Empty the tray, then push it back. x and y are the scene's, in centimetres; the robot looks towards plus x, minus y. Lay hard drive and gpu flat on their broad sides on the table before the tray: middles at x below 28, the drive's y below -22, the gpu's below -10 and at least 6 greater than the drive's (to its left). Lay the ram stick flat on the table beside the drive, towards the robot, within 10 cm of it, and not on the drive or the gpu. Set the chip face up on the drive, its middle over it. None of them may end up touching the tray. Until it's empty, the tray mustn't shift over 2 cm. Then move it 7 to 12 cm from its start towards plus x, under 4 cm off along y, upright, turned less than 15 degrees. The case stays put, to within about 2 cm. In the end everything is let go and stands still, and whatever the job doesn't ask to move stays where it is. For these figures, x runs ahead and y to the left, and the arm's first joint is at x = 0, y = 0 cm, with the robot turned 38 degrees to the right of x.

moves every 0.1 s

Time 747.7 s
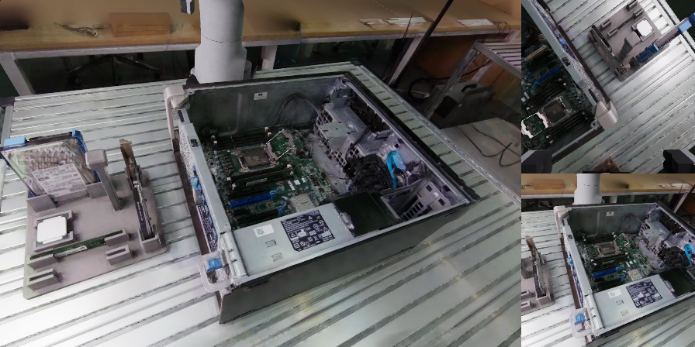C550 R466544363499600502402499519078e491462476

R497508496499505501500
R494516492497510502500
R489531485495519504488
R485546481494526505488
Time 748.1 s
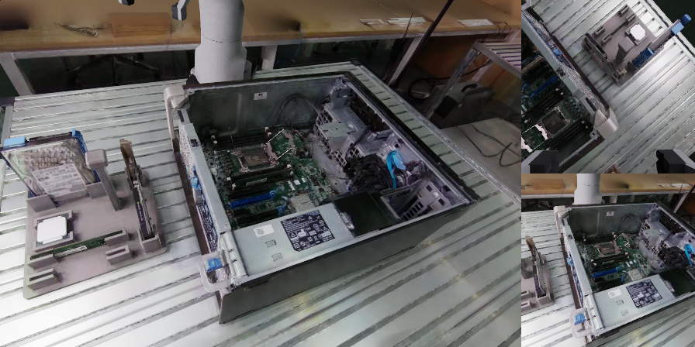C550 R464547360497600498404498529064e491461473

R483556479493531506491
R481560477493533507500
R481561477493534507489
R480560476493534507500
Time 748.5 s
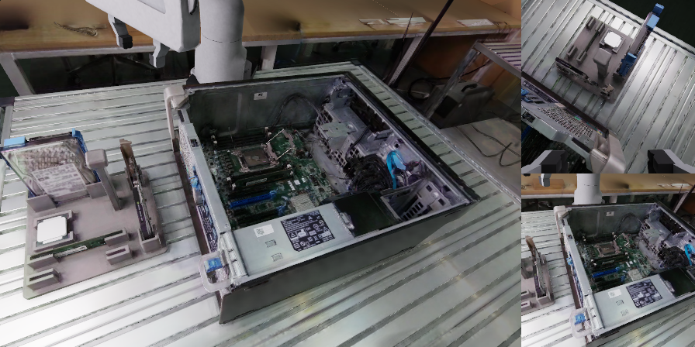C550 R458562353489599491419497559053e492457459

R481560475493534507489
R481560475493534506495
R485554477493530504492
R488548478494526503500
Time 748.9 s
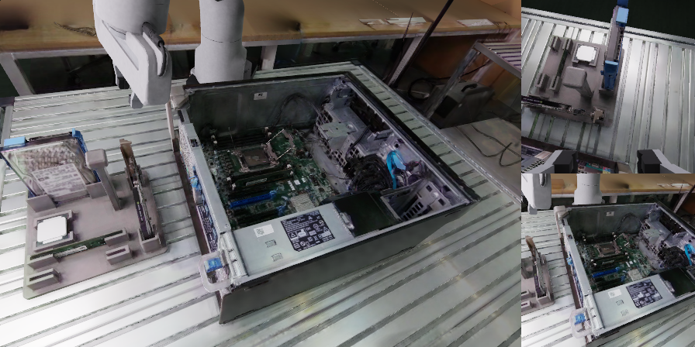C550 R453577348477597489442496582042e489455439

R491536480495519501500
R494527482495515500500
R497517487496509499500
R500510491498505499500
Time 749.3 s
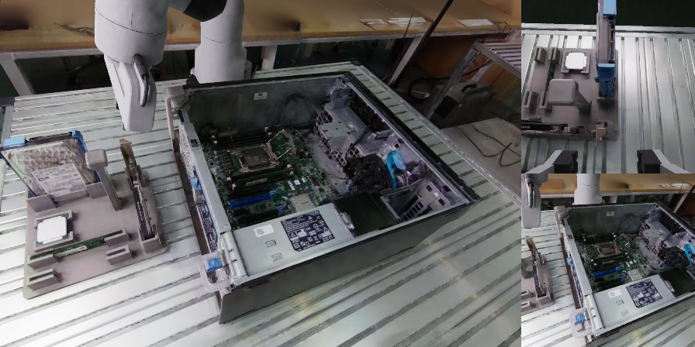C550 R450584345474596488454498589042e483455429

R501506494499503499500
R502504495
R501503497
R501504498
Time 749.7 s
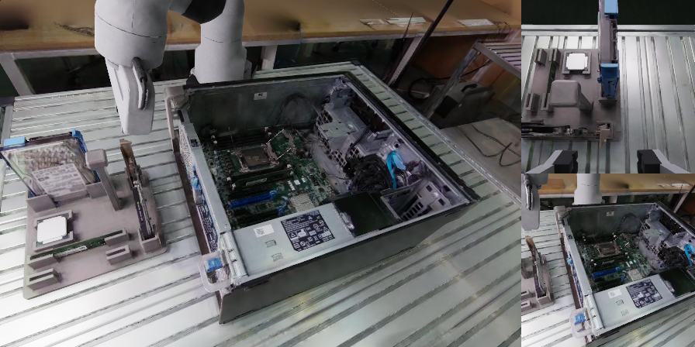C550 R451584344474596488456499590042e482456427

R500504498
R500503499
R500502499
hold
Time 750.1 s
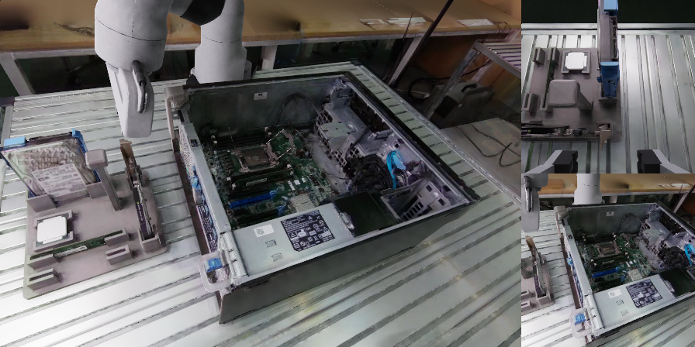C550 R451585343475596489457499590042e481456426

hold
hold
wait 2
R498509499
R497518498
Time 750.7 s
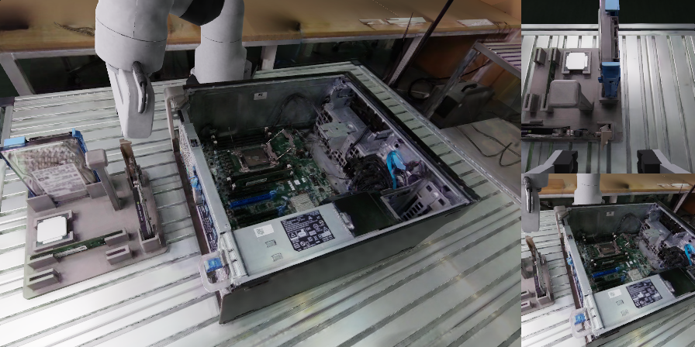C550 R450586343474596488456499590042e480456425

R496522497
R496524495
R496522494
R495519494
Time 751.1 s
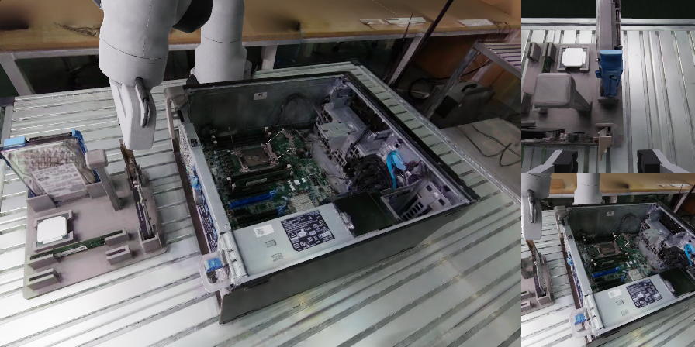C550 R450592343474596488456499590042e473458420

R494516495
R494513496
R495510497
R495509498
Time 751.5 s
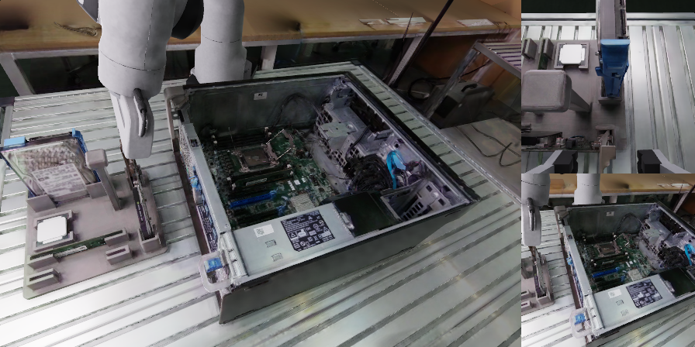C550 R449596342475596488456499590042e469460417

R495509498
R495510498
R496507498
R497505498
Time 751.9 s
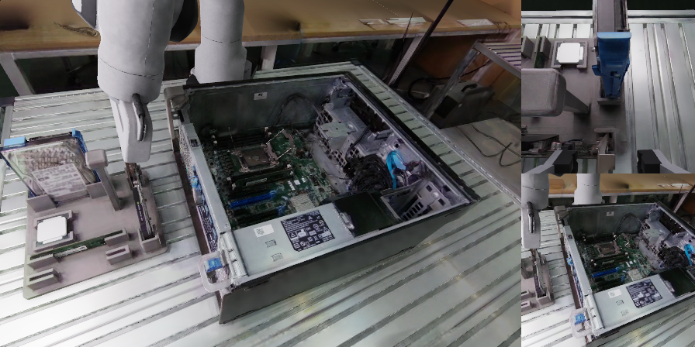C550 R449598342475596488456500590042e467461415

R498503498
R498501499
R498501499
R498501499
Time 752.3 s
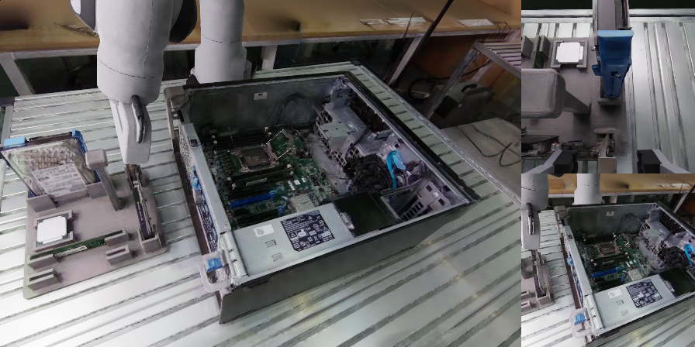C550 R448598342475596488456500590042e466461415

R498501499
hold
hold
hold
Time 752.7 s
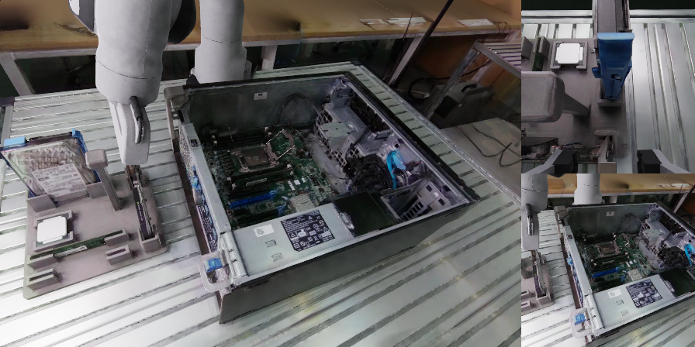C550 R448598342475596488456500590042e466461414

R500500500499501500460
R500499500499501500460
R500499501500500500474
R500499500500500500488
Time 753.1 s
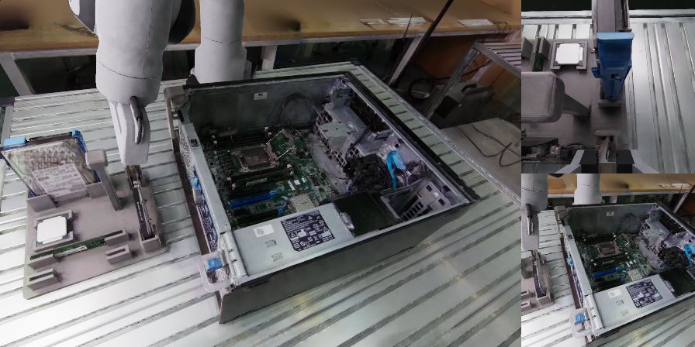C550 R448598341475596488457500590012e466461414

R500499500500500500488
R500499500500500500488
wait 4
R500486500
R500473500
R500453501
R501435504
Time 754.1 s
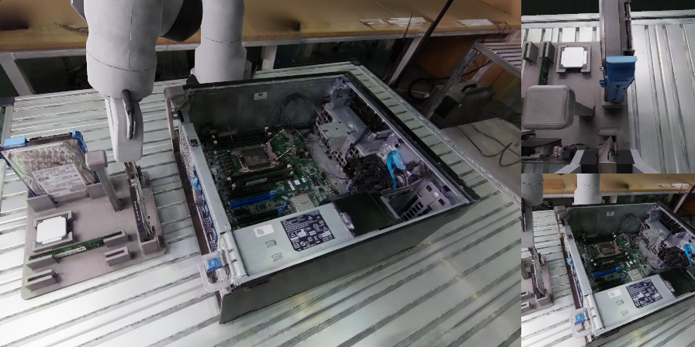C550 R448593339478597488458502591012e470459418

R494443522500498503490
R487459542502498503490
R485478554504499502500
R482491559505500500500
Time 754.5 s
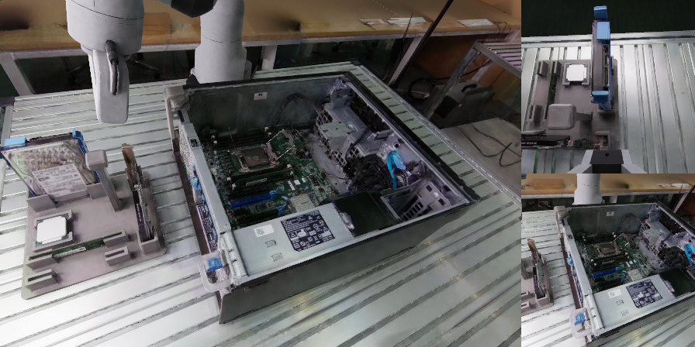C550 R444580345477596486458503591000e483455430

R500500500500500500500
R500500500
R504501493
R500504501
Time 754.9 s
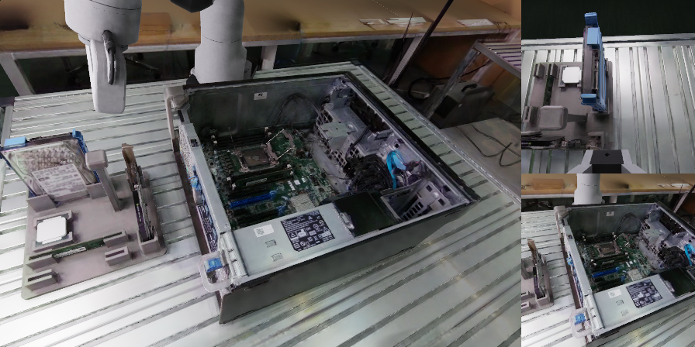C550 R443579346476596485457503590000e485455432

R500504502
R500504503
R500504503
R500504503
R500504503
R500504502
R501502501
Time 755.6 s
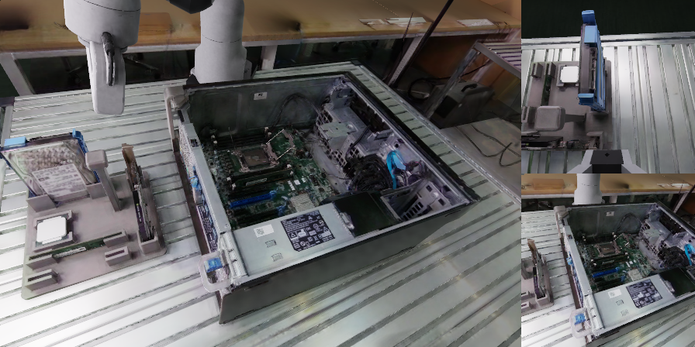C550 R442580346477596486458503591000e484455432

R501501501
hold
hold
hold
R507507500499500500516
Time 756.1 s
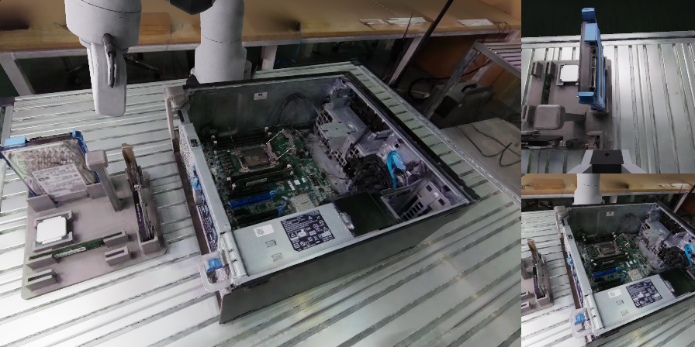C550 R443580346477596486457503590001e484455431

R512513499498501499516
R513515499498501499514
R512516498498501499515
R510515497498501499515
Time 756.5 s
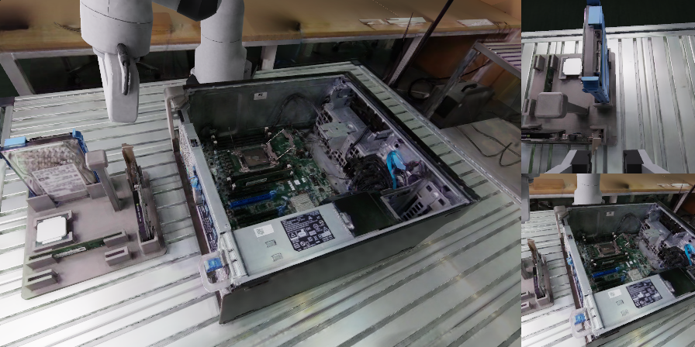C550 R447584346478596484457506590028e483455429

R509513497498501499510
R508512497
R507510497
R505507497499502500500
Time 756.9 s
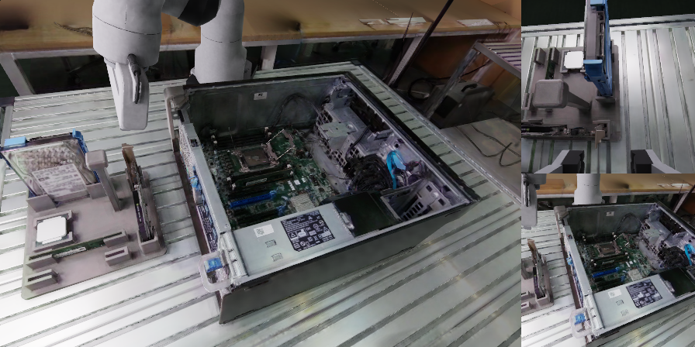C550 R449587346479596482457507590032e480456426

R504506496498502500507
R503506496498501500507
R503507495498501500506
R501505495
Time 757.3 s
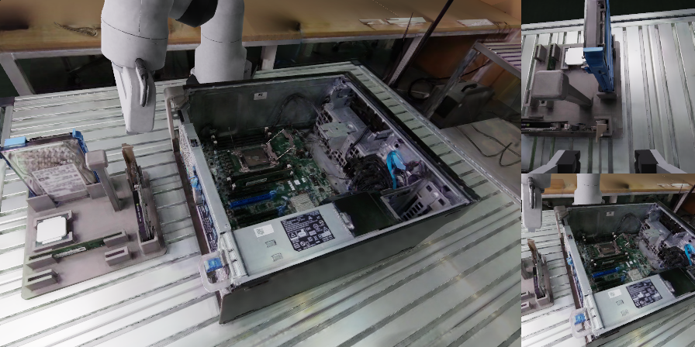C550 R451589347479596481458509590038e478456425

R499503494
R498501494
R497500494
R497500495
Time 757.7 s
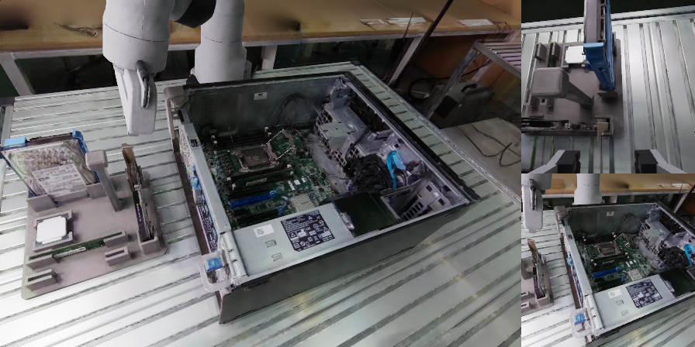C550 R452590346479596480458509590038e477456424

R497500495
R497500496
R498501497
R499501499
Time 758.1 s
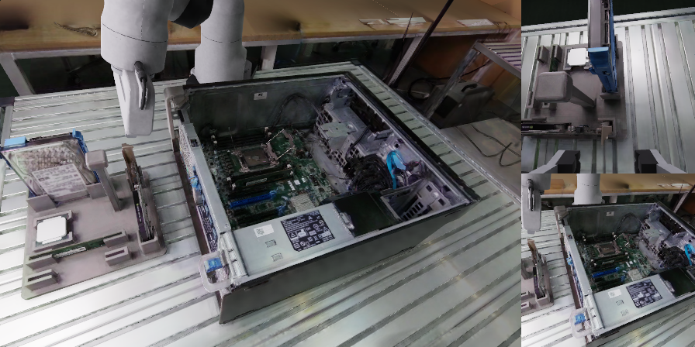C550 R451590345479596480458510590038e476457424

hold
hold
hold
R498500501
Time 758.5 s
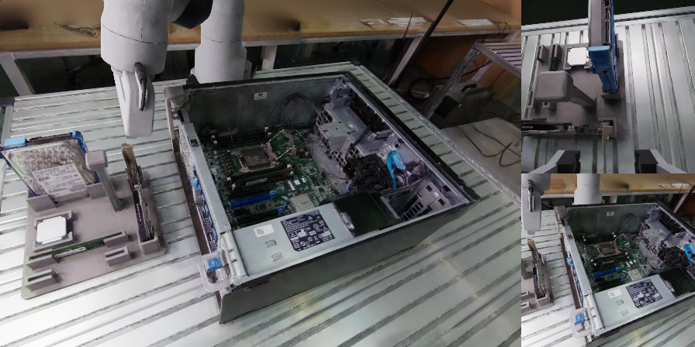C550 R451590345479596480458510590038e476457424

R499499501
hold
hold
hold
R497509498
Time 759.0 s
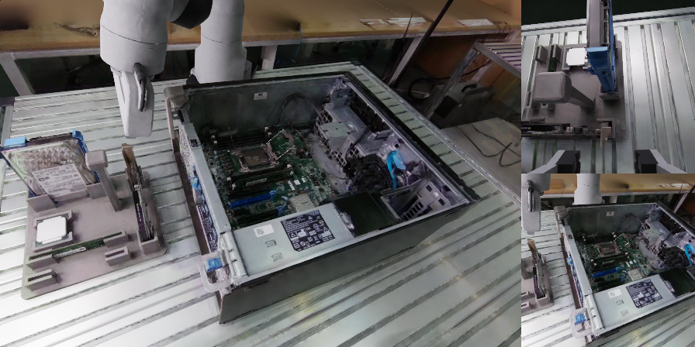C550 R451590345479596480458509590038e475457423

R495517496
R494521495
R493525494
R494524493
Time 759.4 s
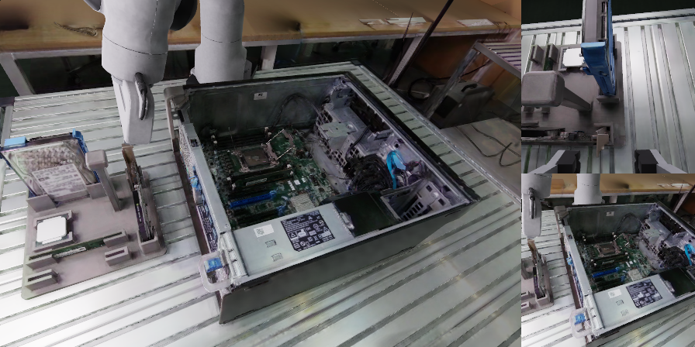C550 R449594345477595480458508590038e469459420

R496522493
R498519494
R500517494
R501513495
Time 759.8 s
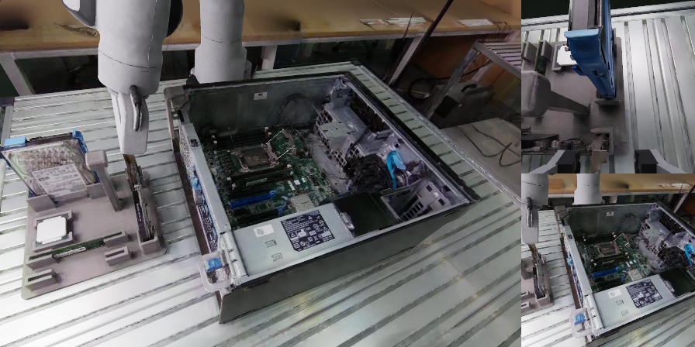C550 R448599344478596481459509591038e463461416

R502512495
R502511496
R501512496
R502509497
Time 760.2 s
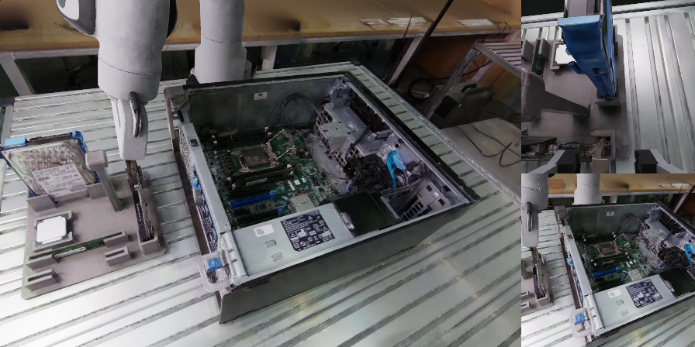C550 R447601343478596480459509591038e461463414

R502507497e498504491
R503505498
R504504498
R505503498
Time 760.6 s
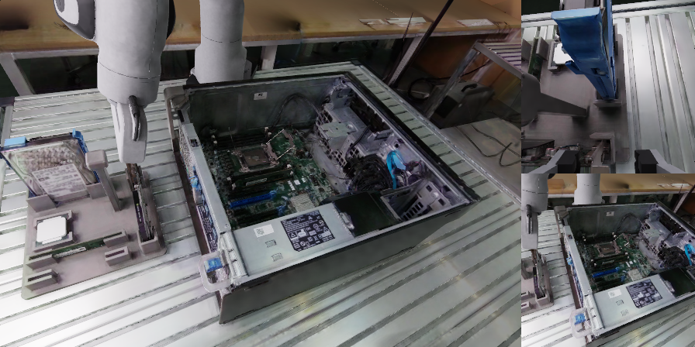C550 R447602343477596481459508591038e460463412

R504502499
R503502499
R502502500
R502501499
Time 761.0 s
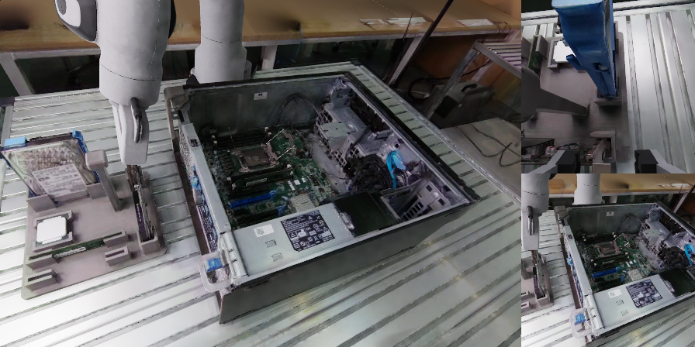C550 R448602343478596481459508591038e460464412

hold
hold
hold
hold
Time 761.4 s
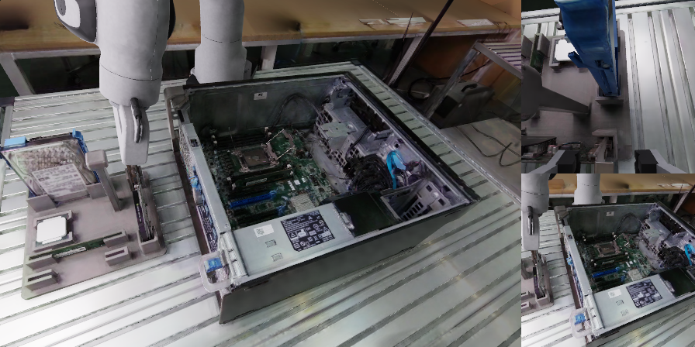C550 R448603342479596481459509591038e460464412

R500499500500500500461
R500499501500500500461
R500500501500500500476
R500500501500500500488
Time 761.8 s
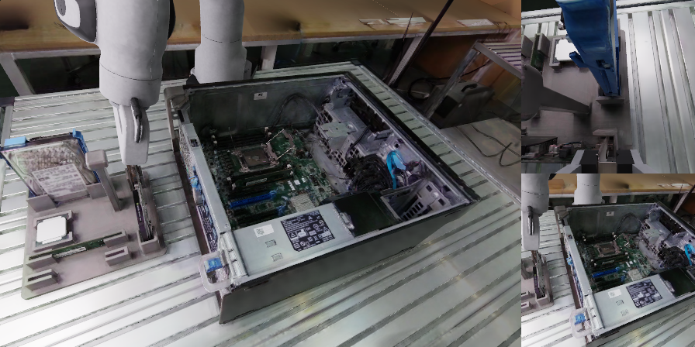C550 R448603342479596480459509591012e460464412

R500500501500500500488
R499499501500500500488
R499500501
R499500501
R499500501
R499500501
R500497500502500501490
R500494499504500502490
R500492499505500503490
R500489499506500504490
R500487500507500505490
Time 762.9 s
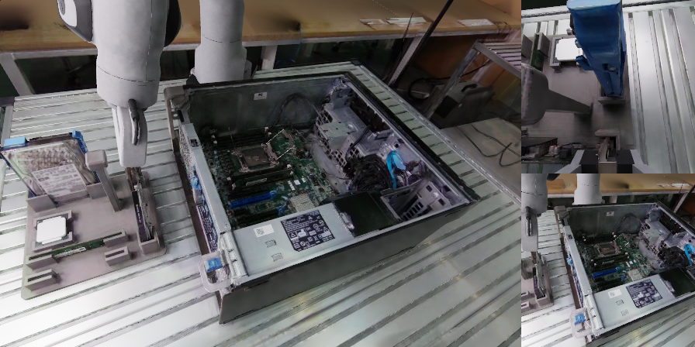C550 R448602341479596483459507591012e461463412

R500486501507499506490
R500485503506499505490
R500484504505499504490
R499484505504500504490
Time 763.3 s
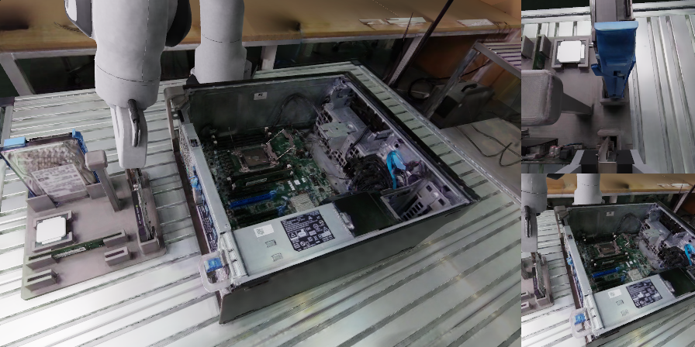C550 R448600340477596486459503591012e463462413

R499487506503500504490
R499489506503500503490
R499492506503500503490
R499493506503500502490
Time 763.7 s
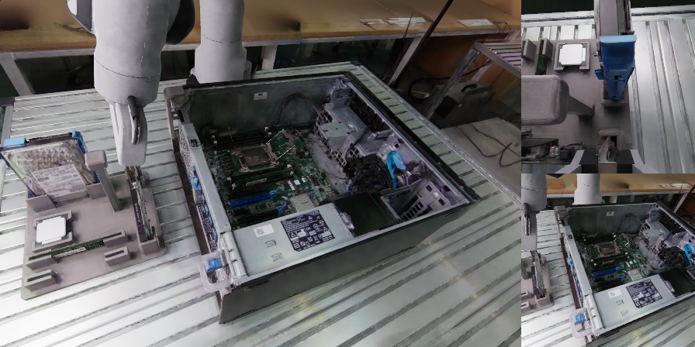C550 R448598340476596486459503591012e465461414

R499494506503499502490
R499494506503499502490
R500495506502500502490
R500496505
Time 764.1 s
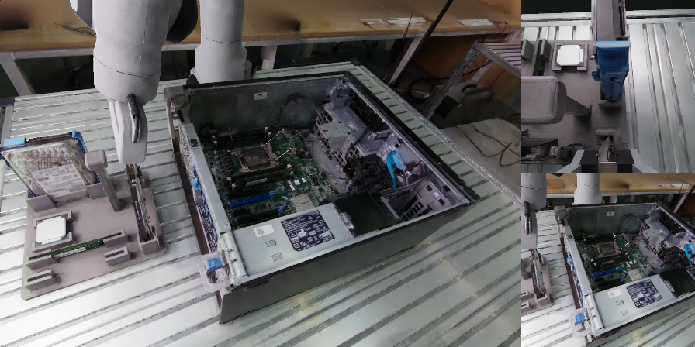C550 R448597341475596488458500591012e466461415

R501498503
hold
hold
hold
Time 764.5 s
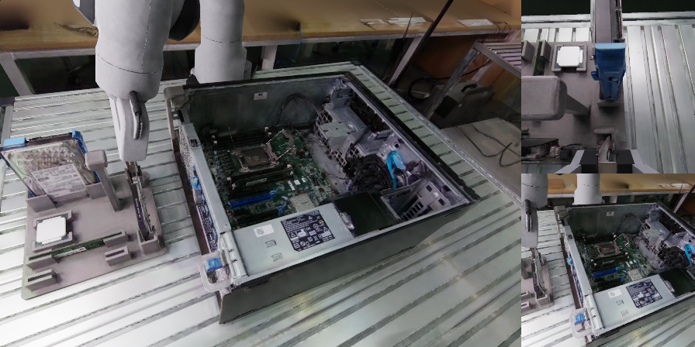C550 R448596342474596489459500591012e468460416

R499502500
R499502500
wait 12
R500497499
R500493499
R501487499
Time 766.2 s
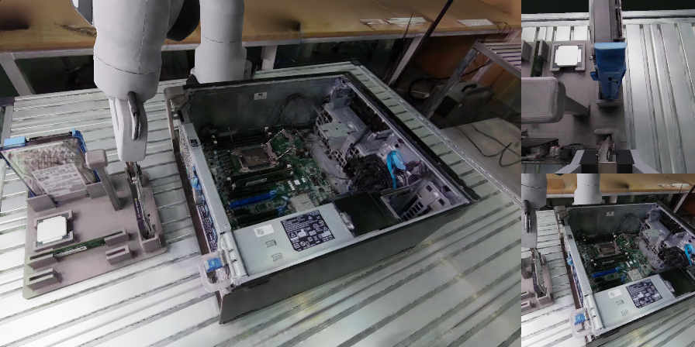C550 R448596342475596489459500591012e468460416

R501480499
R501472500
R502465501
R502461504499499503490
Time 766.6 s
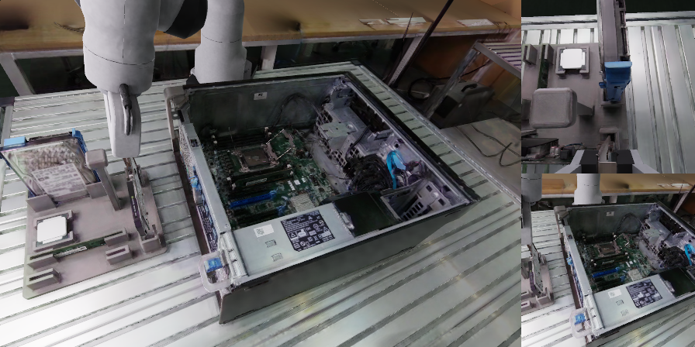C550 R448592340478597490459500591012e471459419

R502459505499499504490
R502463506499499504490
R503467506499499504490
R504476505499499504490
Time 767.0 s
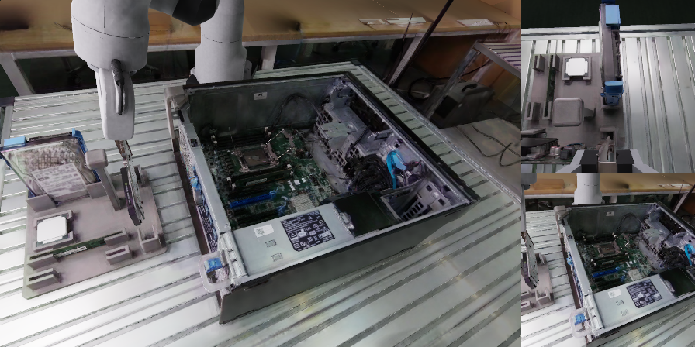C550 R447583340477597490459500591012e480456425

R505483505499499503490
R504489504499499503490
R504492503
R503492502
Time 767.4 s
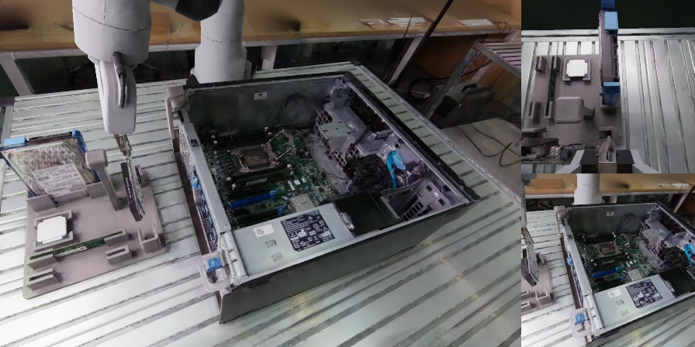C550 R447582341476597490458499591012e482456427

R503492502
R503492501
R502494502
R501496501
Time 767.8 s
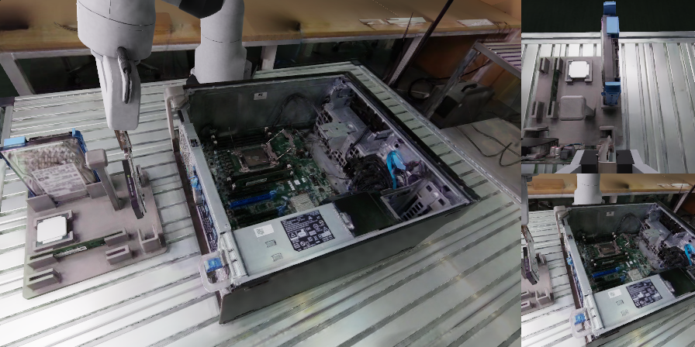C550 R448580341475596489457499590012e484455429

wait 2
R499502500
R500502499
R500502499
R500502499
R500502499
R500502499
R501502499
R501502498
R501502498
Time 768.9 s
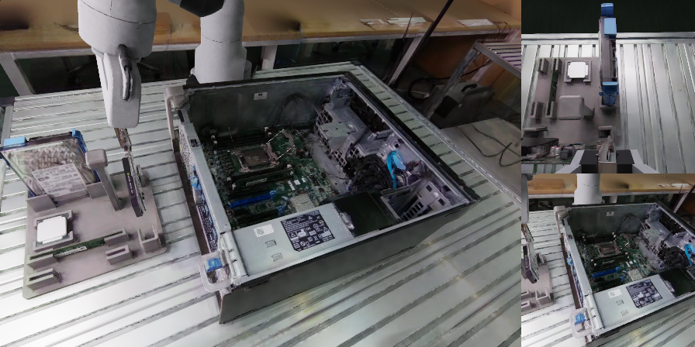C550 R448580342474596489458499591012e485455429

hold
hold
R500499498
R499499498
R499499498
R499499498
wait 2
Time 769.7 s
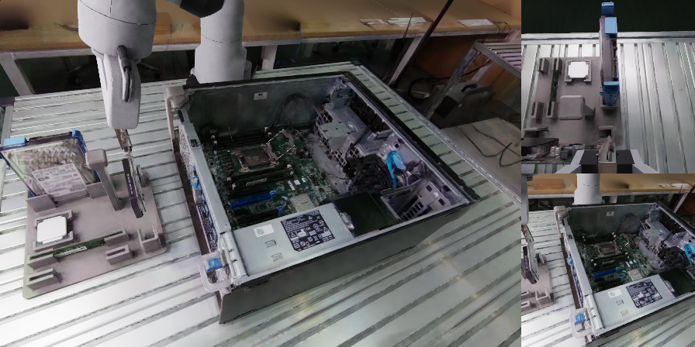C550 R448580342474596489458499591012e485455429

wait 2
R497500506
R494500511
R489500523500500499490
R485501535500499498490
R482499544500498497490
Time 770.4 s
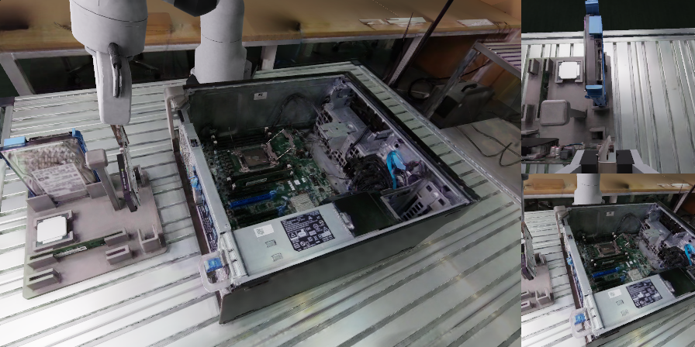C550 R444581346477597491460499592012e484455431

R481497549500498498490
R482495549
R483495549500497498490
R484496550500497496490
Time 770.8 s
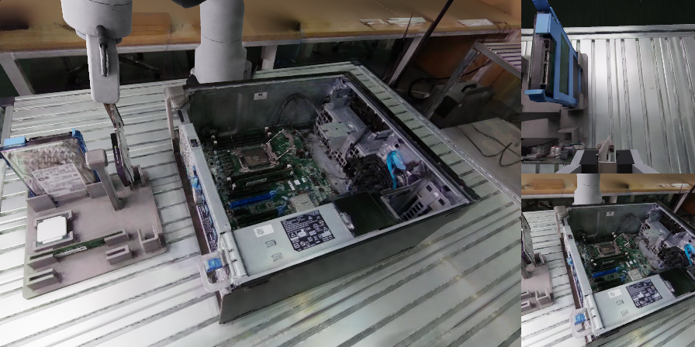C550 R437582359480598493460498592012e486454436

R487497544500497496490
R486501543502498492490
R486505543504498488490
R491504533504498490490
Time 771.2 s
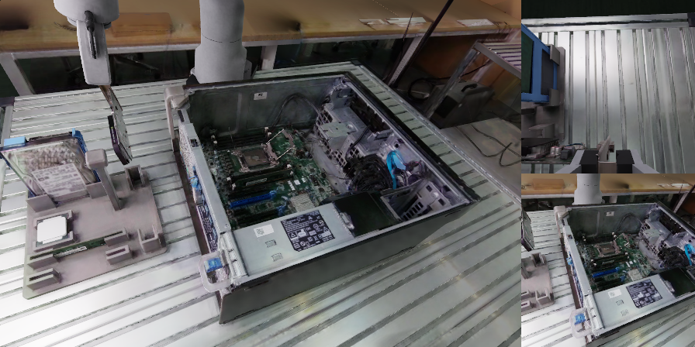C550 R431583371488599496460499592012e485454441

R491507530505497487490
R492510529507497483490
R490514530509497478490
R486517529509498476490
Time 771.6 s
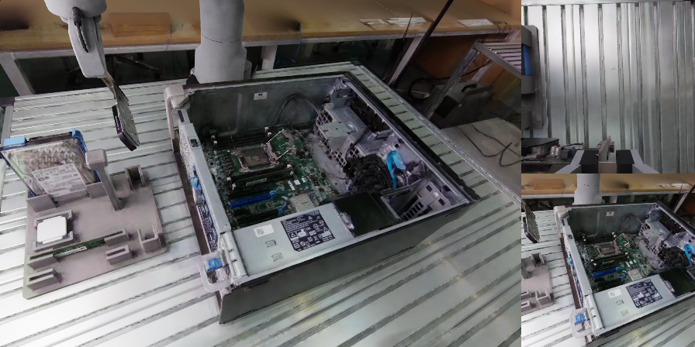C550 R427586381503600503460499591012e481454442

R484521525510498475490
R485523523510498474490
R486526520510498474490
R486527519510498474490
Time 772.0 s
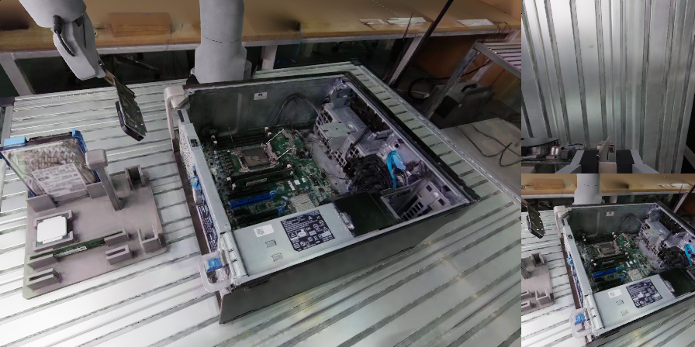C550 R423592389526595514460498591012e471456433

R486528518510498474490
R486529518509498473490
R486530516509498472490
R486531514509499472490
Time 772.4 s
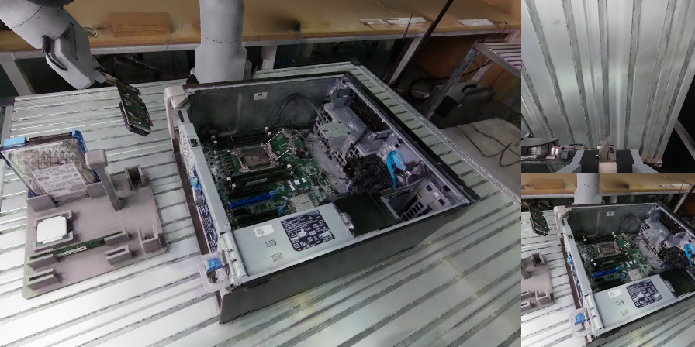C550 R419600396547584525459496591012e458462420

R485533510508499472490
R485534507508500472490
R485534503507500472490
R487533500506500474490
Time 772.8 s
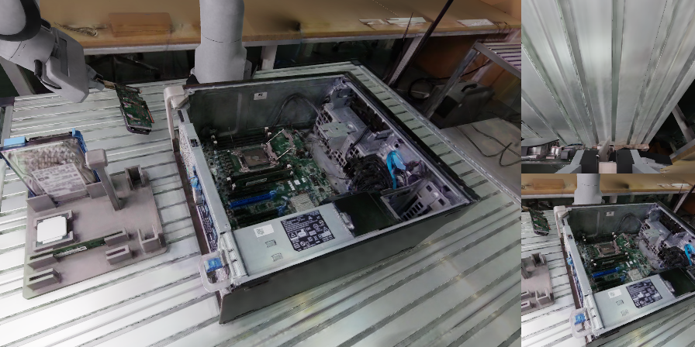C550 R415609401565568534458495590012e444473408

R490528497504500478490
R494524494502501481490
R497518492500501483490
R499514491499501485490
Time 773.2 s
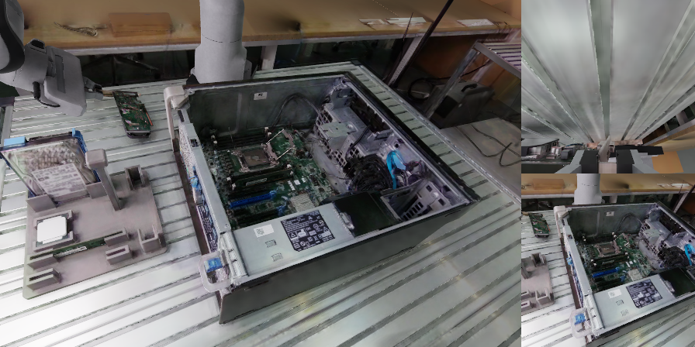C550 R412616402574555540457493590012e434485401

R500510490498502487490
R500508491497502488490
R502505491496502490490
R503505491496502491490
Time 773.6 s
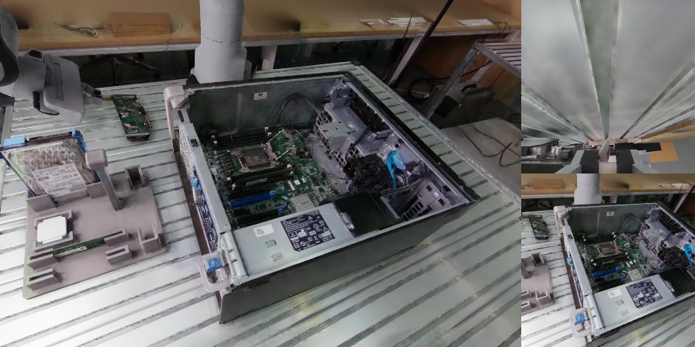C550 R410620402577549541456494590012e430491399

R503505491496502491490
R504505491496502492490
R504504492496503493490
R504503492496503494490
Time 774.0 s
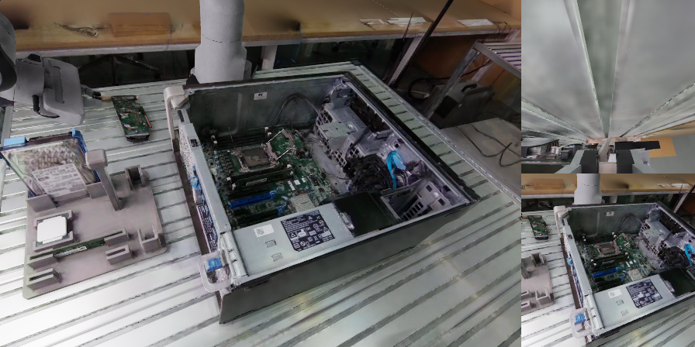C550 R410621402578546542456495589012e429494398

R504502492496503495490
R504501492496503495490
R505501492496503496490
R505501492495503496490
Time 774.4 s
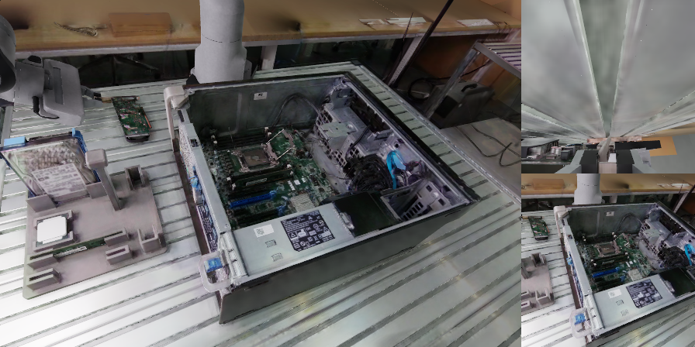C550 R410621401579546541456496590012e428495399

R504500493496502496490
R503499496497501497490
R502497498498500497490
R501497499
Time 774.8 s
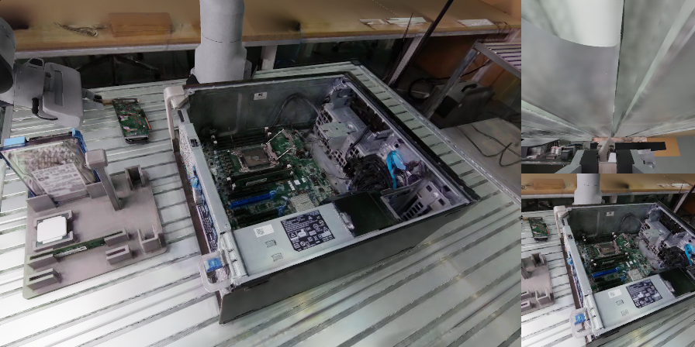C550 R411622400581544538458499591012e427495399

R501497500
R500499500
hold
R500499500500500501540
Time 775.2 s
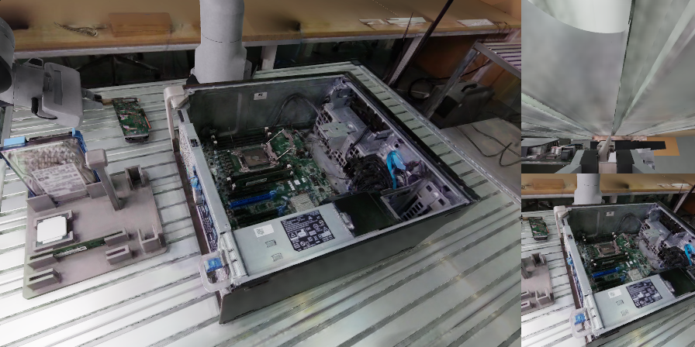C550 R411621400581544538458500591014e427495399

R500499500500500501540
R500499500500500501535
R500499500500500501513
hold
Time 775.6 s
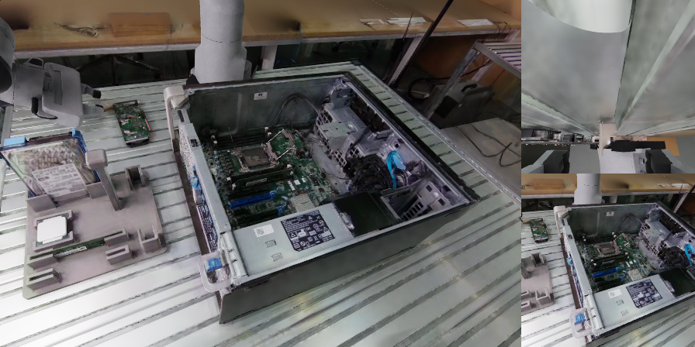C550 R411621400581544538458500591052e427495399

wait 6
R501501501
R502501501
R502501501
R501501501
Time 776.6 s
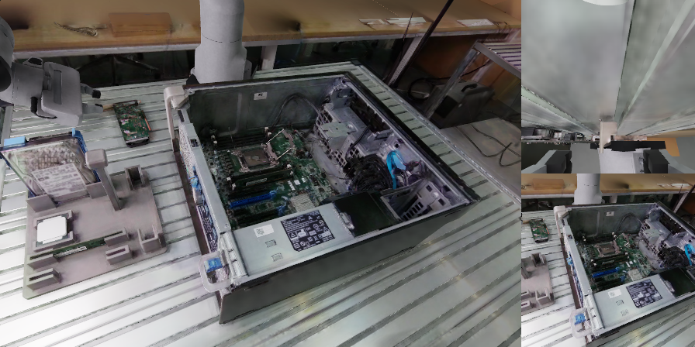C550 R411621400581544538458500591050e427495400

hold
hold
hold
R496488498499500503500
R492474495498500505500
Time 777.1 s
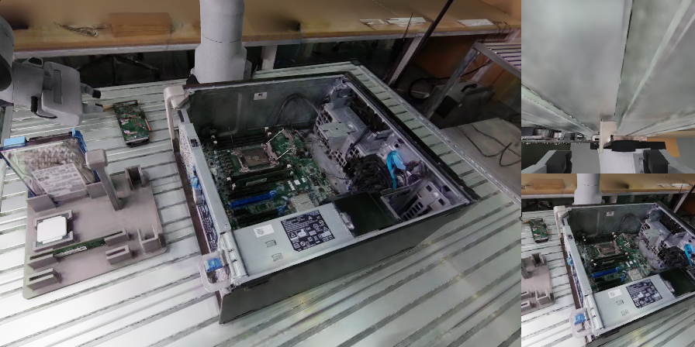C550 R411620399581545538458501591050e428493400

R493457477494500515500
R496444460491500523500
R503437443487500531500
R511434432485500534500
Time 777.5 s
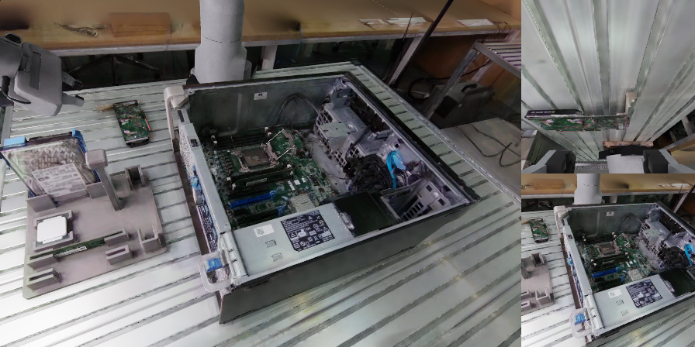C550 R407607387569565532458500591050e438480405

R517436429484500536500
R520439431484501536500
R522447431484501534500
R523455431485501532500
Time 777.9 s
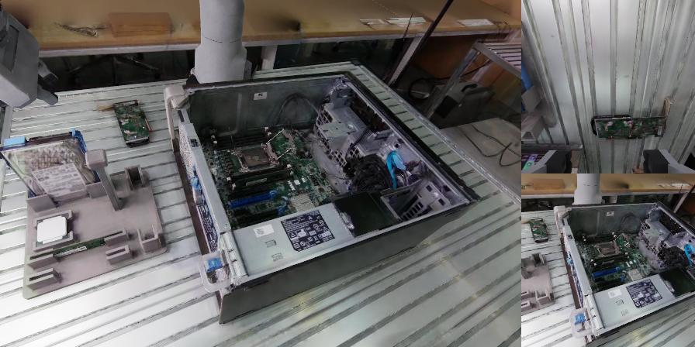C550 R411589363539590518458500591050e457464414

R525466428486501530500
R527476426488501529500
R524486433491500525500
R521492441493500521500
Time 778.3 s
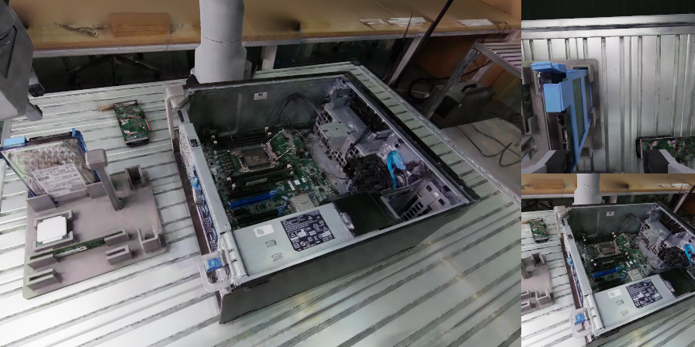C550 R419581343514599505459501591050e467460418

R513497457495500515500
R507499469497500511500
R500502483499500507500
R496504491501500504500
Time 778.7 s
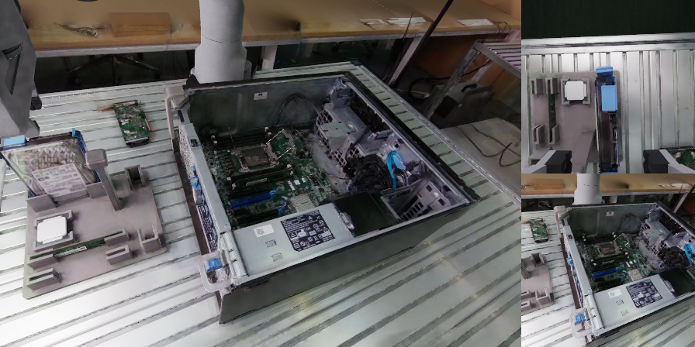C550 R424578331501600499459502591050e470460417

R495505495
R495505496
R495505496
R495505496
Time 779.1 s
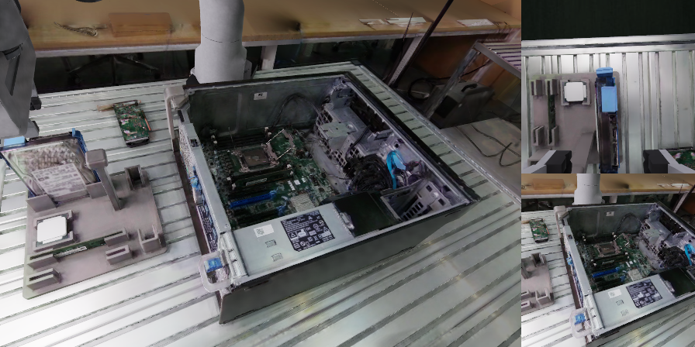C550 R424579331500600499459501591050e470460416

R496505495
R496504495
R497503495
R498501497
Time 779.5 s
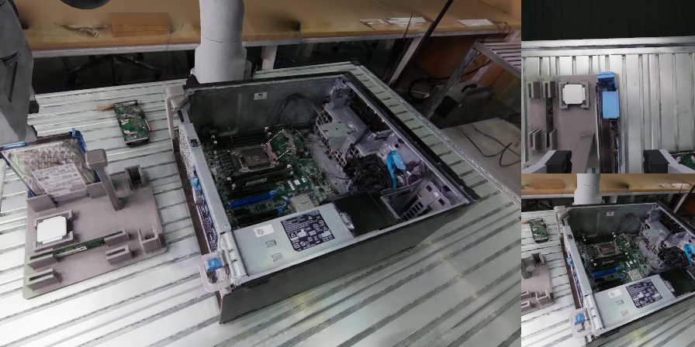C550 R423580330499600500459499591050e469460415

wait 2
R501498501
R501499501
R501499502
R501499502
R501499502
R501499502
R501499502
R501499502
R501499502
R501499502
R501499502
R501499502
R501499502
R501509502500499500500
R501517502
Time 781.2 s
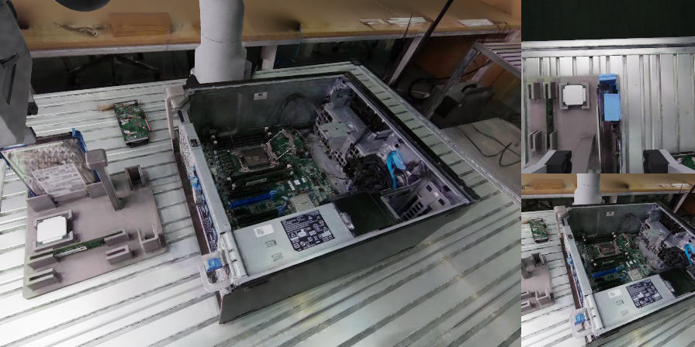C550 R423581330500600501459499591050e468461414

R501521501
R499524498
R498525496
R497523495
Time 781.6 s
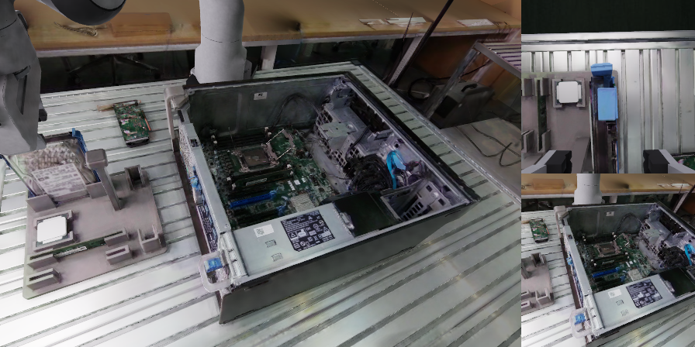C550 R424585332500600502459499591050e467462412

R497521495
R497518495
R497515495
R497514495
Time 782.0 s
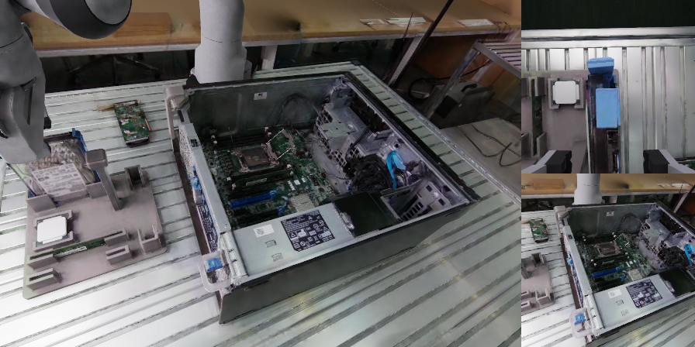C550 R424589331500600502458498591050e466463410

R497514495
R497515495
R497513495
R497511495
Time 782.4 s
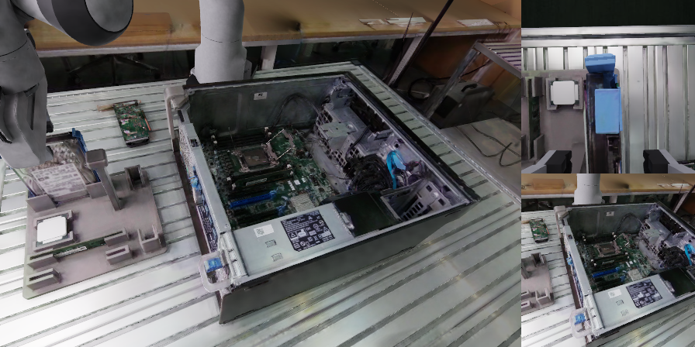C550 R424591331500600502458498591050e465464409

R497508495
R497507495
R498506496
R498504497
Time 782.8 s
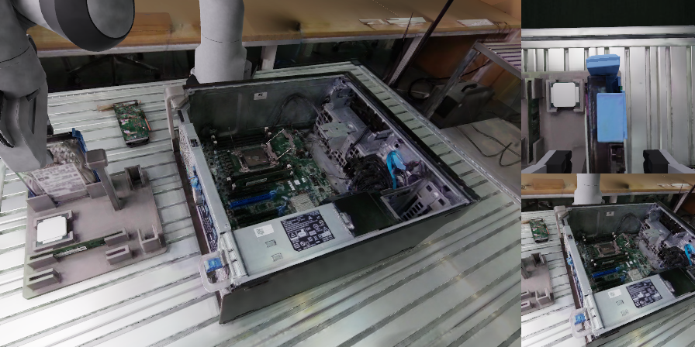C550 R423592331499600501458499591050e465464408

R498502498
R499500498
R499499498
R499499498
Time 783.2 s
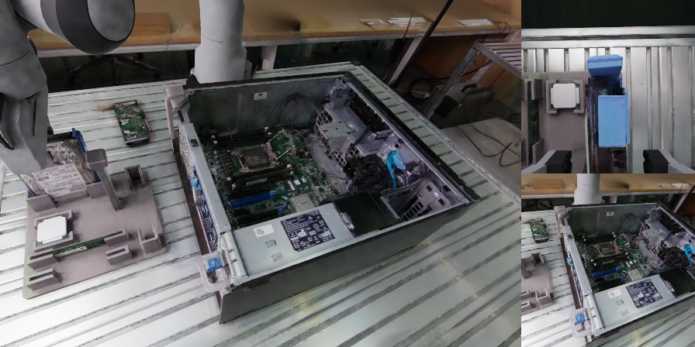C550 R423593330499600500458499591050e464465407

hold
hold
hold
hold
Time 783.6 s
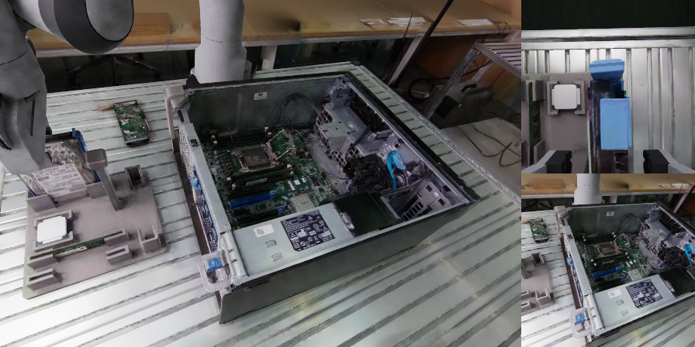C550 R423593330499600500458500591050e464465407

R500500501500499500460
R500499501500499500460
R500499501500499500464
R500499500500499500476
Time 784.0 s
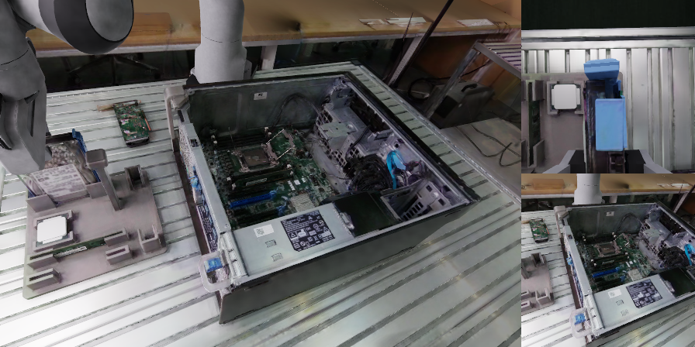C550 R423593330499600500458500591024e464465407

R500499500500499500476
R500499500500499500476
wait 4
R500486501
R500474501
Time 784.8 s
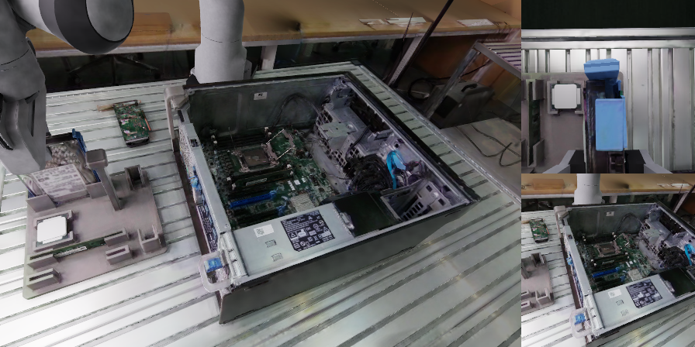C550 R423593330499600500457500590024e464464408

R500452501
R500432501
R493433512498497497490
R487442523497493494490
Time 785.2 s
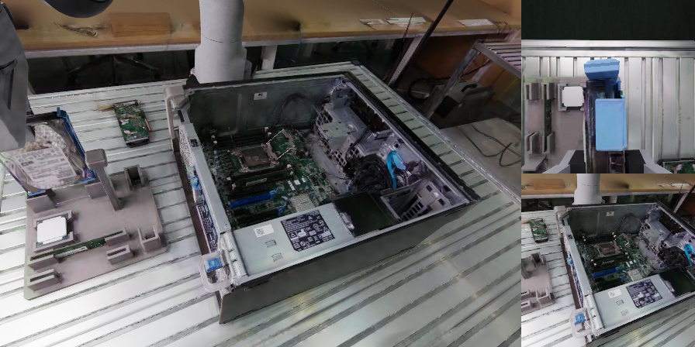C550 R421580330500600500455500589024e467461414

R481465535496490490490
R478484542495488488490
R479496542495488487490
R479502542495485485490
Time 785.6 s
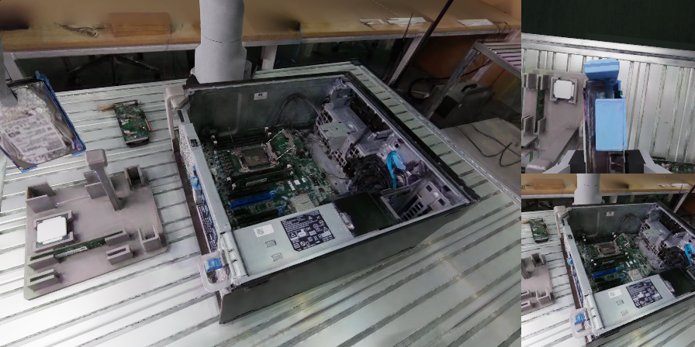C550 R412576341510600498444507583024e467459420

R480503539494483484490
R487500526494488487490
R489503517493487487490
R492505510493485485490
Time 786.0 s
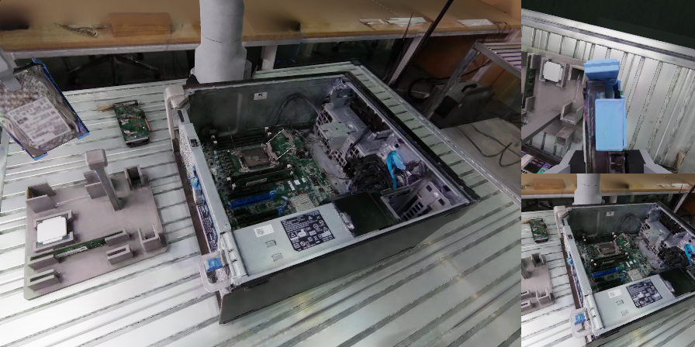C550 R407578351522597497433517572024e464459421

R493508503492482482490
R492510499492481481490
R491512495492481481490
R491513493492480480490
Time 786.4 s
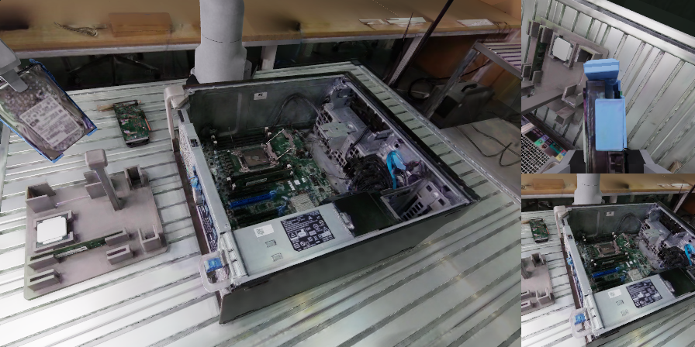C550 R405583353538592499424532556024e457463417

R492513492492480480490
R492512491492480480490
R492512491491481480490
R493511490491481479490
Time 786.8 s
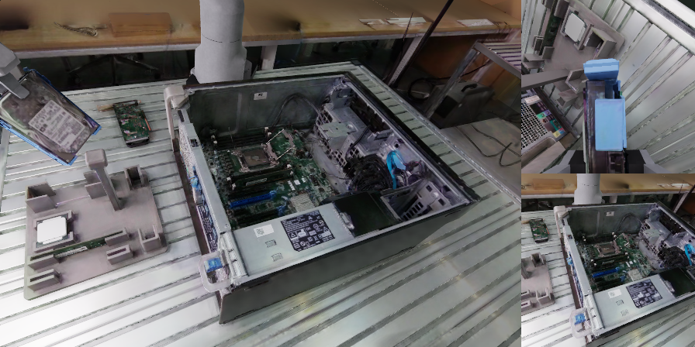C550 R403588354553584504420548536024e448469411

R493511490491481479490e468532476
R493511490492481479490e468534476
R493511490492480480490
R492511492493480480490
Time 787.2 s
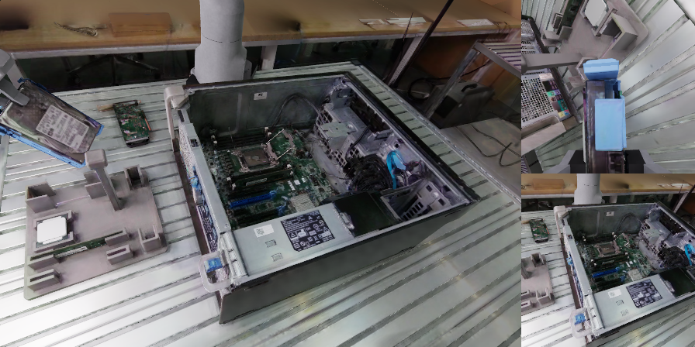C550 R401593353566574511425565516024e439478406

R491512494493480480490
R490512496494479480490
R490512496494479480490
R490511496494478481490
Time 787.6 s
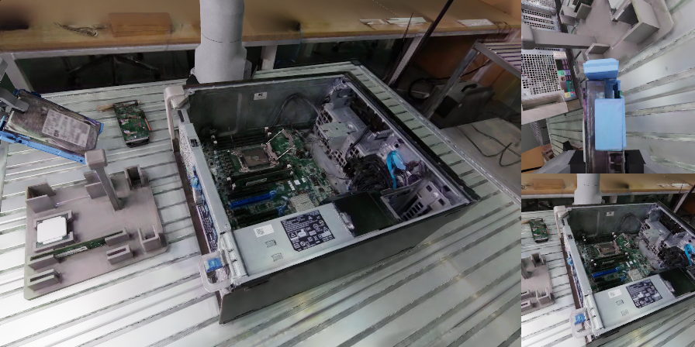C550 R399598354575562522437577497024e431489401

R490512495494479481490
R490512495494480482490
R493512494496485486490
R495510495498490490490
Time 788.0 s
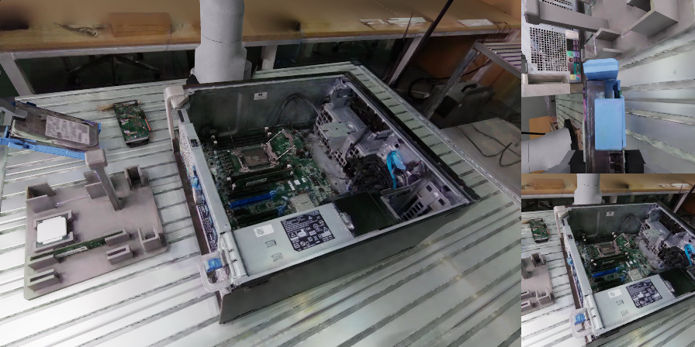C550 R397604353578553533450585482024e425501397

R497507495499494493490
R498503496500496494490
R499499497500497495490
R500498497500497496490
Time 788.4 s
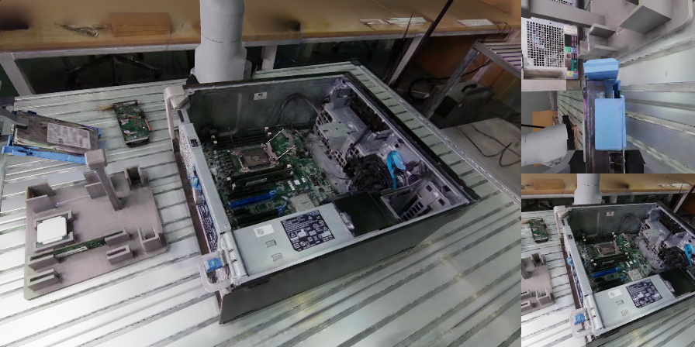C550 R396608353579551535453586480024e423507395

R501499498500498496490
R501500498500498497490
R501500498
R501499498
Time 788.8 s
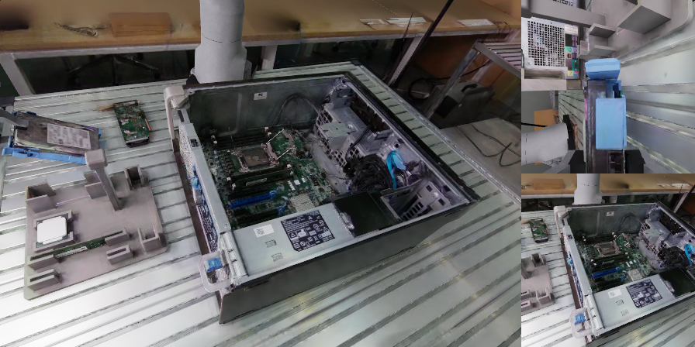C550 R396609353579550536454587480024e423508395

R502498498
R502498499
R502498499
R502498499
R501498499
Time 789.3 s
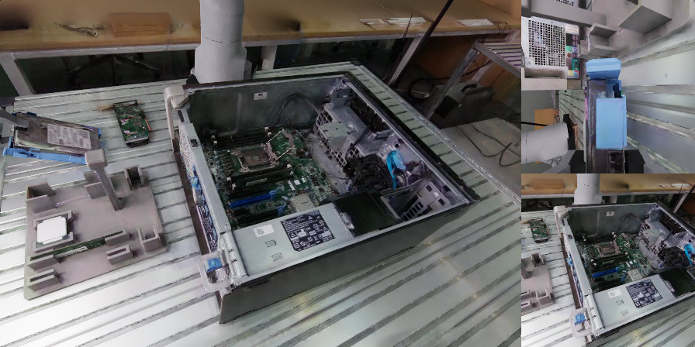C550 R396609353579549536455587479024e423508395

R501497499
R501497499
R501497499
R501497499
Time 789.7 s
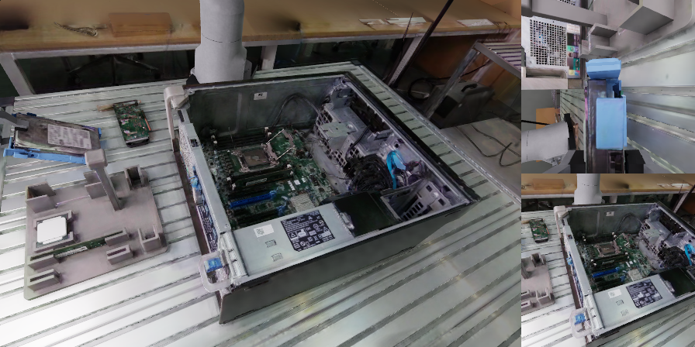C550 R397609352579549537456587479024e422509395

R501497500
R500497500
R500498500
hold
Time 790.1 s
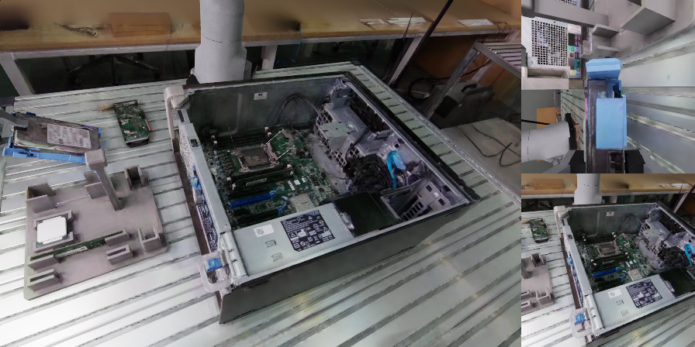C550 R397609352579548537457588479024e422509395

hold
hold
R501499500500501500540
R501499500500501500540
R501499500500501500540
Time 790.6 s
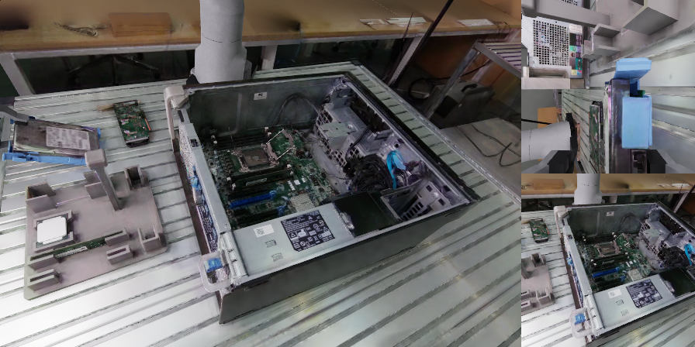C550 R397608352580548537457588479057e422509395

R500500500500501501530
R500501500500501501511
R500501500500501501506
hold
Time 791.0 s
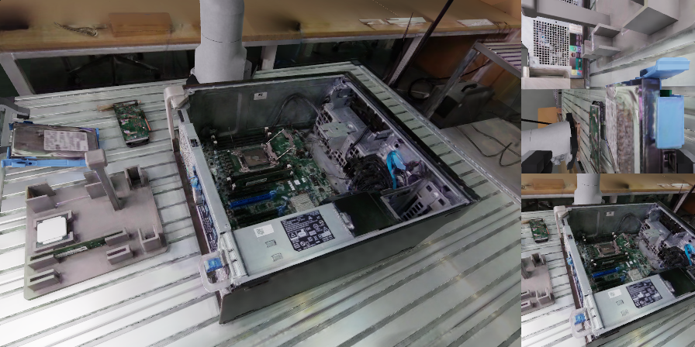C550 R397608352580548537457588479078e422509395

hold
hold
R500506500498501506500
R500512500495501511500
R501516501494501515500
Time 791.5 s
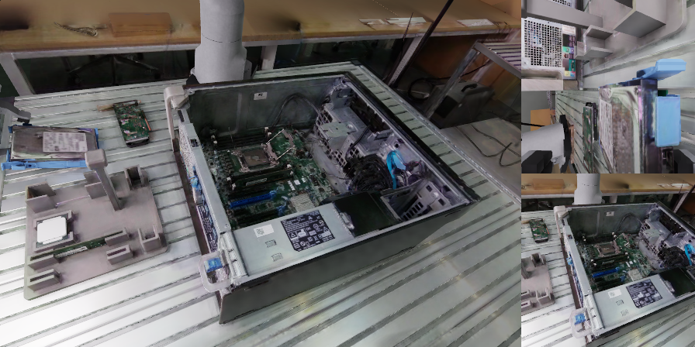C550 R396611352577553535452585477078e423507395

R503516502493500517500
R502514502493499517500
R500511502494498516500
R499507504496497513500
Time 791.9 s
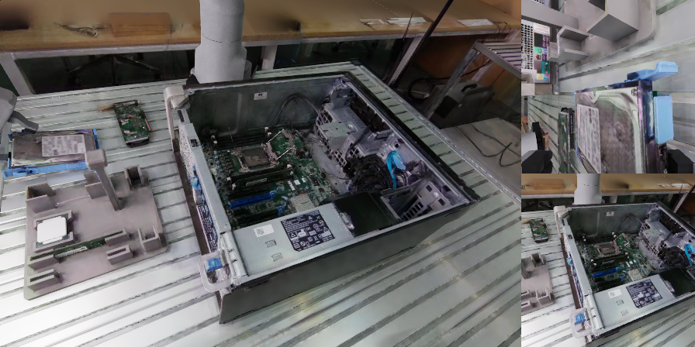C550 R395615350569567529439574473078e426501396

R497505504496497511500
R495504503497497510500
R493505503497497509500
R492505502497496509500
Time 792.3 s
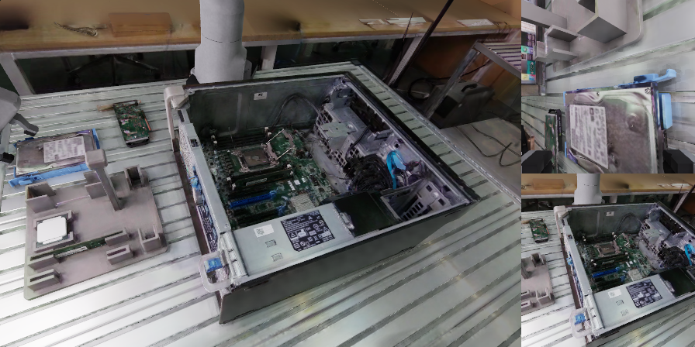C550 R393615350563573526433568471078e428497397

R493506502498496508500
R496506503498496506500
R499507504499496504500
R500507504500496503500
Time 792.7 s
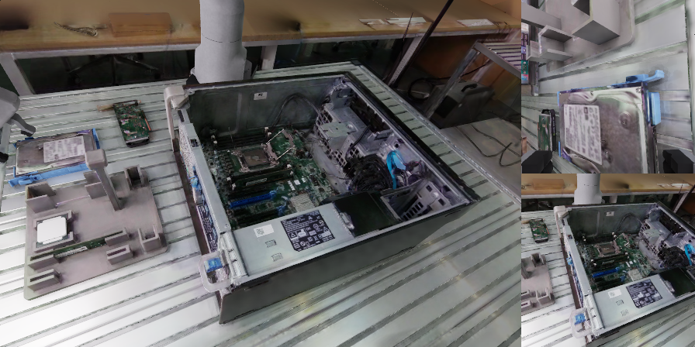C550 R392615349560576524430565470078e428496397

R500507504500496503500
R499507504500496503500
R500506503500497502500
R500503502
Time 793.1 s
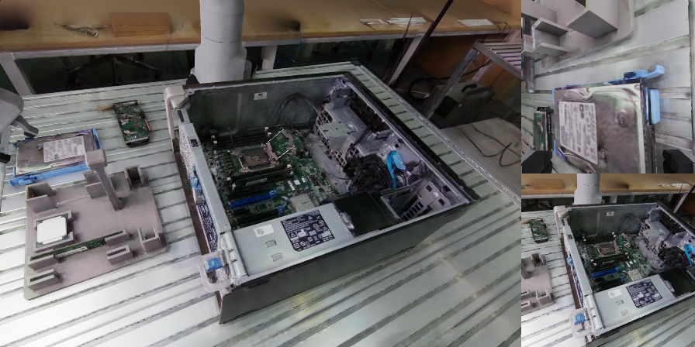C550 R392617350558578526429563468078e429496396

hold
hold
hold
hold
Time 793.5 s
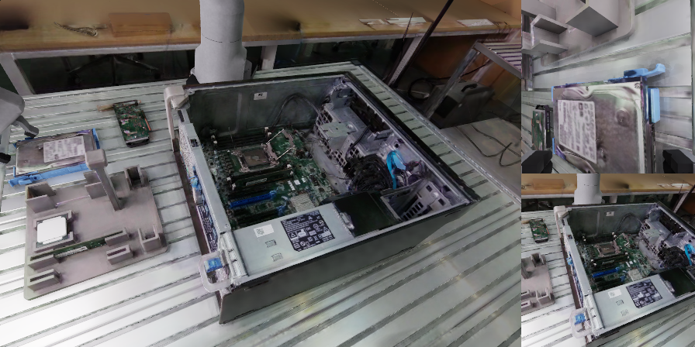C550 R392617350557578526429563467078e430495396

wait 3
R498488498500499503500
R495475497500499506500
R506470478499498516500
R518468461499497525500
R535475443500497531500
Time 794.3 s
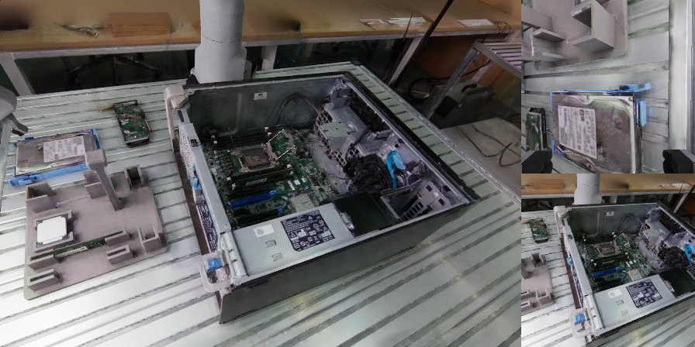C550 R392610343543587525421550463078e435489395

R547482433501496533500
R550491429501497531494
R547498430501499528494
R541504431500500525495
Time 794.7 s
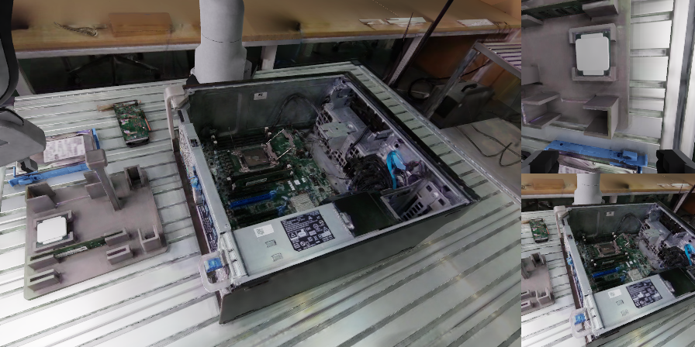C550 R408606320512596527413523457069e451484388

R535507431500501524500
R531510449500501520500
R530515466500502517500
R523517485500503512500
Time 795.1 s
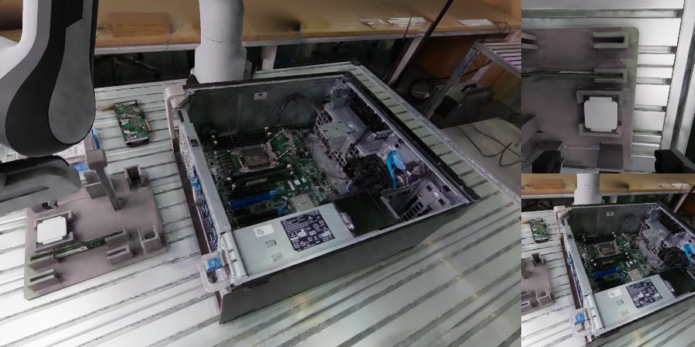C550 R422606306493596526411506454066e460485382

R516516497500503509500
R506512502500504506500
R500509502500504504500
R497505501500504502500
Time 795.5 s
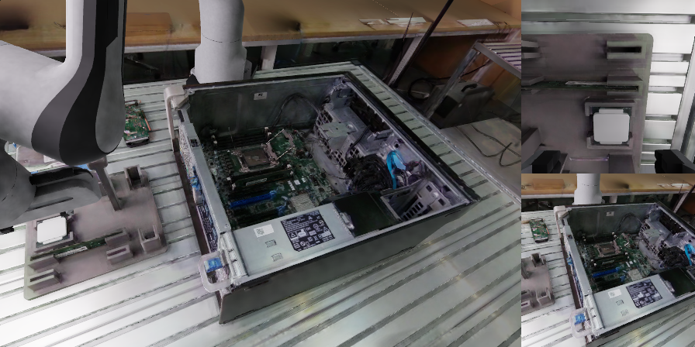C550 R425609306489596526411502455066e463486381

R496504500500503502500
R497504499500503502500
R498504499500503502500
R499504499
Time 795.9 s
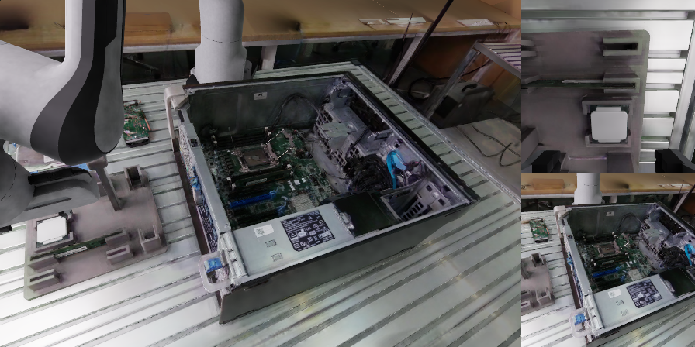C550 R425609306488596526410501456066e463486381

R499504498
R499504498
R499503498
R499502498
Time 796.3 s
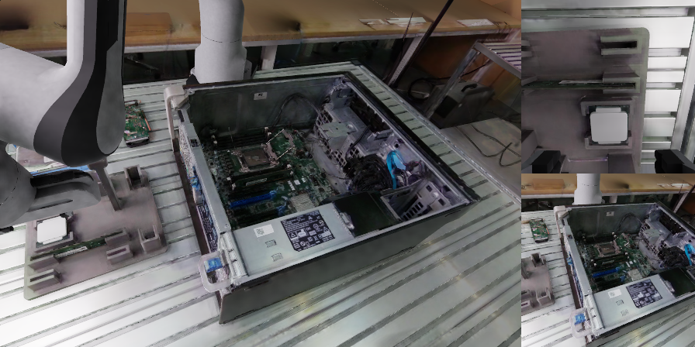C550 R425610306488596526410500457066e463486381

R499500498
R499499498
R499499498
R499500498
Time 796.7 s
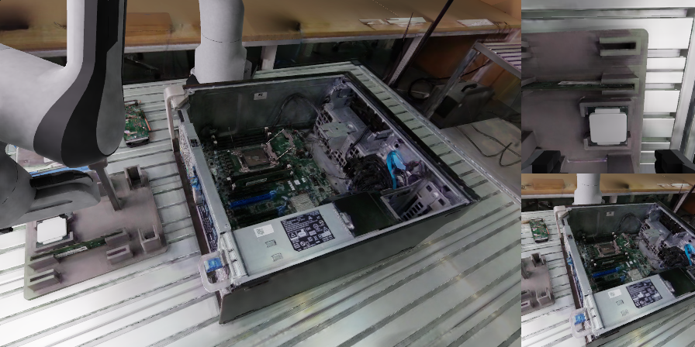C550 R425610306487596526410500457066e463486380

hold
hold
hold
hold
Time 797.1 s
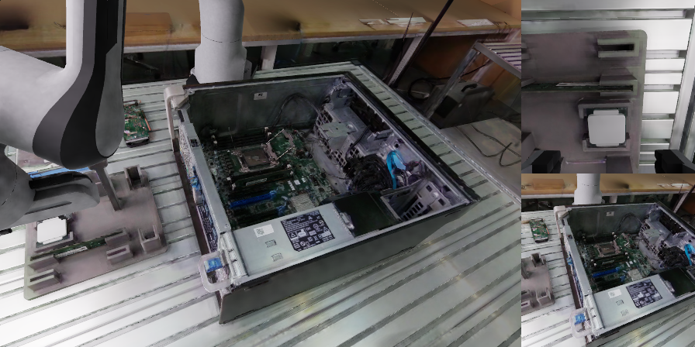C550 R424610306487596526410500457066e463487380

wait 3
R500510503
R499520505500499499500
R498524506
R497526506
R497523505
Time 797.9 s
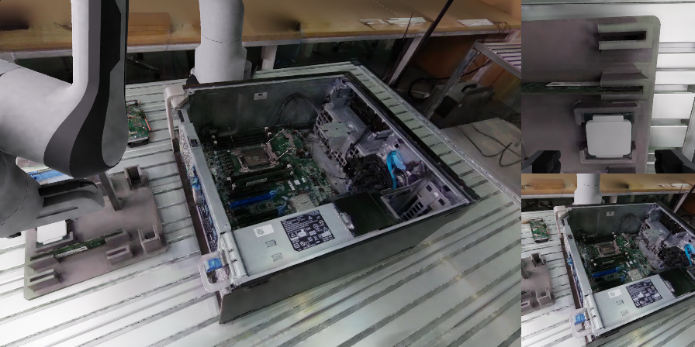C550 R424616307488595527410501457066e462489378

R497519504
R497515503
R498512502499499500500
R498509502
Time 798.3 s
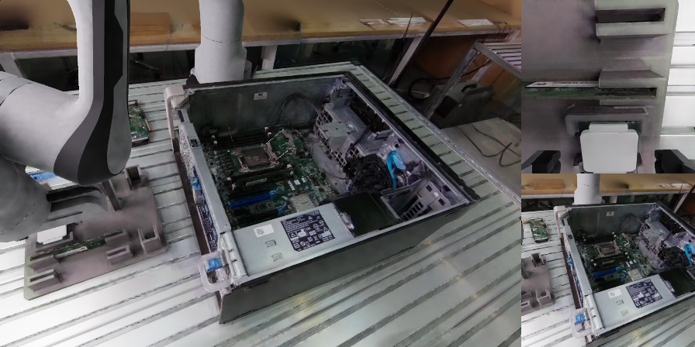C550 R424621309487595528410501457066e462492377

R498508501
R498509501
R497510501
R498508501
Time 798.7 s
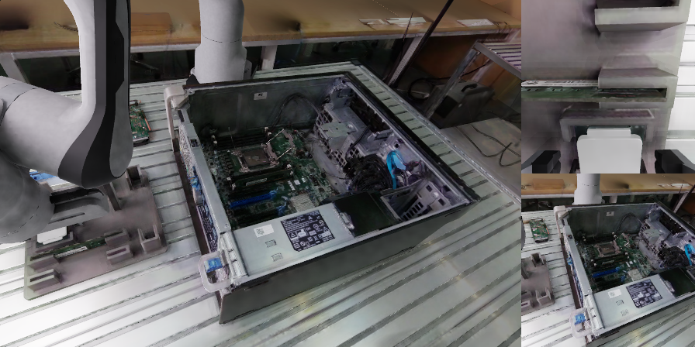C550 R423623309487595528410501456066e462493376

R498506500
R498503499
R499501499
R499501499
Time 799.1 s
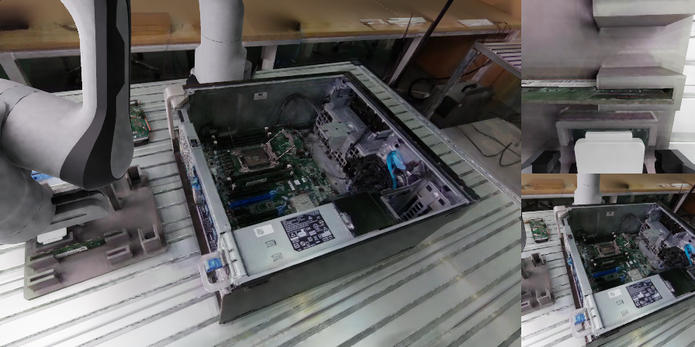C550 R423624309487595528410501456066e461493376

hold
hold
hold
hold
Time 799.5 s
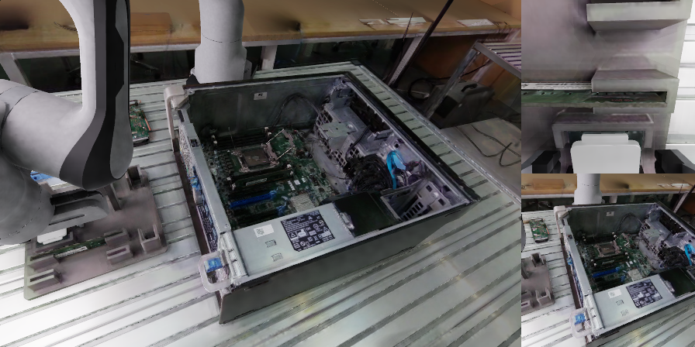C550 R423624309487595527410500456066e461494376

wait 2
R502500501
R502499501
R502499501
R502499500
hold
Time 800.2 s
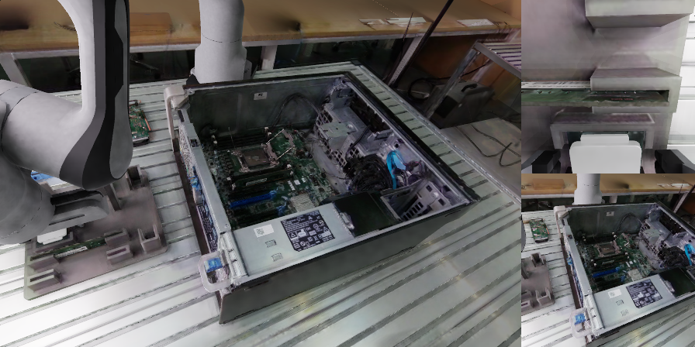C550 R423624309487596527410500456066e461494376

hold
hold
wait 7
R500499501500499500495
R500499501500499500495
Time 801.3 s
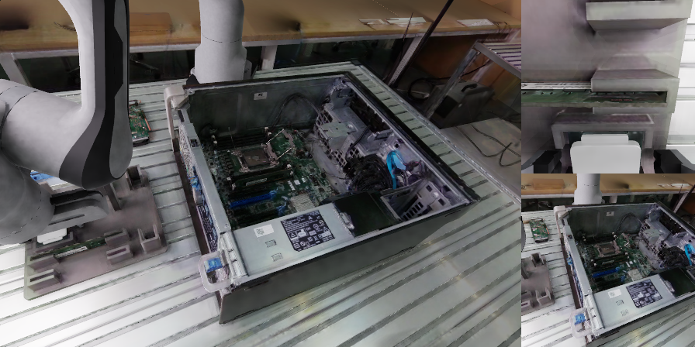C550 R423624309487596526410500456061e461494376

R500500501500500500494
R500500501500500500494
R500500501500500500494
R500500501500500500494
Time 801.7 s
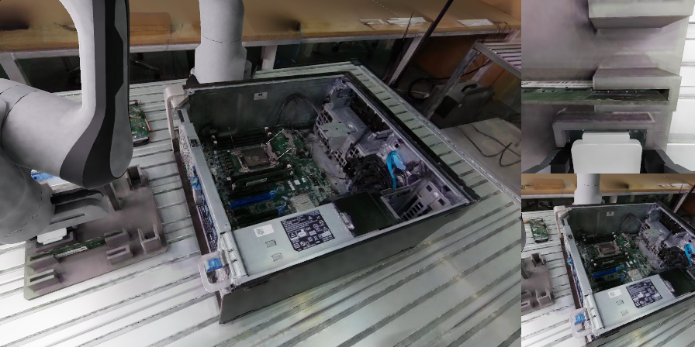C550 R423624309487596526410500456048e461493376

R500500500500500500494
R500500500500500500494
R500500500500500500494
R500500500500500500495
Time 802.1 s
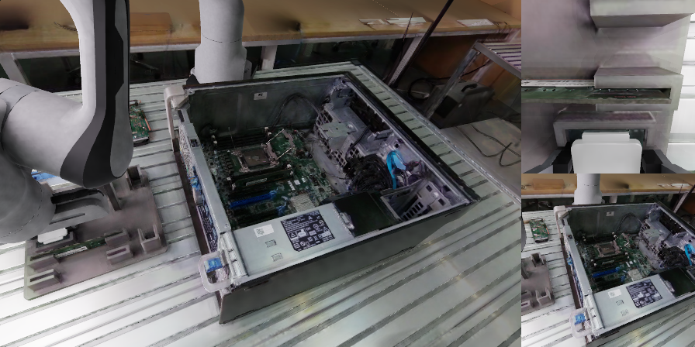C550 R423624309487596526410500456043e461493376

R500500500500500500495
R500500500500500500507
hold
hold
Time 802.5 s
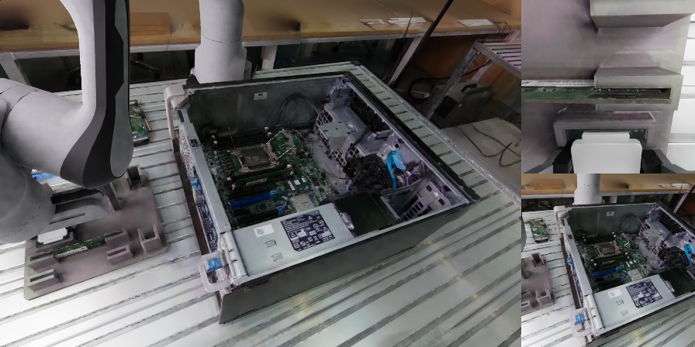C550 R423624309487596526410500456043e461493376

hold
R501496501
R502491503501500499500
R502484502
R502477502
R492467495
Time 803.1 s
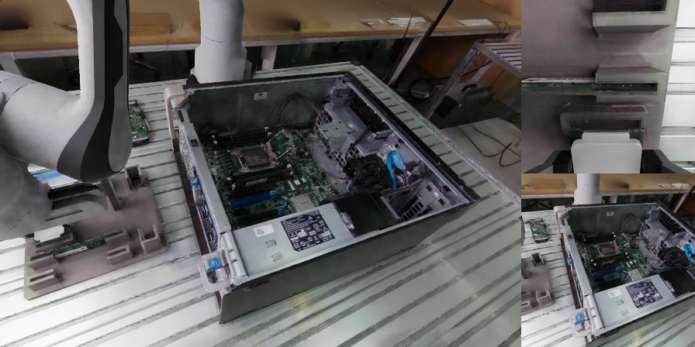C550 R423622309487596525410499456043e461492377

R483459489503500499500
R473461498
R466467507502500499500
R468480524
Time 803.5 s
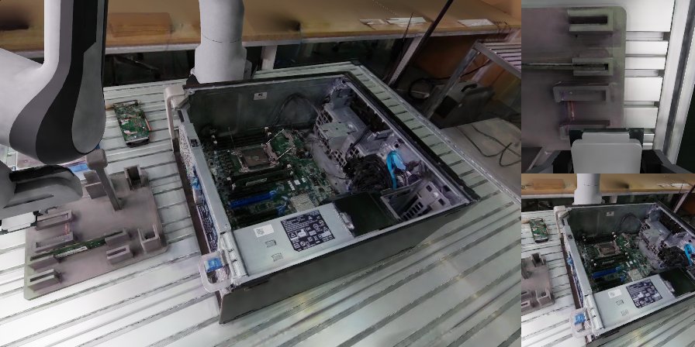C550 R415610308486596525410499456043e460487381

R472490536
R478496545
R484498548
R487498549500499500500
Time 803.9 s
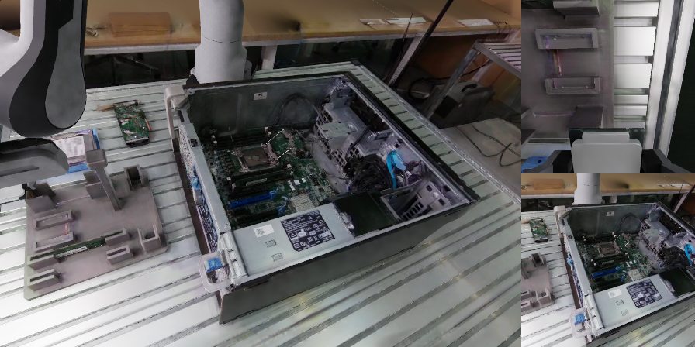C550 R408609320488596527410501456043e457483386

R490497549
R494497550
R497497551
R499498548
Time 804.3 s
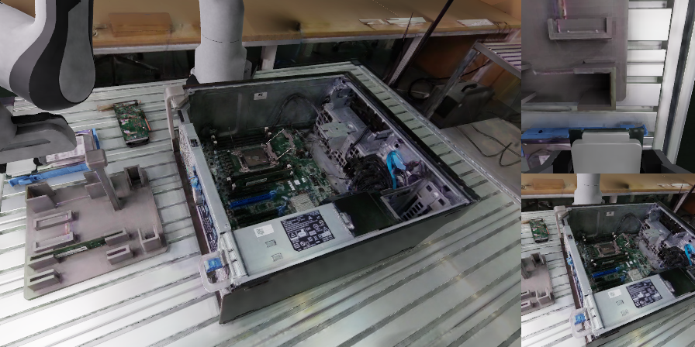C550 R405609334488596527410501456043e457478391

R500498537
R501498531
R501498526
R500498524
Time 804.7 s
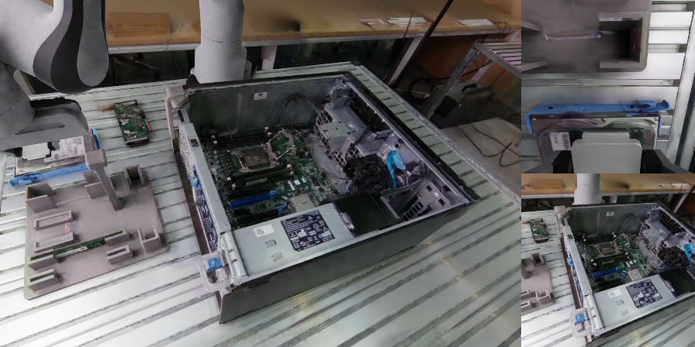C550 R406610344488596527410501456043e457474395

R499498521
R498498518
R497498515
R497498513
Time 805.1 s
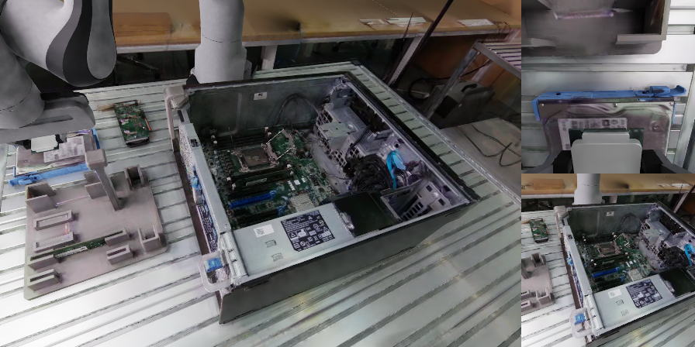C550 R407610349488596526410501456043e458473397

R496498512
R496498511
R496498511
R495498508
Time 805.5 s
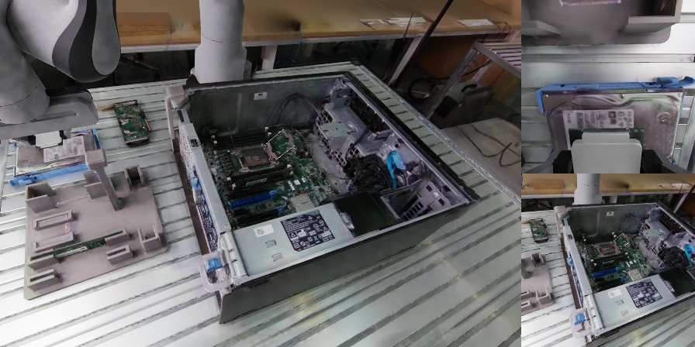C550 R407610352488596526410501456043e458472399

R495497505
R495497503
R495497501
R494498501
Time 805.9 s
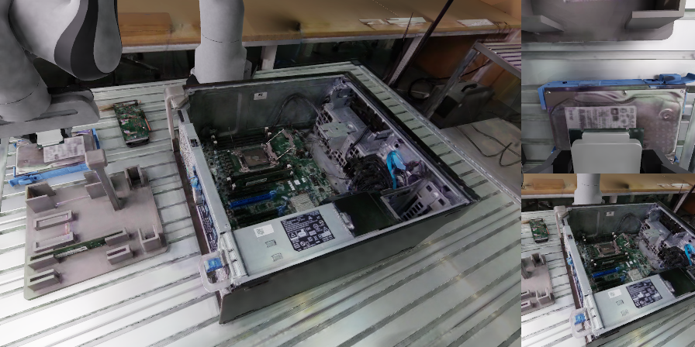C550 R407610353488596526410501456043e458471399

R494498501
R495499501
R496499500
R498499499
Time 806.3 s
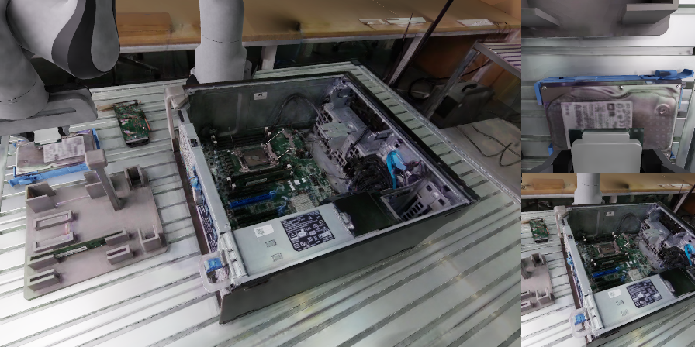C550 R406610353488596526410501456043e458471399

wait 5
R498509501
R497516503
R495521505
R496524506
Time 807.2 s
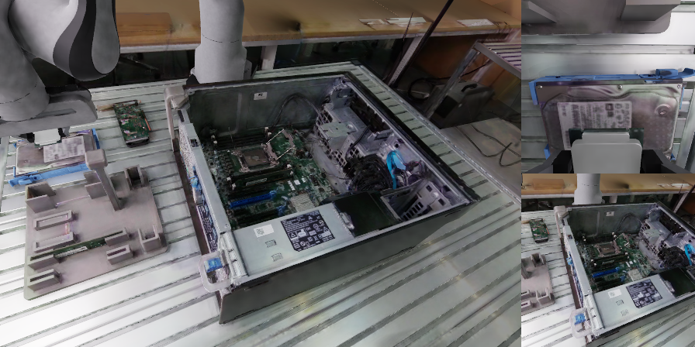C550 R405611354487596526411500455043e457472398

R496524505
R497521504
R497519502
R497516501
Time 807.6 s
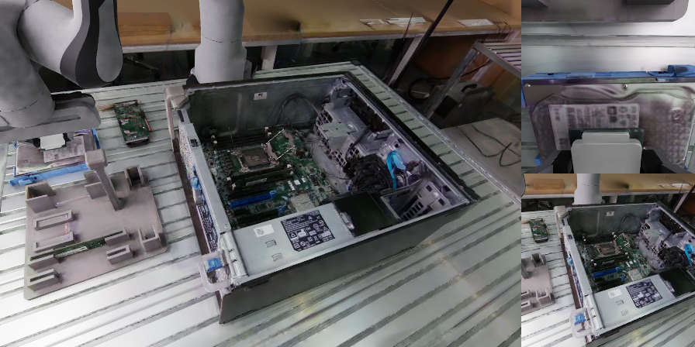C550 R405616355487596526411501455043e456474396

R496515501
R496515501
R496514500
R496513500
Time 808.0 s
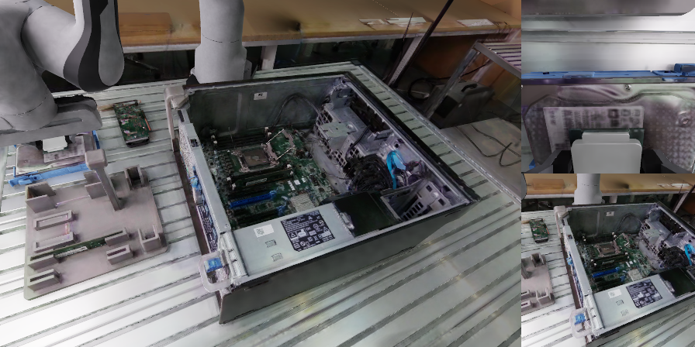C550 R405618356487596526411501455043e455475395

R496511500
R496509499
R496508499
R497507499
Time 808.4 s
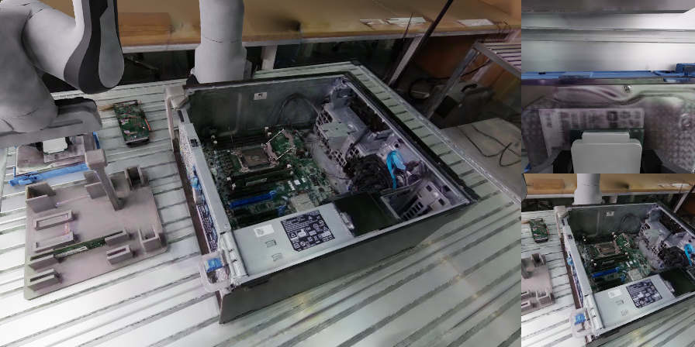C550 R405619356487596526411501455043e455476394

R497507499
R498505500
R499503500
hold
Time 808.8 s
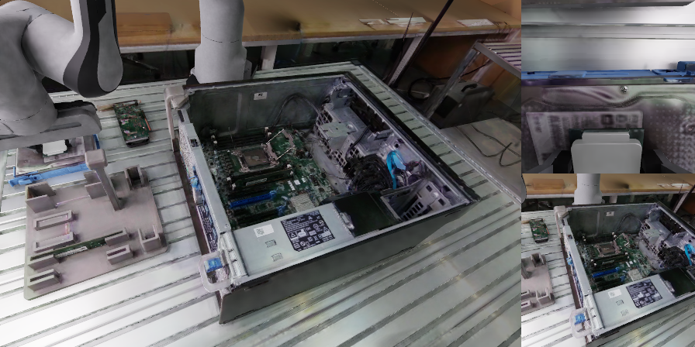C550 R404621356487596526411501455043e454478393

hold
R501499499
R502499499
R502499499
R502499500
hold
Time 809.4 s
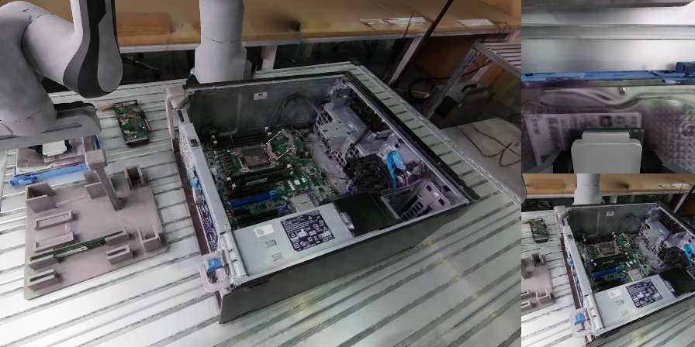C550 R404621356487596526410500456043e454478393

hold
hold
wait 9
R501499501500500500517
R501499501500500500517
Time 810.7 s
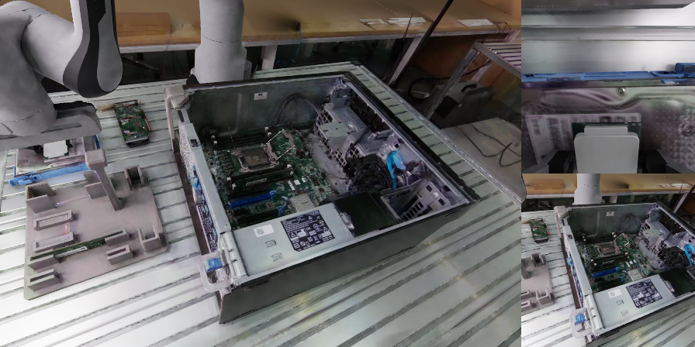C550 R404621355487596526410500456055e454478393

R501499501500500500511
hold
hold
hold
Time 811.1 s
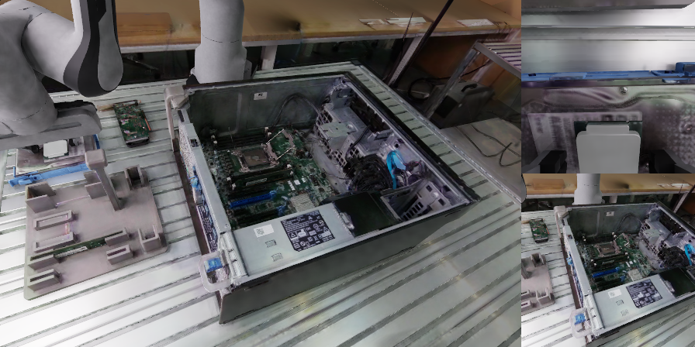C550 R404620356487596526410500456058e454477393

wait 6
R500487498499503500500
R501474496499506501500
R502468488497516501496
R505466482496526501500
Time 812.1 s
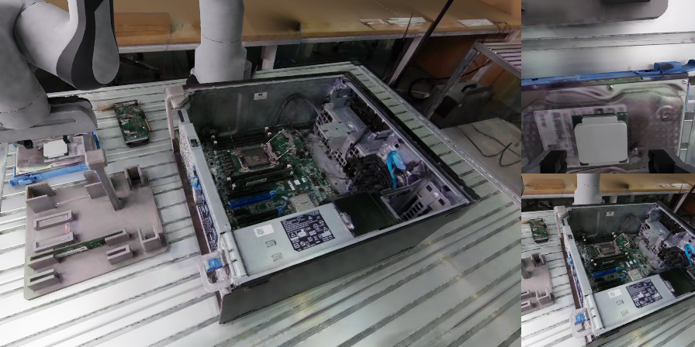C550 R403615354487596524407497463054e455475396

R507472475494533500495
R508479469494537500496
R507485465494538500495
R506489463494539501495
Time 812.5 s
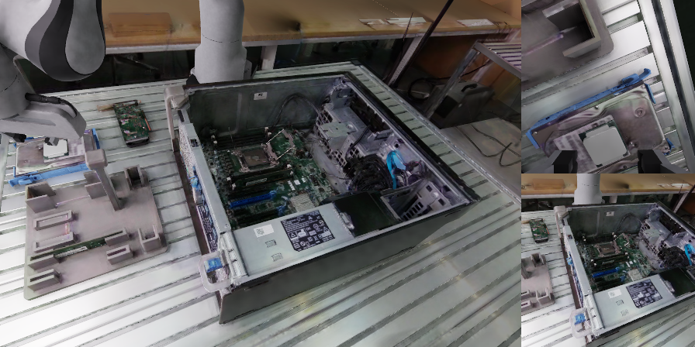C550 R404607346493598520400493499043e458472398

R507492462494539501494
R508493461494539500494
R516496457494539500494
R523500452494539500500
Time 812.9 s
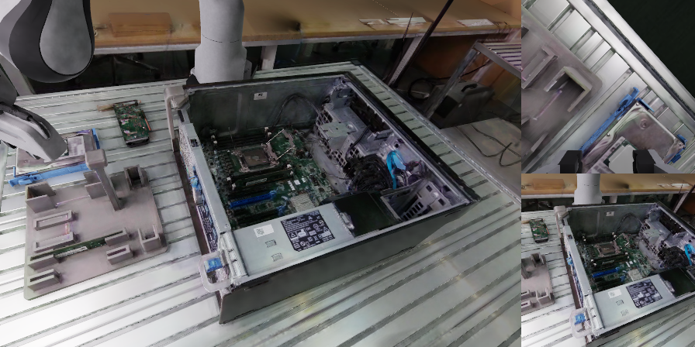C550 R407603336497599513408492538035e460472397

R537505445494538500494
R548511439494538500495
R558515433494537500500
R562518430493537500500
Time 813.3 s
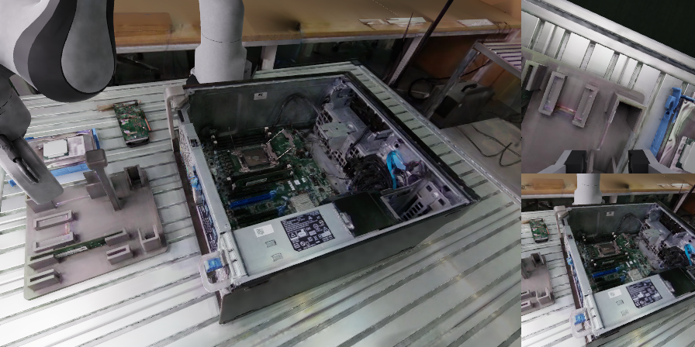C550 R421603321499600507429495570029e465474392

R555519436493533501500
R547518443494528501500
R532516456496522501500
R520514466497517500500
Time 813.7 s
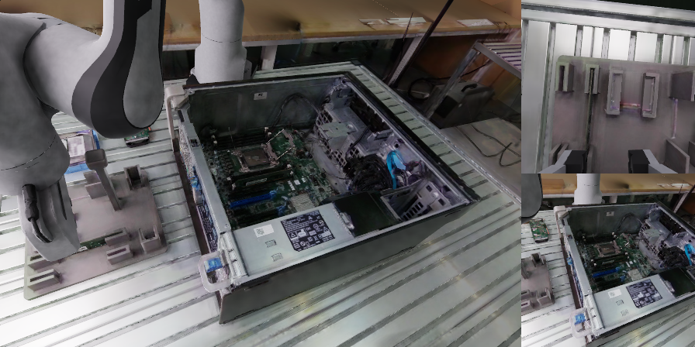C550 R437606306499600502449498586029e472477386

R508511477498511500500
R500510485498506500500
R497508489498504500500
R497508491
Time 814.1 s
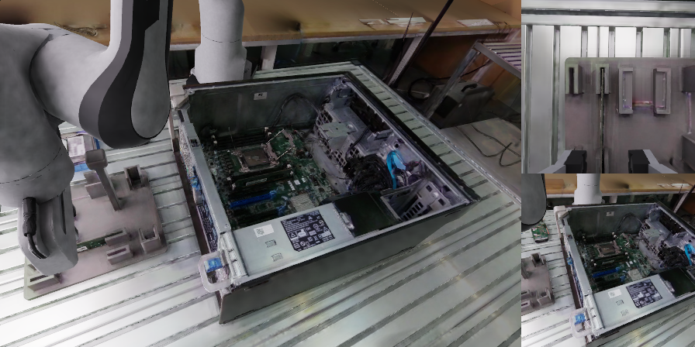C550 R439607304499600501455499589029e473479384

R499507491
R499507492
R500507493
R500506495
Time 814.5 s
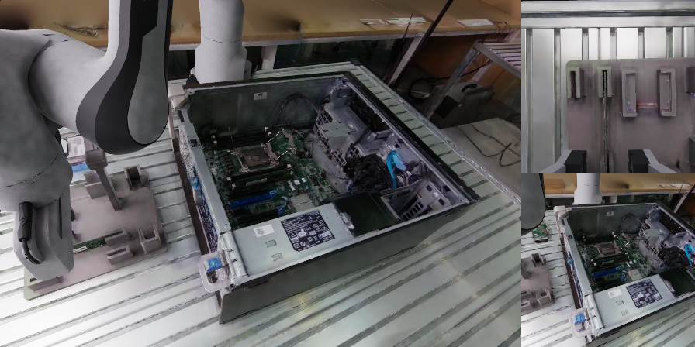C550 R438608302499600500457500590029e473480383

R500503497
hold
hold
R499498501
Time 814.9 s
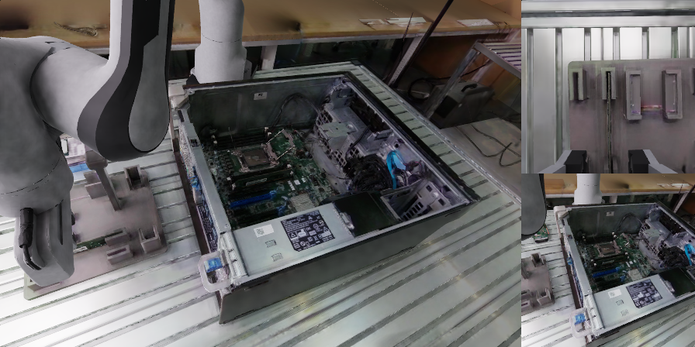C550 R438609301499600500457500590029e474481382

R500498501
R501499502
R501499501
R501499501
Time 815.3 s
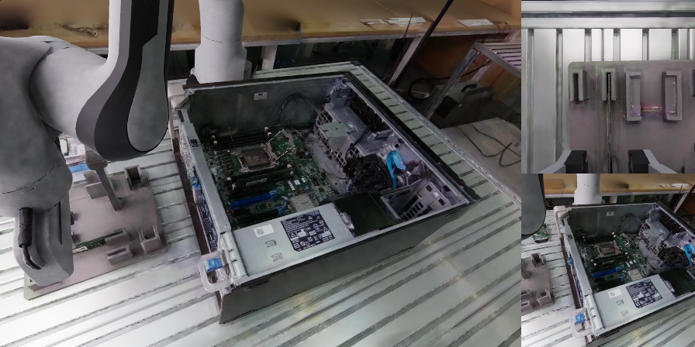C550 R438609301499600500456500590029e474481382

R501499501
R501499501
R501499501
R501499501
R501499501
R501499501
R501499501
R501499501
R501499501
R501509502
R501517502
R501521502
R500525500
R499526499
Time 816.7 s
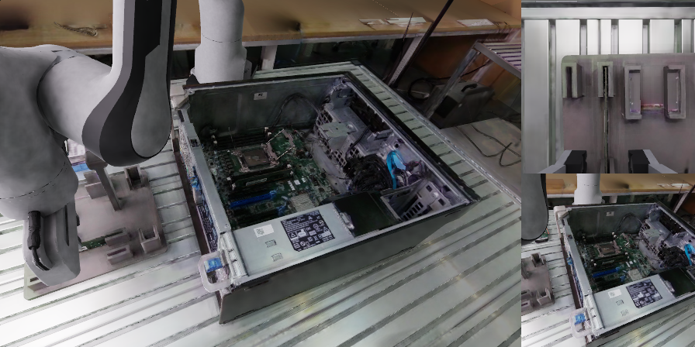C550 R439612303500600501456499590029e474483381

R498524498
R497521496
R497518495
R497514494
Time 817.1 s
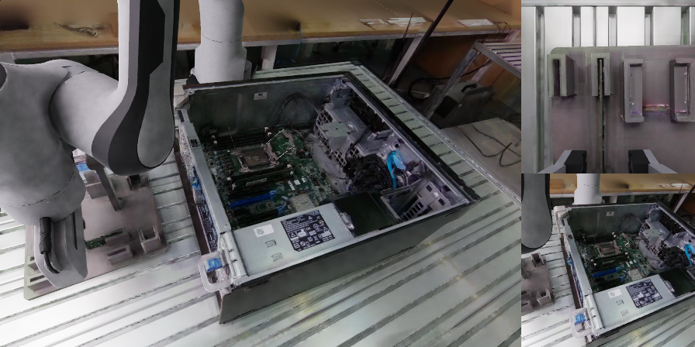C550 R439617304499600501456499590029e473485379

R497514493
R497515493
R497516493
R497514493
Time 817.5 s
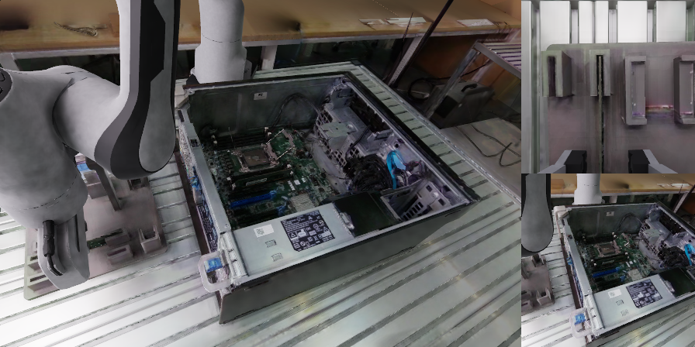C550 R439619304499600501456499590029e473486378

R497511493
R497509493
R497508493
R497507494
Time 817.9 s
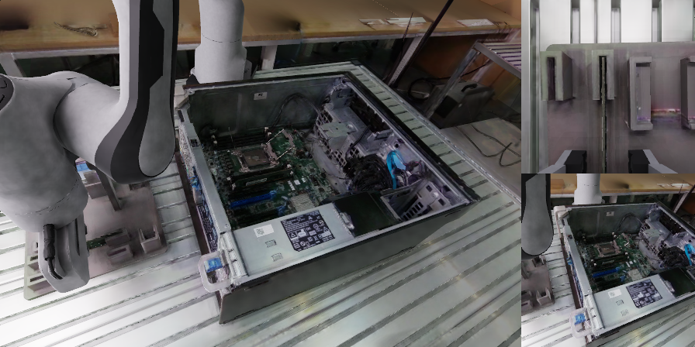C550 R439620303499600500456500590029e473487377

R497505496
R499503498
hold
hold
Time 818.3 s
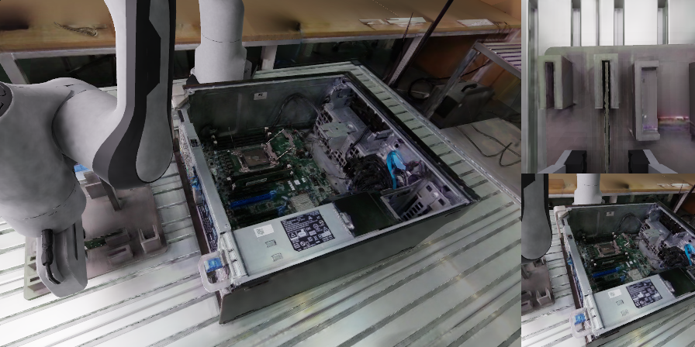C550 R438622302499600500456500590029e472489376

hold
hold
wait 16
R500500501501500500495
R500500501501500500495
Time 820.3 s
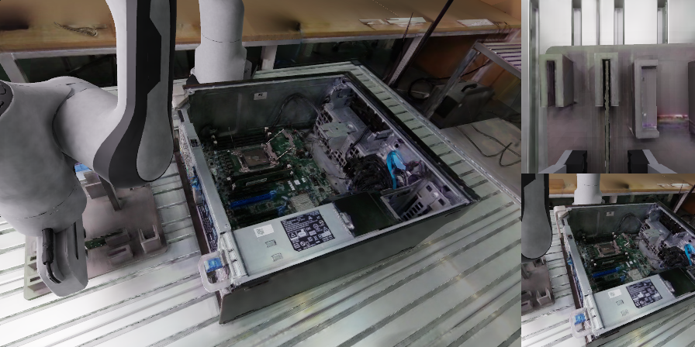C550 R438621302499600500456500590028e472488376

R500500500501500500494
R500500500501500500494
R500500500501500500494
R500500500501500500494
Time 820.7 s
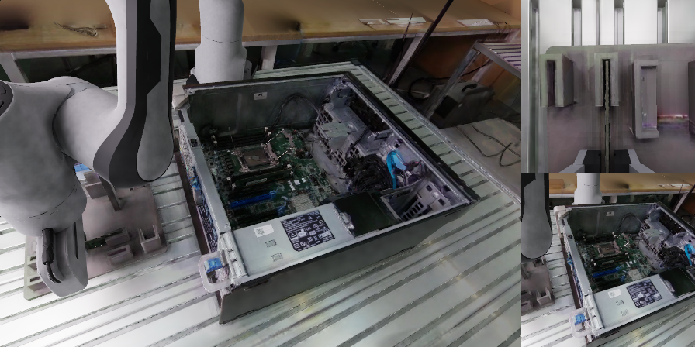C550 R438621302499600500456500590008e472488376

R500500500501500500495
R500500500501500500495
R499500500501500500496
hold
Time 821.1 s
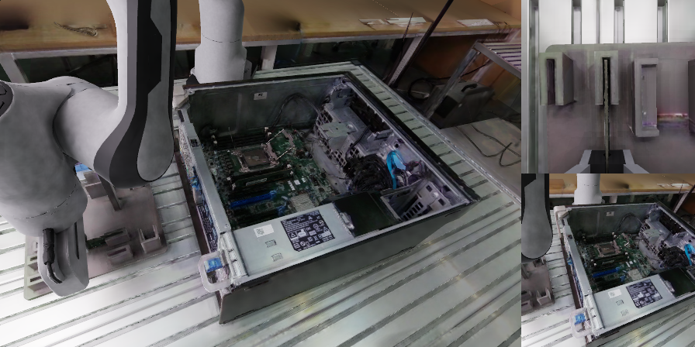C550 R439621302500600500456500590002e472488376

hold
R499500499500500500507
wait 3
R500495501501500500500
R501490503502500499500
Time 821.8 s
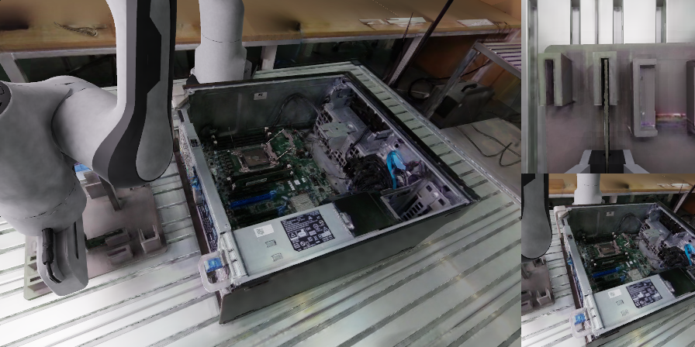C550 R438621302500600501456499590002e472488377

R501480503
R501472502
R500460502
R499451503
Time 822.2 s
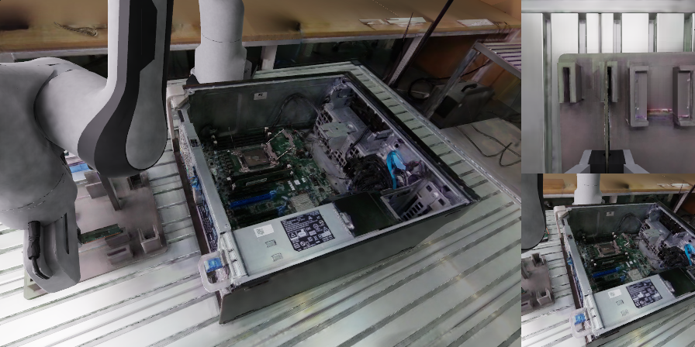C550 R438613301501600502456499590002e473484380

R486458509
R473468515500499502500
R464480519
R462491529499499501500
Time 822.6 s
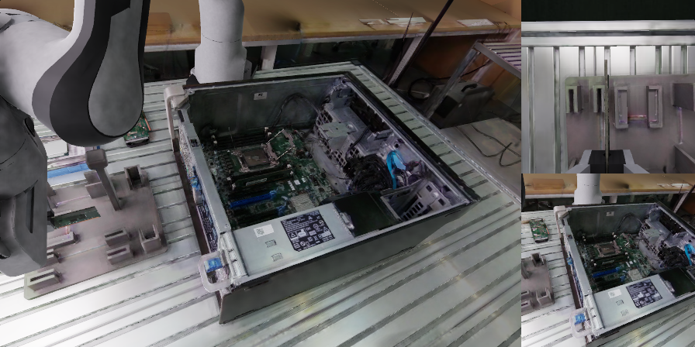C550 R431603303500600501457499590002e472479385

R464497536
R470499539498498500500
R475499542496498500500
R480499544494498500500
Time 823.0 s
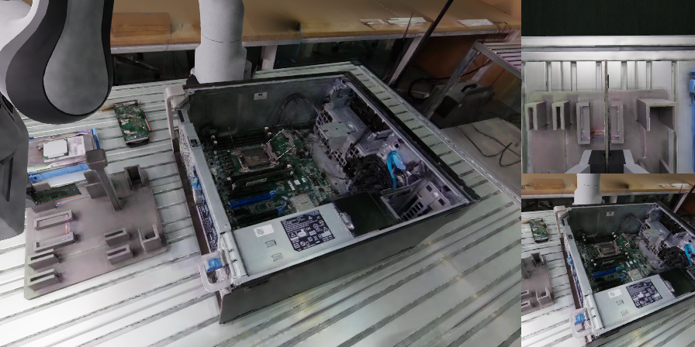C550 R421602313501600502457499590002e468476388

R483499547493498499500
R490499536494499499500
R491499536494499499500
R491500537493499499500
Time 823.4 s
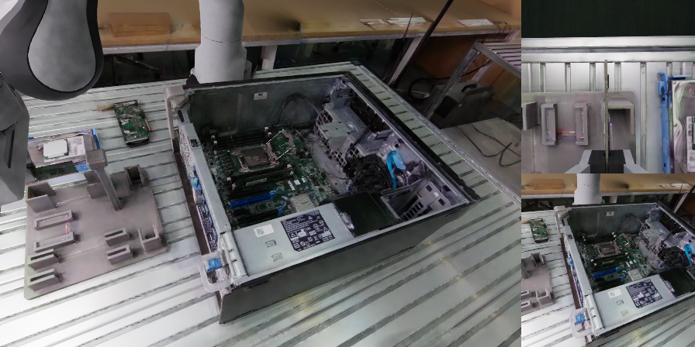C550 R415603324503600499457502590002e465473393

R490501542492499499500
R492501534493499499500
R491501536492499499500
R491502537491499499500
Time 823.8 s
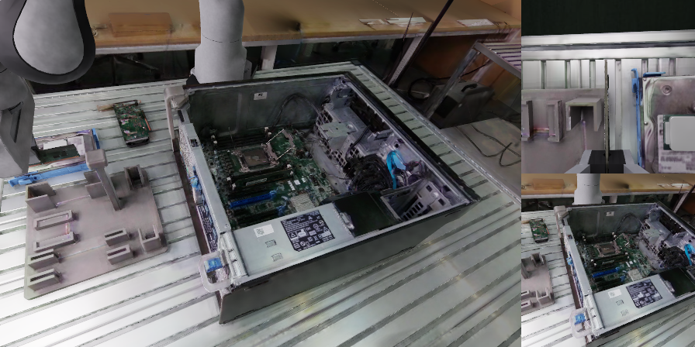C550 R411604335506600494457508590002e462470398

R489503542490499499500
R491502534492499500500
R490502535492499500500
R491503536491498499500
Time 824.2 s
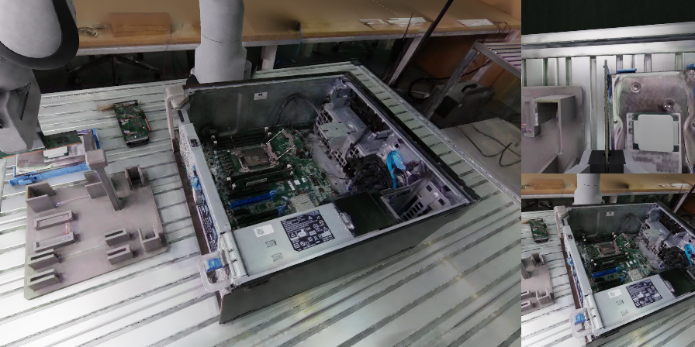C550 R407605345509599487457515589002e458469403

R489505541489498498500
R491504534492499500500
R489504537491499500500
R490505537490499500500
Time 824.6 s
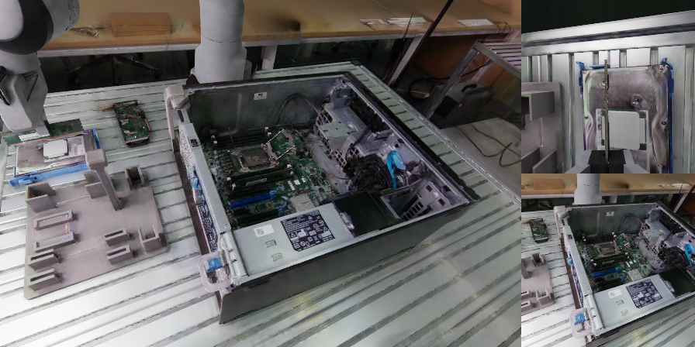C550 R404608356514597478458525587002e453468408

R490506540490499499500
R491505535492499500500
R492504531493499499500
R496503525494499499500
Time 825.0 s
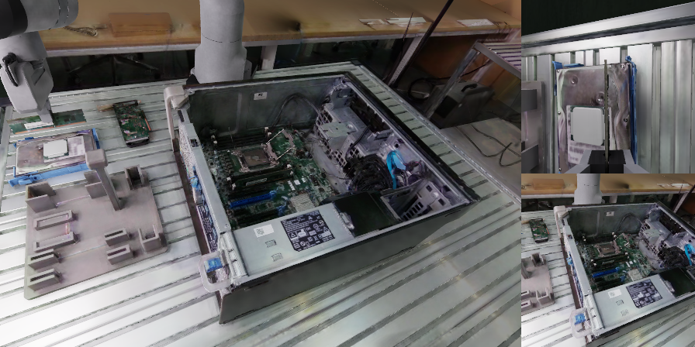C550 R400610366515594471458533585002e449468412

R497503521494499498500
R498503519495499499500
R499503517495499499500
R500503514496499499500
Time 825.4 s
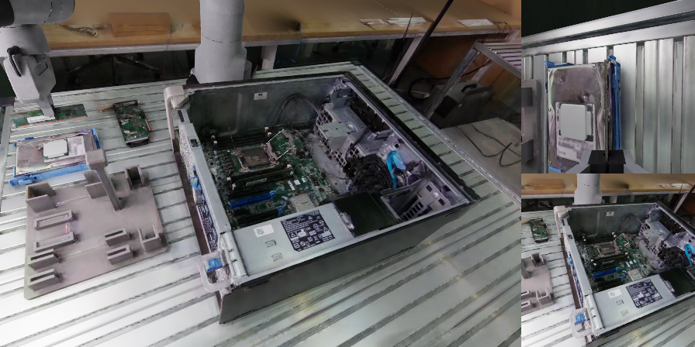C550 R398610371517593466458538583002e447468415

R500503513497499499500
R500503512497499499500
R500503512
R500504512497500499500
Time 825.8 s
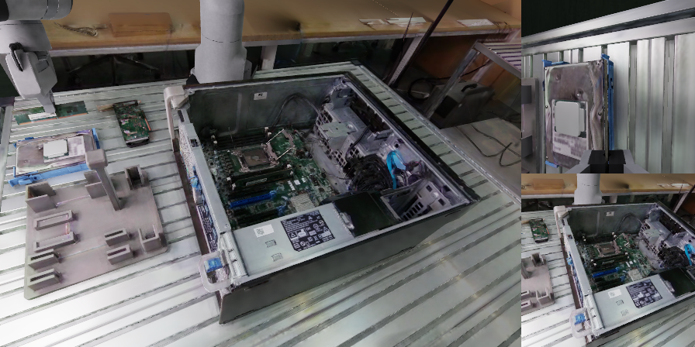C550 R397610374519591464458541581002e446468416

R501504510
R502504507
R502503505
R503503504
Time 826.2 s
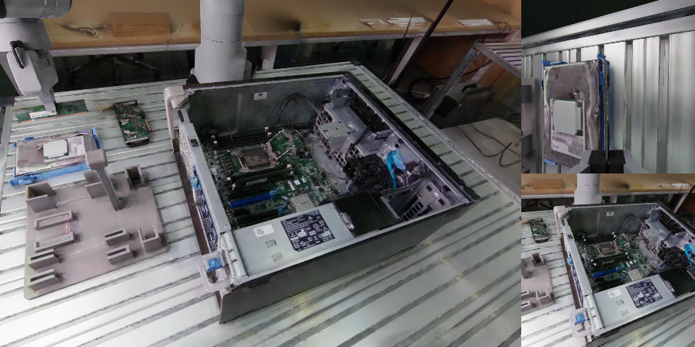C550 R397611375519591463459542581002e445468417

R503503504
R502503504
R502503503
R501502503
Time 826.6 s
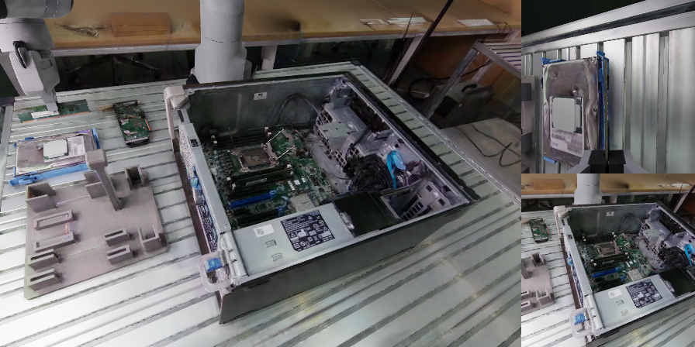C550 R398611376520590462459543581002e445468418

R500502501
hold
hold
hold
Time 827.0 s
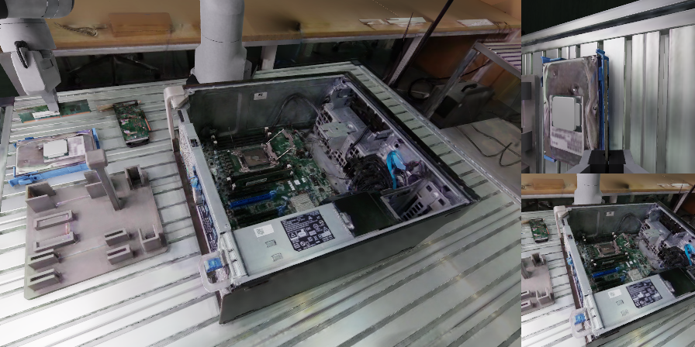C550 R398611376520590462459543580002e445468418

hold
R498501501
hold
hold
hold
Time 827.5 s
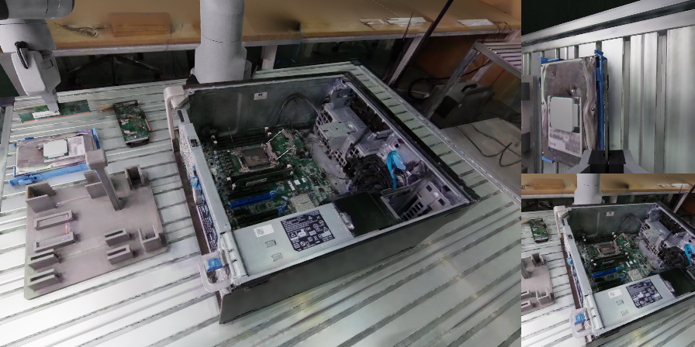C550 R398611376519591462459542581002e444468418

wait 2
R500509499
R500516499
R500521499
R498522498
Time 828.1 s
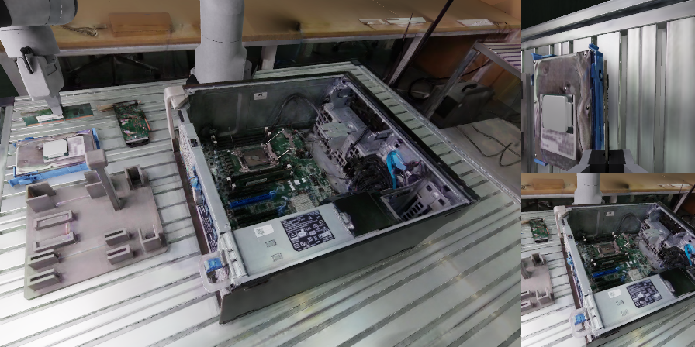C550 R399615377519591463459542581002e443470417

R496520498
R495516497
R495513497
R495510497
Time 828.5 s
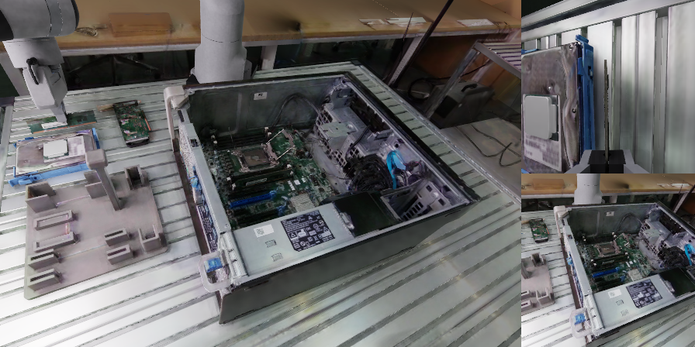C550 R399619377519591463459542581002e439473415

R496509497
R496509498
R496508498
R496507498
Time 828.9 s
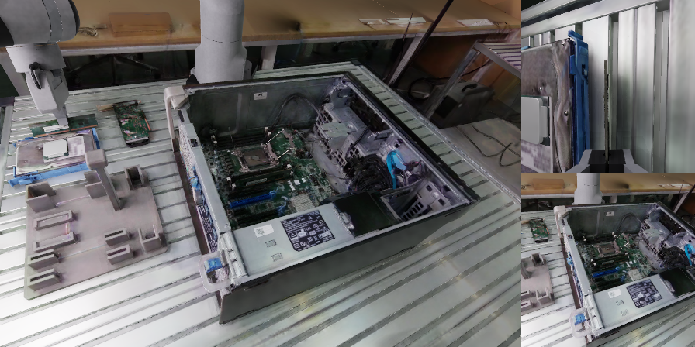C550 R399622377519591463459542581002e437475414

R496504498
R496502498
R496501498
R496500498
R496500498
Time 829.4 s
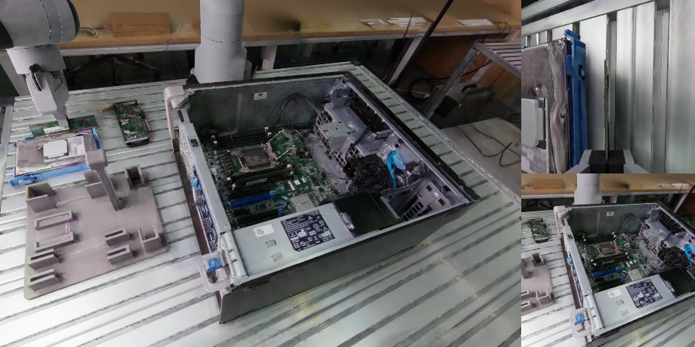C550 R398623376519591463459542581002e437475414

R497500498
R498501499
hold
hold
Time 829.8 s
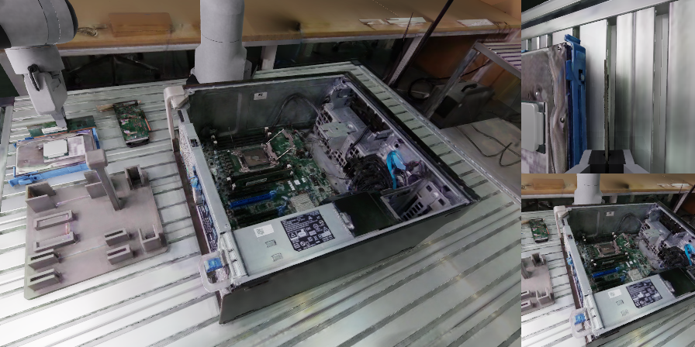C550 R398623376519591462459542581002e436476414

hold
R500500499500500501527
R500499499500500501527
R500499500500500501518
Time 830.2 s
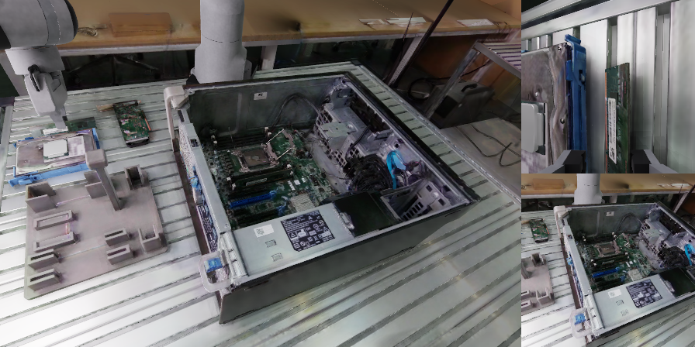C550 R398623376519591462459542581031e436476414

hold
hold
hold
hold
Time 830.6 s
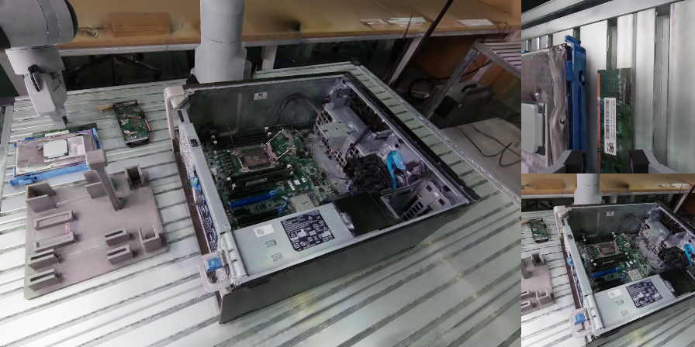C550 R397623376518591462458542581029e436476414

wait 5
R501486501
R501472502
R514454491504500501506
R529440482508500502506
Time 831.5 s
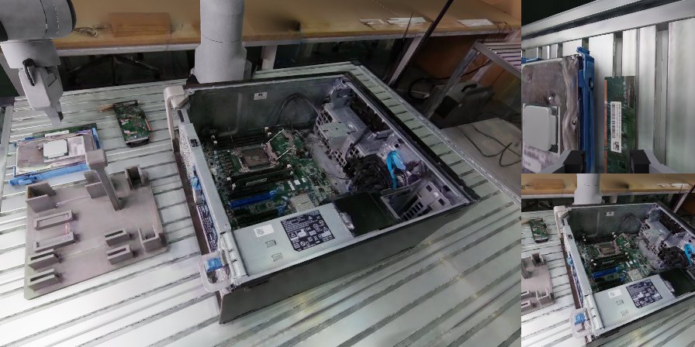C550 R397618374517591463458541581032e441472415

R548434469512501504513
R561433461515501506509
R568436459517501507514
R569439460517502508509
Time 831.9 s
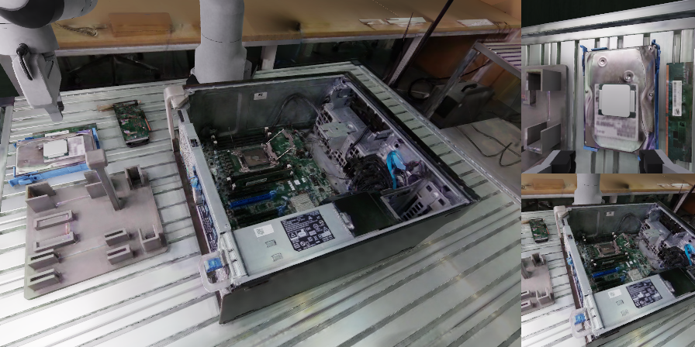C550 R412600360513596476455527585047e459462417

R565446461516503508511
R561452460516504508506
R558464453515504507506
R555474446514504506500
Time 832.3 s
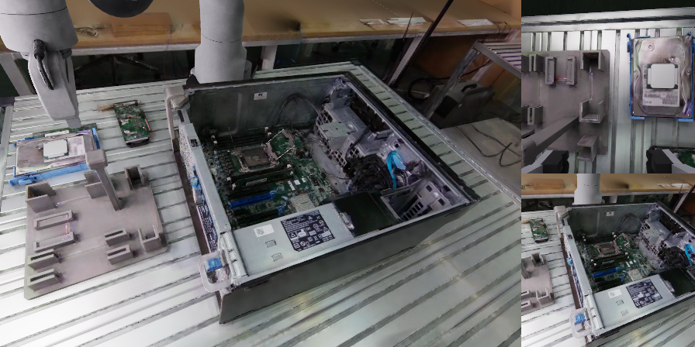C550 R431587344504599488453512587055e472458422

R544485447512504504500
R534493450511504503500
R520500462509504502500
R511505471508503502500
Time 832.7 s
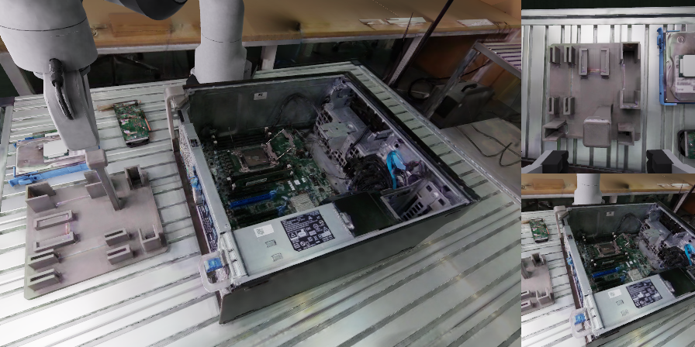C550 R443582330501600494454505589055e474458418

R503507484507503502500
R500506493506503502500
R498504498506502501500
R498502501505502501500
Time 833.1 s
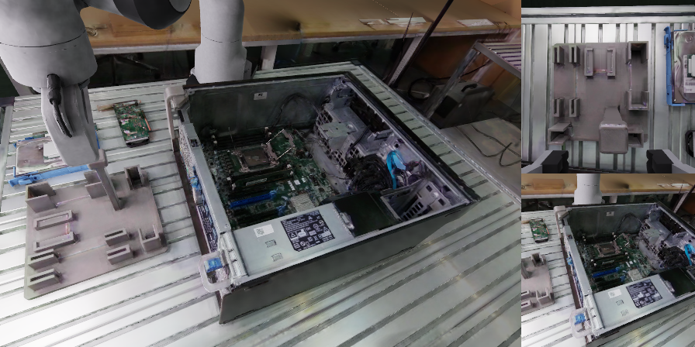C550 R444583326501600496455504589055e472460415

R498501502505502502500
R498502502505502502500
R499502502504502501500
R499502501
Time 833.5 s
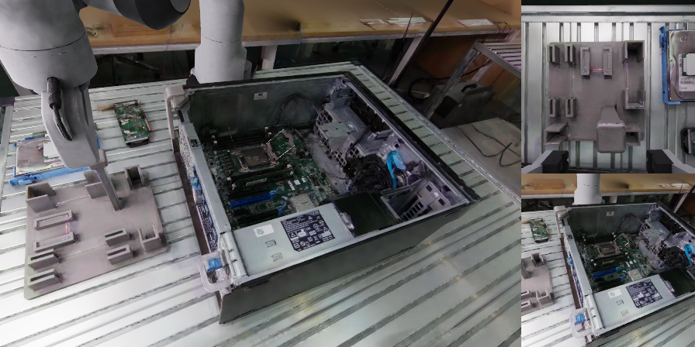C550 R444583327500600500456500590055e472460415

R498501500
R498501500
hold
hold
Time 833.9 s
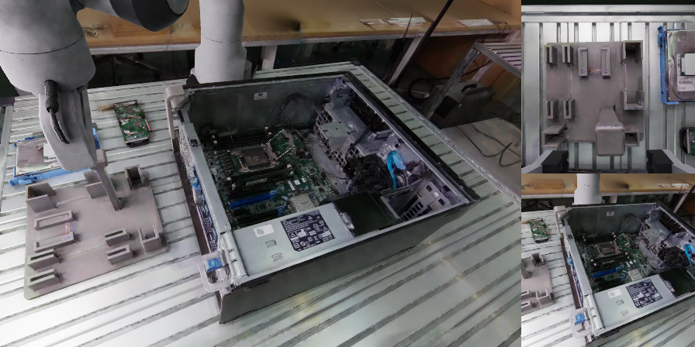C550 R443584327500600501456499590055e472460414

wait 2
R500509501
R500516501
R500520501499499501500
R500521500
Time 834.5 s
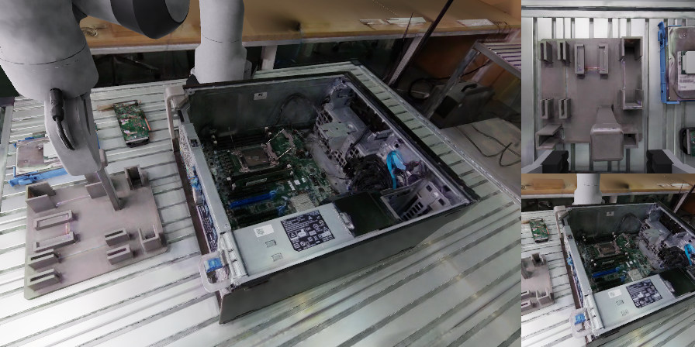C550 R443586328500600502456498590055e471461412

R500520498
R500517499
R500515499
R500513499
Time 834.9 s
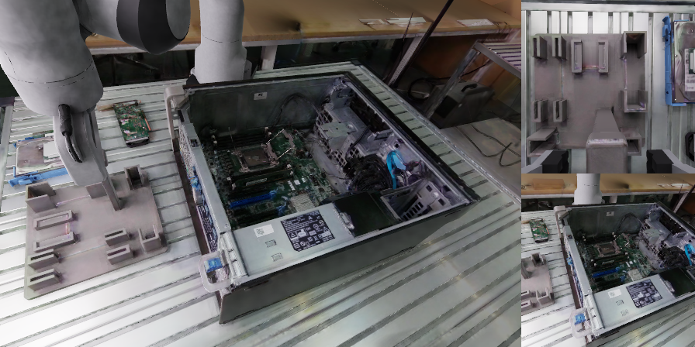C550 R443592328500600503456497590055e469463409

R500509498497500500500
R500509498497500500500
R500509498497500501500
R500509498497500501500
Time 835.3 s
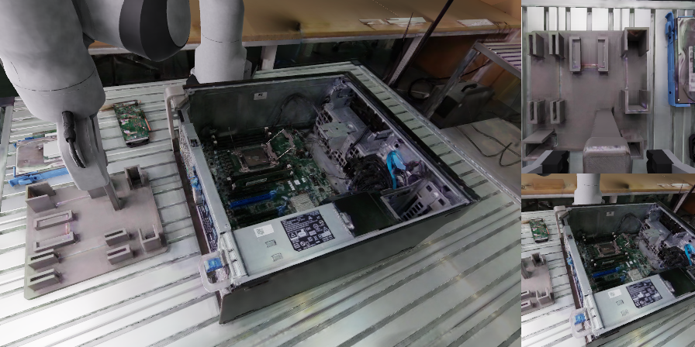C550 R444594328500600503456497590055e468463407

R500507498497500501500
R500505498497500500500
R499502498497500500500
R499501498497500500500
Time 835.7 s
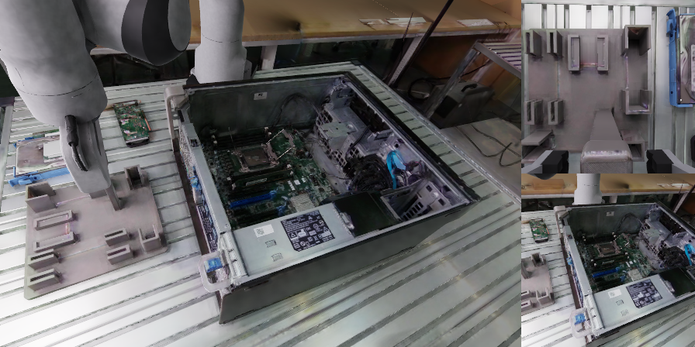C550 R444596328500600503456497590055e468464406

R499501498497500500500
R499501498497500500500
hold
hold
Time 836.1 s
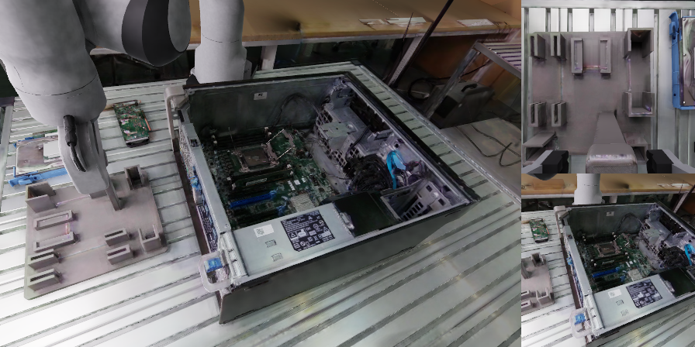C550 R443596327499600501456499590055e468464406

hold
R500500502
R500500502
hold
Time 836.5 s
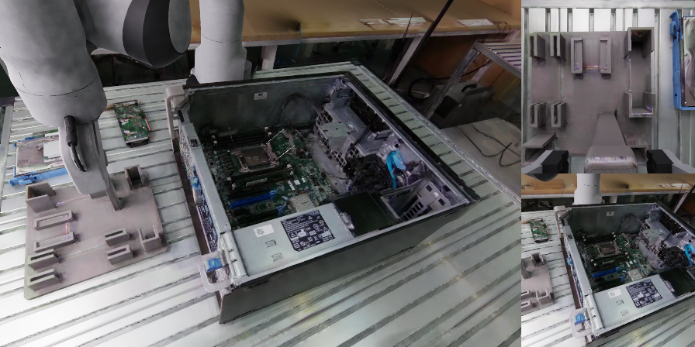C550 R443596327499600500456499590055e468464406

hold
hold
hold
R501498500
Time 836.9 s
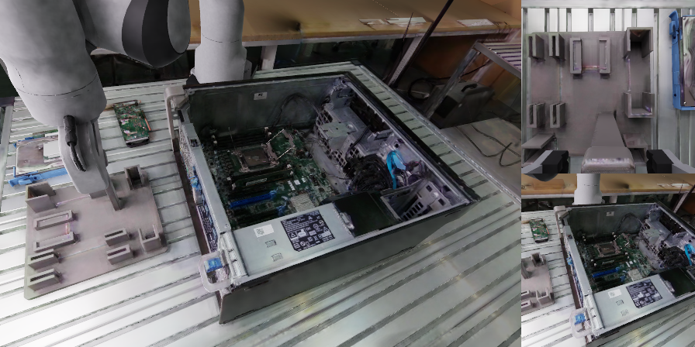C550 R443596327500600500456499590055e468464406

R501498500
hold
hold
hold
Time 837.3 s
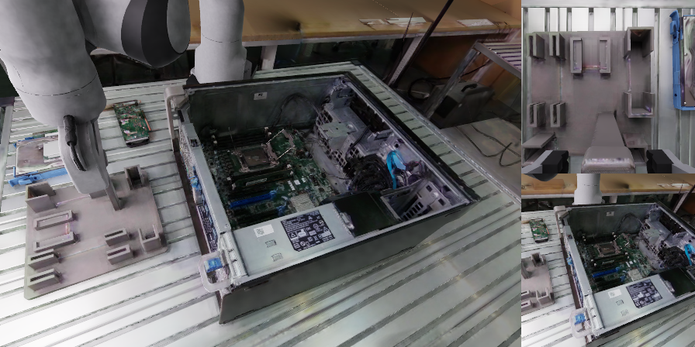C550 R443596327500600500456500590055e468464406

hold
hold
hold
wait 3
R501501501500500500495
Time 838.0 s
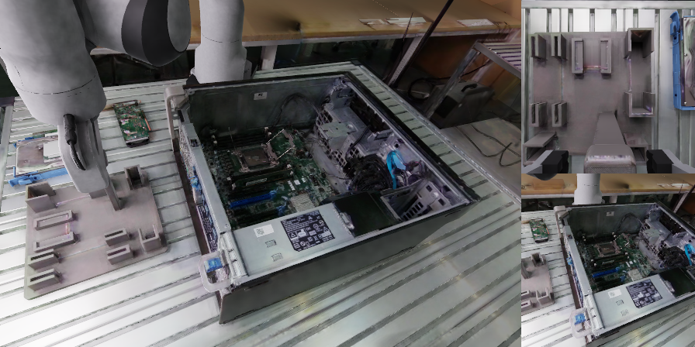C550 R443596327500600500455500590055e468464407

R501501501500500500495
R500500501500500500495
R500500500500500500491
R500500500500501501491
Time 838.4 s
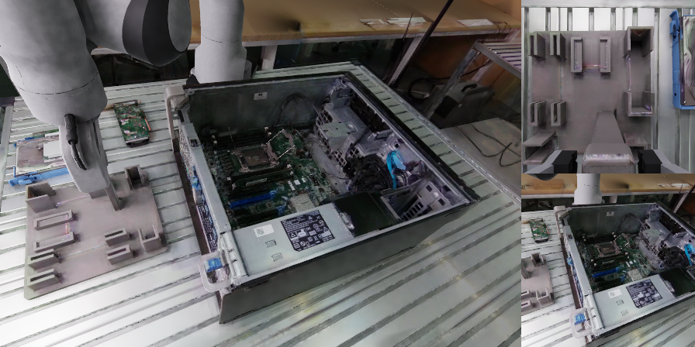C550 R443596327500600500455500590038e468464407

R500500500500500501491
R500500500500500500491
R500500500500500500491
R500500500500500500491
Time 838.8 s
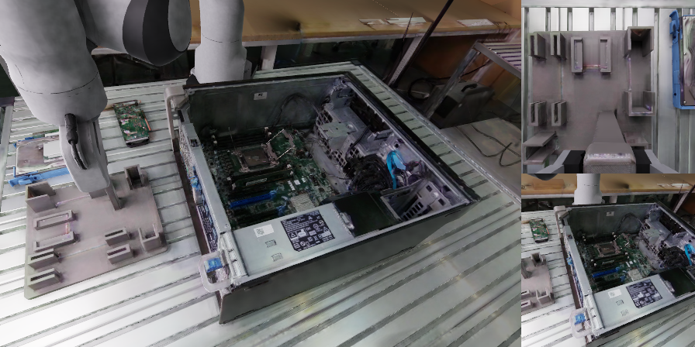C550 R443596327500600500455500590031e468464407

R500500500500500500495
R500500500500500500495
R500500500500500500495
R500500500500500500506
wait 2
R502499494
R505499489
R510499477
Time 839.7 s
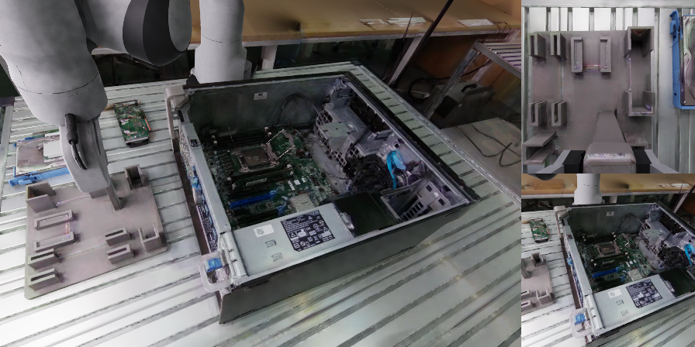C550 R444596327500600500455500589031e468464407

R515498467
R517499458
R516499456
R511501463
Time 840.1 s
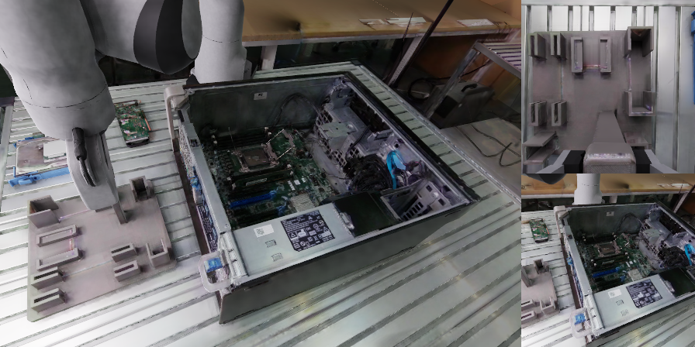C550 R449595319500600498454501589031e469466403

R507501467
R505501471
R504501474502502501500
R504500476
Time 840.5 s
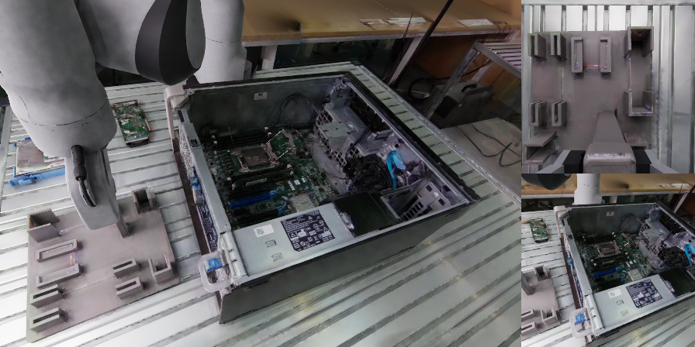C550 R452595313501600498455502589031e468468400

R503500479
R502500482
R501501483
R501501483
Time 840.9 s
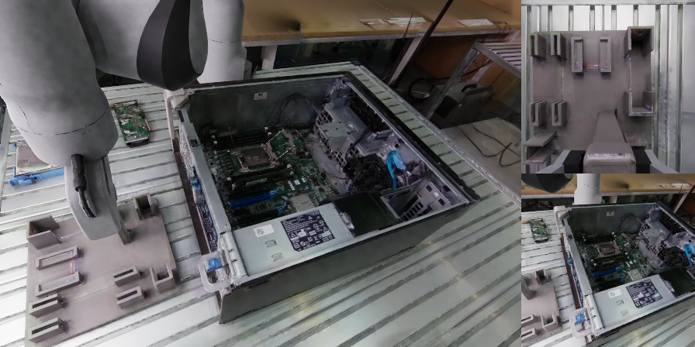C550 R453595310501600498455502589031e468469398

R501501483
R501501484
R500501487502500502500
R499501489502500502500
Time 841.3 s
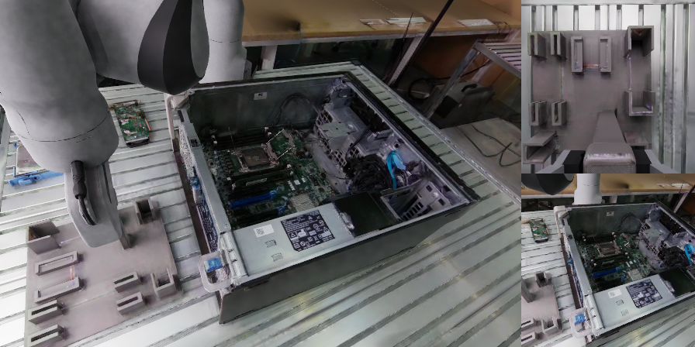C550 R454595308501600498455502589031e468469397

R498501491502501502500
R498501491502501502500
R498501491502501502500
R498501492
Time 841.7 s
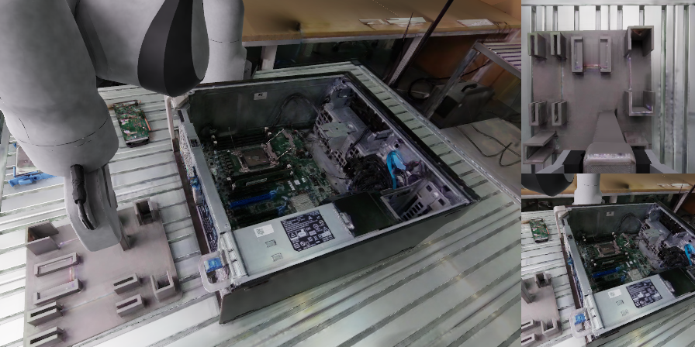C550 R454595307500600499456501590031e468470396

R498501494
R497501497
R497500499
R498500501
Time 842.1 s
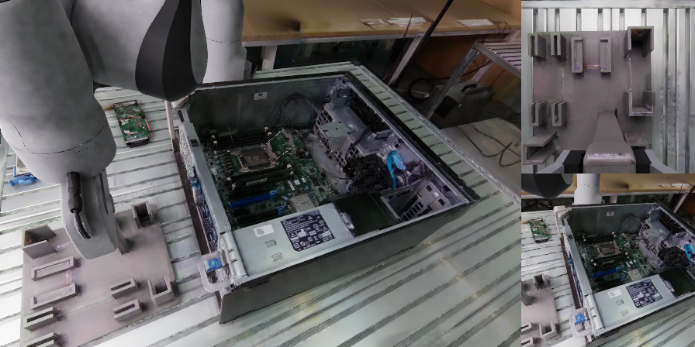C550 R454596305500600500456500590031e468471395

R499500502
R500500502
R500500502
R500500502
R500500502
R500500502
R500500502
R500500502
R500500502
R500500502
R500500502
R500500502
R500500502
R500500502
R500500502
R500500502500499500529
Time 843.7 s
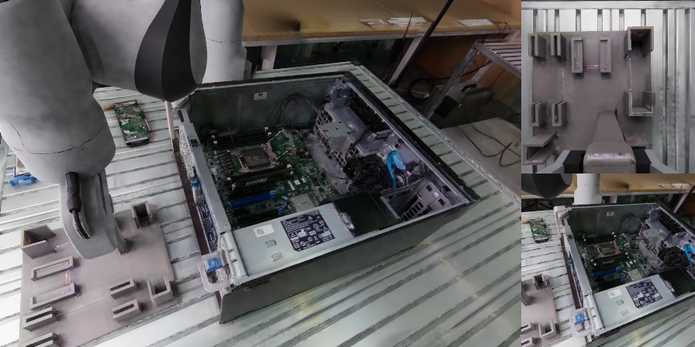C550 R453596305499600500456500590031e468471395

R500500502500499500529
R501500501500499500520
hold
hold
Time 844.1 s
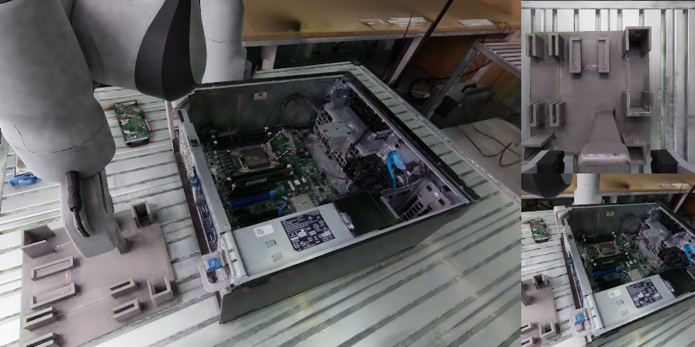C550 R453596306499600500456499590060e468471395

hold
hold
hold
hold
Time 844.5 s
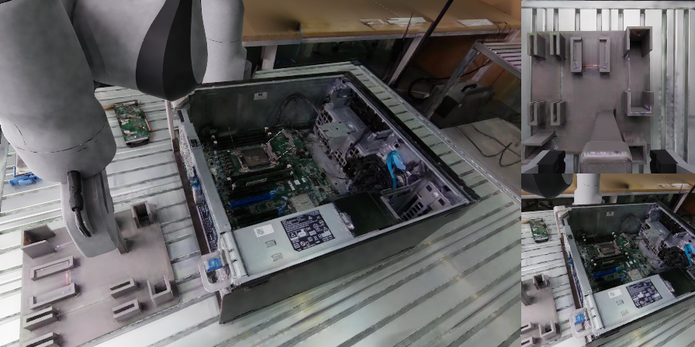C550 R453596306499600500456499590060e469470395

R500485500500500500507
R500471500500500500507
R500458500500501500513
R501450501501501499509
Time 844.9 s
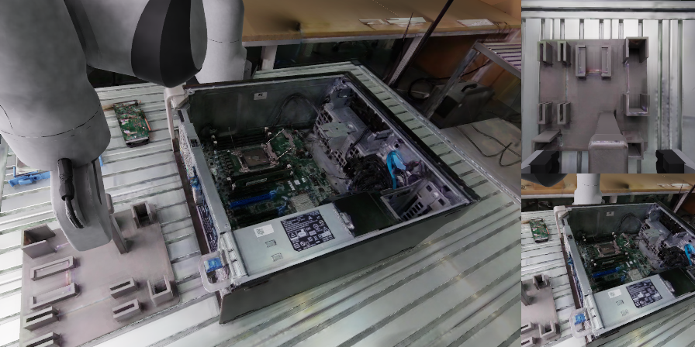C550 R453589305498600499455500589071e470468398

R503456502501501498509
R504465502
R505480501501501497500
R504492501501501497500
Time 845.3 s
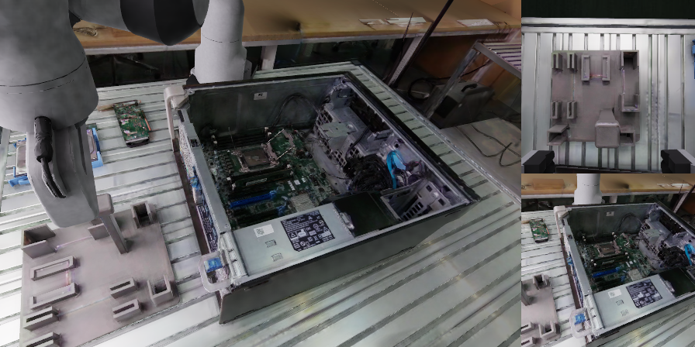C550 R452578305496600499455500589075e472464404

R504499501502501497500
R504502501502501496500
R504502501502501497500
R504501500501501497500
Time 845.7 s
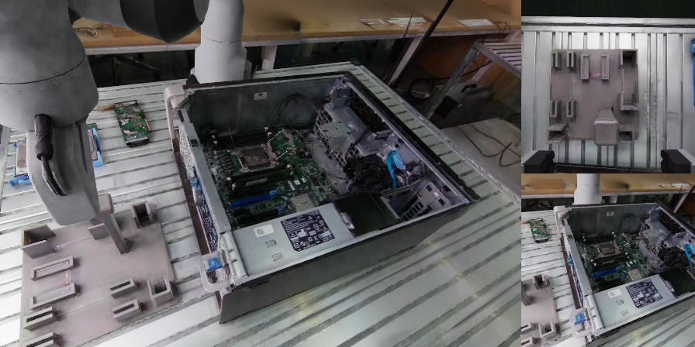C550 R453578306497600499455499589075e472464405

R503501499501501497500
R502501499
hold
R498500498
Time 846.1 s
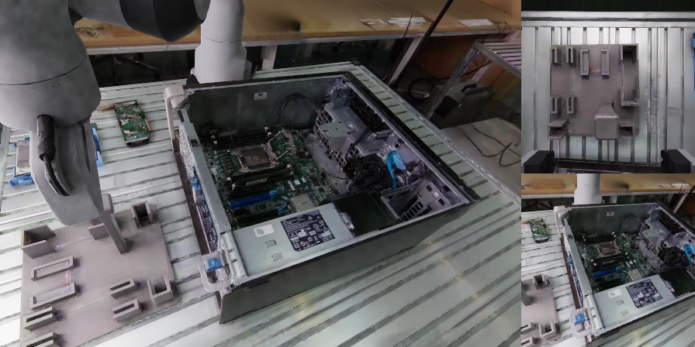C550 R454578306499600500456499590075e472464405

R498500498
R499500497
R500500497
R500501498
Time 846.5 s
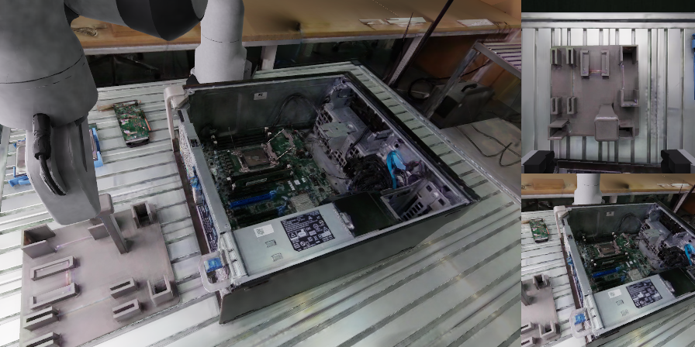C550 R453578306499600500456500590075e472464405

R500501498
hold
hold
hold
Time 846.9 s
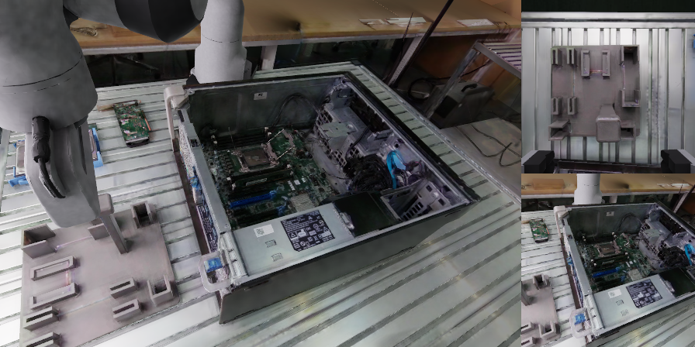C550 R453578306500600500456500590075e472464404

hold
hold
hold
hold
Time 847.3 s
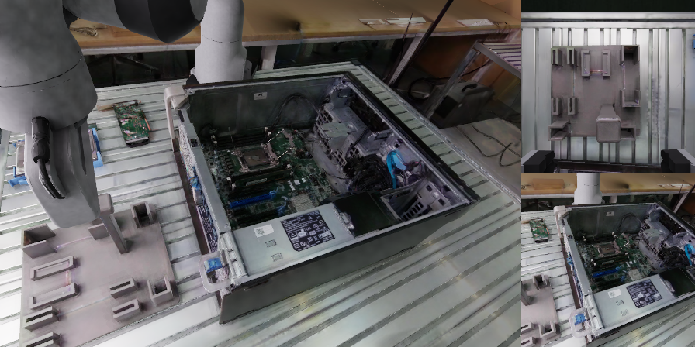C550 R453578305500600500456500590075e472464404

hold
hold
hold
hold
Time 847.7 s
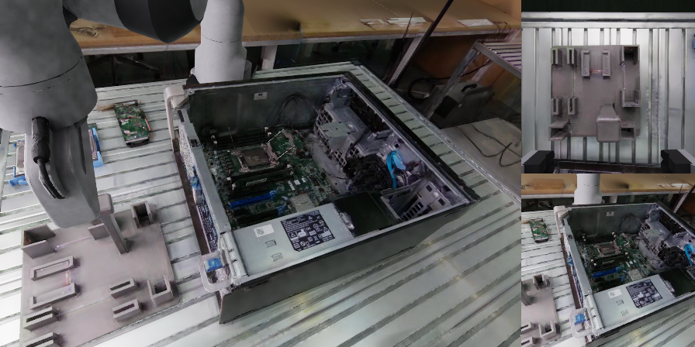C550 R453578305500600500456500590075e472464404

hold
hold
hold
hold
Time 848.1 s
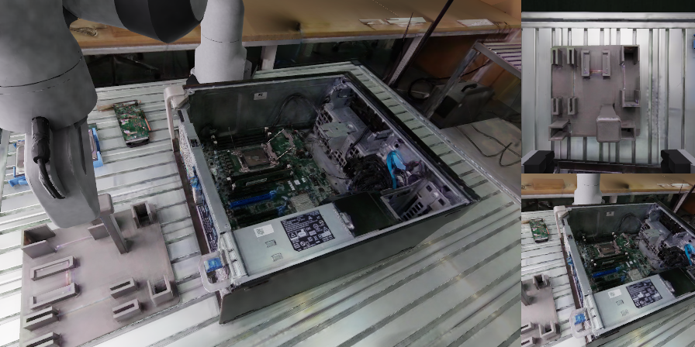C550 R453578305500600500456500590075e472464404

done
